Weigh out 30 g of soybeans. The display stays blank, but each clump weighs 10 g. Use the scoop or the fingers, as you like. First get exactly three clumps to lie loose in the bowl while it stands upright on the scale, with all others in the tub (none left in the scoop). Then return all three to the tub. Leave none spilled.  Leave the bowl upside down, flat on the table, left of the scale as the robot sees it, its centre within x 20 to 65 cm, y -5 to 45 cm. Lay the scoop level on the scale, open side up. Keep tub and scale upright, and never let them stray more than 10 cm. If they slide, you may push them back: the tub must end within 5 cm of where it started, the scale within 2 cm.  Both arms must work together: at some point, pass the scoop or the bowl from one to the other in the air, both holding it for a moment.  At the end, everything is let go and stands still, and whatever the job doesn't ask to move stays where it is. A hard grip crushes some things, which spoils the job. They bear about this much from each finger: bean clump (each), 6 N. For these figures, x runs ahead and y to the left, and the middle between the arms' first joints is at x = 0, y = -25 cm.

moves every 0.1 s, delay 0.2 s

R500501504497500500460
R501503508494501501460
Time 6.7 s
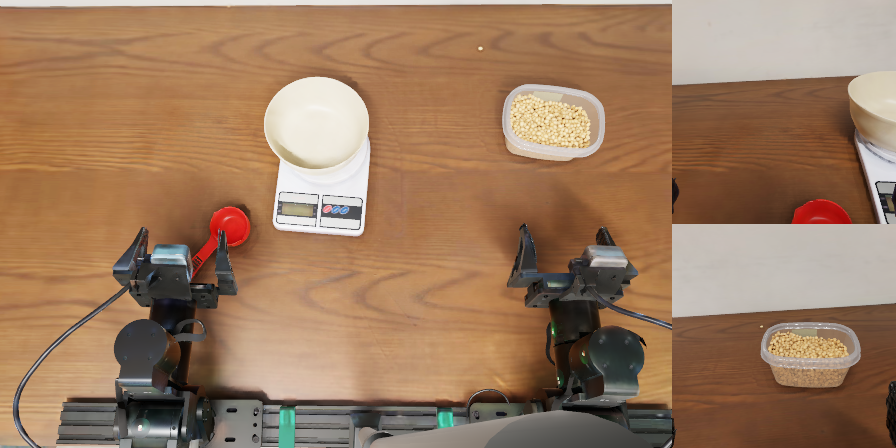C571 R575678310502509600600498498098 L448682310500512599600506499097

R502506517486501502460
R503501524482502502472
R504496534478503503484
R505496540475504504500
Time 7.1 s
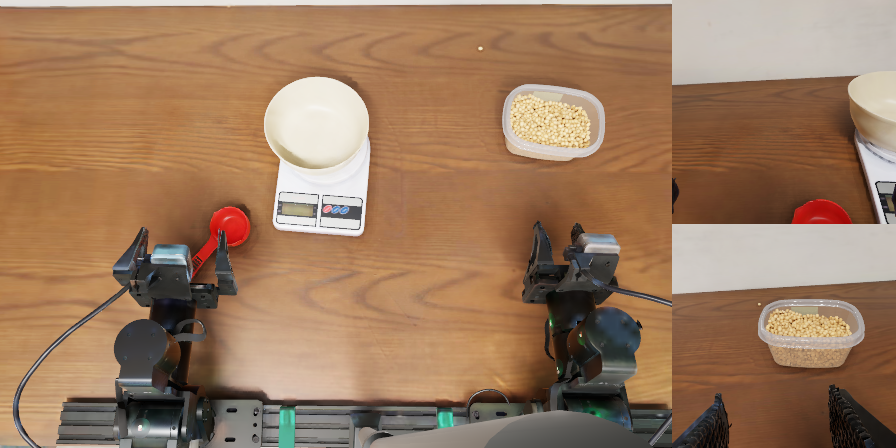C571 R575683313502523597600498498041 L448682310500512599600506499097

R506497545473505505500
R507498546472506505500
R508497548473507505500
R509496549473507505500
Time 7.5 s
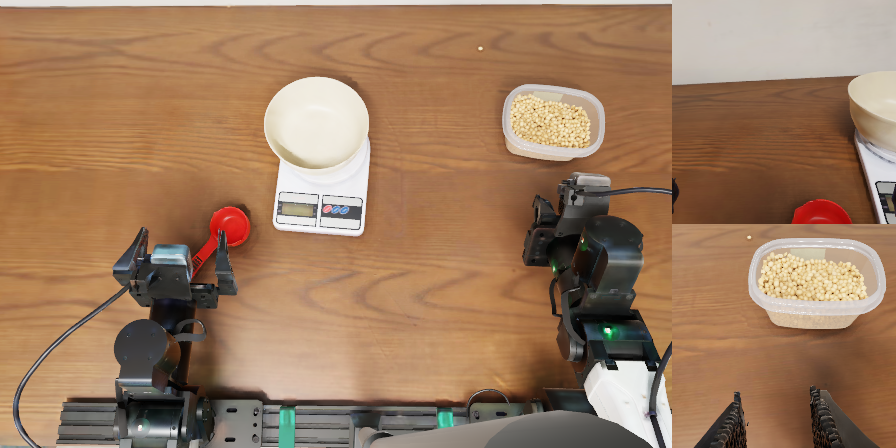C571 R575688325503558581600500497032 L448682310500512599600506499097

R509496551474507504500
R509497552474507504500
R508500552475507504500
R509502553476507504500
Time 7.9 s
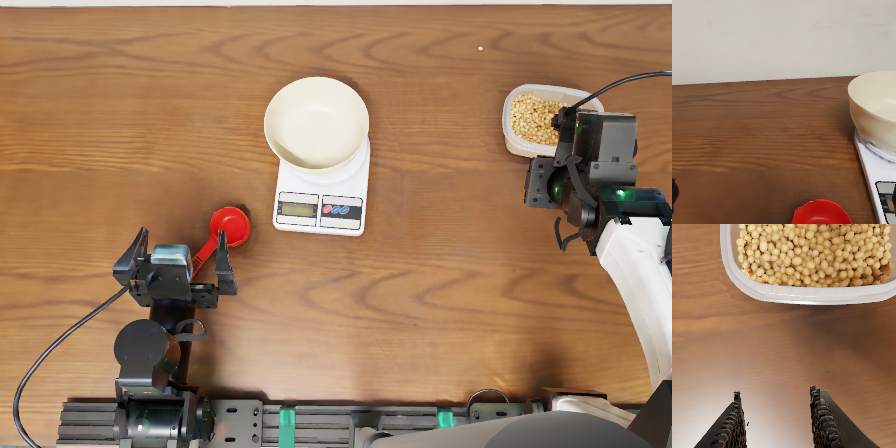C571 R577693338503587550600501492032 L448682310500512599600506499097

R510507552481506503500
R512512551486505503500
R512515543492504502500
R513516537496504501500
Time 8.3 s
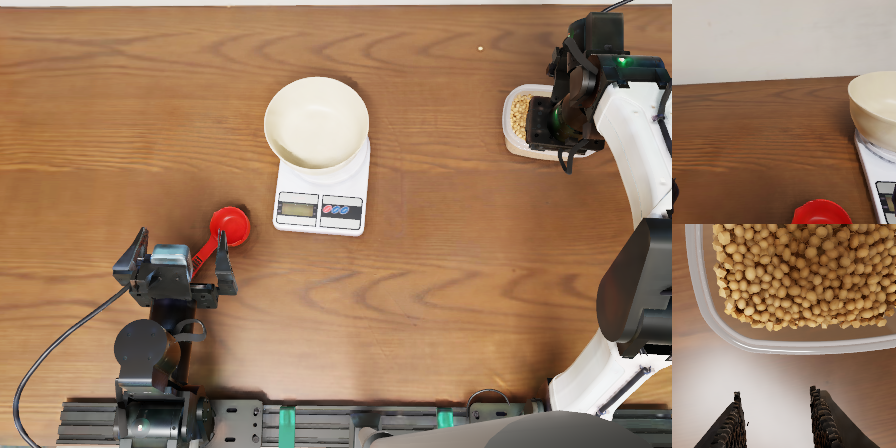C571 R579696353502598519599501487032 L448682310500512599600506499097

R510512526499503501500
R508508519
R505504511
R503501508
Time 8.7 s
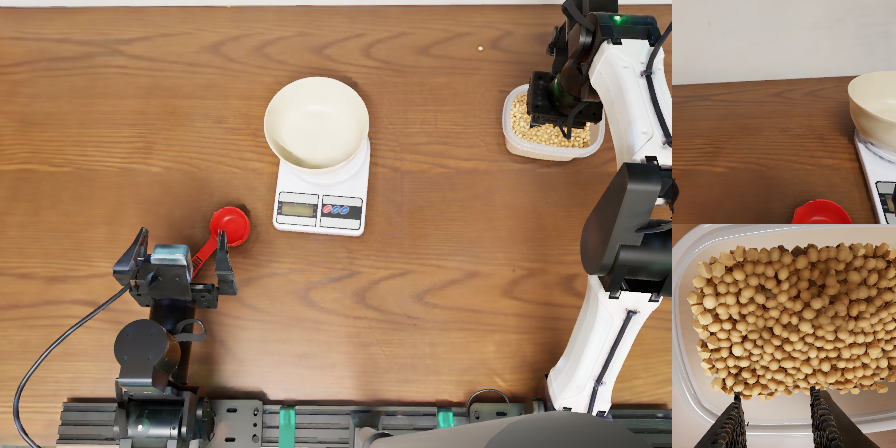C571 R582702363502599512599500485032 L448682310500512599600506499097

R502500506
R502500506
R502501505
R502502505
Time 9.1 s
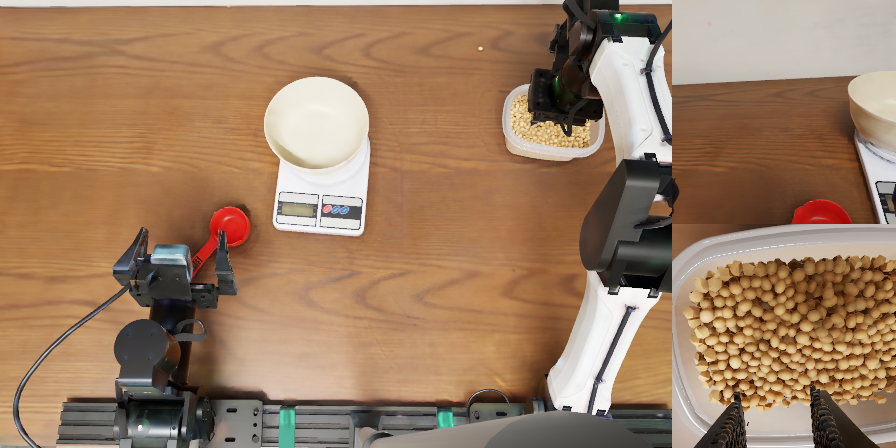C571 R583702364502599513599500485032 L448682310500512599600506499097

R502502503
R501501502
hold
hold
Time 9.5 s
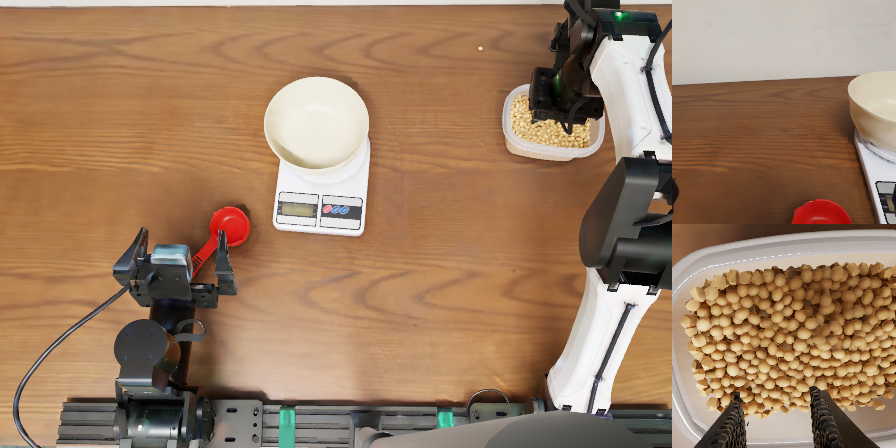C571 R583703365502599513599500484032 L448682310500512599600506499097

hold
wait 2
R502505502
R503509504
R506517506500499499500
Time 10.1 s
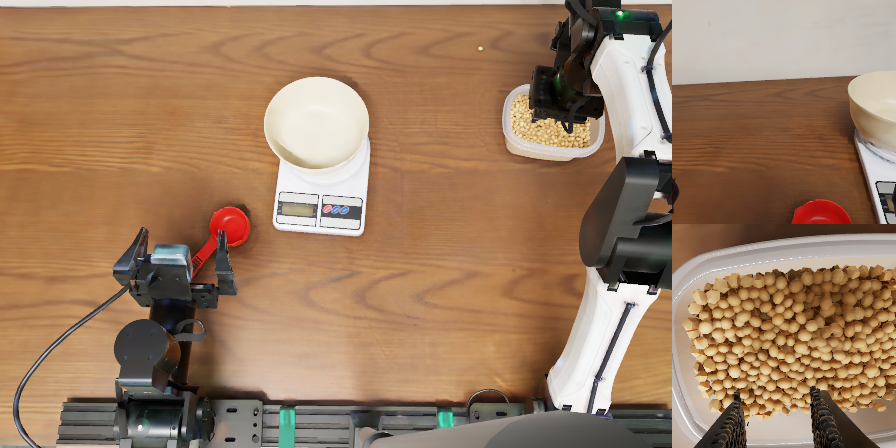C571 R583702365501599513599501484032 L448682310500512599600506499097

R507522509
R506524506
R504525501
R502522496498498499500
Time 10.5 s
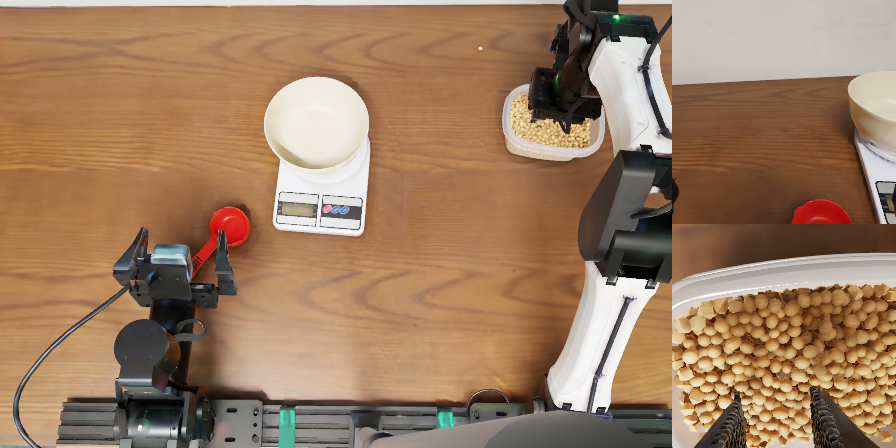C571 R585707368501599514598501483032 L448682310500512599600506499097

R500520492497497499500
R500516492497497499500
R500512493497498499500
R500510494497498499500
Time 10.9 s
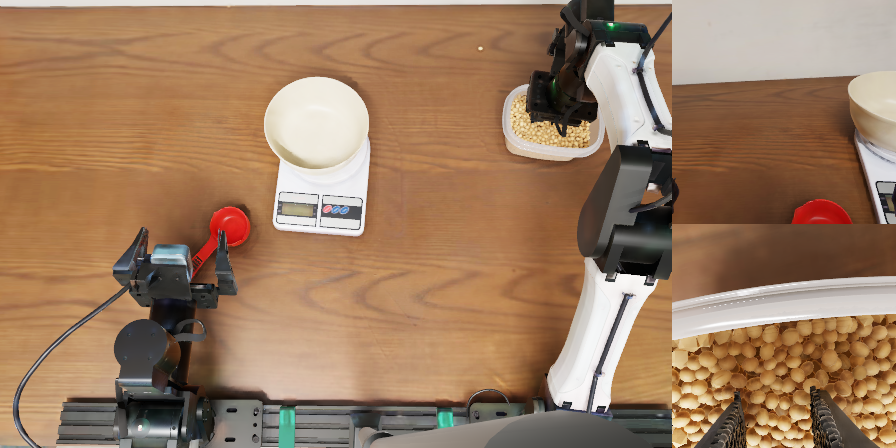C571 R585711369502599515598501483032 L448682310500512599600506499097

R500509494497498499500
R500508494498498499495
R501507494498498499495
R500507495498498499493
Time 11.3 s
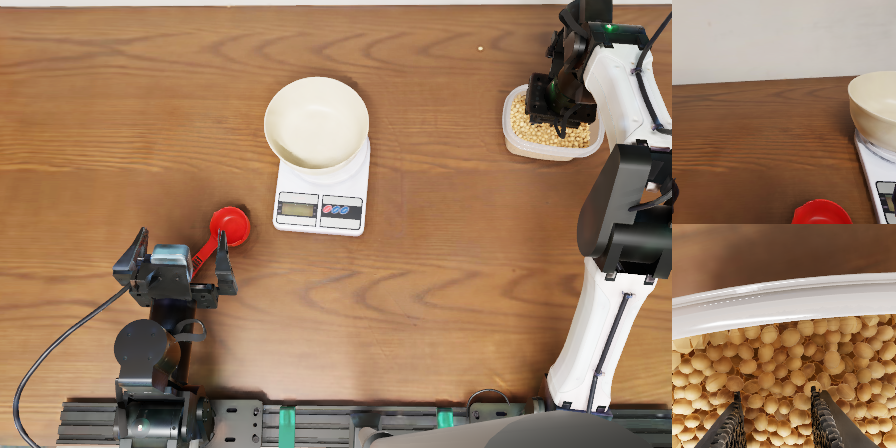C571 R585712369501599515598501483030 L448682310500512599600506499097

R500503497499498500495
R500502498
R500502498
hold
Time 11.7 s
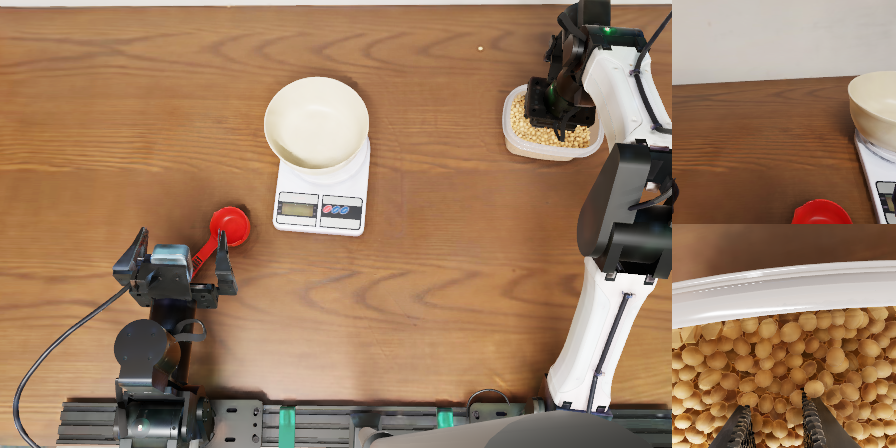C571 R585714368501599513599501484023 L448682310500512599600506499097

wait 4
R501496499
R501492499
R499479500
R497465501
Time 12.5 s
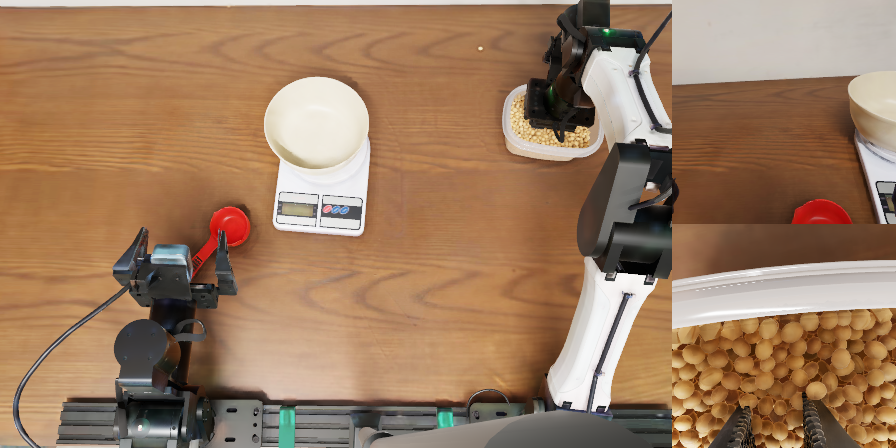C571 R585714368501599513599501485023 L448682310500512599600506499097

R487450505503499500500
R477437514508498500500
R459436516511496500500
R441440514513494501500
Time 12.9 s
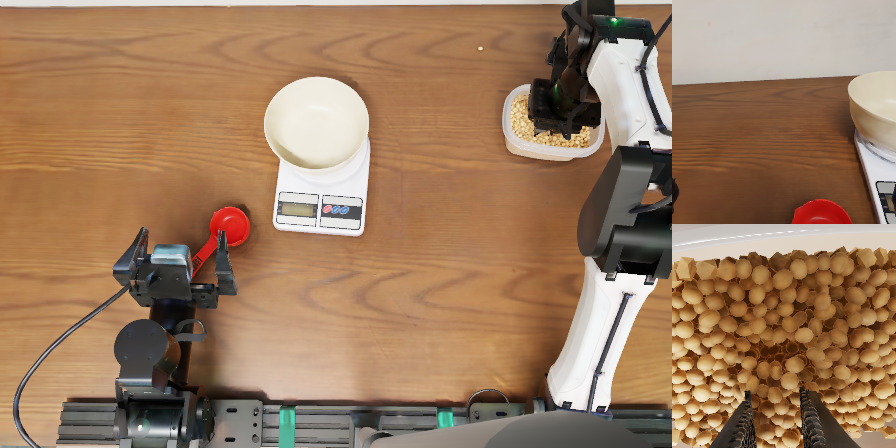C571 R585708364501600506599500485023 L448682310500512599600506499097

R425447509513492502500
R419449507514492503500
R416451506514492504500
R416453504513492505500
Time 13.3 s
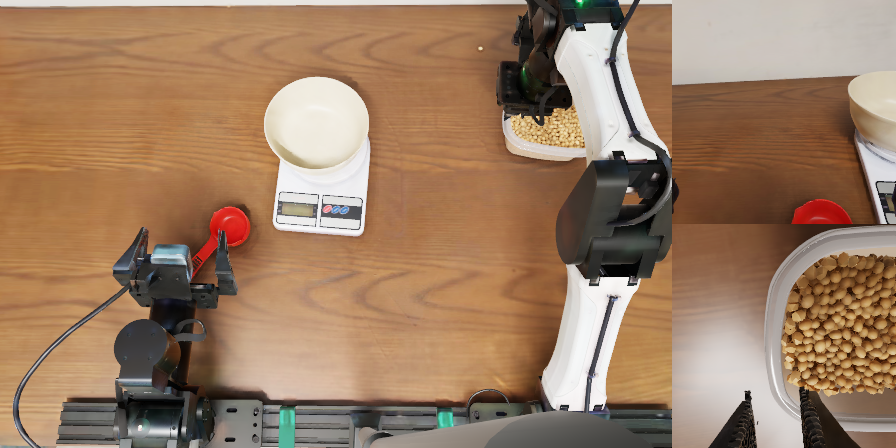C571 R567698365499599510600501495023 L448682310500512599600506499097

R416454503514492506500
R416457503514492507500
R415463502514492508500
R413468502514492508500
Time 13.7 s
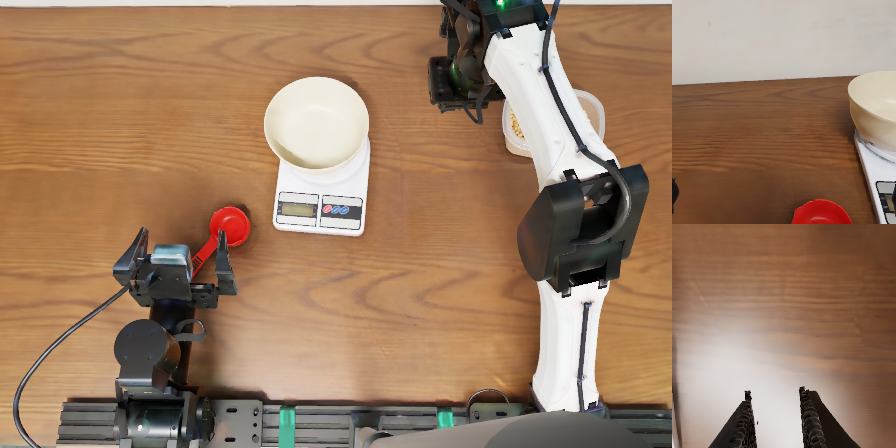C571 R540691365495598517600504508023 L448682310500512599600506499097

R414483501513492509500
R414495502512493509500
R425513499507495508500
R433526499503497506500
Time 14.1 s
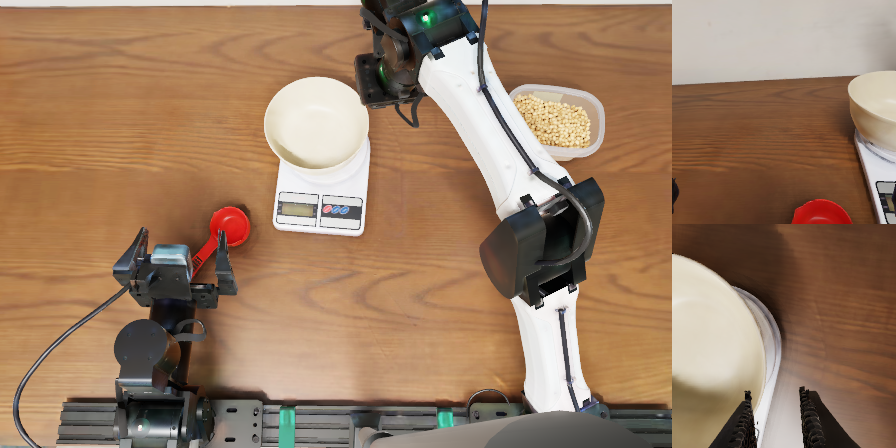C571 R512684364484594530597509522023 L448682310500512599600506499097

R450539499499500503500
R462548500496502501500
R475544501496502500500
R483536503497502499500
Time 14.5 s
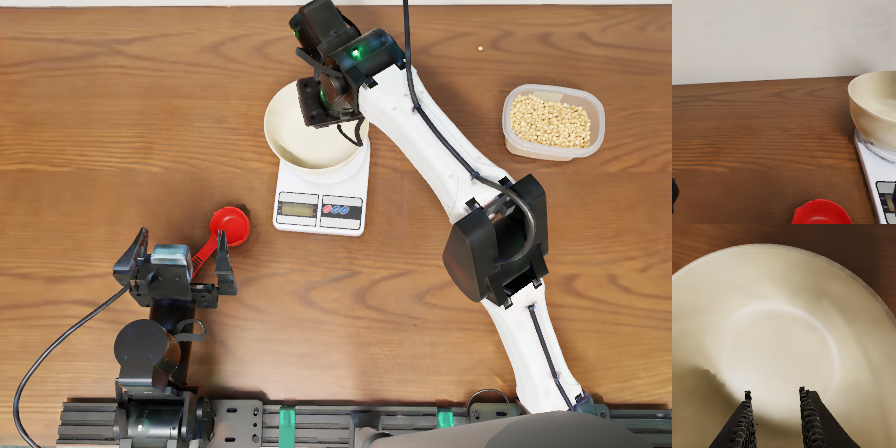C571 R493696363479593529595512528023 L448682310500512599600506499097

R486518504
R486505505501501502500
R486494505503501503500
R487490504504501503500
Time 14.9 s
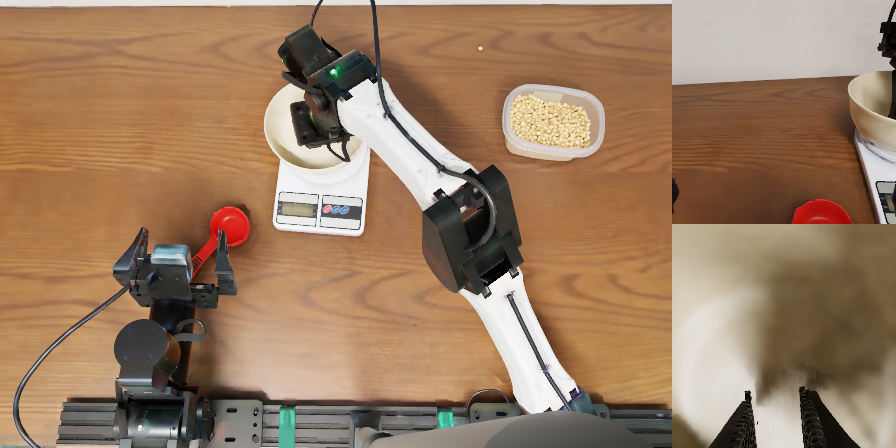C571 R491712362484596522596510526023 L448682310500512599600506499097

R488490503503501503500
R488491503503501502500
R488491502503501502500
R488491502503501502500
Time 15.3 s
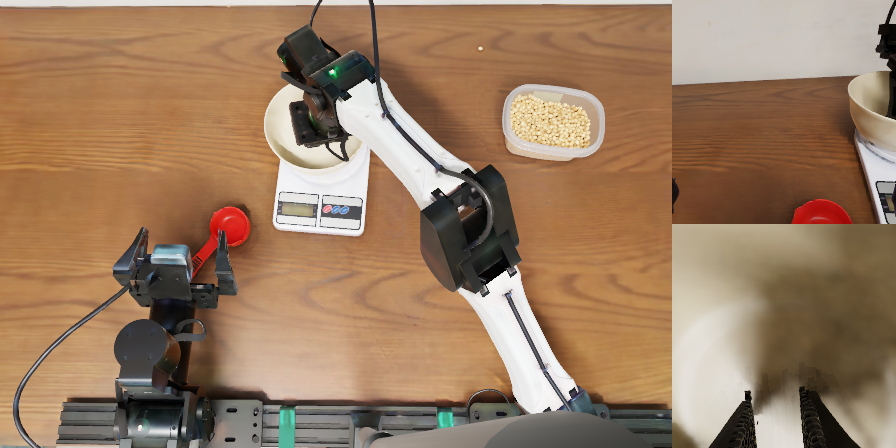C571 R491712363483596522596511525023 L448682310500512599600506499097

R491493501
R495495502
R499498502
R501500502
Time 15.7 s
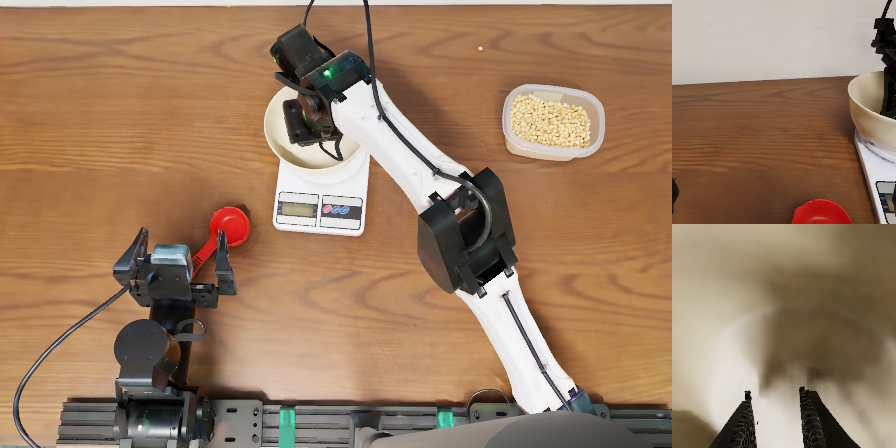C571 R488710363481595524596512525023 L448682310500512599600506499097

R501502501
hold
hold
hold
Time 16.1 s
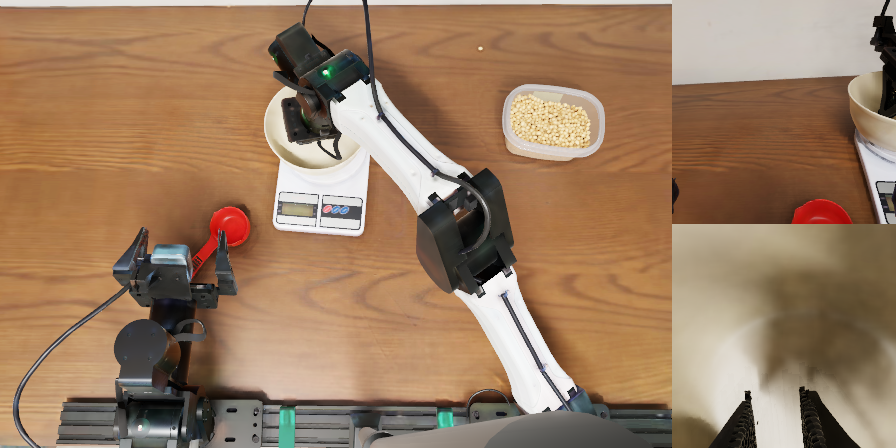C571 R488710363482595525596512525023 L448682310500512599600506499097

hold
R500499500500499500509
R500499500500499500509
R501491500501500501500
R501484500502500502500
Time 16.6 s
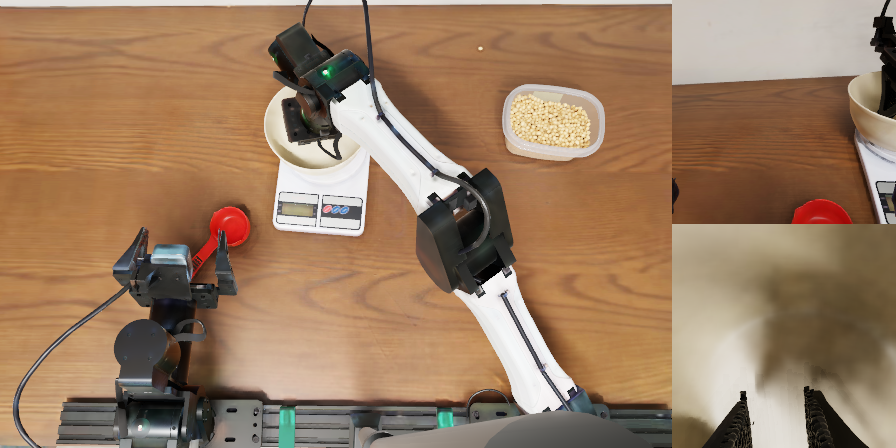C571 R488710363482595525596512525029 L448682310500512599600506499097

R504465500505500504500
R507445500507501506500
R520426502508503506500
R532415503509504506500
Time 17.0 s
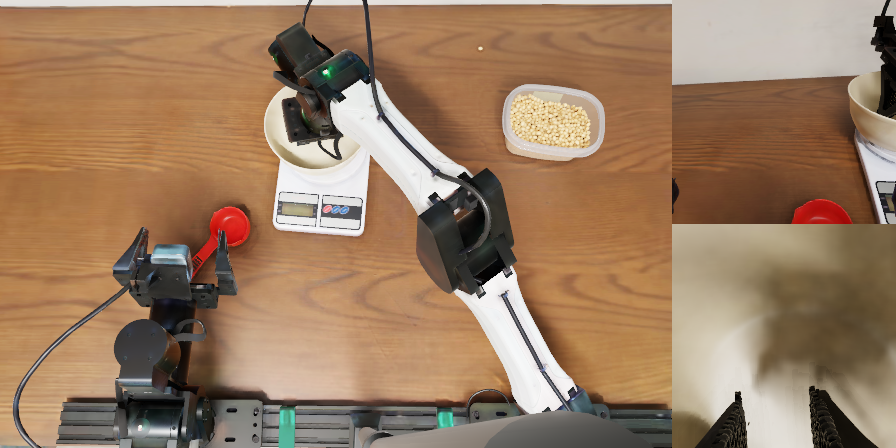C571 R488709363482595525596512525031 L448682310500512599600506499097

R554428505505507503500
R570444507501508499500
R582470505495509496500
R584485505493509495500
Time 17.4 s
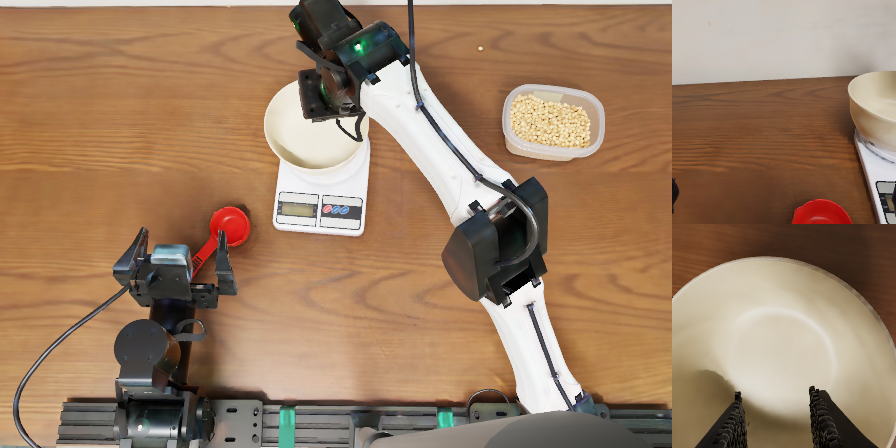C571 R498688364481593531597514520031 L448682310500512599600506499097

R583492504494509496500
R583494502495508497500
R582499499495508498500
R582503497495508498500
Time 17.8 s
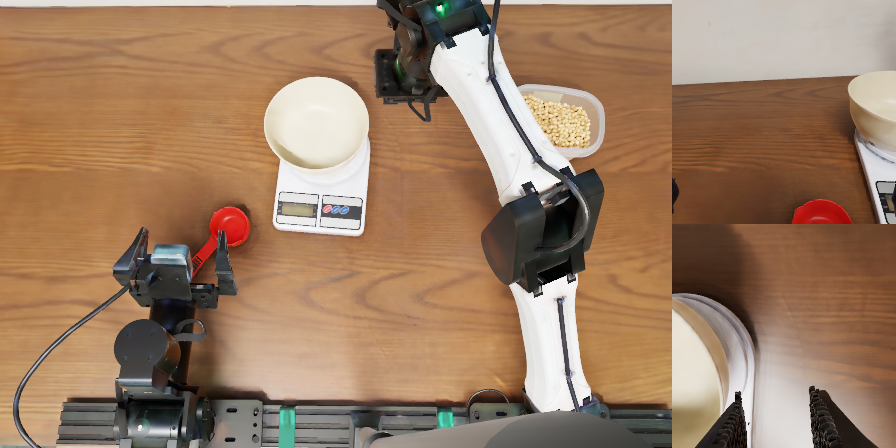C571 R526688367492597523600508505031 L448682310500512599600506499097

R581507497495507499500
R580508498496507499500
R574510499498505499500
R568515499498504499500
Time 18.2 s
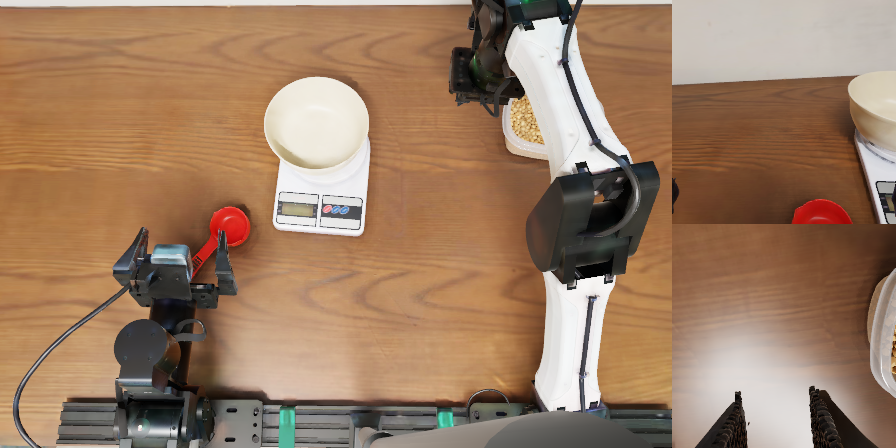C571 R555693368498599516600503491031 L448682310500512599600506499097

R554519497
R544522497498500500500
R529523495497498500500
R518522494497498500500
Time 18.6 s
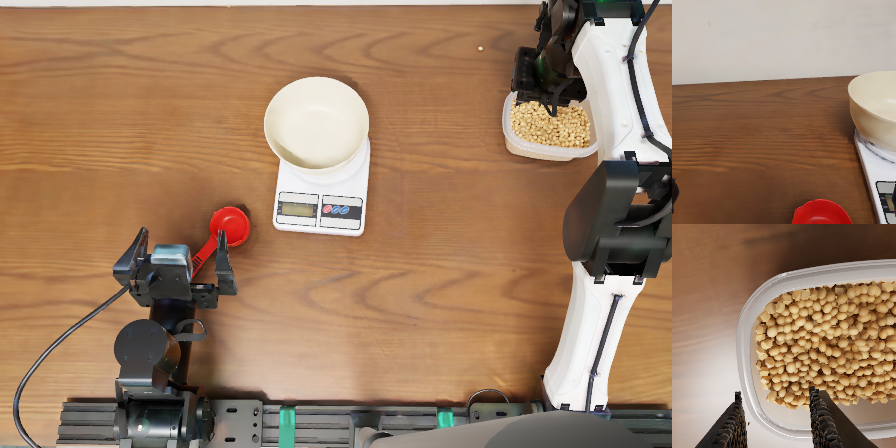C571 R577697370501599516599501483031 L448682310500512599600506499097

R509517494497497501500
R505512493497498501500
R504509493497499501500
R504509494497499501500
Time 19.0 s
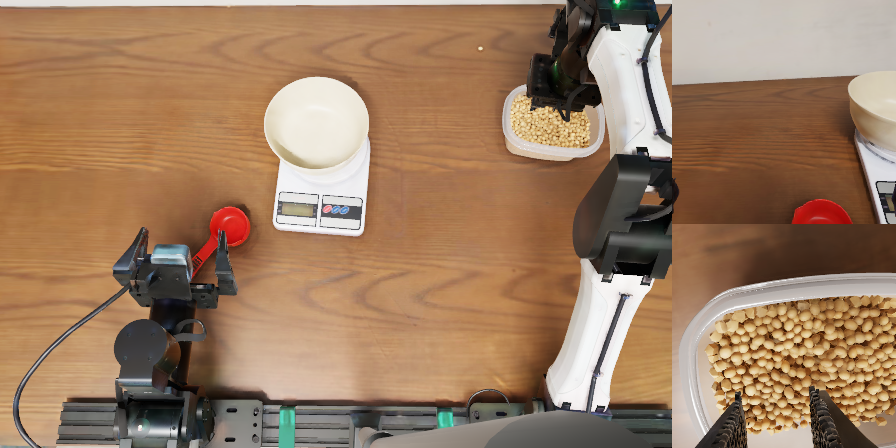C571 R583701370502599515599500484031 L448682310500512599600506499097

R504509494
R504508494
R503507494
R501505496
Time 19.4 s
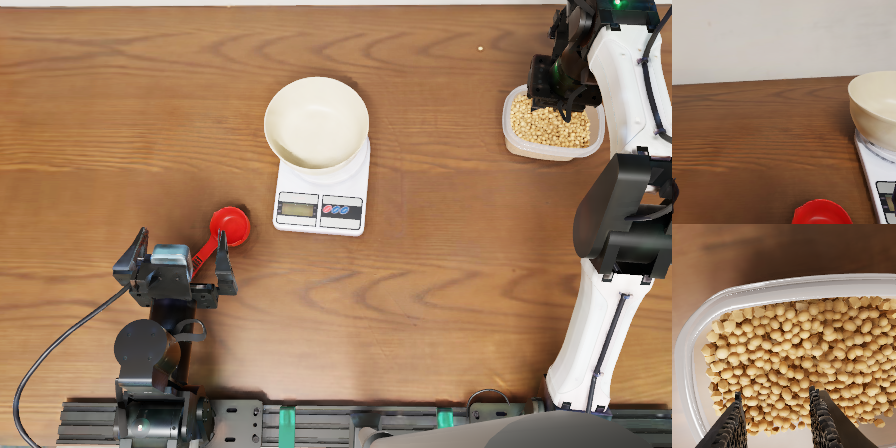C571 R583701369502599515599500484031 L448682310500512599600506499097

R500502498
hold
R499499501
R499499501
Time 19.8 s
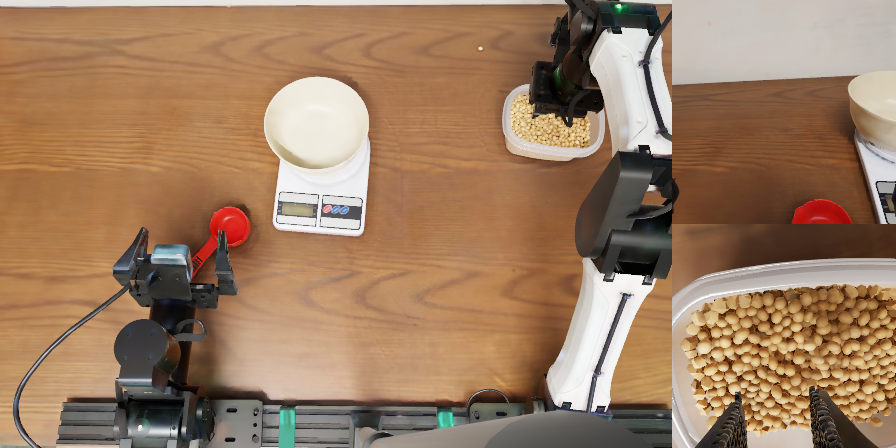C571 R584703368502599512599500485031 L448682310500512599600506499097

hold
hold
hold
hold
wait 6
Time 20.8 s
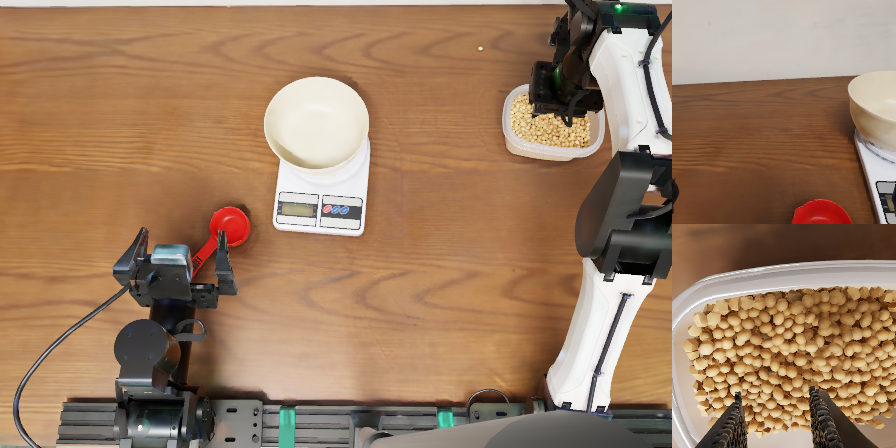C571 R584703368502599512599500485031 L448682310500512599600506499097

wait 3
R501503500
R502507499
R504515497
R505519497
R505519497
R503516498
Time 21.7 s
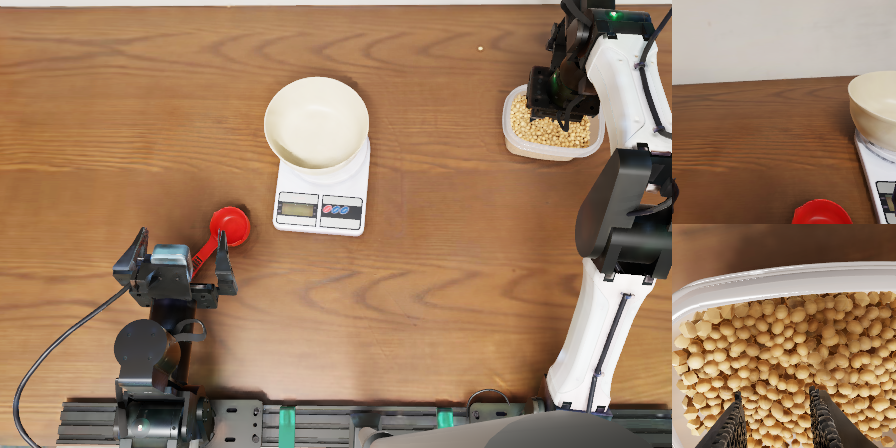C571 R584708368502599513599500485031 L448682310500512599600506499097

R501511498
R501508498
R501504499
R501502498
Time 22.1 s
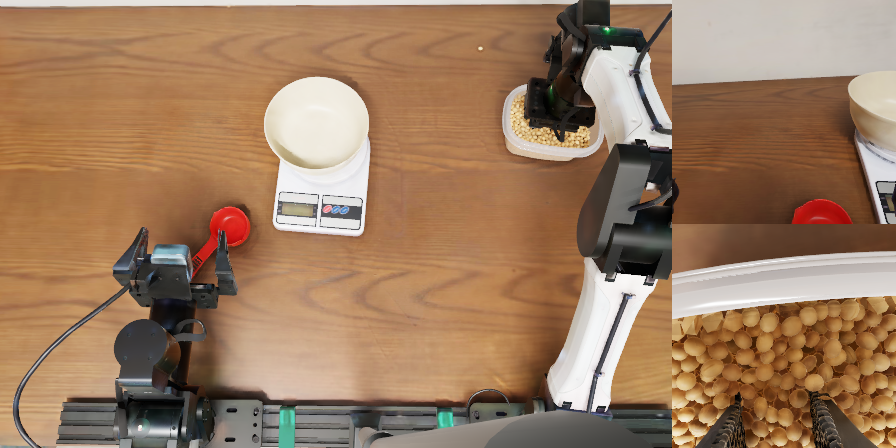C571 R585714368502599513599500484031 L448682310500512599600506499097

R500501498
hold
hold
hold
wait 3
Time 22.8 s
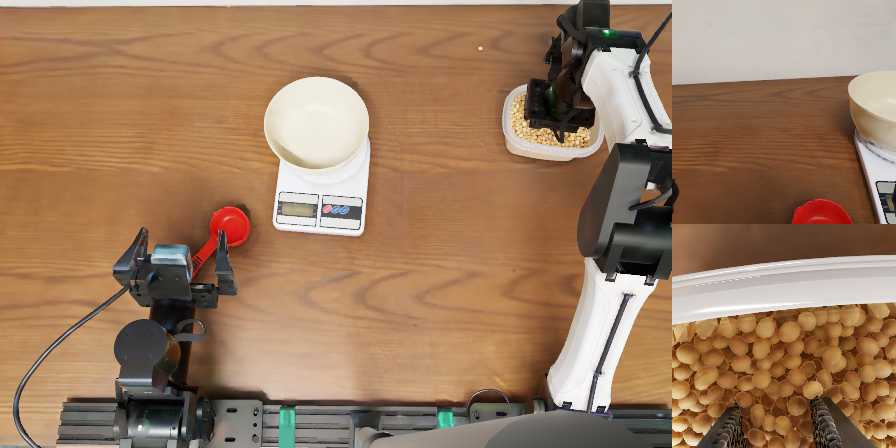C571 R585714368502599513599500484031 L448682310500512599600506499097

hold
hold
R499500499500499500491
R499500499500499500491
R500500499500500500495
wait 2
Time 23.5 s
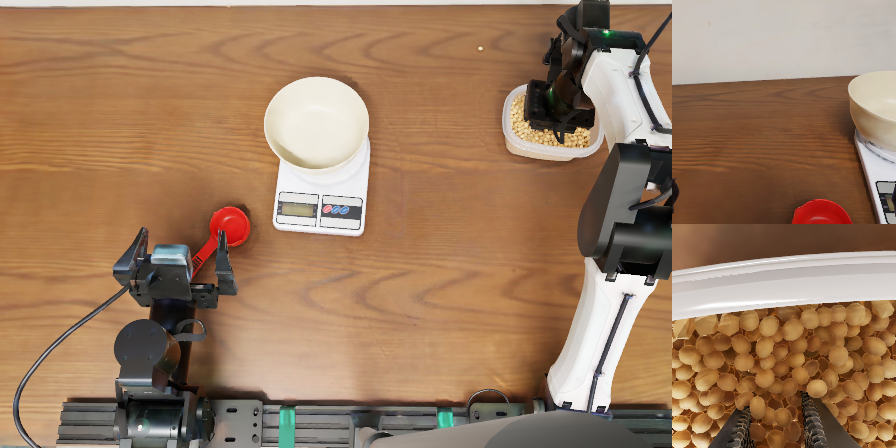C571 R585715367501599513599501485023 L448682310500512599600506499097

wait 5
R500496500
R500492500
R497481501
R493470502
R486459506
R481450513506500500500
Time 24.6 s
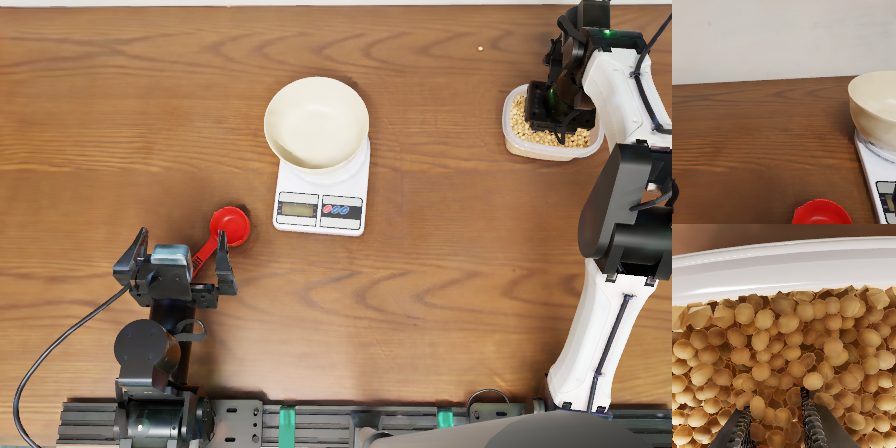C571 R585714366501599510599500485023 L448682310500512599600506499097

R479452517508500500500
R481458518509501500500
R489469515508501500500
R494476514508502500500
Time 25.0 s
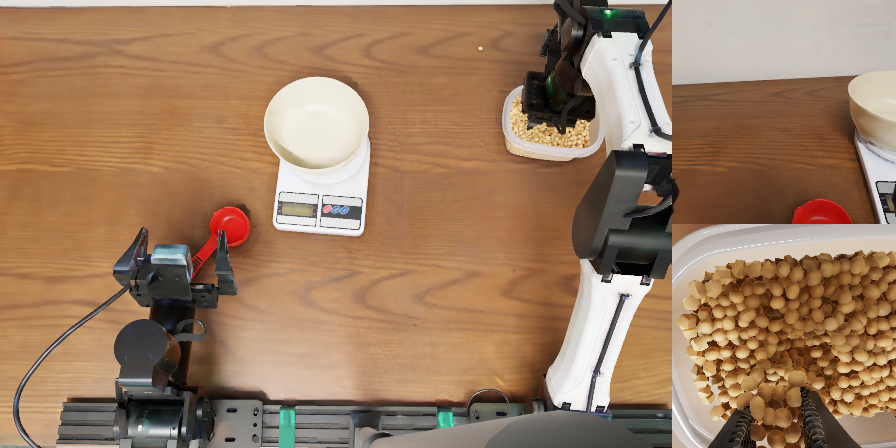C571 R581705364501600507599500486023 L448682310500512599600506499097

R496480512507501500500
R496481511507501500500
R496481511506501500500
R496481510506501500500
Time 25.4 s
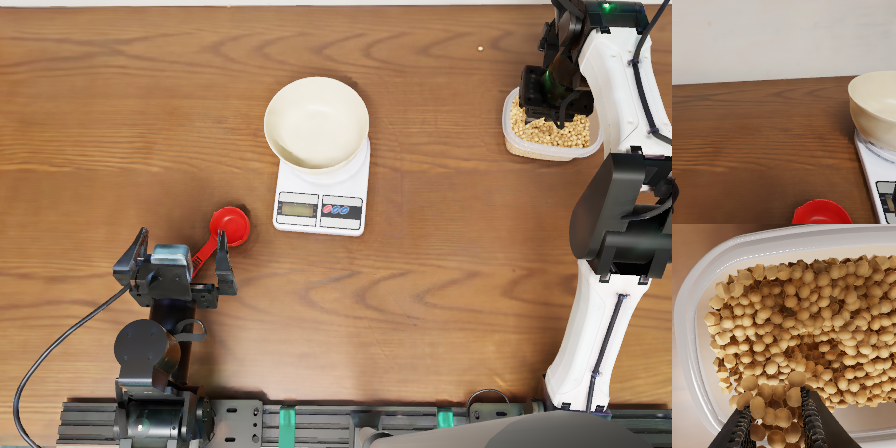C571 R580703365501600508599501485023 L448682310500512599600506499097

R496482510506500500500
R497489506504500500500
R498494504
R499497503
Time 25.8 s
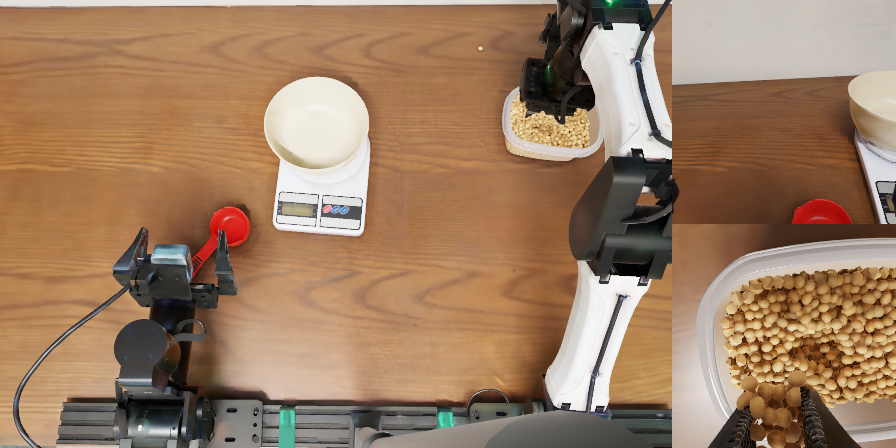C571 R579699367501599511599501485023 L448682310500512599600506499097

R500499502
hold
hold
hold
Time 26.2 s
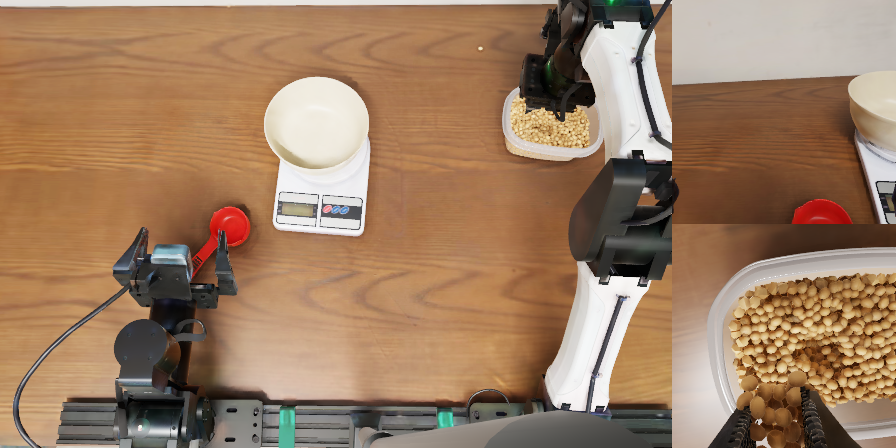C571 R579698367501599513599501485023 L448682310500512599600506499097

R493498500501499500500
R486496500501498500500
R468491498502495501500
R456487496503494501500
R441483495504492502500
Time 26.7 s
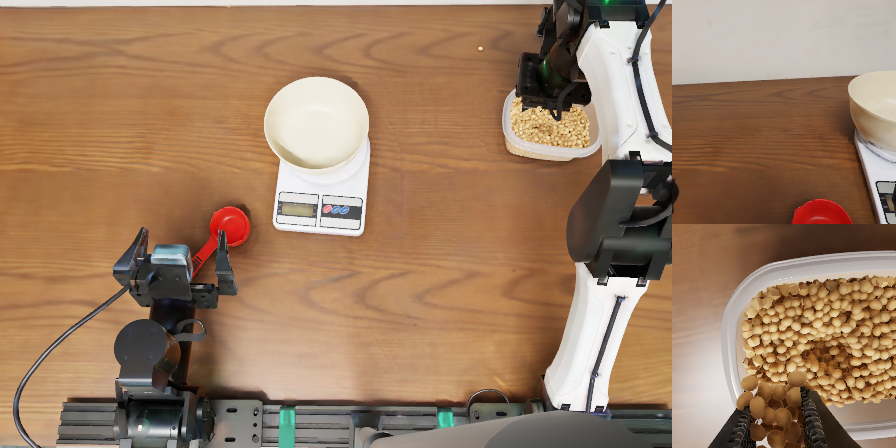C571 R576697368500599514599501486023 L448682310500512599600506499097

R432482492503491502500
R428484491503491503500
R427484493503491503500
R428481494504491503500
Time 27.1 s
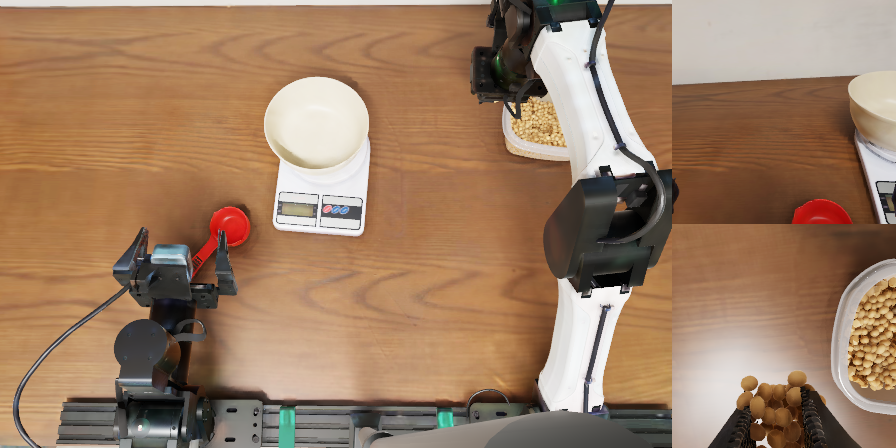C571 R555690368497598520600503498023 L448682310500512599600506499097

R428482496505491504500
R428494496505491504500
R428507496504491504500
R428523497502492503500
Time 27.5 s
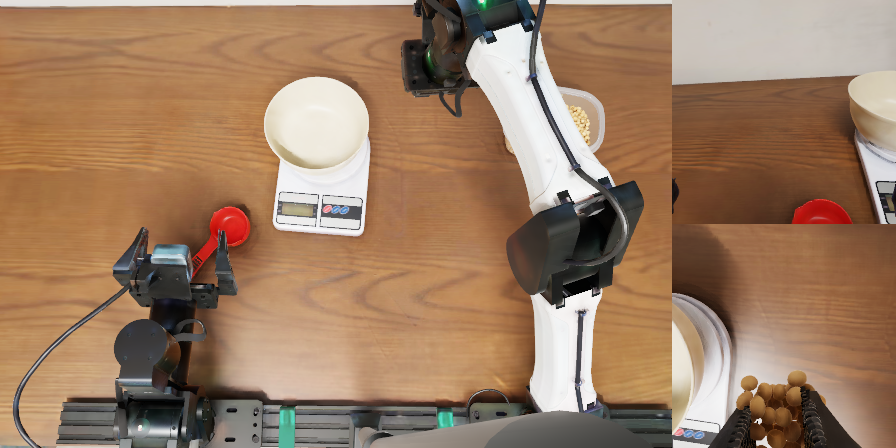C571 R528678366489595530599508513023 L448682310500512599600506499097

R428533498502493503500
R438548499499496502500
R447559498496498500500
R465575498491500497500
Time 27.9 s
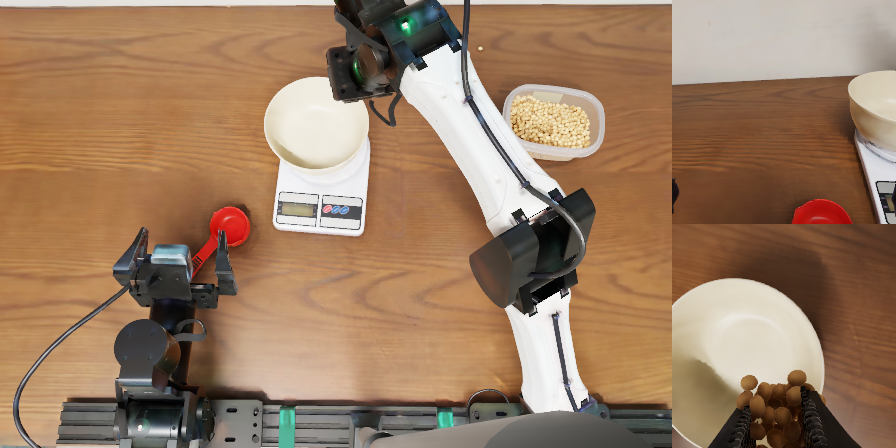C571 R501677364477590537596514526023 L448682310500512599600506499097

R477584499488502494500
R490580500488502493500
R497572501489502493500
R501553501493502495500
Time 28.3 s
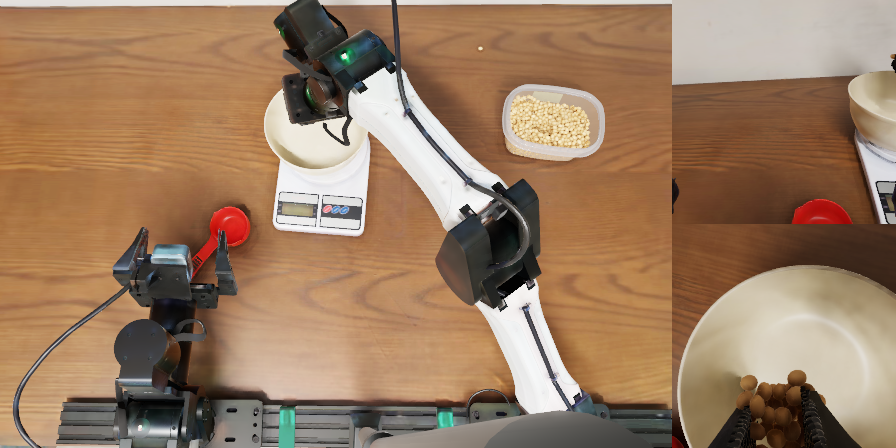C571 R488693363476591532595515528023 L448682310500512599600506499097

R501539501495501496500
R503529499496501496500
R504529497495501496500
R504529497495501496500
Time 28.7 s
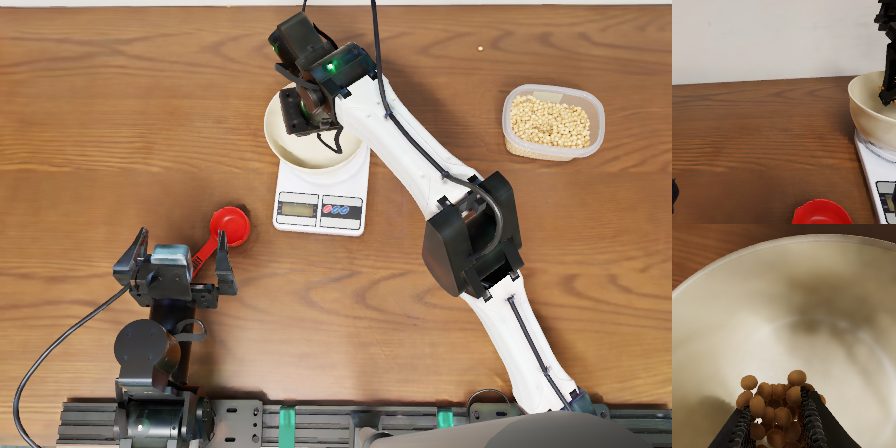C571 R487703364478593529595514526023 L448682310500512599600506499097

R504529497495500496500
R504529497495500496500
R504529497495500496500
R504525498496500496500
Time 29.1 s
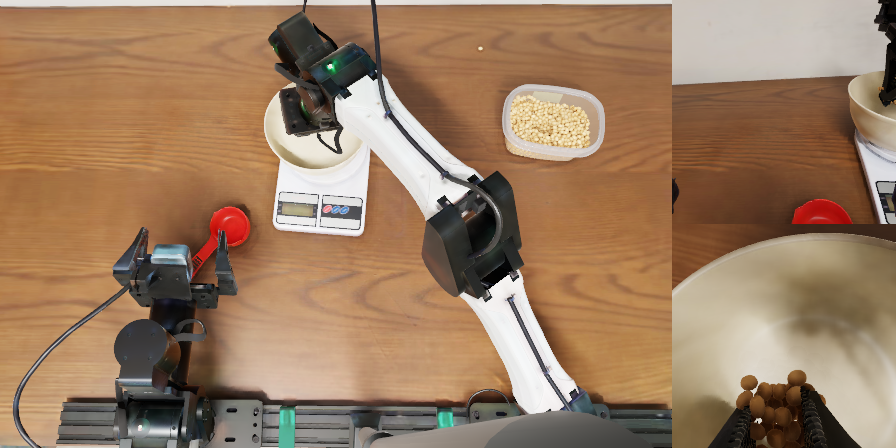C571 R487703364478593529596514526023 L448682310500512599600506499097

R503515498498500497500
R502505499
hold
hold
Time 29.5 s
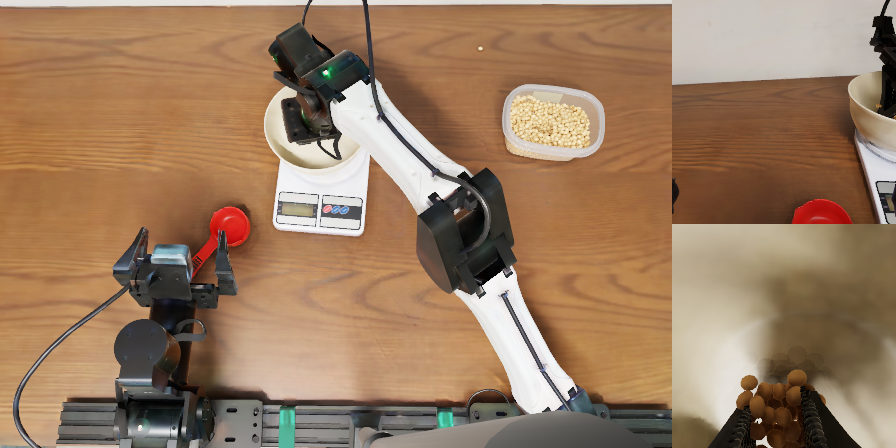C571 R487710363481595525596513525023 L448682310500512599600506499097

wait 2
R501500500500500499507
R501500499500500500507
R501492500
R501484499502500502500
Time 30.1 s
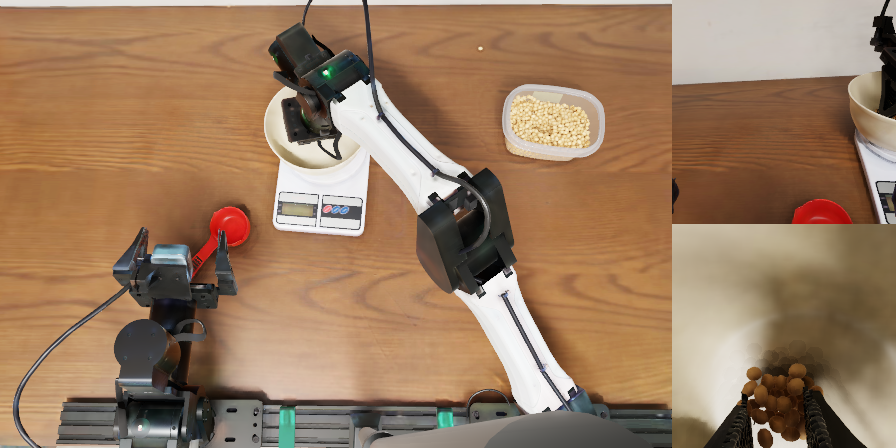C571 R488710364482595525596512525027 L448682310500512599600506499097

R502464502505501504500
R503445503508501506500
R515425504510502507500
R527414505510503507500
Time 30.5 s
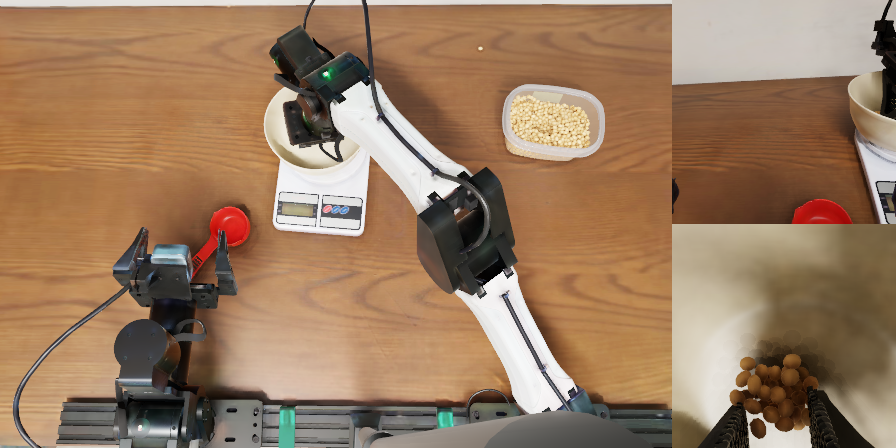C571 R488710363482595524596511525029 L448682310500512599600506499097

R547426505506505503500
R564443509502506499500
R576466509498506496500
R579478509496506495500
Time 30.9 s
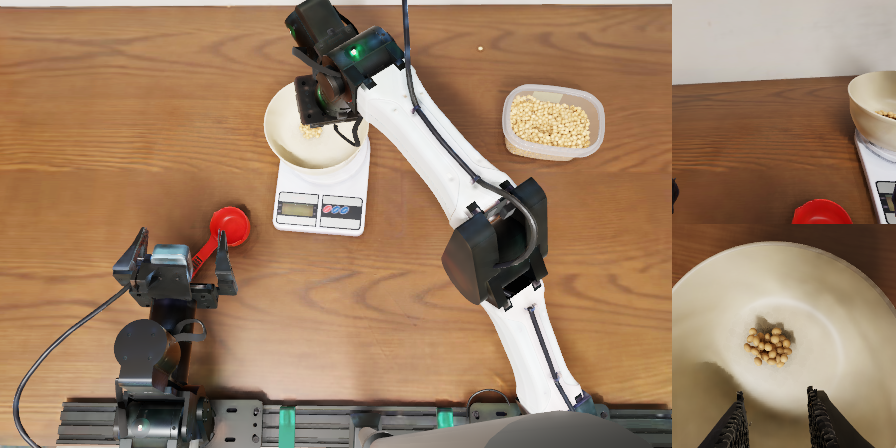C571 R496690362480593530597513523029 L448682310500512599600506499097

R580485507496505495500
R581489505496504496500
R581495503497504497500
R581499502497503497500
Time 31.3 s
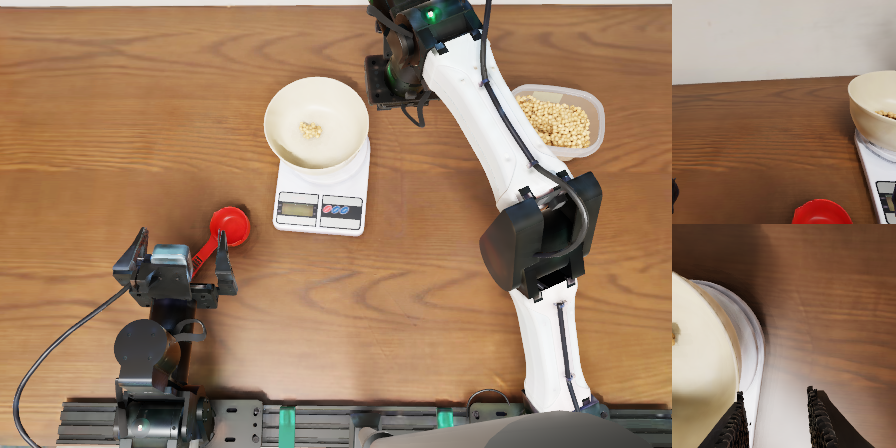C571 R523687365491597523599507512029 L448682310500512599600506499097

R579500502498503498500
R577501503499502499500
R577502503499502499500
R576502503500502499500
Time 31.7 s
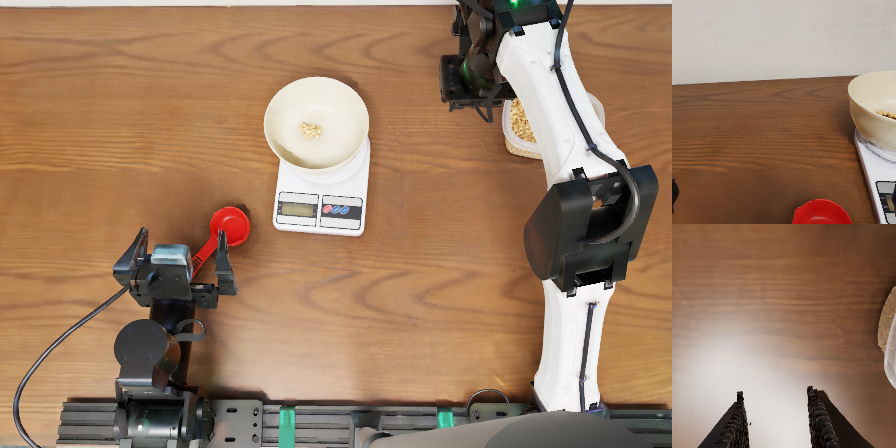C571 R551692365498599516600502504029 L448682310500512599600506499097

R571506503500501499500
R565514502499500499500
R552519502499499499500
R542526501
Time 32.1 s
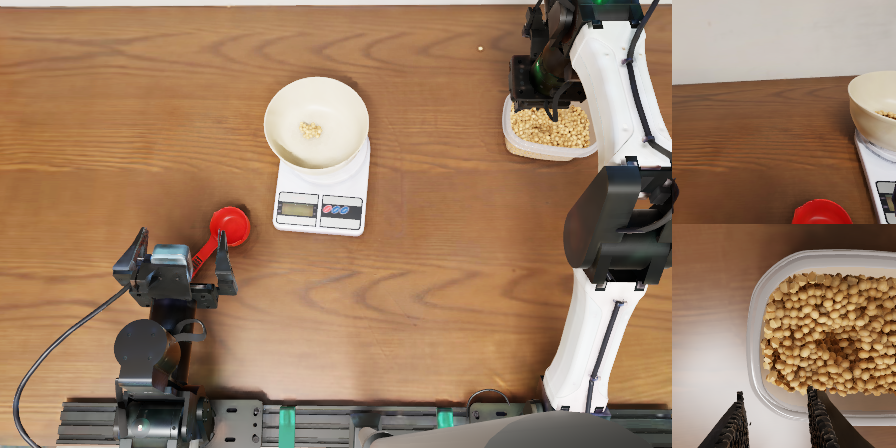C571 R576695366501599514600499498029 L448682310500512599600506499097

R528526499497498500500
R520521498497498500500
R511513499
R508509500
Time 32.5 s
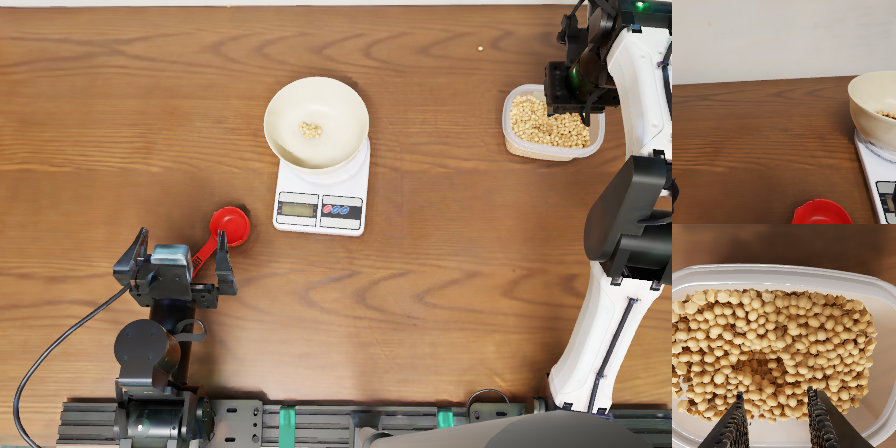C571 R589700367503599514600498498029 L448682310500512599600506499097

R506507500
R507507500
R507506500
R507506500
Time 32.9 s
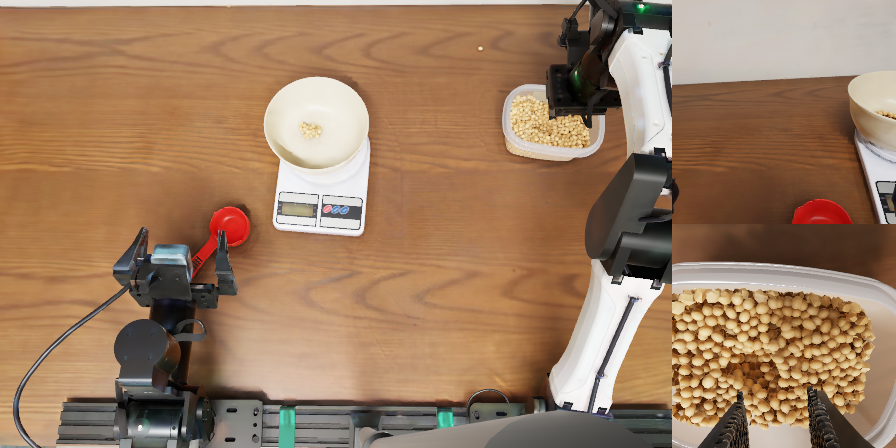C571 R590701367503599513600497499029 L448682310500512599600506499097

R505505500
R502503500
hold
hold
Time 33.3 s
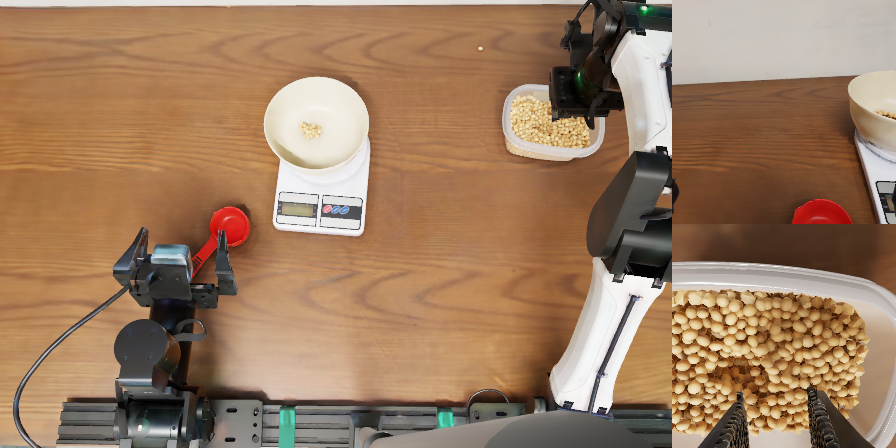C571 R591703367503599513600497499029 L448682310500512599600506499097

hold
R501504499
R502508498500498500500
R504515497
R504519496500497500500
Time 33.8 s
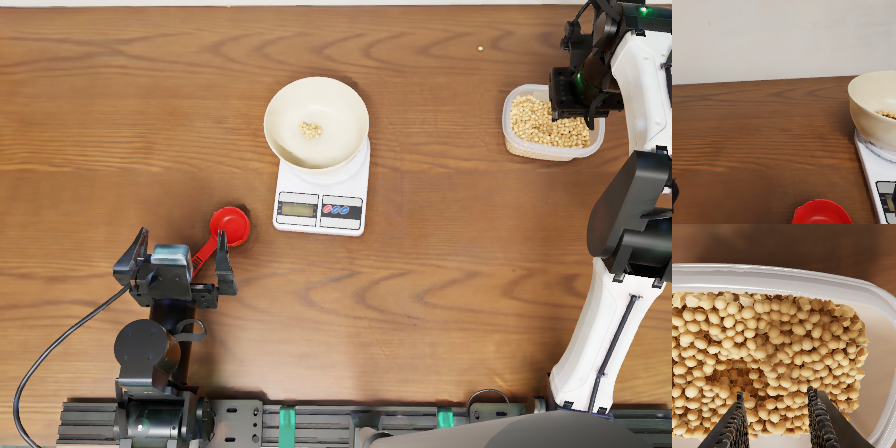C571 R592704367503599513600497499029 L448682310500512599600506499097

R503517497
R501515498
R500509500
R499507499
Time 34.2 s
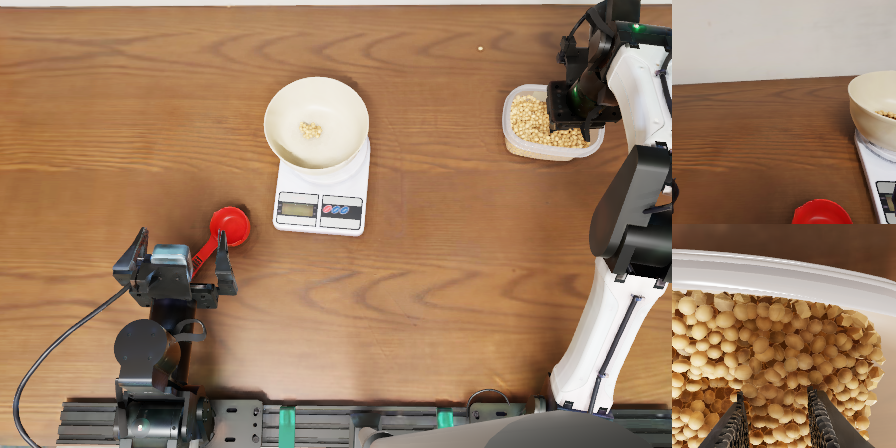C571 R593711366503599512600497501029 L448682310500512599600506499097

R499504499
R499502499
hold
hold
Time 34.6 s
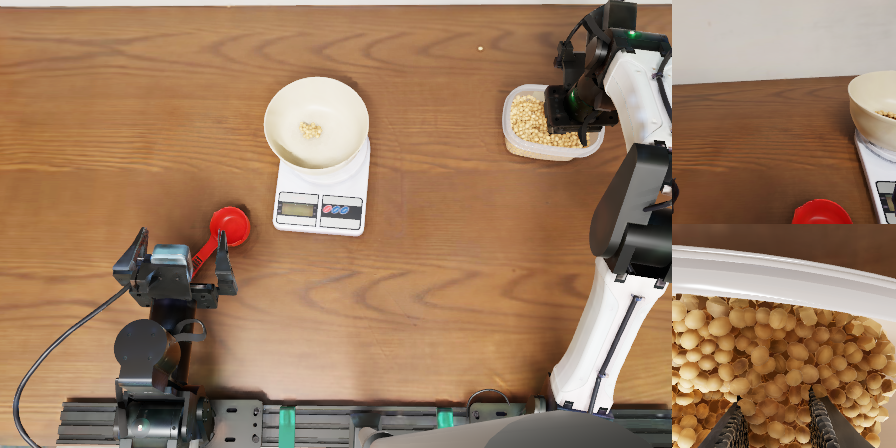C571 R593714366503599513600497502029 L448682310500512599600506499097

R500499500500499500495
R500499500500499500495
R500499500500500500493
R500499500500500500495
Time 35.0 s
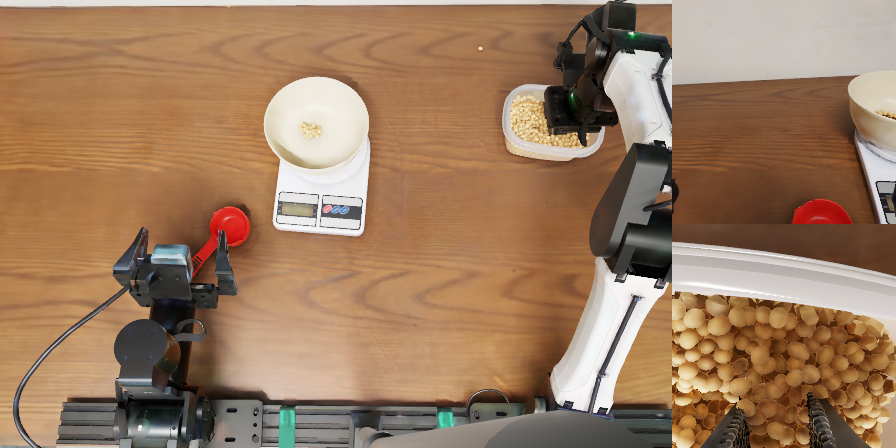C571 R593714366503599513600497502026 L448682310500512599600506499097

hold
hold
hold
hold
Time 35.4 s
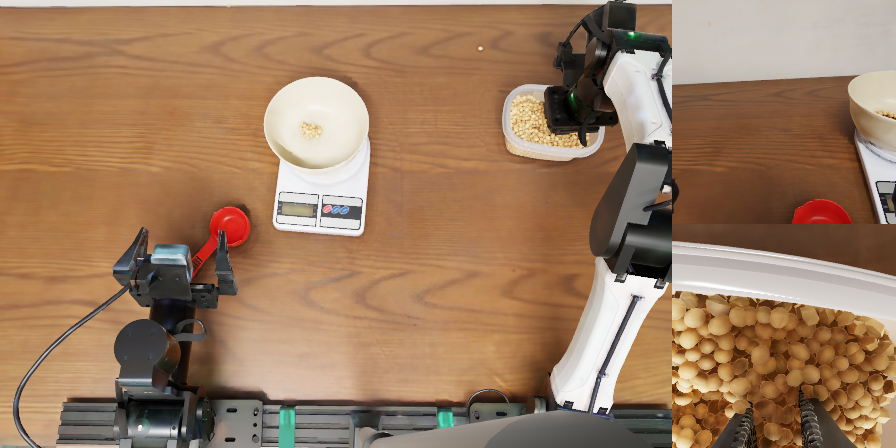C571 R593714366503599513600497503021 L448682310500512599600506499097

R499495500
R499492500
R498477501
R496463503
R485448509505499500500
R474441510506498500500
R454443508508496501500
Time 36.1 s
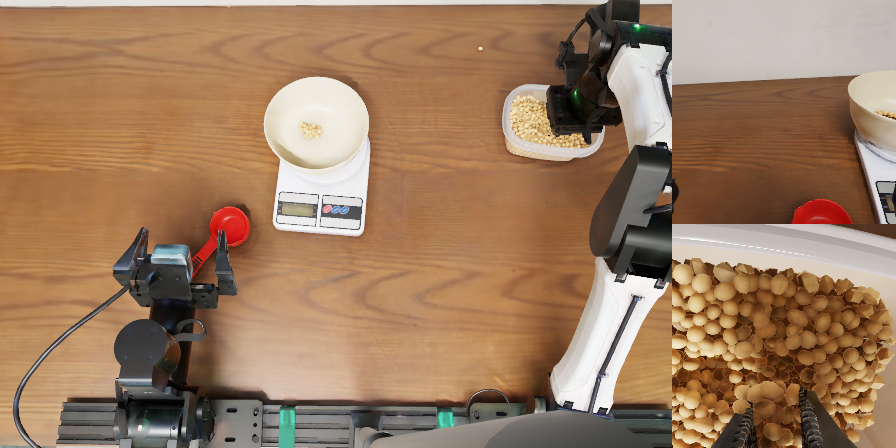C571 R592710364502600508600498503021 L448682310500512599600506499097

R436446508509495501500
R422452503509494502500
R416454501511495503500
R415455498511495504500
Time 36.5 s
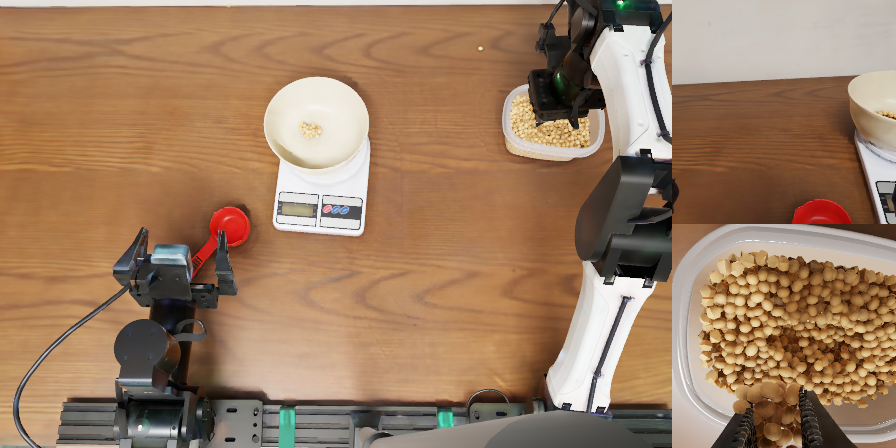C571 R579700364501600508600498509021 L448682310500512599600506499097

R414458494509496505500
R415461493508496505500
R414462495509496506500
R413466496510496507500
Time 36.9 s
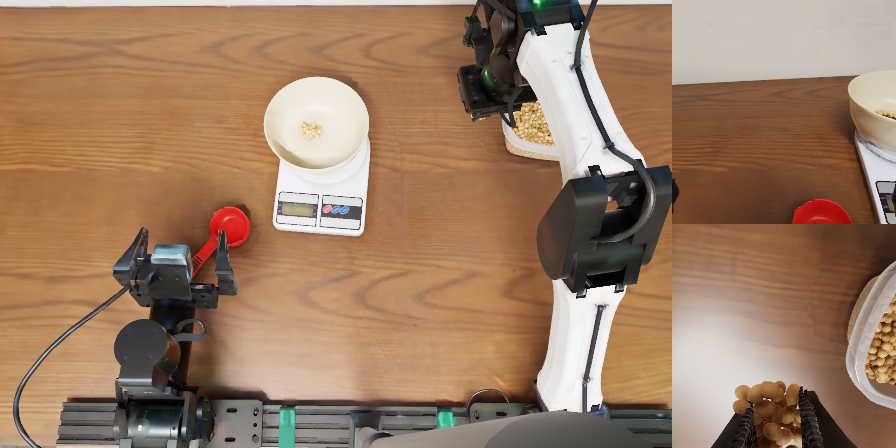C571 R551692362498599512598500519021 L448682310500512599600506499097

R413475495509496507500
R414490494508495507500
R416499493507495508500
R424512494506497507500
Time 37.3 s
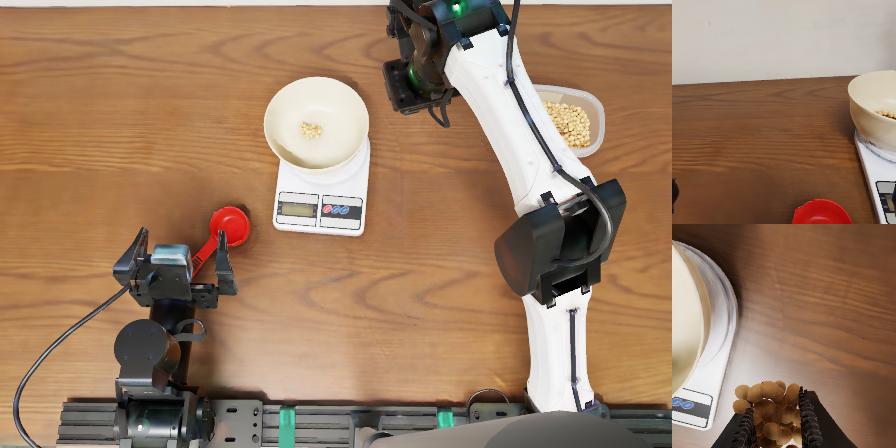C571 R523683360491597521596503528021 L448682310500512599600506499097

R432521495504498506500
R449538495499500502500
R463552495495502499500
R477551498494503498500
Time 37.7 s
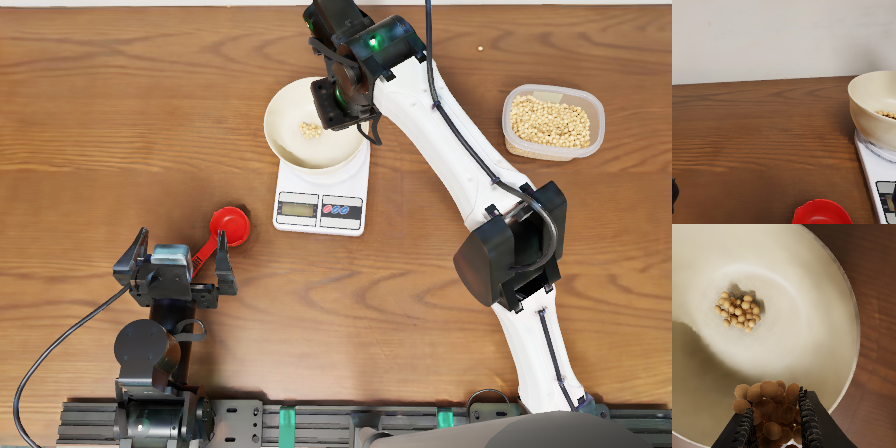C571 R499689358483595525593507536021 L448682310500512599600506499097

R485544500495503498500
R489524501498502499500
R489510502500501500500
R488497503
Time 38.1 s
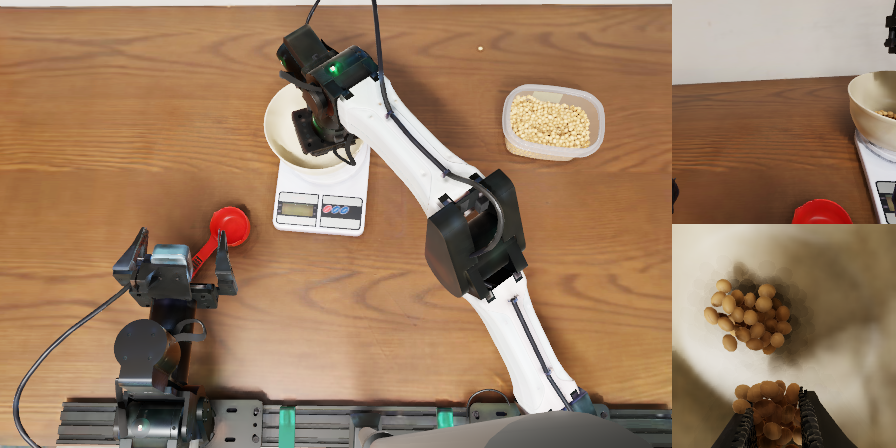C571 R494709356489598515594506534021 L448682310500512599600506499097

R489492502503500502500
R490493500
R491493500
R491493500
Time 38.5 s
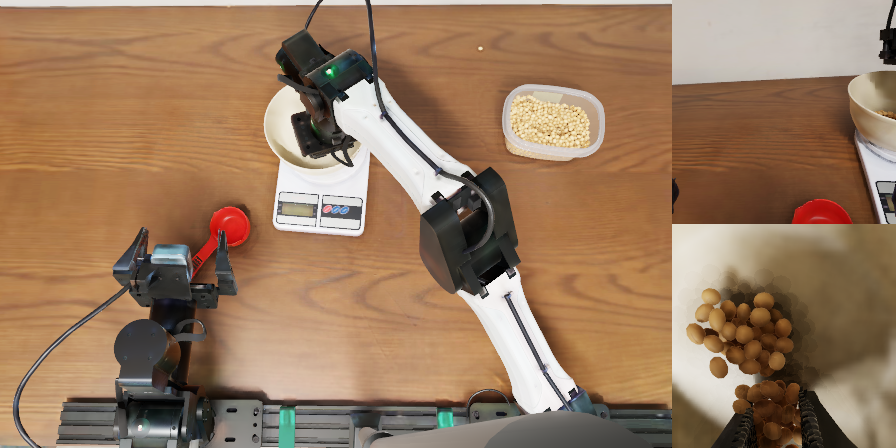C571 R493712357489598515594505533021 L448682310500512599600506499097

R491493500
R492494500
R495496500
R498498501
R500499502
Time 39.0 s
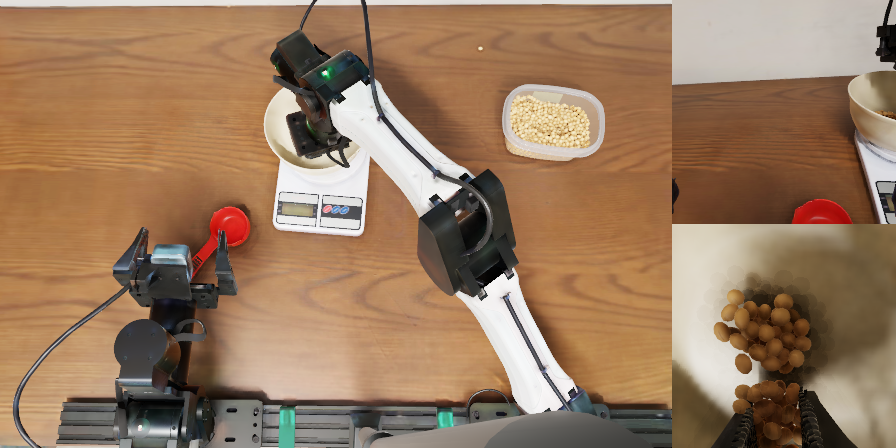C571 R491711356488598516594506534021 L448682310500512599600506499097

hold
hold
hold
hold
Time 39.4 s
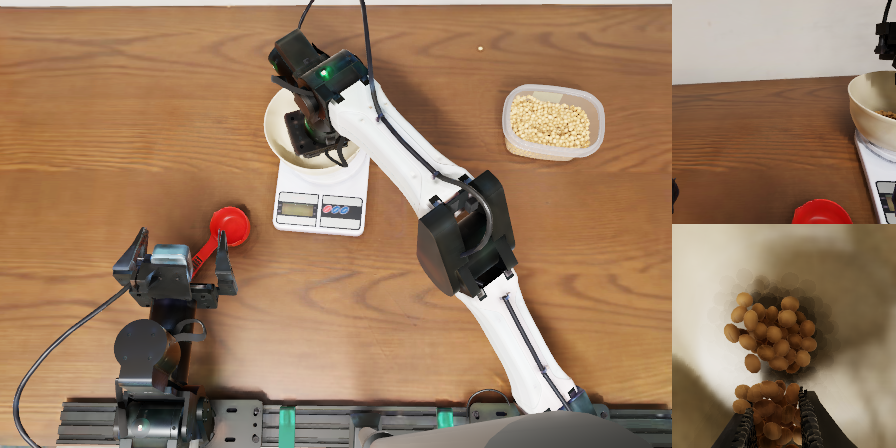C571 R491710356487598517594506534021 L448682310500512599600506499097

R501501500500500500510
R501500500500500500510
R501493500501500501506
R502486500502500502500
R504467501505501504500
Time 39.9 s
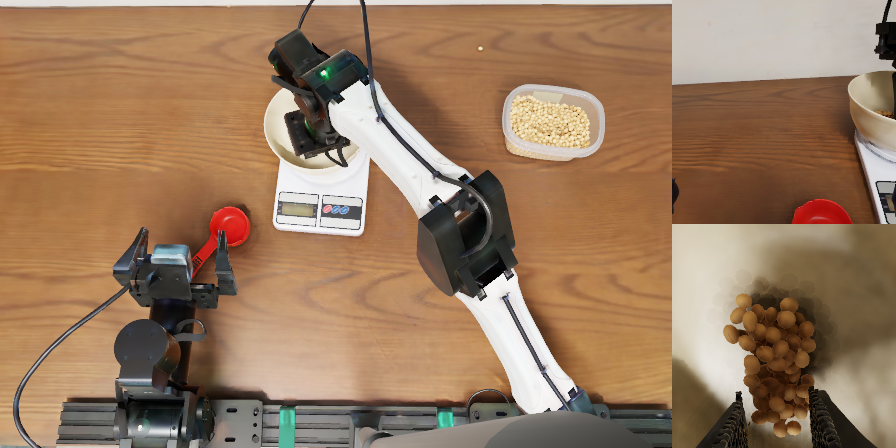C571 R491710357488598517594506534030 L448682310500512599600506499097

R507449500507501505500
R518429502508504506500
R529417504509507507500
R549428509506513505500
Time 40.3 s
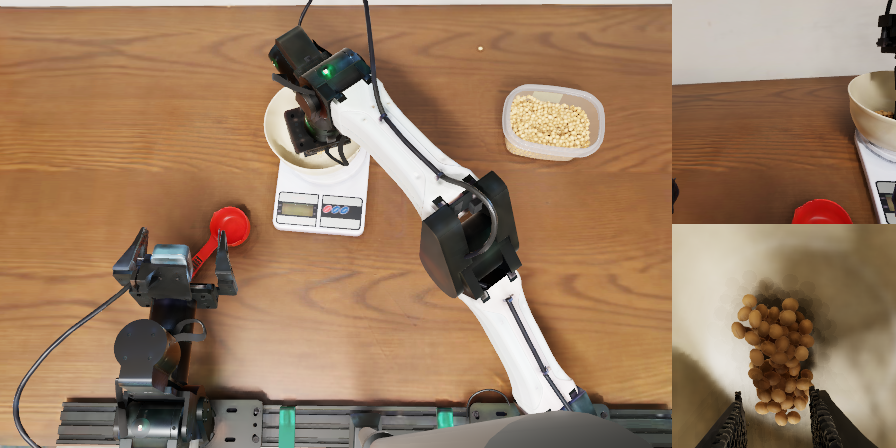C571 R491705357486597519594507534031 L448682310500512599600506499097

R564443513503518504500
R576465513498522501500
R581481510494524500500
R583494508493524500500
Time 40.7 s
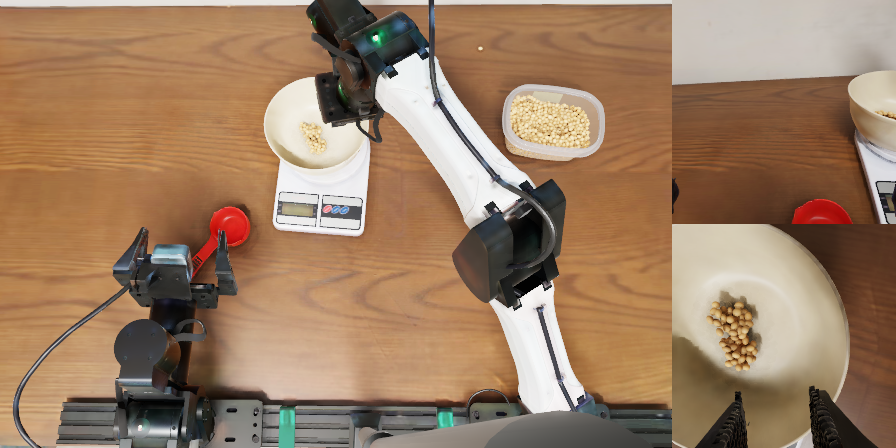C571 R505686360485596526597510521031 L448682310500512599600506499097

R583499507493524500500
R582501505495522500500
R580502505497521501500
R579503505498520501500
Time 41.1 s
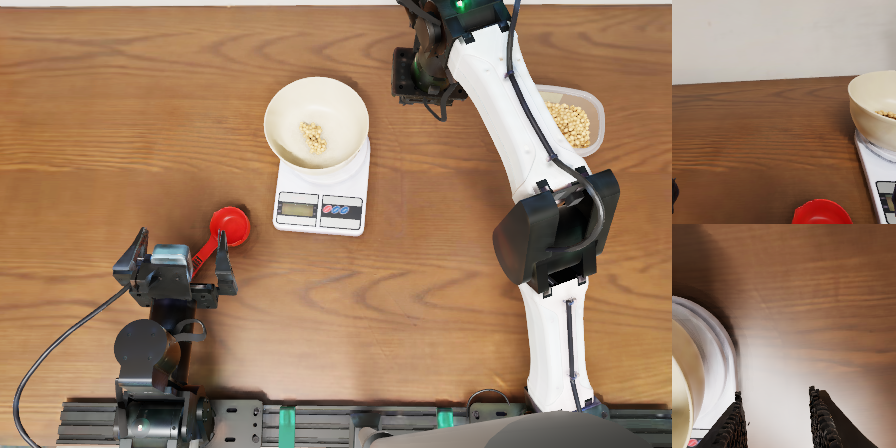C571 R533688366494598520600508494031 L448682310500512599600506499097

R579503506498520501500
R578504506498520501500
R576509507498520501500
R570517507497517501500
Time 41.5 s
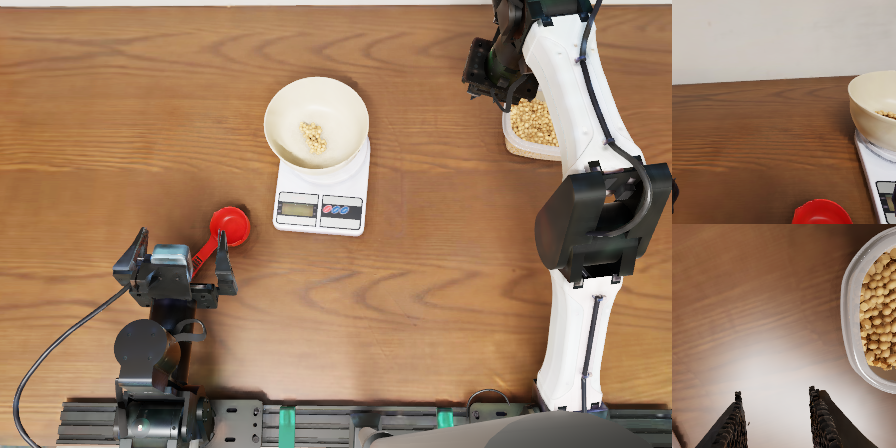C571 R560691369499598518595507470031 L448682310500512599600506499097

R565524507496514501500
R553525505496509501500
R542523504497505501500
R527516502
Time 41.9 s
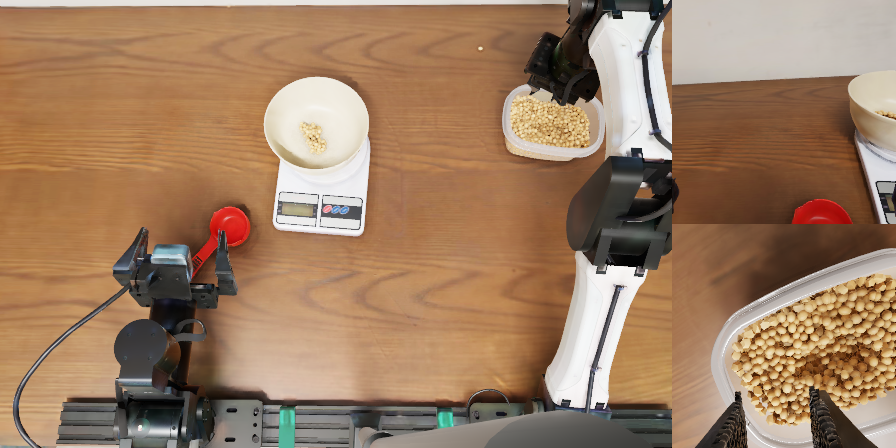C571 R584697373502599515587506452031 L448682310500512599600506499097

R517511501
R509504501
R505501501
R504501500
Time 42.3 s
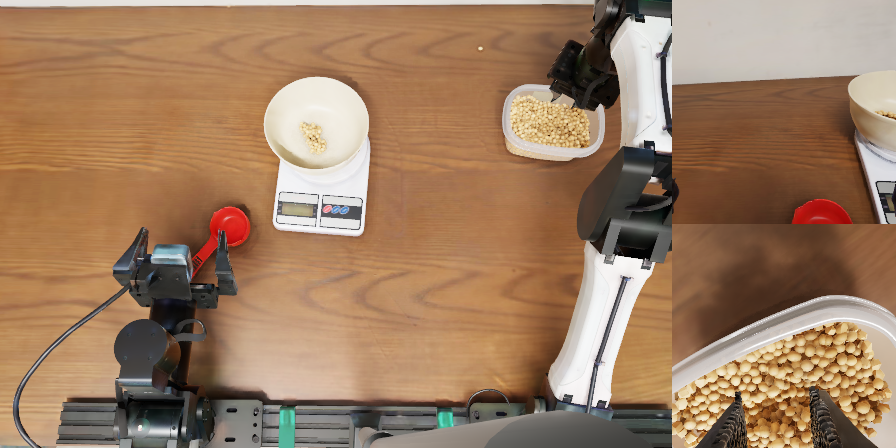C571 R593703373503599513585504448031 L448682310500512599600506499097

R504501500
R503501500
R504501500
R503501500
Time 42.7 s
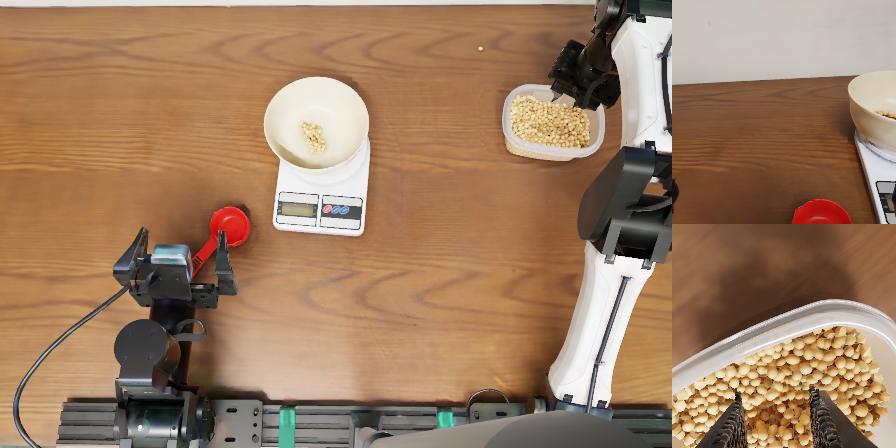C571 R593703373503599513586504448031 L448682310500512599600506499097

hold
hold
R498500500
hold
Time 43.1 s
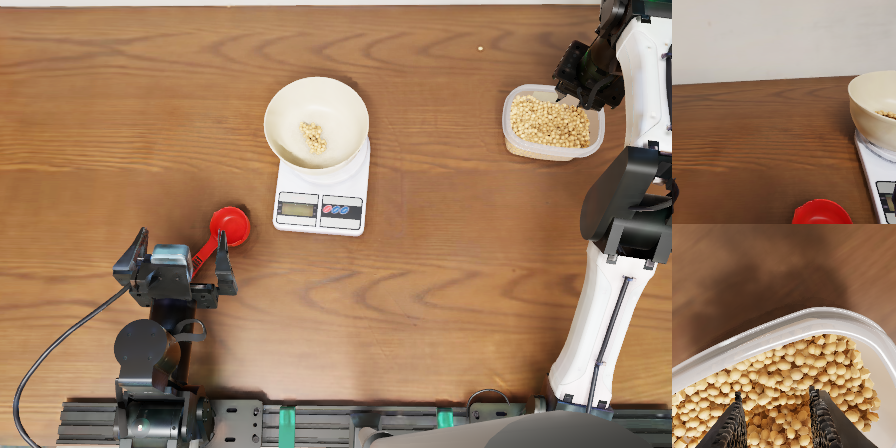C571 R595703373503599513586504449031 L448682310500512599600506499097

hold
hold
hold
R500504499
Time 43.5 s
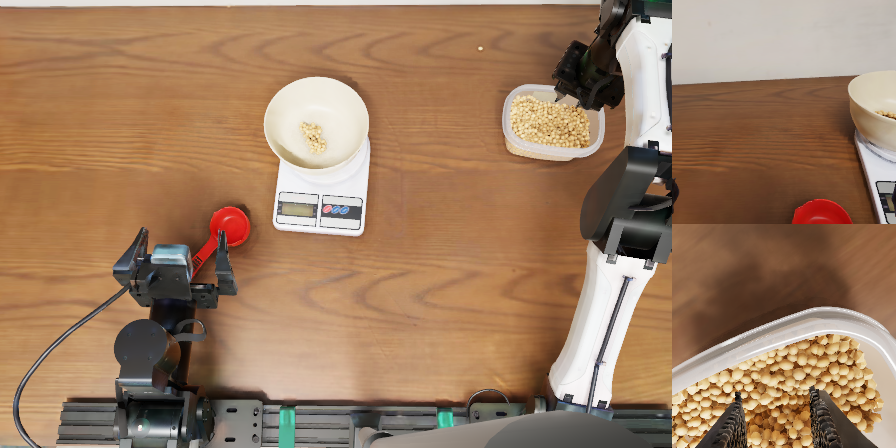C571 R594703373502599513586505449031 L448682310500512599600506499097

R501509499500499499500
R501520495
R501526492497498499500
R501522491497498499500
R501517493
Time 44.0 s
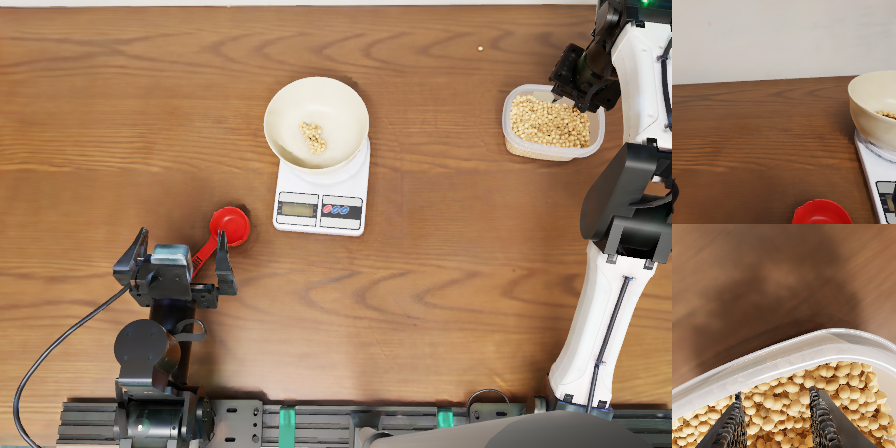C571 R595708375502599515586506450031 L448682310500512599600506499097

R501512494
R501508495
R501503496
R501502496
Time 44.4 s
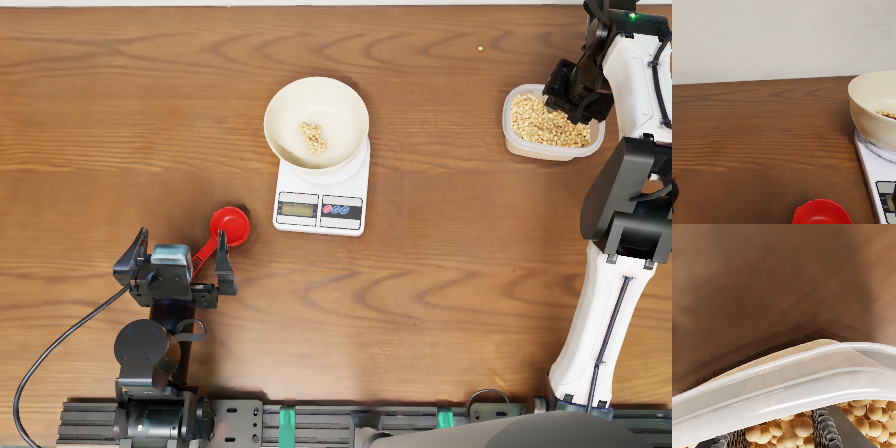C571 R594715374502599513587505451031 L448682310500512599600506499097

R501502496
R501502496
R501502496499501499495
R501502496499501499495
R502502496499501499492
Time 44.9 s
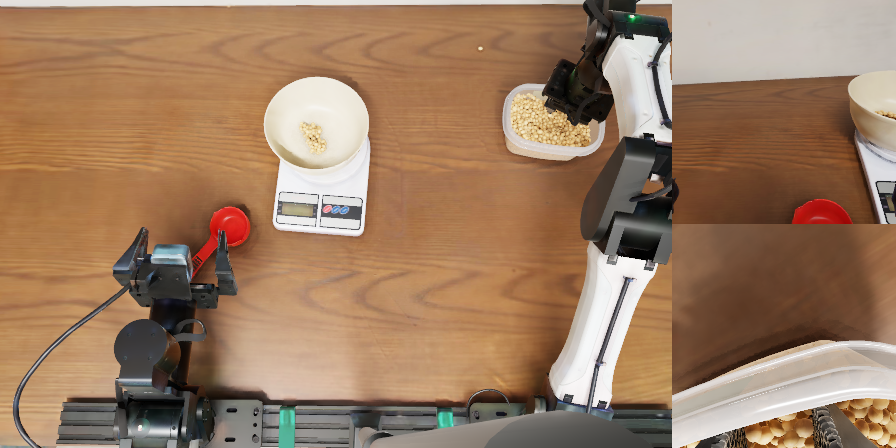C571 R594715374501599513587505452030 L448682310500512599600506499097

R502502496499500499495
R502502496
R502501497
R503501497
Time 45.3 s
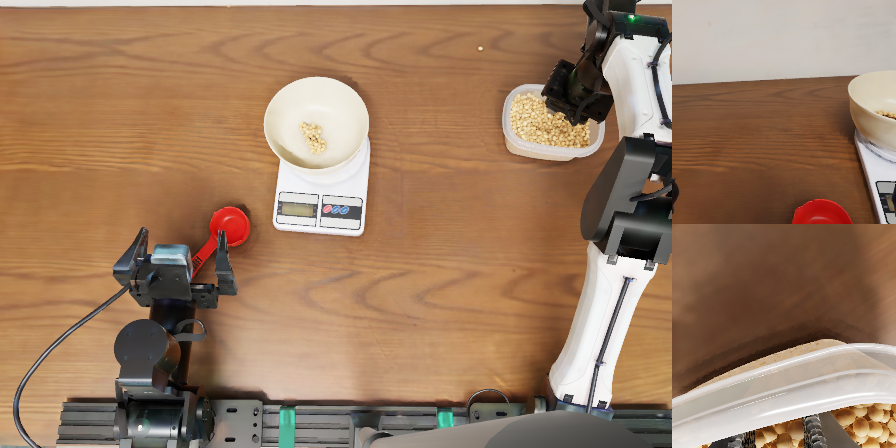C571 R594715374501599513587506452023 L448682310500512599600506499097

R503500498
R502499498
R502499499
R503499499
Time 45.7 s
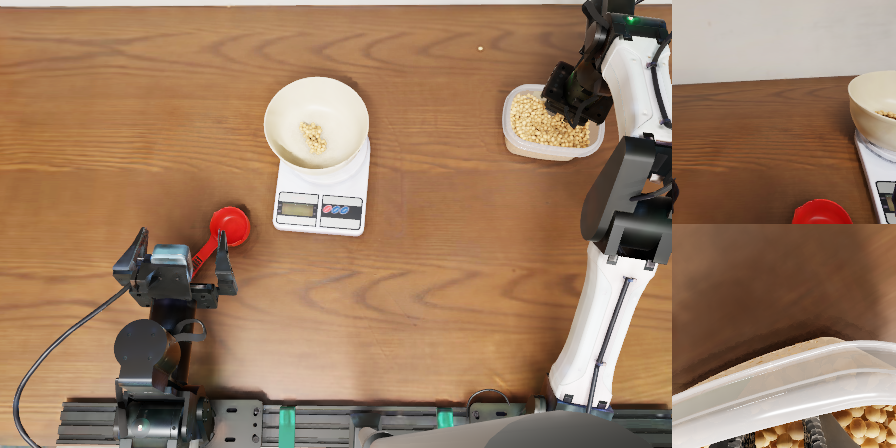C571 R594716373501599512587505452023 L448682310500512599600506499097

R503498499
R503498500
R502498500
R502498500
R502498500
R501497500
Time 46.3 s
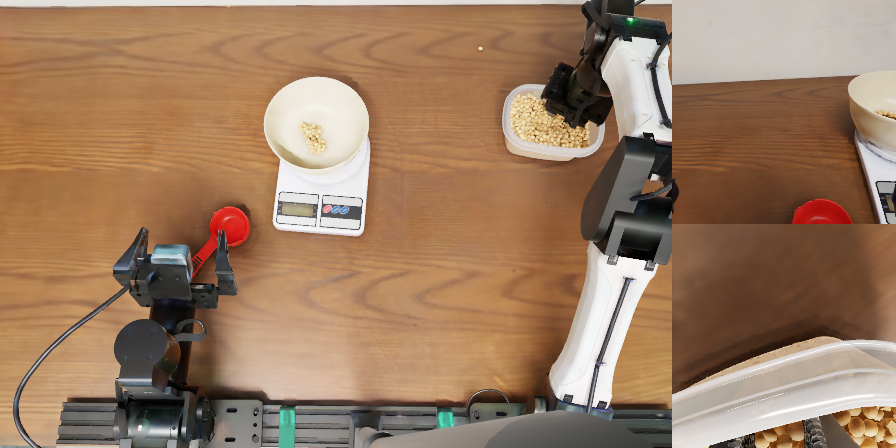C571 R594716373501599512587505452023 L448682310500512599600506499097

R501497501
R501497501
R501498501
R501497501
R500497501
R500497501
R500498501
R500498501
R500498501
R500498501
R500498501
R499498501
R499498501
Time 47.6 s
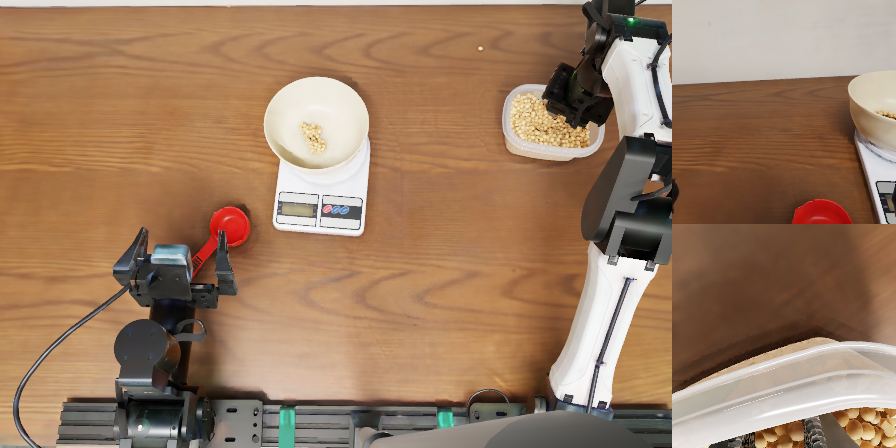C571 R595716372502599512587504451023 L448682310500512599600506499097

R499498501
R499495501
R499491501
R497477498
R495463496
R484449495503499501500
R475440496505498501500
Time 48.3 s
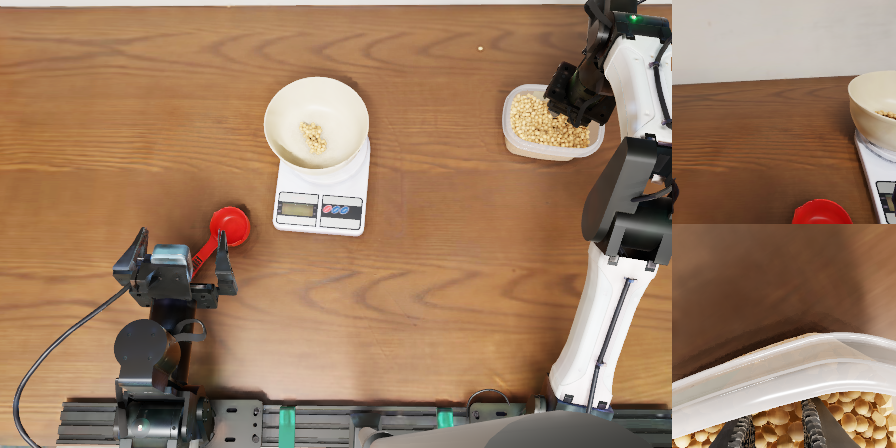C571 R595714371502599510587503451023 L448682310500512599600506499097

R456445496507495501500
R438454497507492502500
R419470495505489503500
R412485492502488504500
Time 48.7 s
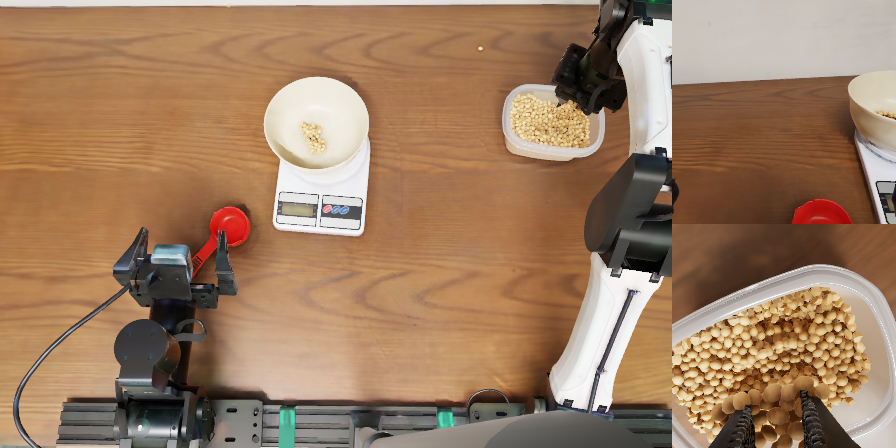C571 R589696369503599515589505454023 L448682310500512599600506499097

R410495490500488505500
R410495492501489505500
R411492492502489505500
R410488493504489505500
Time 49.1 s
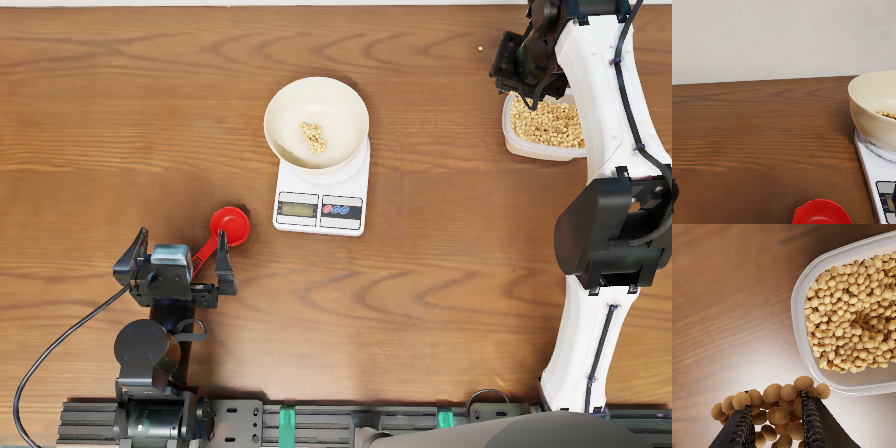C571 R562687369499598522595508469023 L448682310500512599600506499097

R410485495506488506500
R410488494506488506500
R412499493505487505500
R413510493504486505500
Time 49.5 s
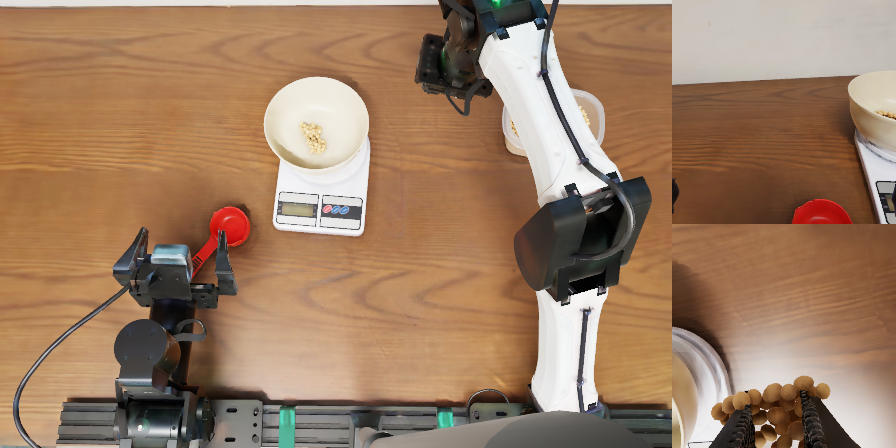C571 R534681367492596528598513486023 L448682310500512599600506499097

R423534493500488502500
R433549492496490500500
R451567493491495498500
R464577494489498496500
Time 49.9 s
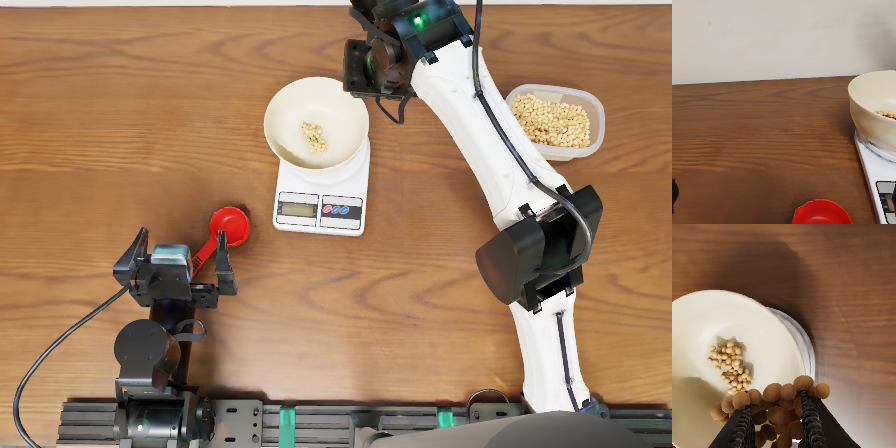C571 R508680365481592535598518504023 L448682310500512599600506499097

R478575495488500495500
R486570494488500495500
R489552494491500496500
R489536495494500498500
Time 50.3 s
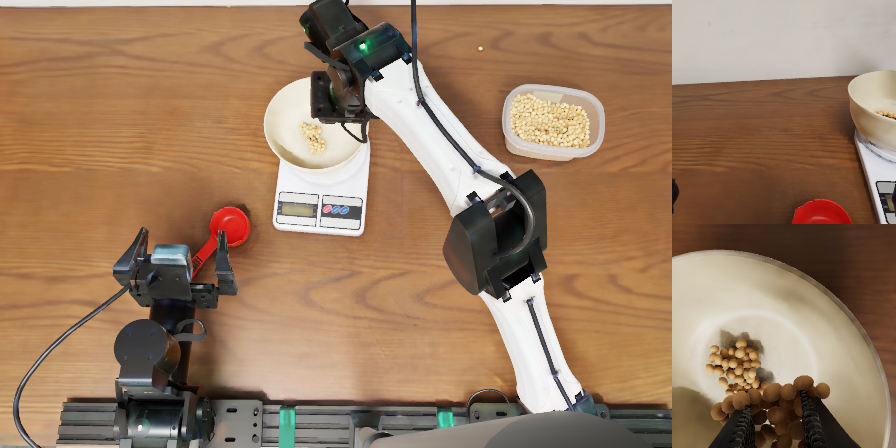C571 R499699364484595526599515506023 L448682310500512599600506499097

R489522496496500500500
R489517495
R489518495497500500500
R490519494497500500500
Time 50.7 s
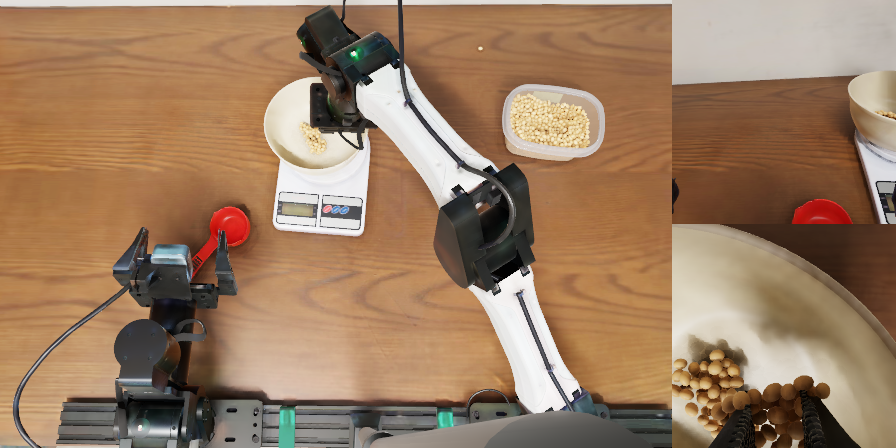C571 R499706364487597522599513505023 L448682310500512599600506499097

R490519493496500499500
R491520492495500499500
R493519492496500499500
R496512495
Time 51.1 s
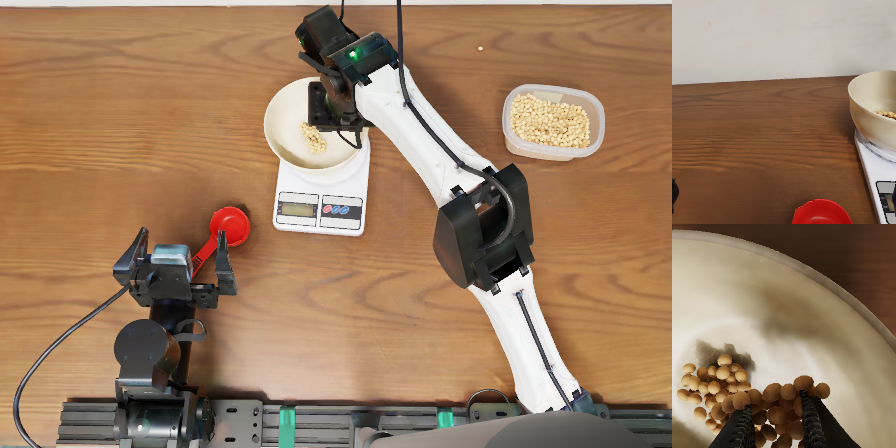C571 R498706365486596523599513505023 L448682310500512599600506499097

R499504497
R500503497
R500503497
R500503498
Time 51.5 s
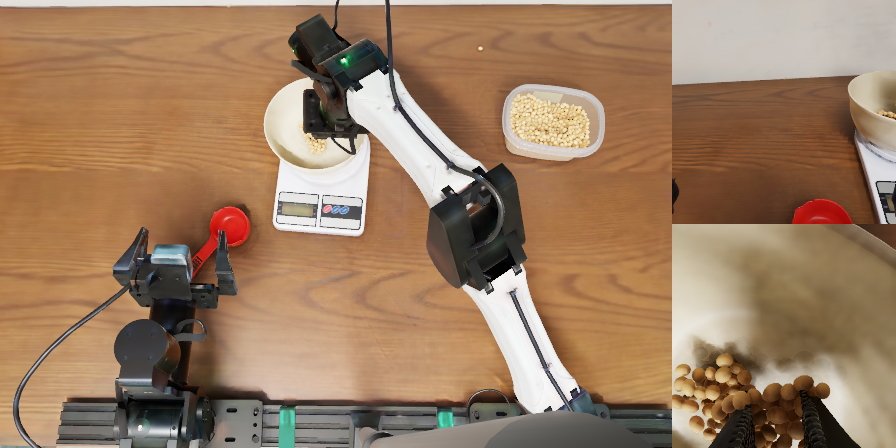C571 R496709363487597521599513505023 L448682310500512599600506499097

hold
hold
hold
hold
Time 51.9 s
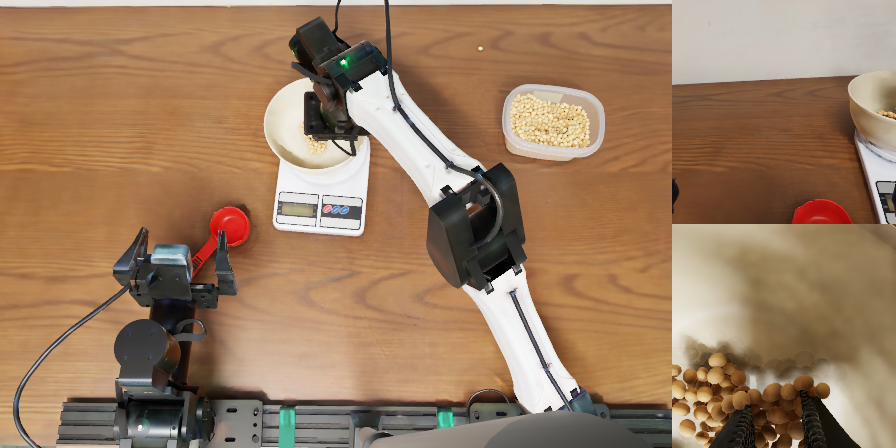C571 R497711363487597520599512504023 L448682310500512599600506499097

R500498500
hold
R500498500
R499497500
R500497500
R499497500
R500497500
R499497501
R499497500
R499496501500500500516
R499497501500500500516
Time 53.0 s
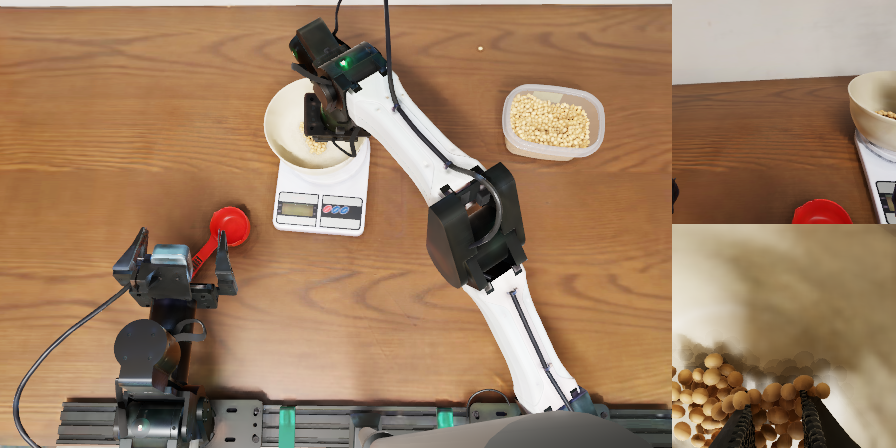C571 R497711363488597520599512504023 L448682310500512599600506499097

R498488501502500502508
R497481502503500503500
R494464500507499504500
R491446498511498505500
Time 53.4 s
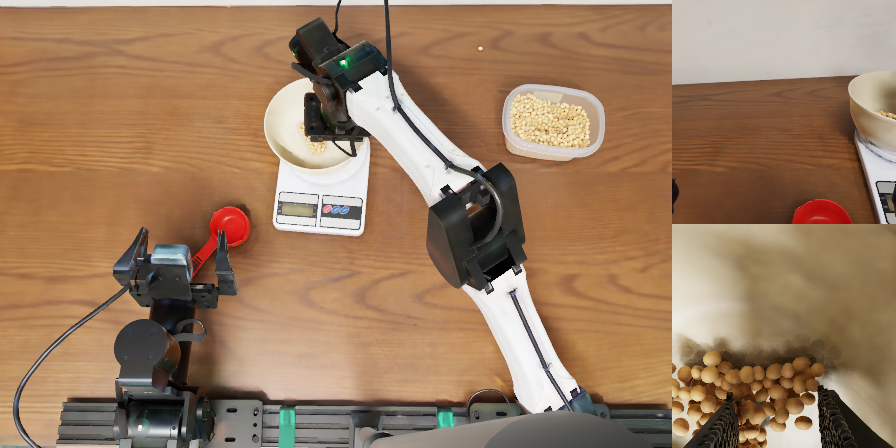C571 R497711363488597520599512504038 L448682310500512599600506499097

R487436496517494503500
R485437494521490500500
R486454492524484493500
R488471491526480487500
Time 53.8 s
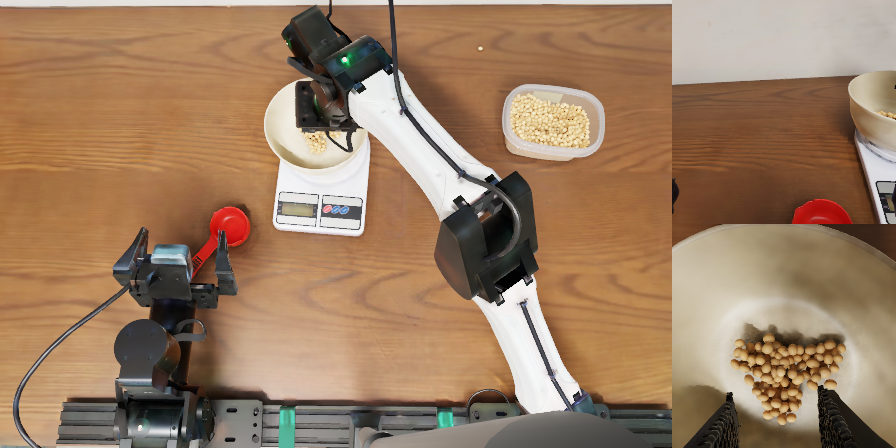C571 R492696362480593531598518510038 L448682310500512599600506499097

R490482490528478482500
R492485490529478480500
R492489491526481481500
R492493491523484482500
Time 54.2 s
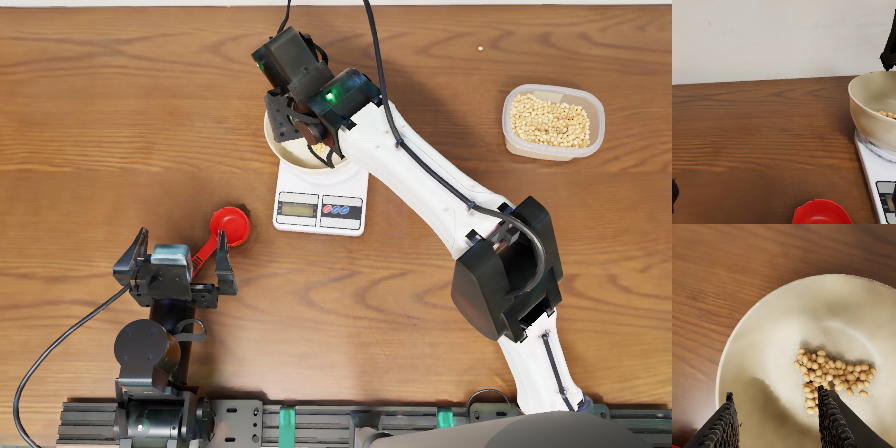C571 R482686359475582552594507535038 L448682310500512599600506499097

R492503492517489485500
R493512492511493488500
R496513494507498491500
R499512497504501494500
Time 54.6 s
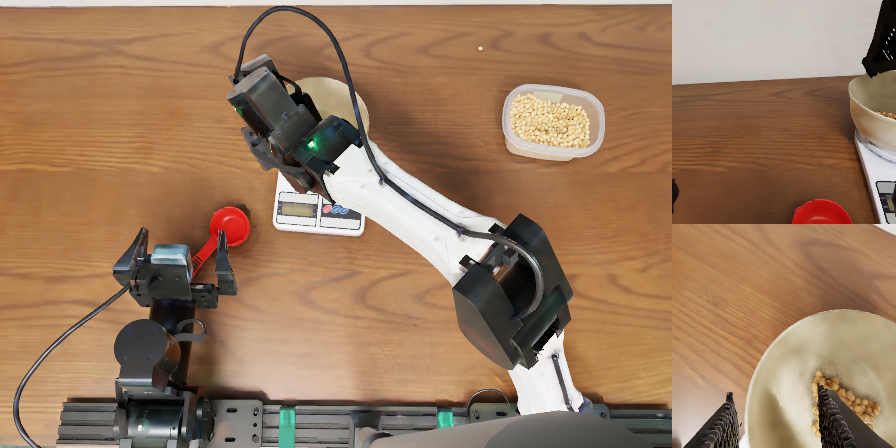C571 R475685355473572564585486551038 L448682310500512599600506499097

R503510500503502495500
R506511502501502496500
R508511503500502496500
R507510503500502496500
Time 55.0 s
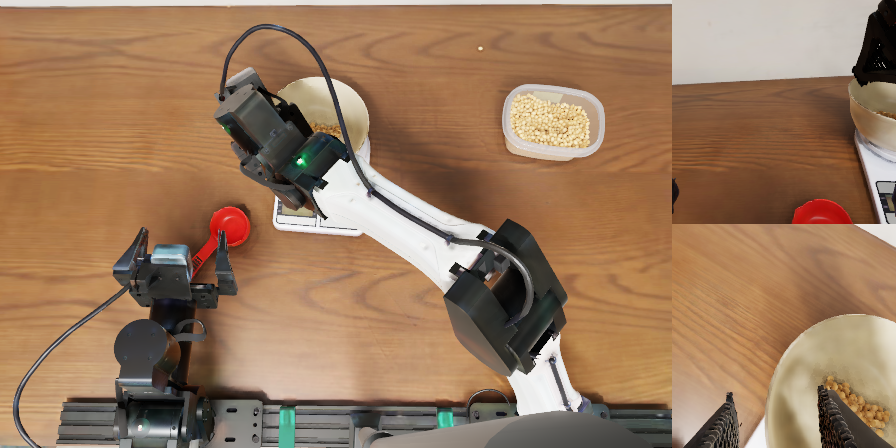C571 R472686353473570567583482552038 L448682310500512599600506499097

R507510503500502496500
R507510503500502496500
R506510503500502496500
R505510502500501497500
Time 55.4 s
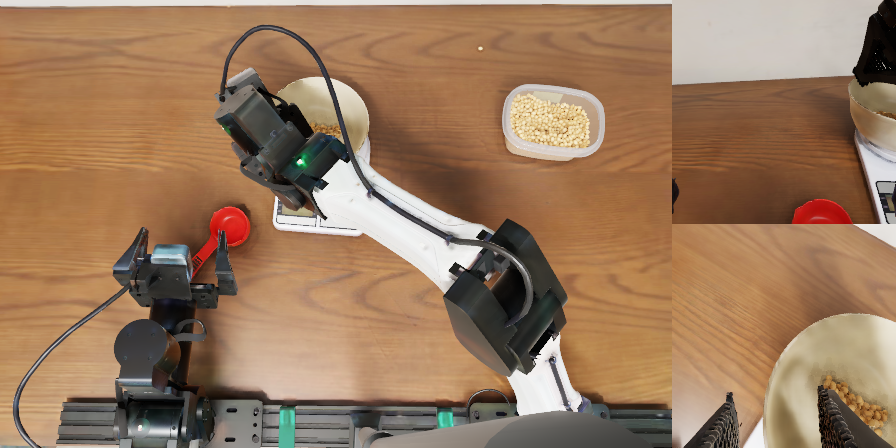C571 R472686353474569567583481552038 L448682310500512599600506499097

R504510501
R503509501
R500504502
hold
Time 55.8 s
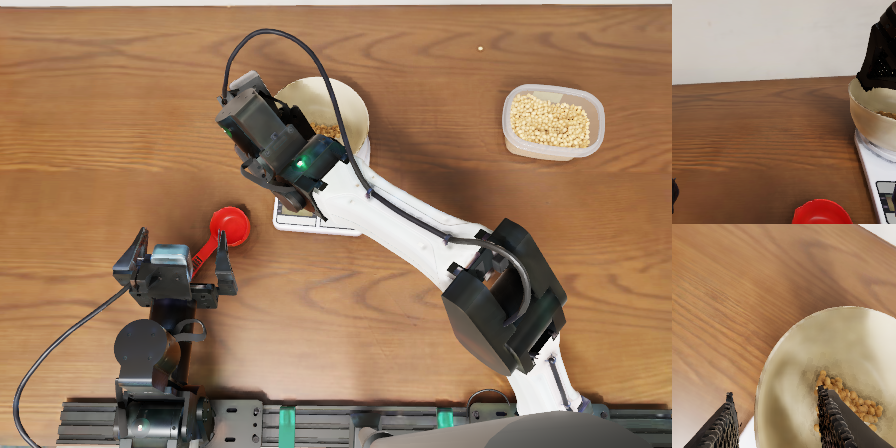C571 R474688353476570567583479551038 L448682310500512599600506499097

hold
R499497501
R499497500
R499498500
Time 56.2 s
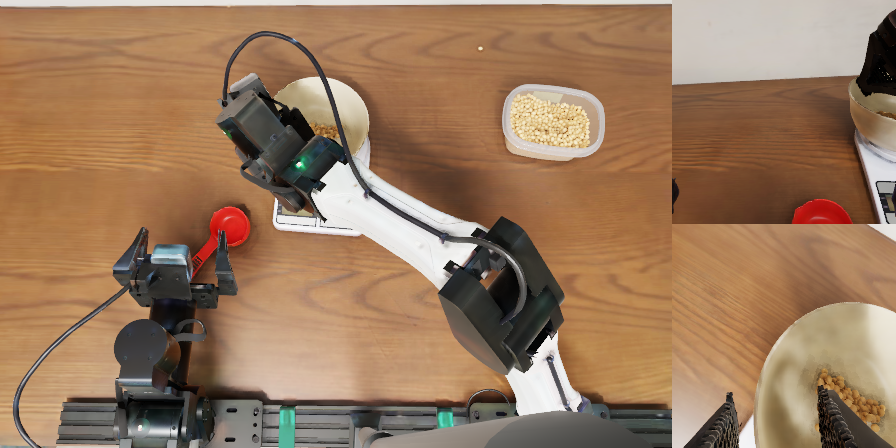C571 R474689353477570567583478551038 L448682310500512599600506499097

R500498500
R500498500
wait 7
R499504501
R497510503
R496522505
R496535506
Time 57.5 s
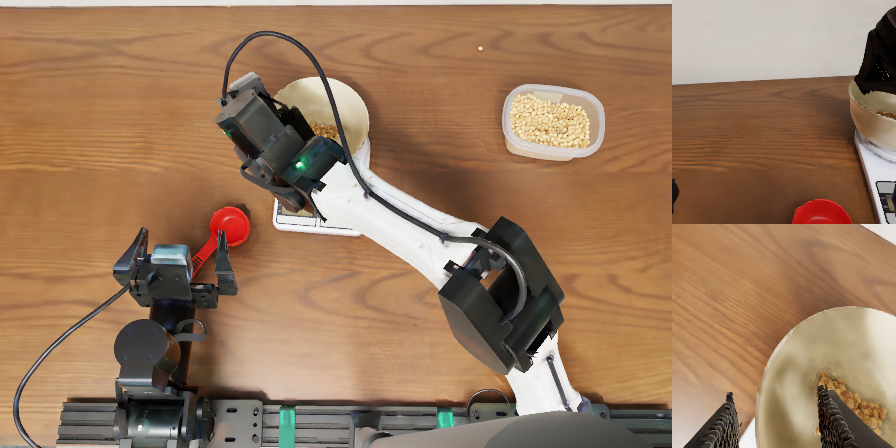C571 R473688353476569568583479551038 L448682310500512599600506499097

R498544505497500497500
R501545504496500496500
R501534503497500497500
R502524503
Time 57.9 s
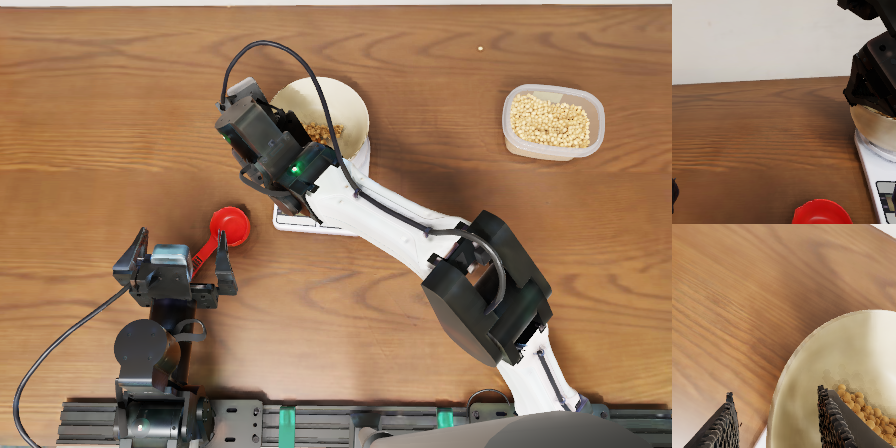C571 R471696355475568569583479551038 L448682310500512599600506499097

R503516503
R503512502
R503512501
R503511501
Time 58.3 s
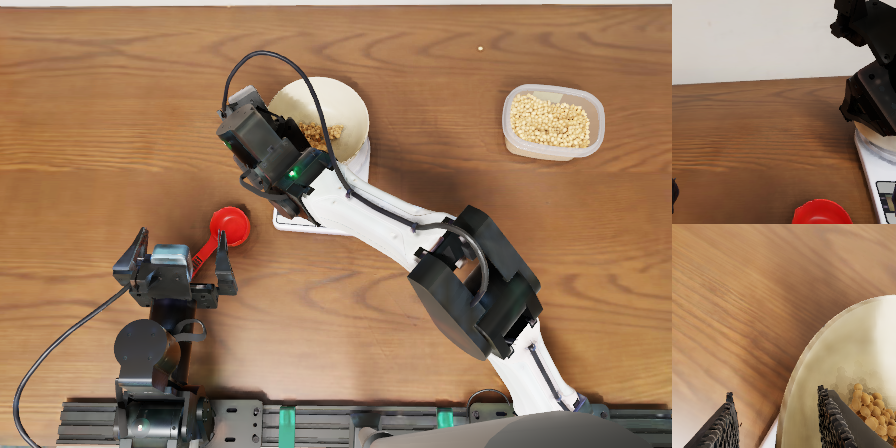C571 R471700356476569568583479551038 L448682310500512599600506499097

R503511501498500499484
R503512501498500499484
R503510500498500499482
R501507499499500499490
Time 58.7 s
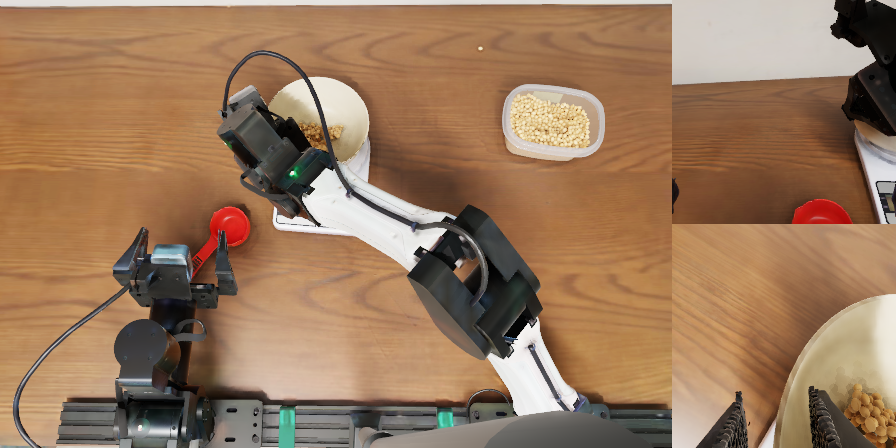C571 R471701356476569568583479551027 L448682310500512599600506499097

R499502499499500500488
R499500499500500500493
hold
hold
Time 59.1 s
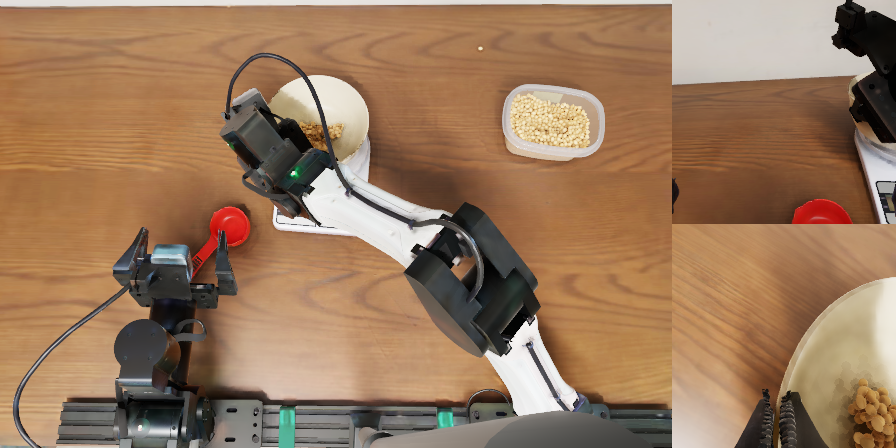C571 R472703356477570567583478551008 L448682310500512599600506499097

hold
hold
hold
hold
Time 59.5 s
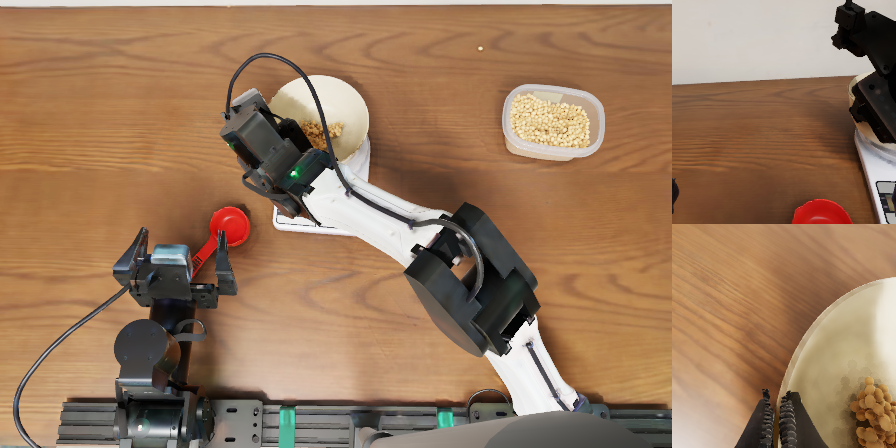C571 R472703356477570567583478551008 L448682310500512599600506499097

R500496501 L501502502497498499460
R500493501 L502503503495496498460
R507485504500503501500 L503505506489491495460
R513476507500505502500 L501501509486486492478
R529465515500511505500 L499500513482479489490
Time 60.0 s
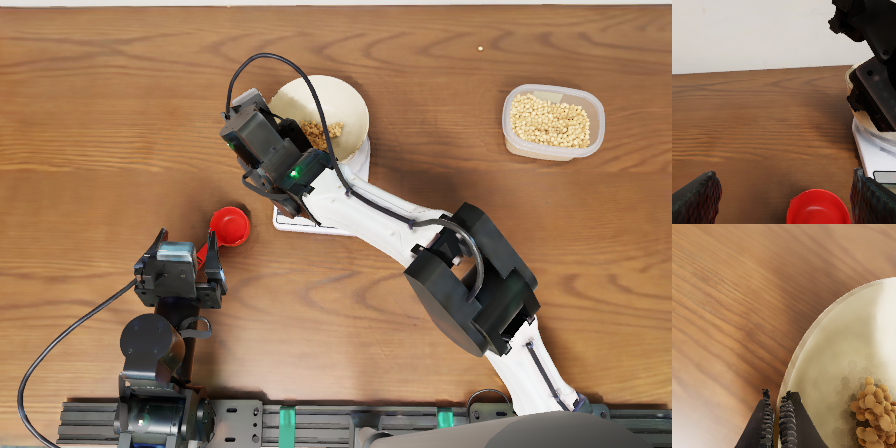C571 R472703356477570567583478551008 L449685310501518598600505498053

R543453523500518508500 L497502515480473487500
R558443533501525512500 L497503516478470486500
R564433538504528515500 L497502516479468485500
R564424541507530517500 L501499518482469484500
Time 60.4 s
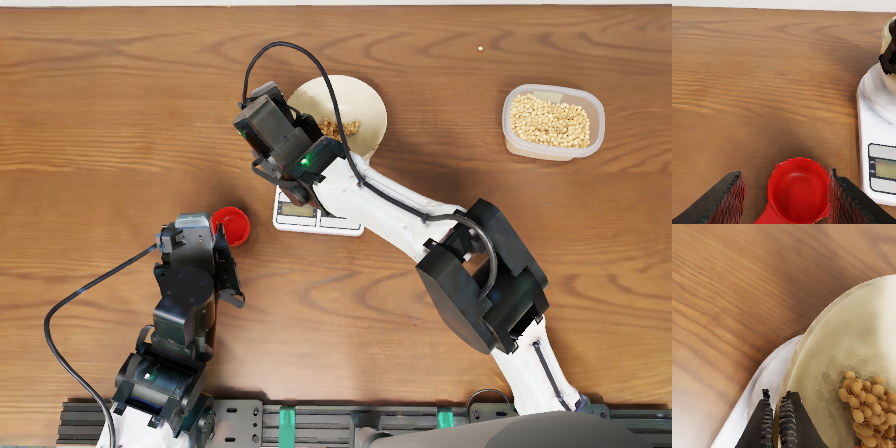C571 R481703358485575564587479544007 L453690314490546588599501511037

R563417541509530517500 L506499519483470483500
R562416537510528520500 L509502520482471483500
R564419532510525522500 L512502521482471483500
R567425522509519528500 L514508522483473483500
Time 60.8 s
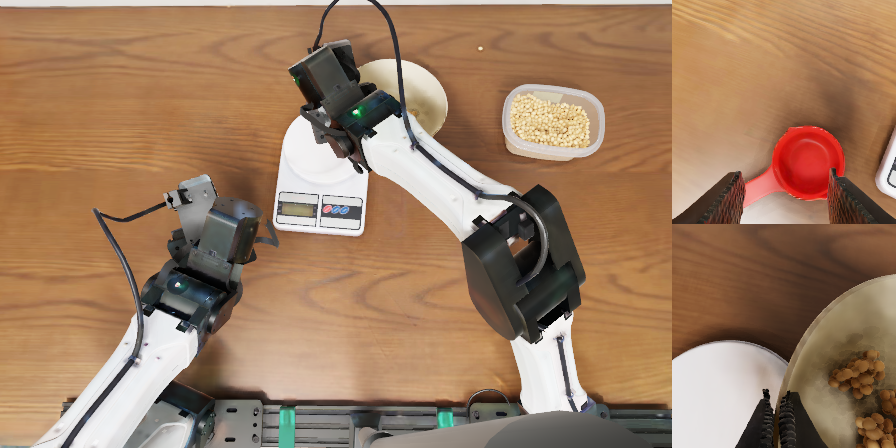C571 R504694369498577563598488517007 L453695317472574562592502539037

R566429514509514533500 L515513522484475483500
R564438502508507538500 L514517519488480486500
R560449494506502540500 L514518517491484488500
R552462490505498542500 L510515512495489492500
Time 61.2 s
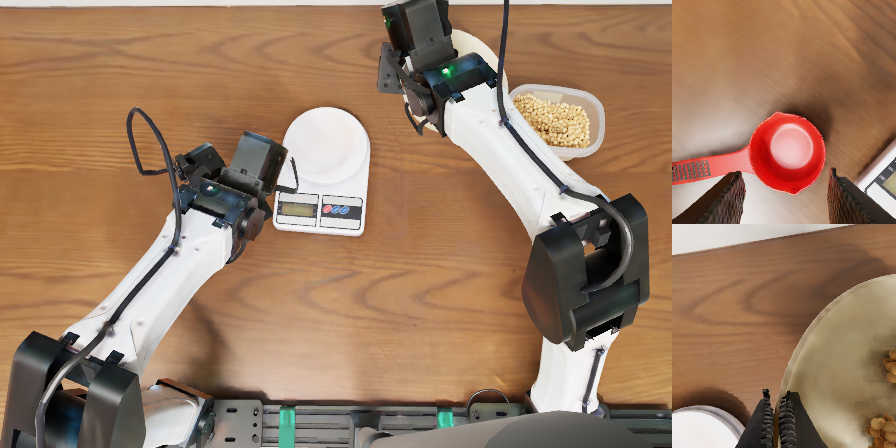C571 R529679378495573568599513494007 L457699323470589535580504560037

R545468488505496543500 L507513510498493495500
R532473487505494541500 L504507507500496497500
R521474487505493538500 L502502506501497498500
R508474487505492530500 L501499505501497499500
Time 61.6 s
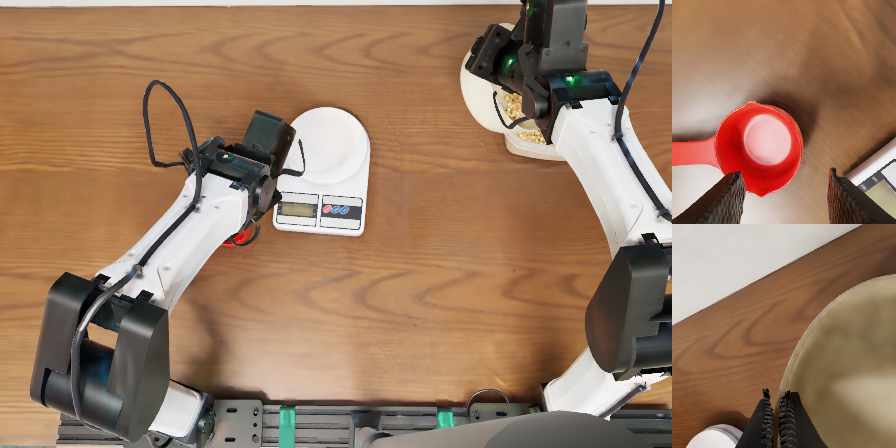C571 R554674378474563573586550487007 L460705326473593525574503568037

R499478487503492524500 L500499505
R492481488502493516500 L500499505
R487482489501493511500 L500499505
R485483490501494508500 L500499504
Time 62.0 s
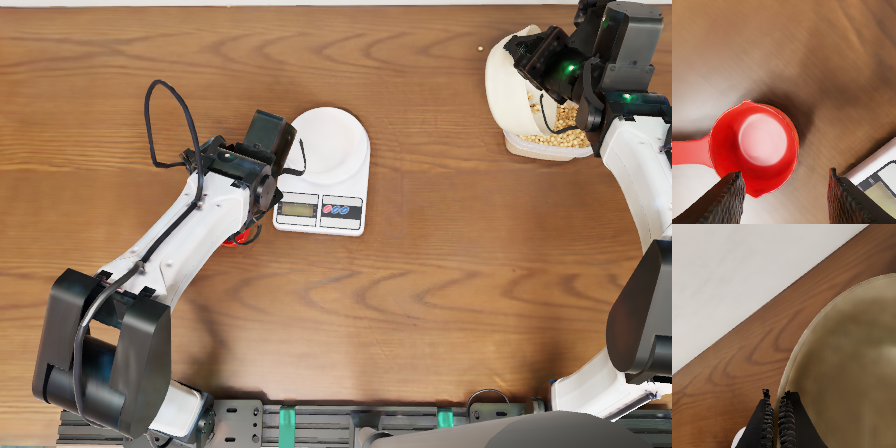C571 R563672378459551575570570490007 L461705326474593525573502568037

R485483491502494507500 L499499502
R486483491502495506500
R487484491502495506500
R488484493502496505500
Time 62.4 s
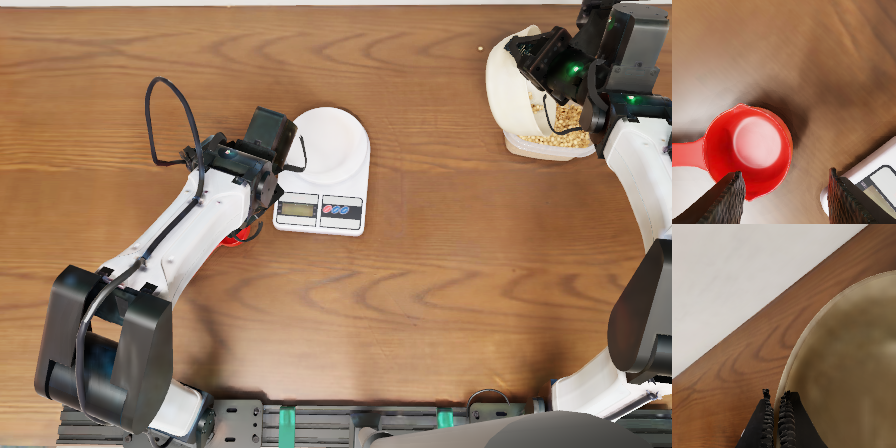C571 R563672377456550575568573491007 L461705327474593526572501569037

R491487495502497503500
R497490499
R501493500
R503496502502501498500
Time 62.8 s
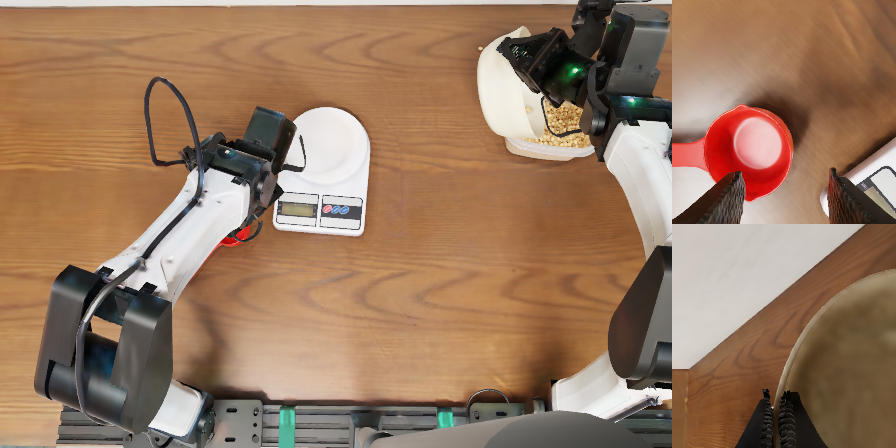C571 R559669375450547572563577494007 L461705328474593526572501570037

R503498502
R503499502
R503499502
R503499502
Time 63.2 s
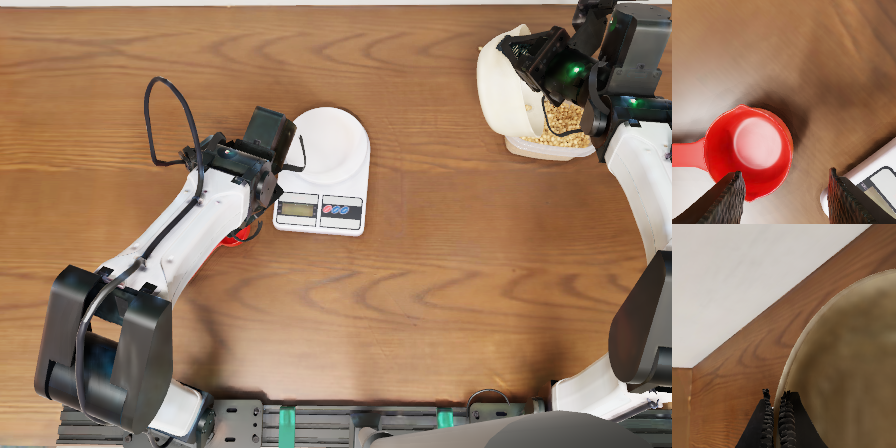C571 R559668375449546573563577495007 L461705328474593526572501570037

R503500502
R503499502
R502499502
R501499501
R501499501
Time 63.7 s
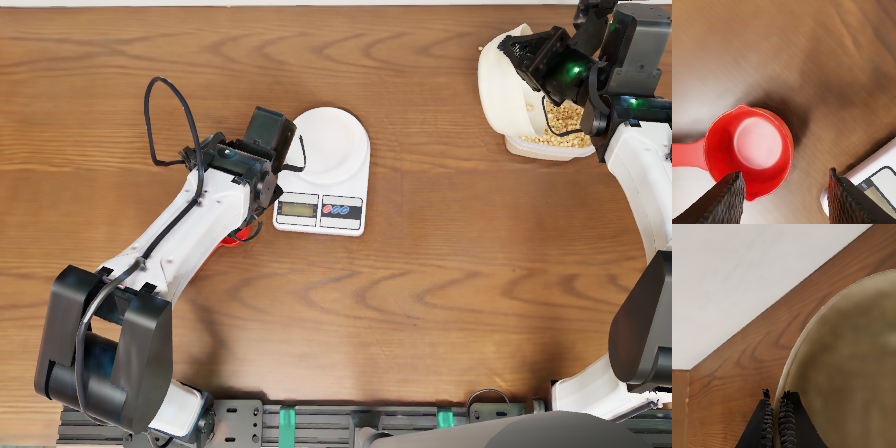C571 R560668375450547573564577494007 L461705327474593526572501570037

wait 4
R504498500500500503500 L499506501500499500500
R508498500500500506500 L498512503500497500500
R515496499500500514500 L497524504500494500500
R523498497499499521500 L495533503500492500500
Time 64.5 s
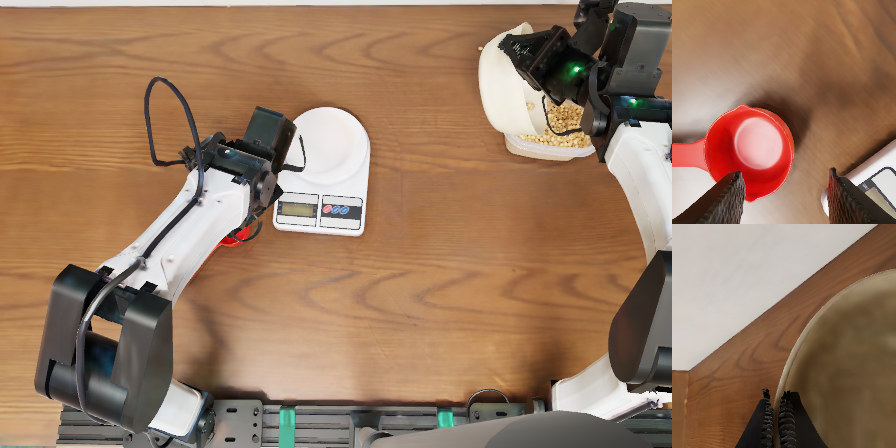C571 R560667375450546574564577496007 L460705328473593525571501570037

R525503493497499525500 L494536499499493501500
R522510491494497528500 L492537493497495501500
R516514491492495527500 L493529491497497502500
R514518492490495526500 L494522490498498502500
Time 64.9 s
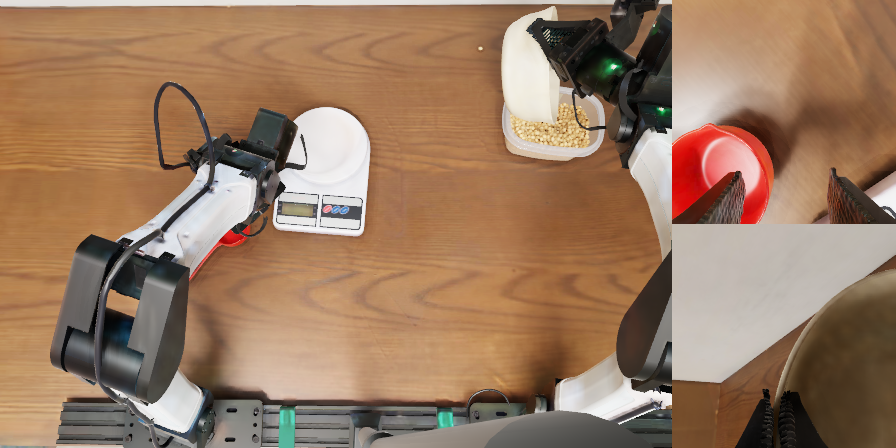C571 R569661377447531579553585502007 L461714332473593526567499574037

R513522492489495525500 L495515491
R514522493489495524500 L495511491
R516523493489495524500 L495508491498499502495
R517524494489496524500 L495508491498499502495
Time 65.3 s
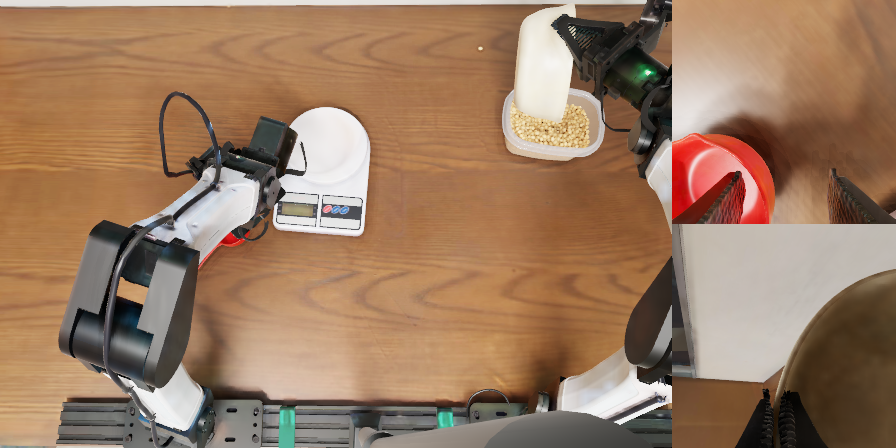C571 R576658376440517579535594507007 L460718332473593525566499575037

R516526494488496524500 L495508491498499502488
R516528494486496524500 L495508491498499502490
R512529495485496521500 L496506493498499501485
R510528496486497518500 L498503497499499501489
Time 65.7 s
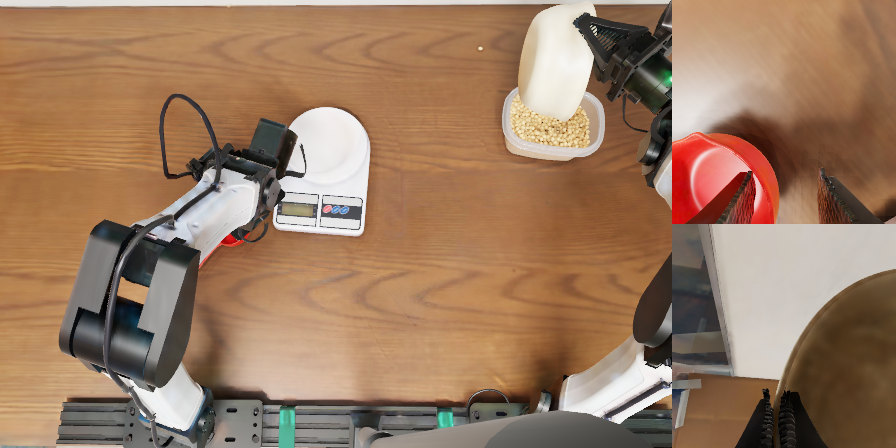C571 R582657375437504577519598511007 L460719331473593524566500575026

R505527497487497513500 L499501499500500501488
R504527498488498510500 L499500499500500500493
R503526499489499508500
R503526500490499506500
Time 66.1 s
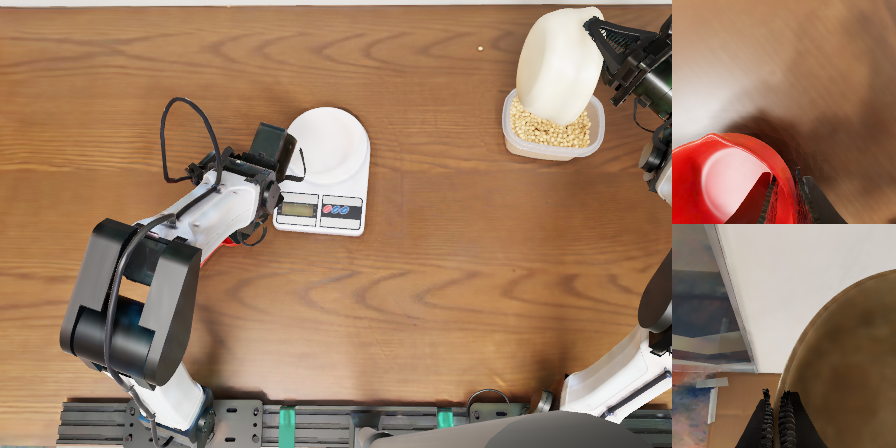C571 R584657374435499576508599508007 L459720330471593523566501575007

R504526500491499506500
R504526500491500505500
R503522500493500504500
R502512500496500502500
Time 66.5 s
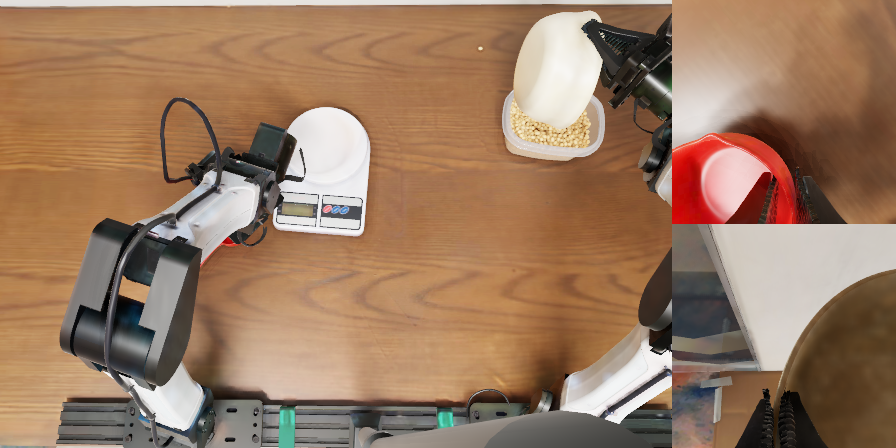C571 R584659374434500575504600504007 L459720330471593523566501575007

R501504500
hold
hold
hold
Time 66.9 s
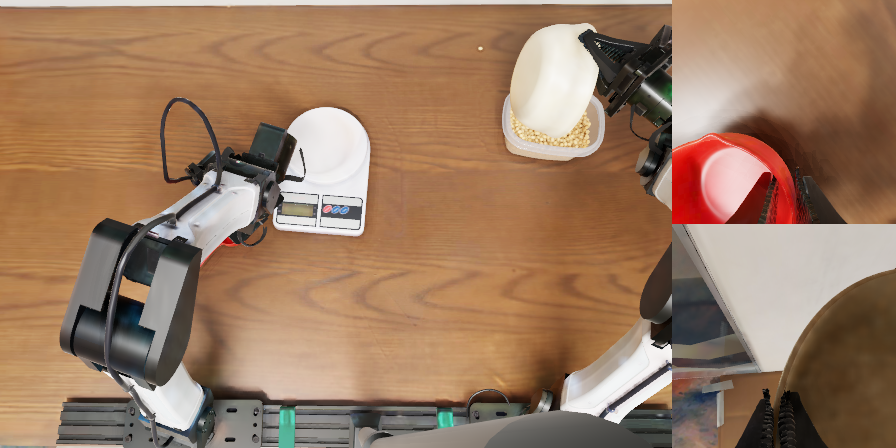C571 R585664374434502575502600499007 L459720329471593523565501576007

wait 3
R500496500 L502496500
R500492500 L502492500
R496484501501500497500 L506477503
R493474501502500493500 L510463508
R484461502506499483500 L522448524506505498500
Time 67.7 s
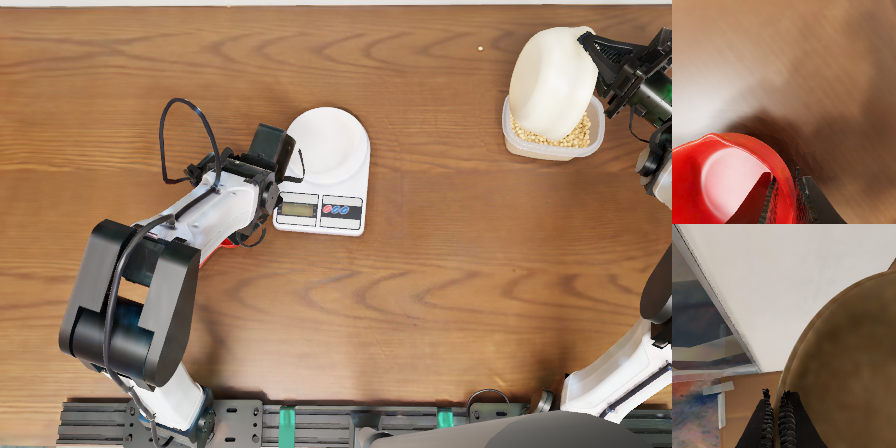C571 R585665374434504575500600495007 L458720328471593521565504576007

R477443503512499473500 L531440535510509497500
R466439504517497462500 L539449536511519497500
R461444507520496454500 L544461534510528497500
R464456508520496450500 L545473531508536498500
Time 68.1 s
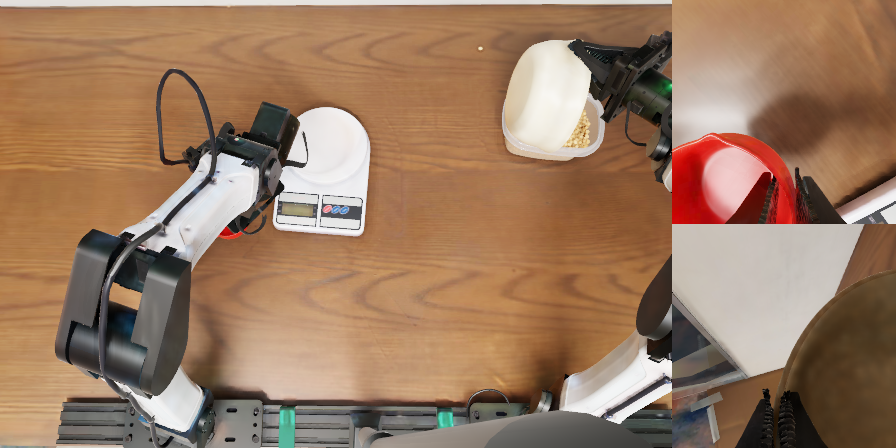C571 R581666373434520572506597478007 L461709331471594521568505573007

R470465510519496449500 L547479532508541499500
R477472510517497449500 L548483531507545500500
R482476510516497449500 L549485530506547500500
R485479508514498451500 L551486530506548500500
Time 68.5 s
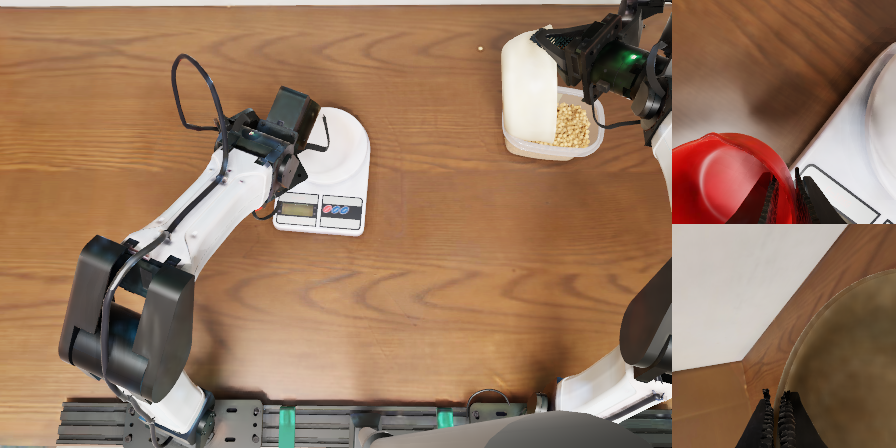C571 R567662373441544567545587482007 L472704339482592534588499548007

R487480507513498452500 L552490529505548501500
R489483503514495455500 L553496527503546501500
R492486499514491457500 L553499526502544501500
R496491490515485461500 L551504525499537501500
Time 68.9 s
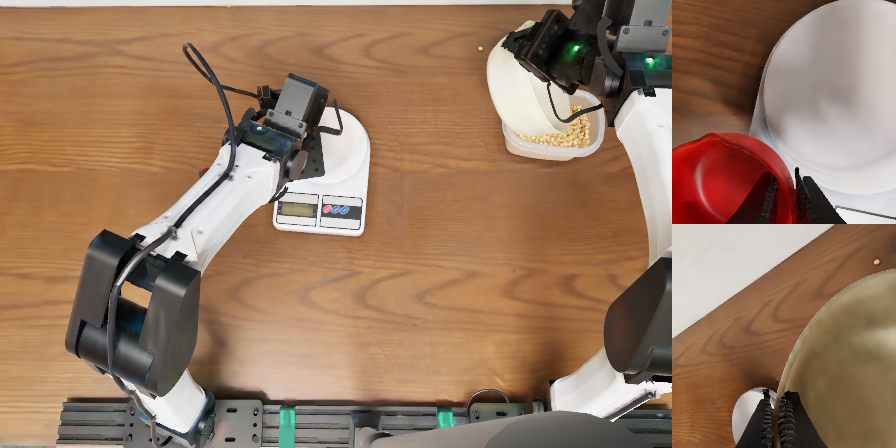C571 R559664373460564565580560489007 L483702347500590543600497507007

R497494482516480464500 L549509523497530501500
R496499473516474468500 L542513517496521501500
R493502470516470470500 L534515513496513500500
R491505468515467471500 L526509509498508499500
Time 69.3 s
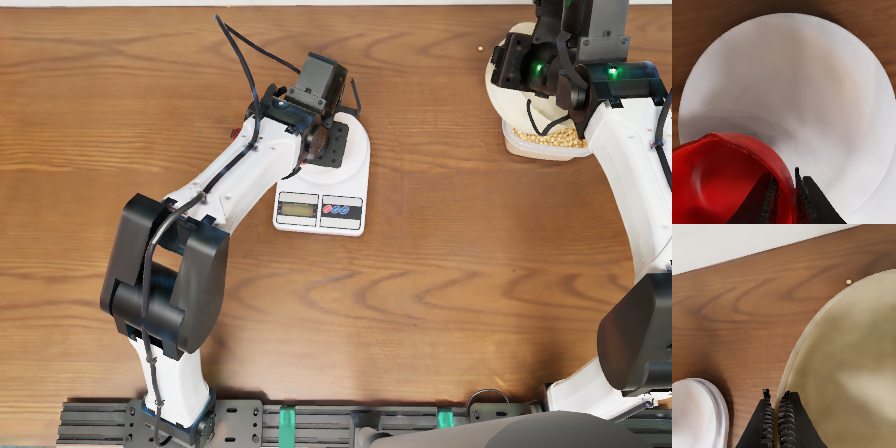C571 R556669369473570566595529508007 L494707354511592537597499475007

R489505468515465471500 L521503508500505499500
R487503471515467474500 L518499506501504498500
R486500475514468477500 L517499505501504498500
R487495481512474483500 L516499504501504498500
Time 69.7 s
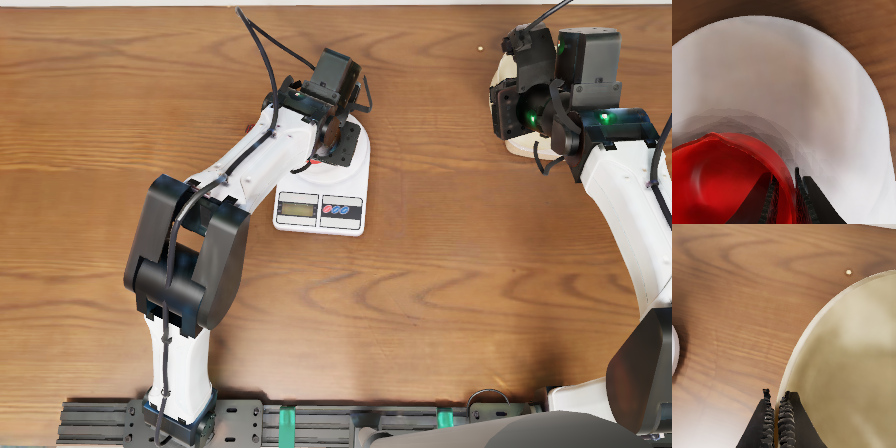C571 R556677359473572563593502537007 L497711356512594532595499470007

R488492487511480487500 L516499504501504498500
R490487493510486492500 L516499504501504498500
R491485496508490495500 L516499504501503498500
R492483499507493497500 L514499503501503499500
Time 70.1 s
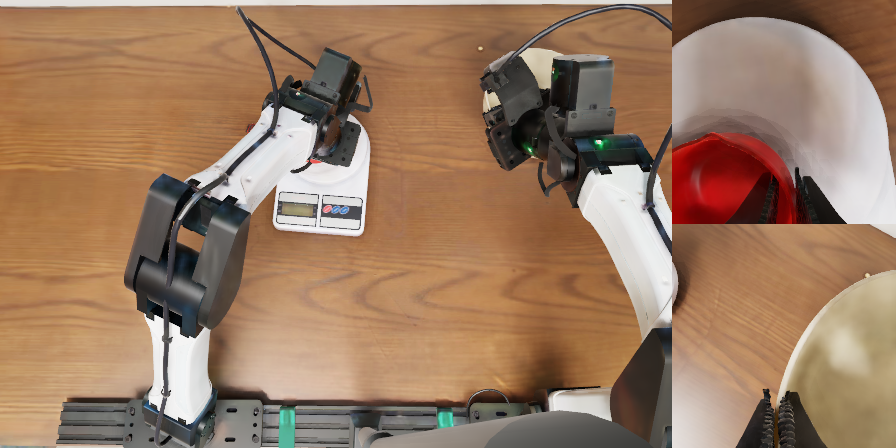C571 R554681353471574561582486556007 L497711356512594532595499469007

R492483499507495498500 L510499502
R492483499507496499500 L504499502
R492483499506496499500
R494486500505497500500
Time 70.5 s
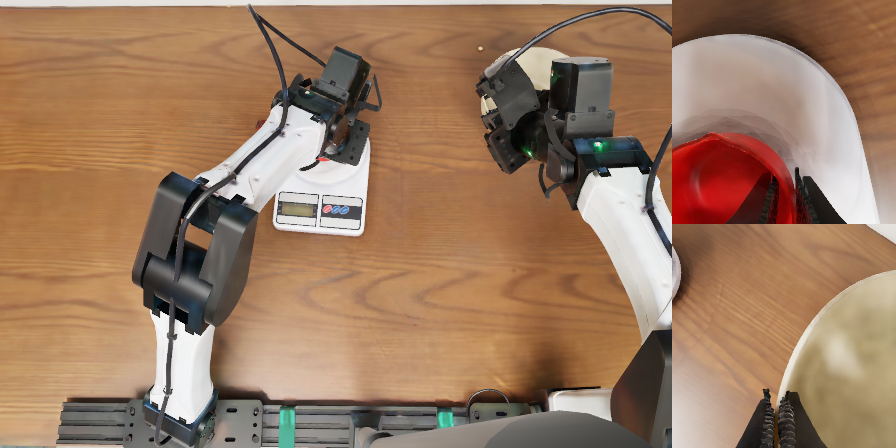C571 R554681353470573561579483559007 L501711356514594533594498466007

R497492500503498500500
R498496501
R499498501
R499498501
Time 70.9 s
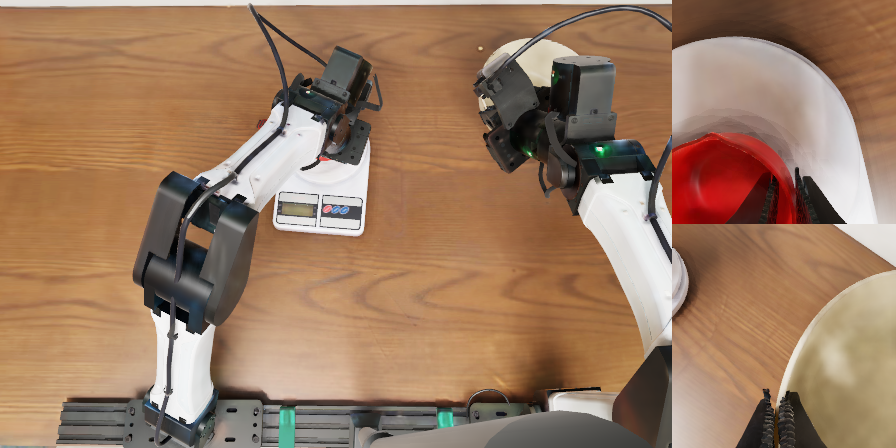C571 R552678352469571563577480560007 L501711357514593533594498466007

hold
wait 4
R499499500 L500500500500500500510
R498499500 L500500500500500500510
R495499499 L499500500500500500516
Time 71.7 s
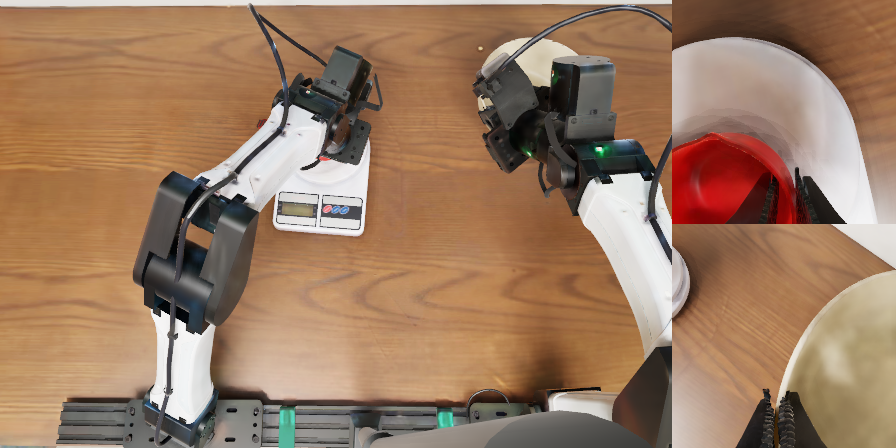C571 R552678352468571563577480561007 L501711357514593533594498466008

R493499498 L499500500500500500511
R491500497 L500495500501500499505
R491501497 L500489500502499499500
R491502497499504499500 L499476501505500497500
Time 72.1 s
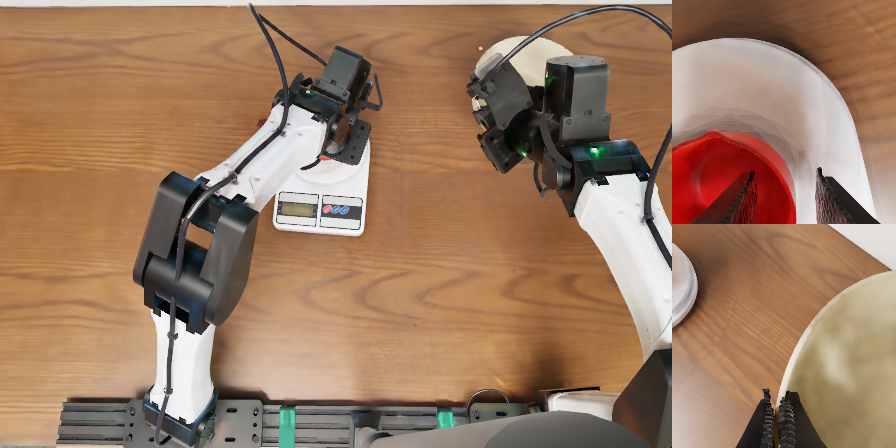C571 R549677352467570563575479562007 L501711357514593533594498466026

R493504496499504499500 L499462502508501495500
R494505496498505499500 L498440504511505491505
R495506496498505499500 L498423506513509488505
R490508494498503499500 L495413509512516485507
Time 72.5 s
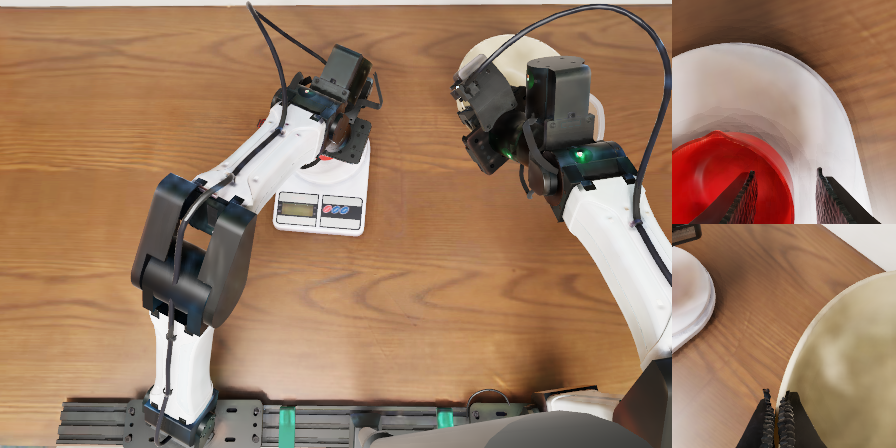C571 R544675351465569563574479564007 L502707357516592535594497465027

R486508493498500499500 L493410514511520483505
R475507489498495499500 L494408516512525481507
R467505487498491498500 L497408513512528481505
R456504484498485498500 L499423510511528482500
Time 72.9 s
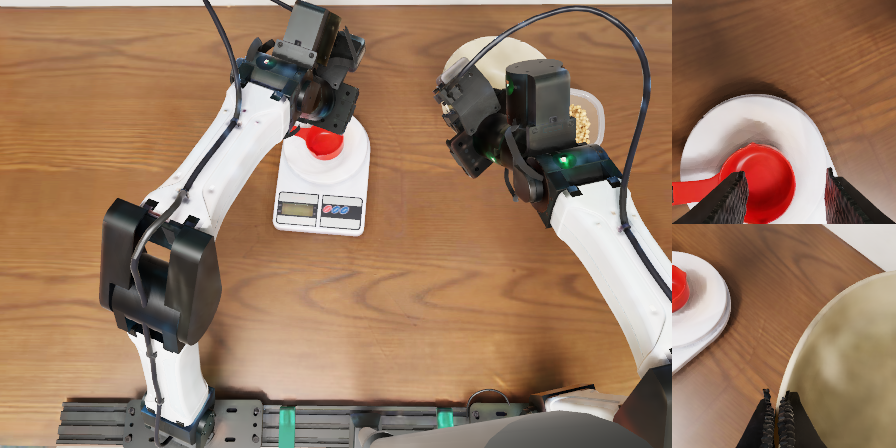C571 R537675349463569563573479566007 L499685362533586539587488453035

R450502484498481498500 L501445510509526484500
R444498486499477499500 L500482507504520488500
R440498488499475499500 L499502506502515491500
R442503487499477499500 L499508502501510494500
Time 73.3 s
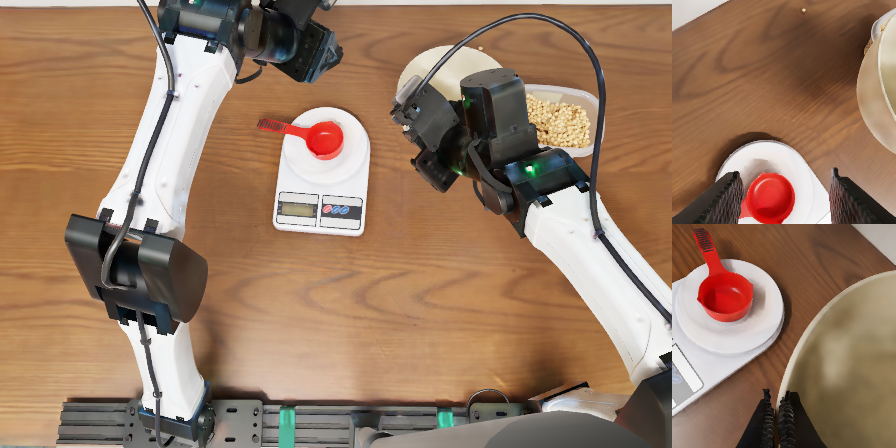C571 R522675343453570555560479577007 L497660367555575538572482433039

R446507488499480499500 L499506500502506496500
R456509491499486499500 L500503499501504497500
R465511495499491499500 L498506496499502498500
R477510500499496499500 L497504496
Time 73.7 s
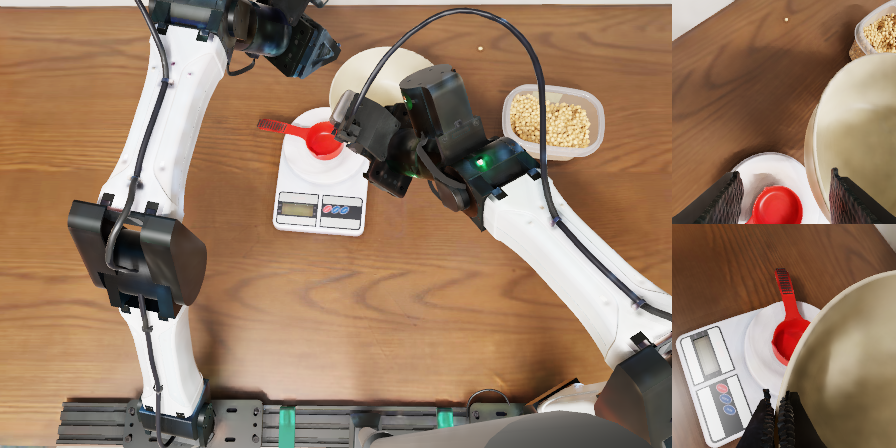C571 R503674338441569542539479590007 L497662369562571534564480426039

R485509503 L497505496
R492507505 L497503496
R496505507 L497503496
R498506507 L497500497
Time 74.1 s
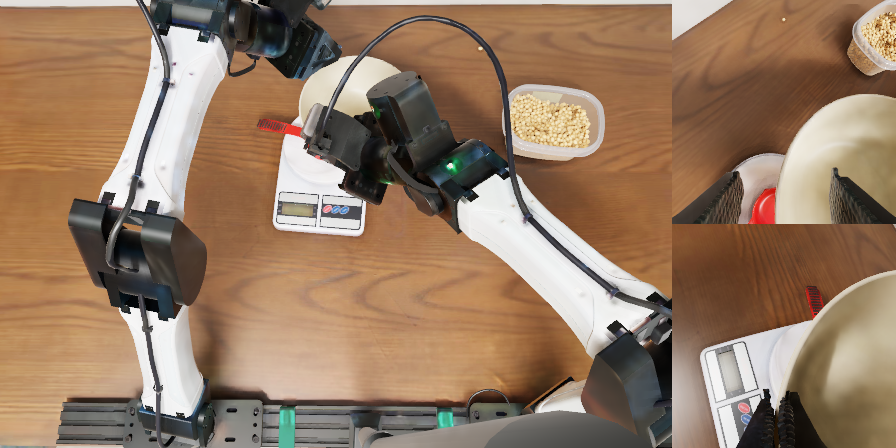C571 R495676335438569537532479592007 L497663369562571533563480425039

R498506508 L498496497
R499506508 L500494498
R499506508 L500494498
R500505506 L500493498
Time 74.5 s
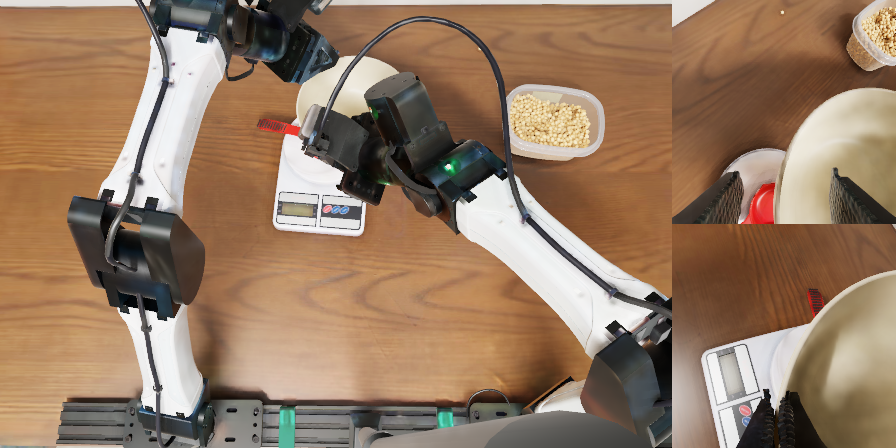C571 R495676335438569537532479592007 L496665368563571532563478426039

R501503504 L500494498
R501500503 L500494499
R500499502 L500497500
hold
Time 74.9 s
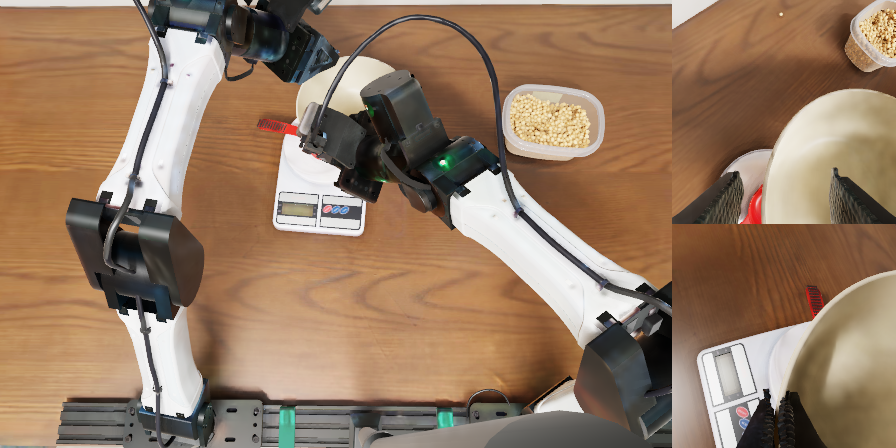C571 R495677336439570537533480592007 L496663368563570532563478425039

hold
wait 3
L502504501
L503508502
L507518504
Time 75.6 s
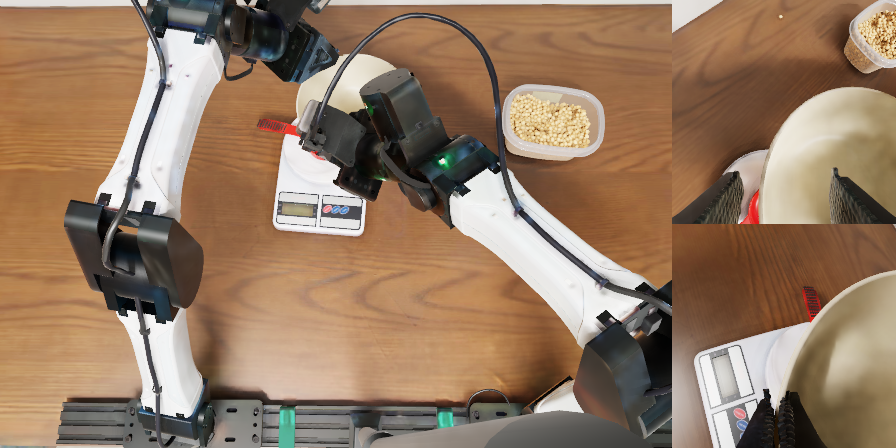C571 R495677337440570538534479592007 L496663368563570533563478425039

L510527504
L510532503497500501500
L511535502496499501500
L511536500495499501500
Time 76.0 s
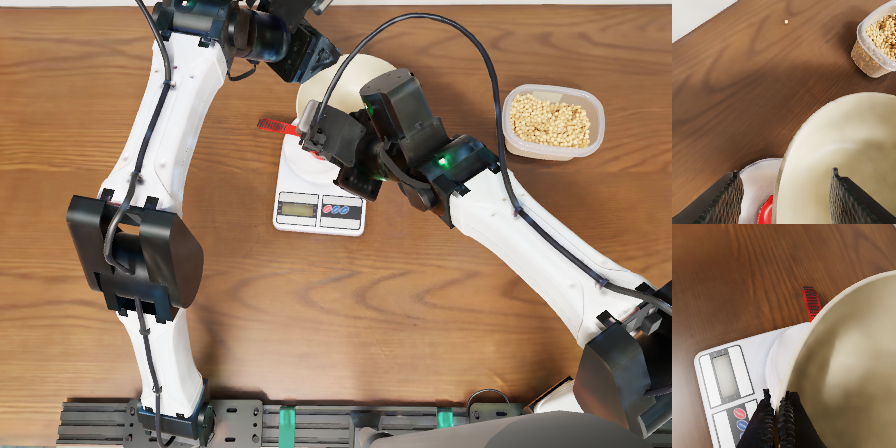C571 R495677337440570538534479592007 L497666371564568535562480424039

L511536498494499501500
L508530498495499502500
L507526498495499502500
L506521499496499502500
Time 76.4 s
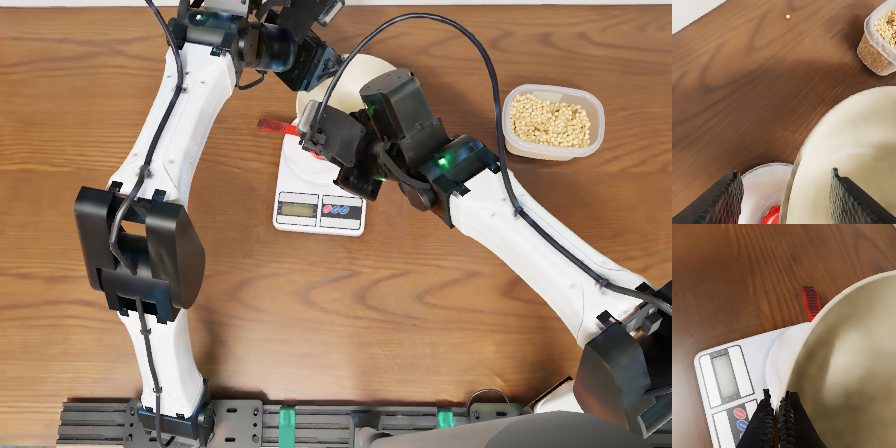C571 R495677337440570538534479592007 L498673371564568535562480424039

L506519499496499502500
L505518498495499502500
L505517498495499502500
L505517498495499502484
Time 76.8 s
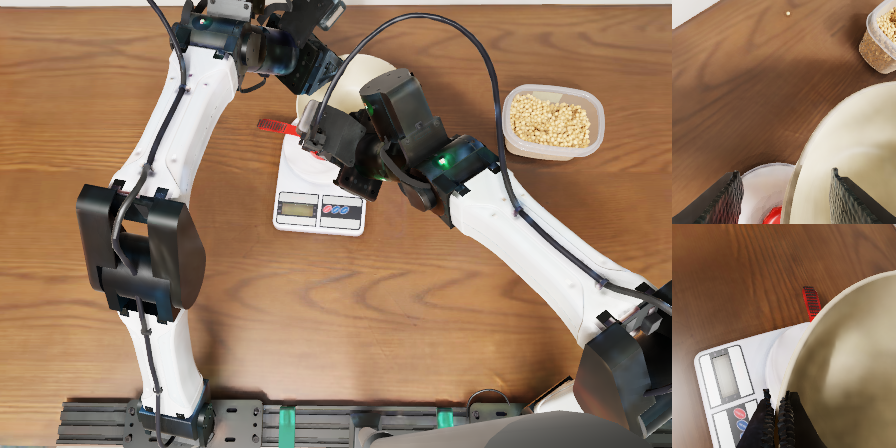C571 R495677337440570538534479592007 L499674371564568535562480424039

L504517498496499502484
L502516499496499501482
L500513501497499501489
L500506502499499500488
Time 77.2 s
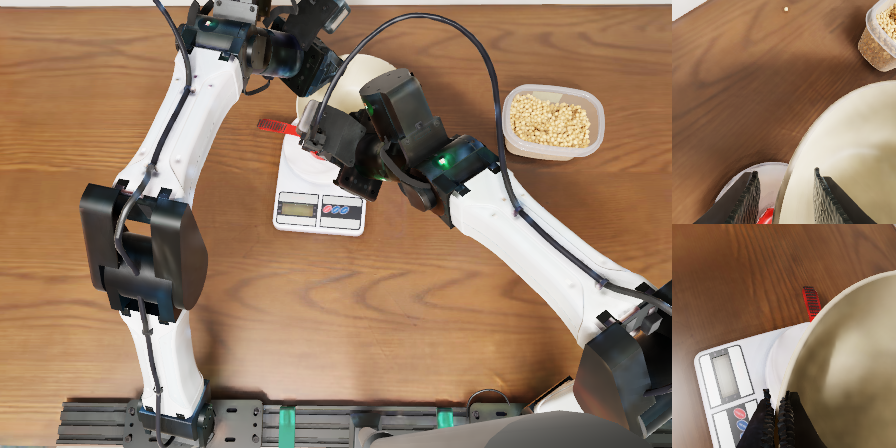C571 R495677337440570538534479592007 L500676371564569534563479425021

L500501501500500500492
hold
hold
R500498500
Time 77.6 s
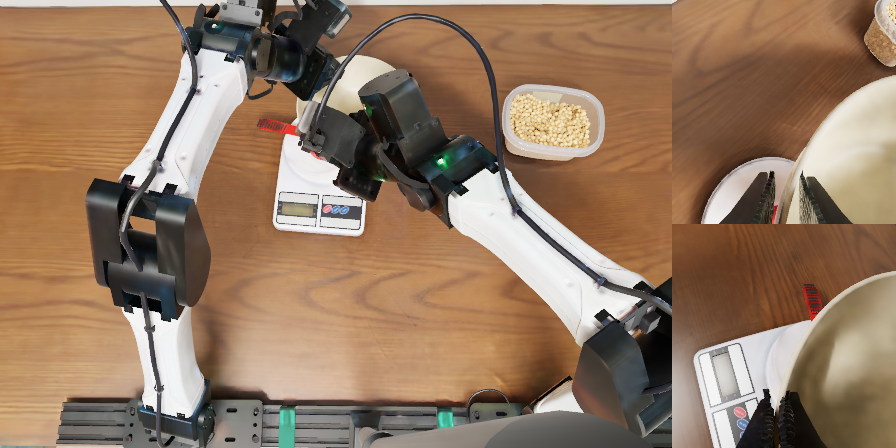C571 R495678337440571538534479592007 L500679371562571533564478426010

hold
hold
hold
hold
L501498500
hold
L501498500
L502498500
L501498500
L501498500
L501498500
L501498500
L501498500
L500498500
L500498500
L500498500
L501498500
L501498500
L500498500
L500498500
L500498500
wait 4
R500499499500499500524
R500499499500499500524
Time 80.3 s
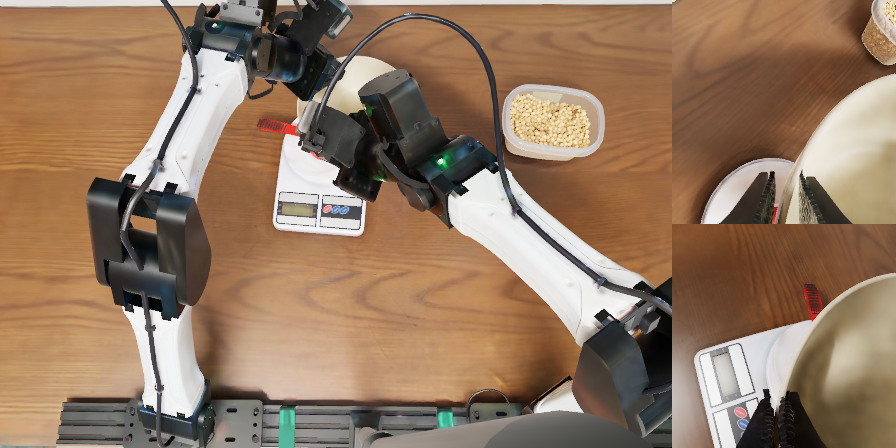C571 R495678337440571538534480592007 L500679371563571532563478426010

R502501500500501499513
R504503502500502498500 L498500502499496501491
R504504503500502497500 L497500502499496501491
R504504502500502497500 L497500502499496501491
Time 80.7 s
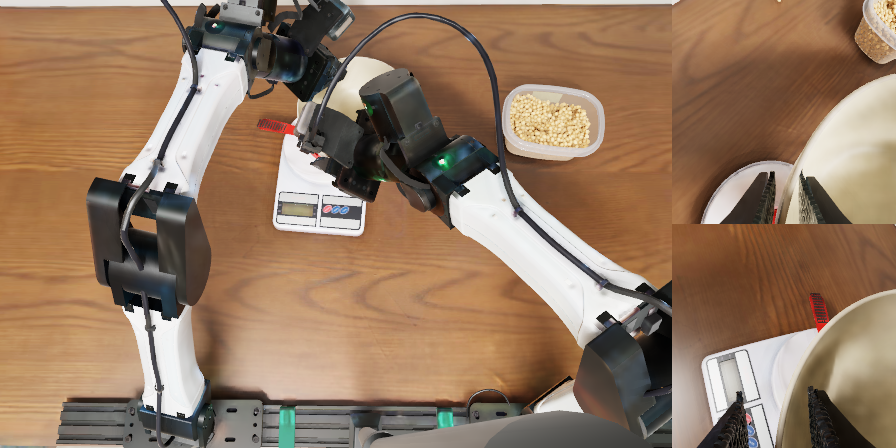C571 R493676336437569536532480593030 L501679370565570531560479423010

R505498501500502498500 L497500502499496501491
R506492501500502498500 L497500502499497501491
R510480499501503499500 L491498502503497503491
R514469497502504501500 L486497502506497505491
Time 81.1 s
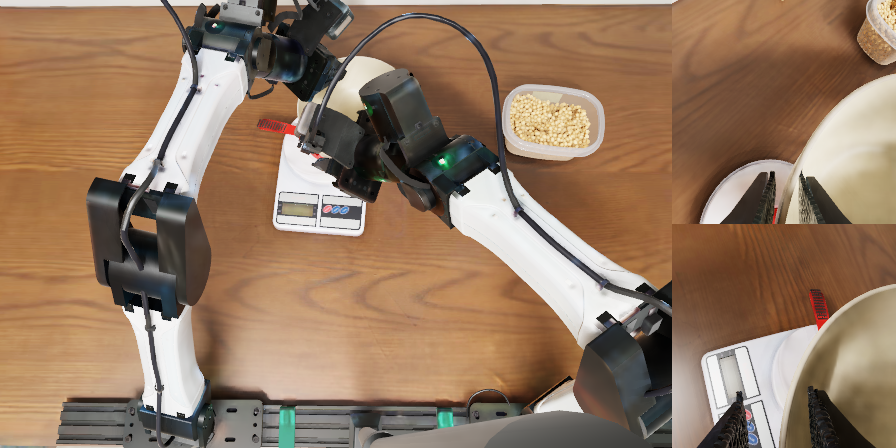C571 R494677335439570536532481593030 L501679370564570532562478425010

R528468494503510503508 L470494502512496511491
R539474493502516506508 L455490500516495516491
R556496488500525508510 L435481504524495522491
R566520485497531509507 L423477507530495527491
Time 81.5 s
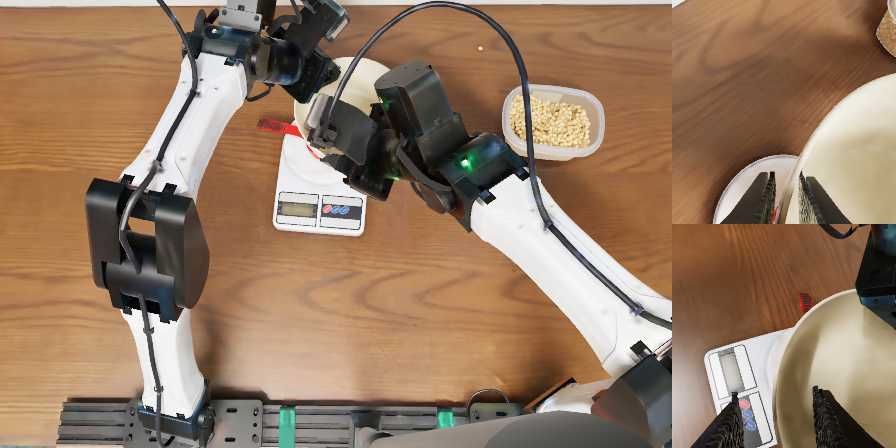C571 R499666333438567541536478591035 L497681372558572537566485426010

R573537483493536510510 L415480509531496531491
R576540484493539511507 L411486509529496534491
R578539484494540513510 L410491509528497536492
R578538484494541514507 L410493508527498538492
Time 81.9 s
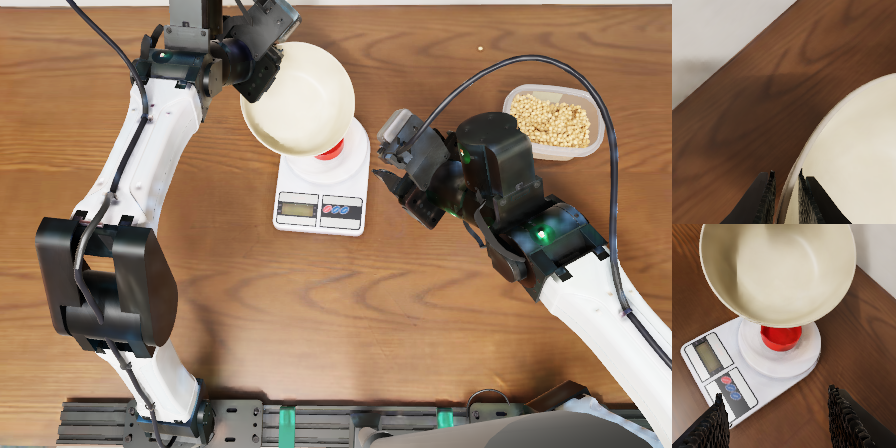C571 R519665328445557561562480576048 L474674376539568563570522433010

R571537486494537513507 L414494506526499539492
R563535487494534512500 L419495506526500539492
R548530491495526509500 L433501505525503540492
R536527493495520507500 L445507504524505540492
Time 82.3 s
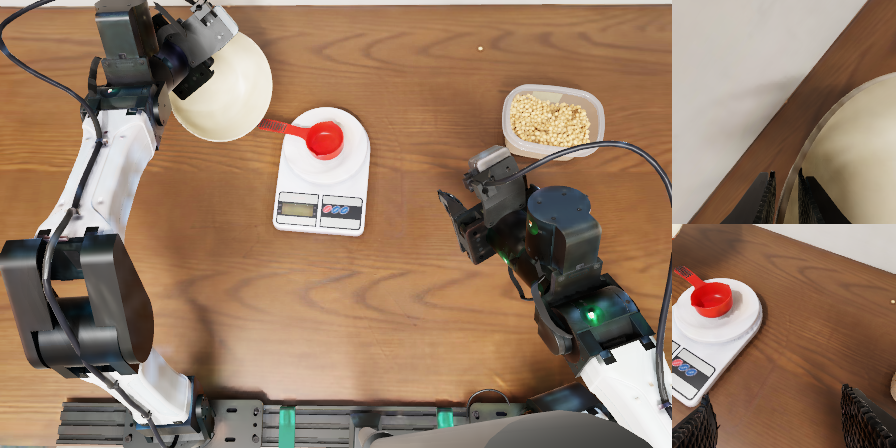C571 R542671322463550579588491547059 L445672383515551585559564451009

R521523497495513504500 L461520506522508541492
R512521498494508503500 L471537508519510541492
R508519499495505501500 L479551508515511541492
R507519499495504501500 L482552508515512541492
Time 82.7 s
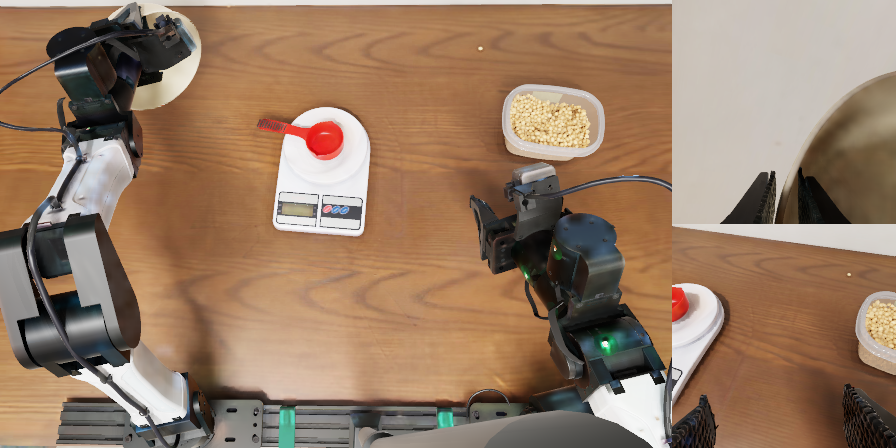C571 R552674321474548584595498531060 L426666388502517598526595483009

R506519498495504500500 L485545507516511539492
R505519498495503500500 L487540507516511537492
R504516498496503500500 L491533508513509530492
R503510500497502500500 L494525507511508524492
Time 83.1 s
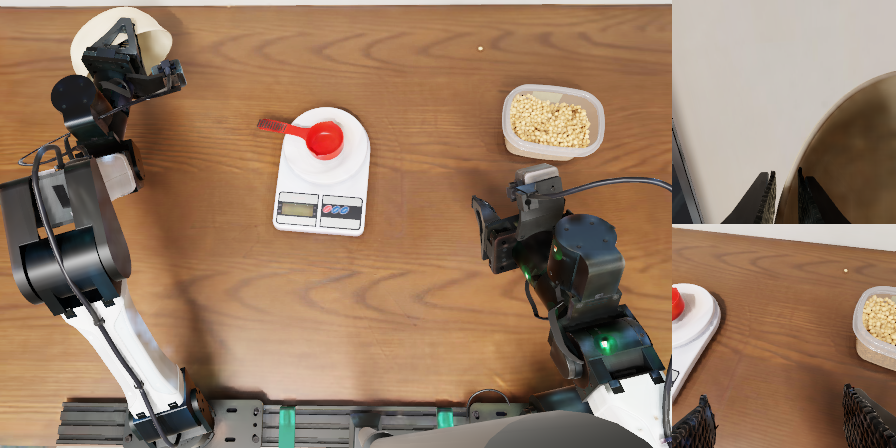C571 R553675320475548584596499529060 L419679391509496600488599505009

R502505500 L498518503507505517492
L500517501504503511492
L500513500502501507492
L498510500502500505492
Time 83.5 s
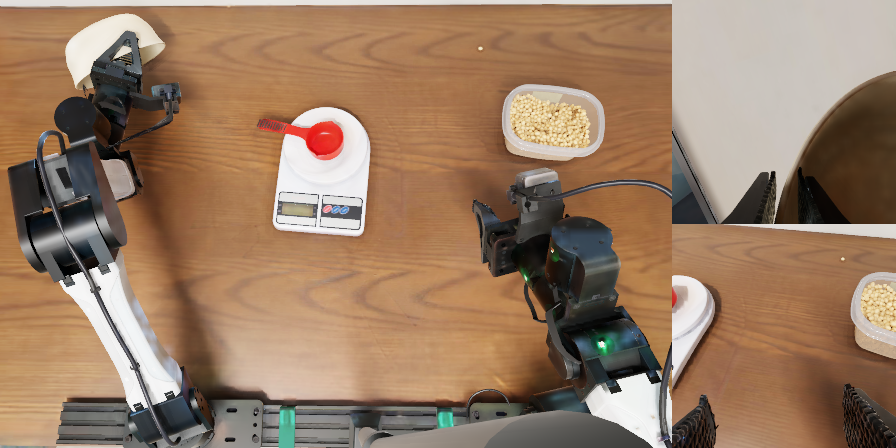C571 R554678320477550583596500527060 L417688393518488598469594517009

L499508498499499503492
L500508496497498501492
L503510491492497498492
L507511487488495496492
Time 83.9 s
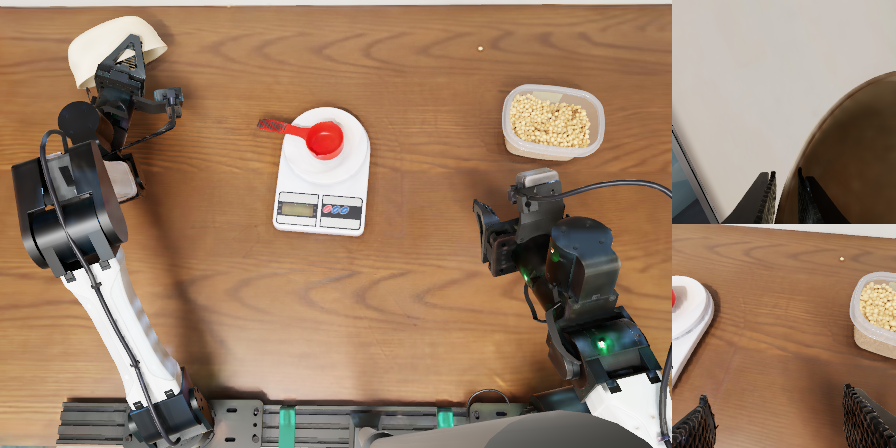C571 R554678320477550583596500527060 L417690393519487597467593519009

L509515482482493492514
L511519481480491490507
L512524481478490488526
L509521483479489489519
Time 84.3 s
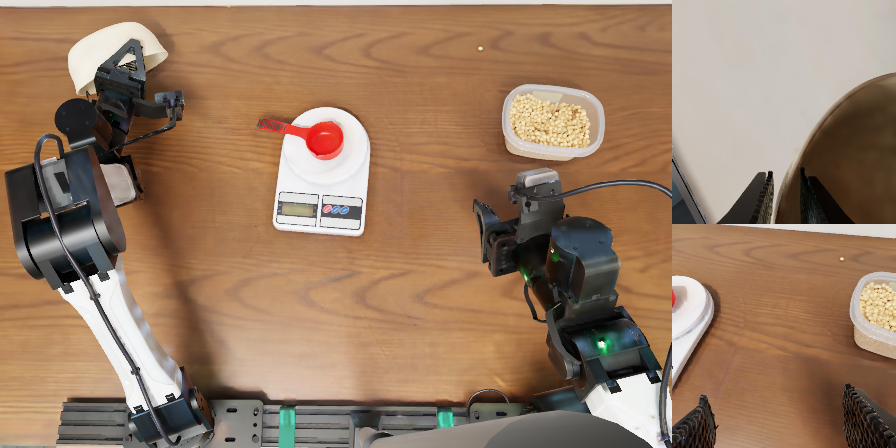C571 R554678320477550583596500527060 L419691390516498599471595506015

L505519485481488489528
L503516488483488490518
L503519490484489491522
L503520491486490492514
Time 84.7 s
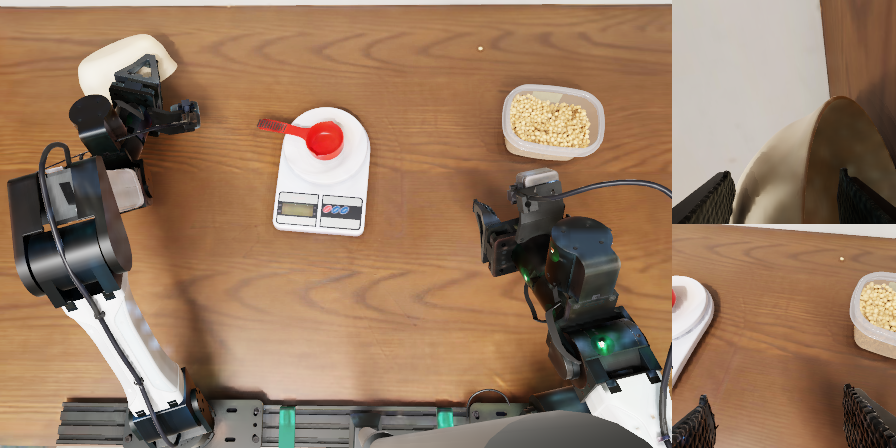C571 R554678320477550583596500527060 L423700385510523597484596479050

L502518492489492494518
L502516494491493495512
L502511496494495496514
L503508498496496498508
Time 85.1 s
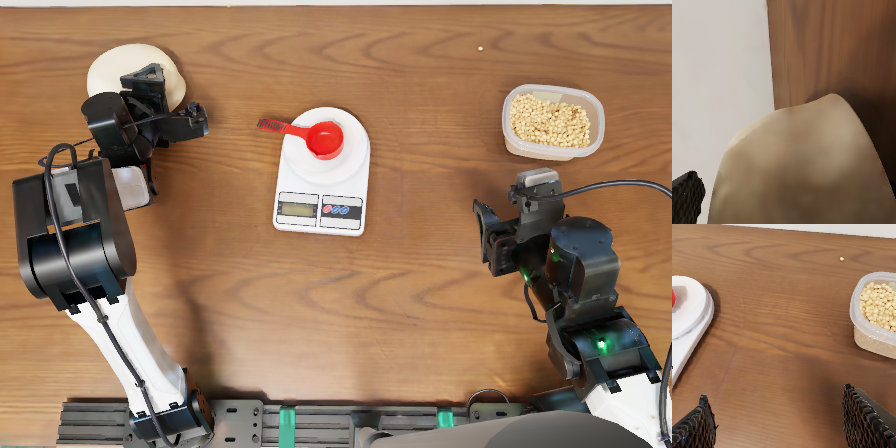C571 R554678320477550583596500527060 L423709383504539592495592462076

L503504499498497499509
L503503500498498500506
L503502499
L503501500
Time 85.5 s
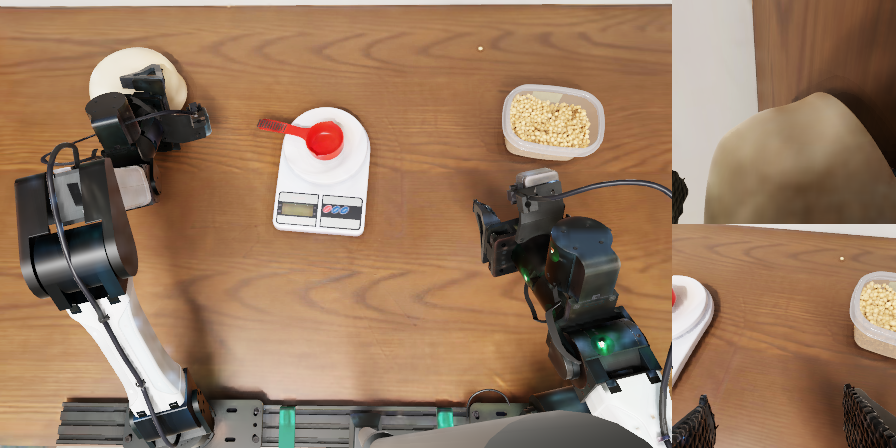C571 R554678320477550583596500527060 L423711382502542591500591458090

L503500500
L503500500
L503500500
L501499500
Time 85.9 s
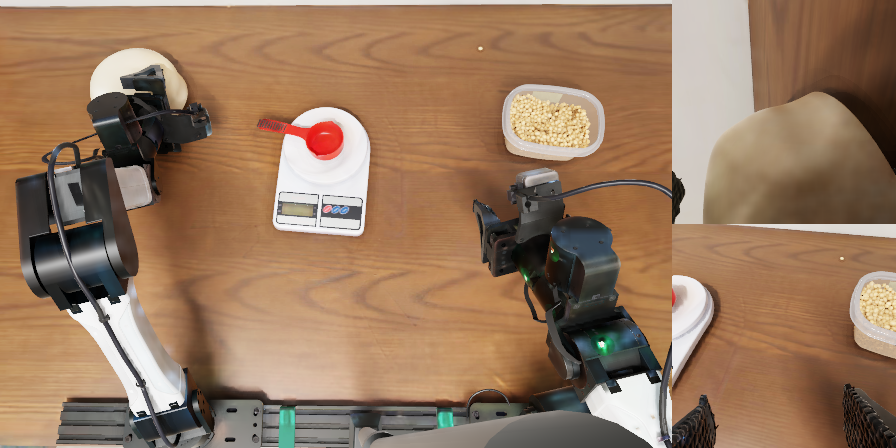C571 R554678320477550583596500527060 L423711382502543590500590457092

hold
hold
hold
hold
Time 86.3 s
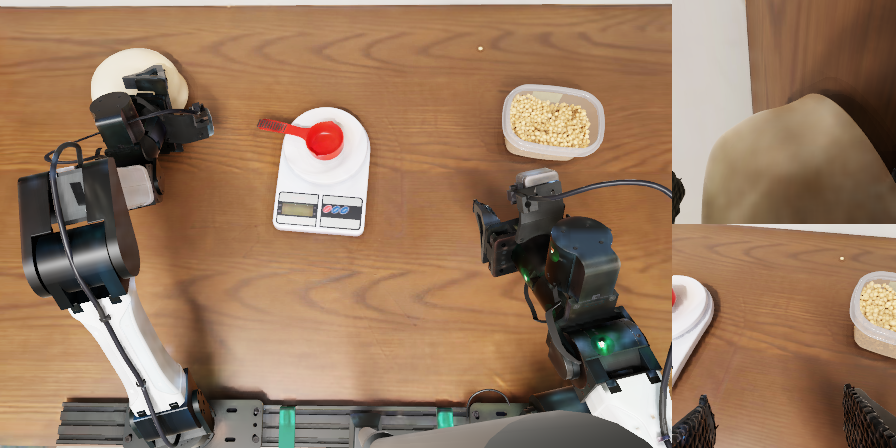C571 R554678320477550583596500527060 L424712382501544590500590456092

L500498497
L500498493
L500499484
L500499475
L498496468
L497493464
L497484454
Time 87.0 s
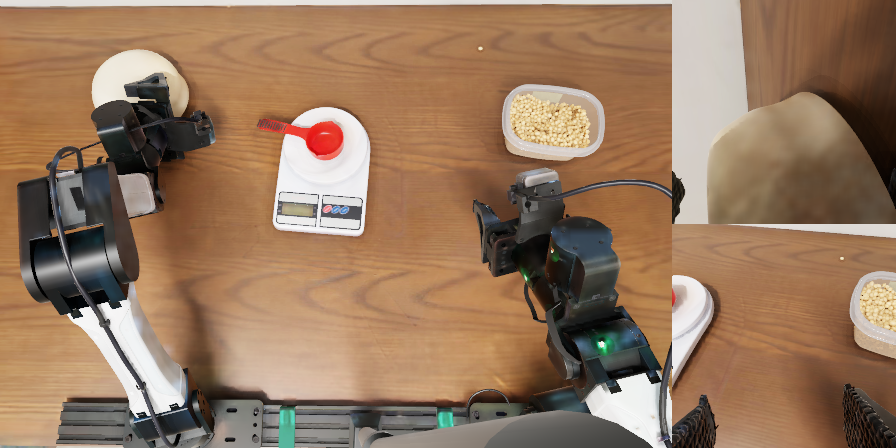C571 R554678320477550583596500527060 L425712377501544590500590456092

L495477446
L495466439
L497462436
L499468447501503500500
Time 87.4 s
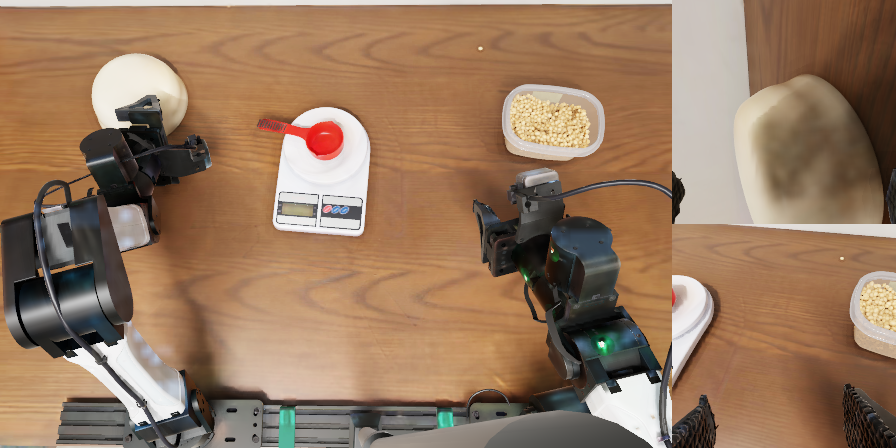C571 R554678320477550583596500527060 L424706363500544590500590456092

L501475461502504500500
L503493477500504500500
L503505486498504499500
L502510491498503499500
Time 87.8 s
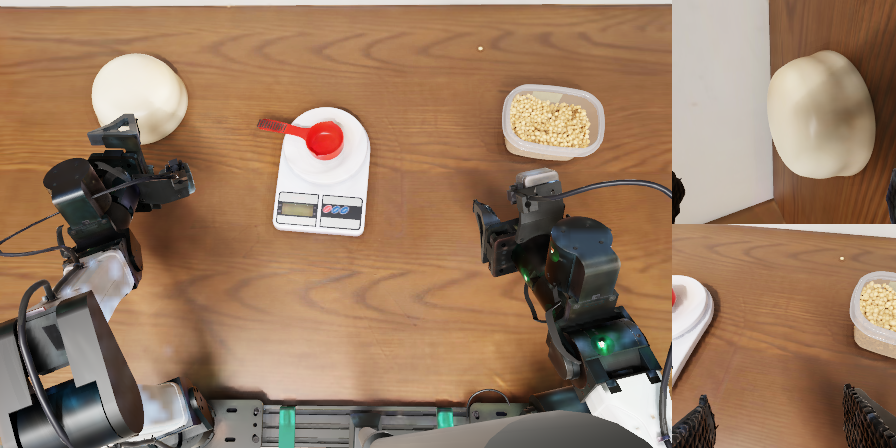C571 R554678320477550583596500527060 L423692348500541591500591459092

L501511492498502499500
L501510492
L501509493
L500507495
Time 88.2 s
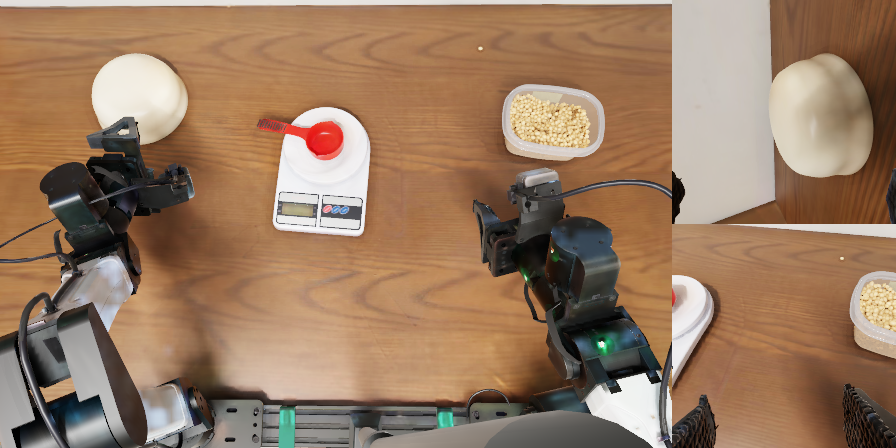C571 R554678320477550583596500527060 L424692346501541591499591459092

L500504497
L500502499
hold
hold
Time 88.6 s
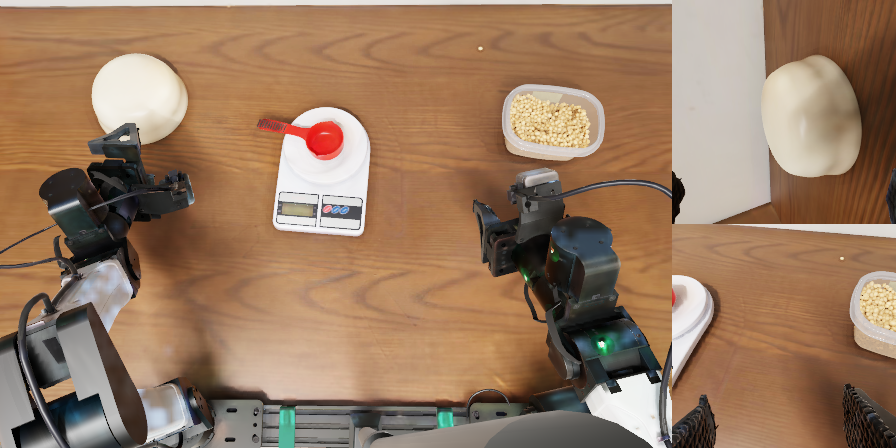C571 R554678320477550583596500527060 L424694345502542591499591458092

hold
hold
hold
hold
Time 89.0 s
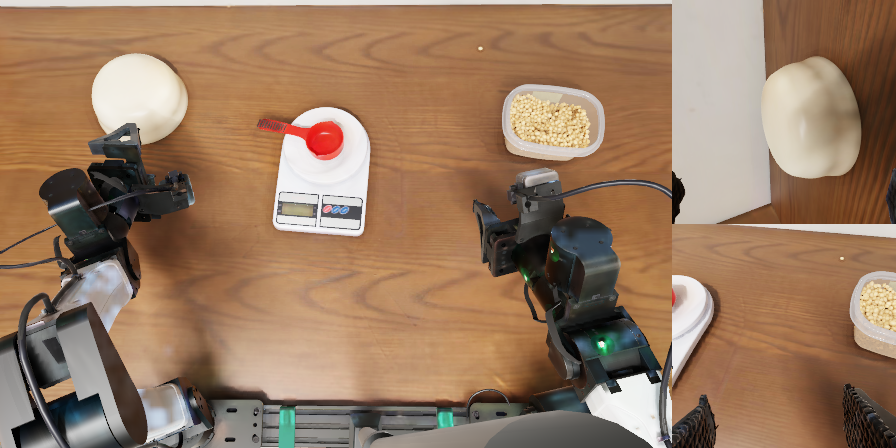C571 R554678320477550583596500527060 L424694345503542591499591458092

hold
hold
hold
hold
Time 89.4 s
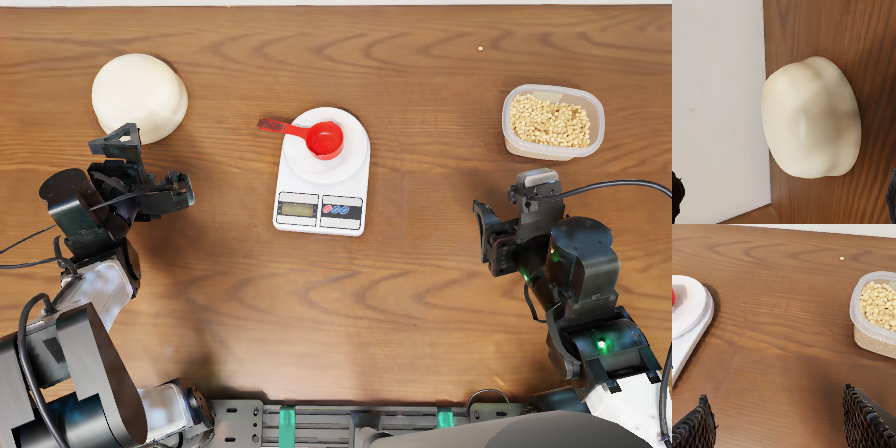C571 R554678320477550583596500527060 L424694345503542591499591458092

hold
hold
hold
hold
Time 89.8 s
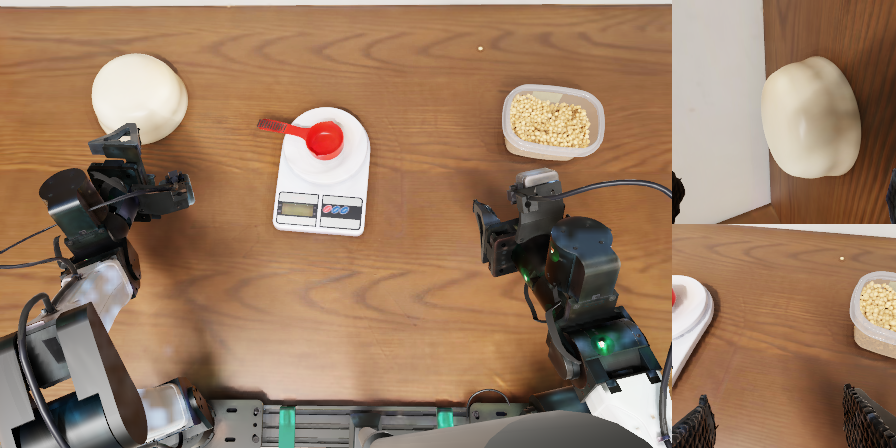C571 R554678320477550583596500527060 L424694345503542591499591458092

done
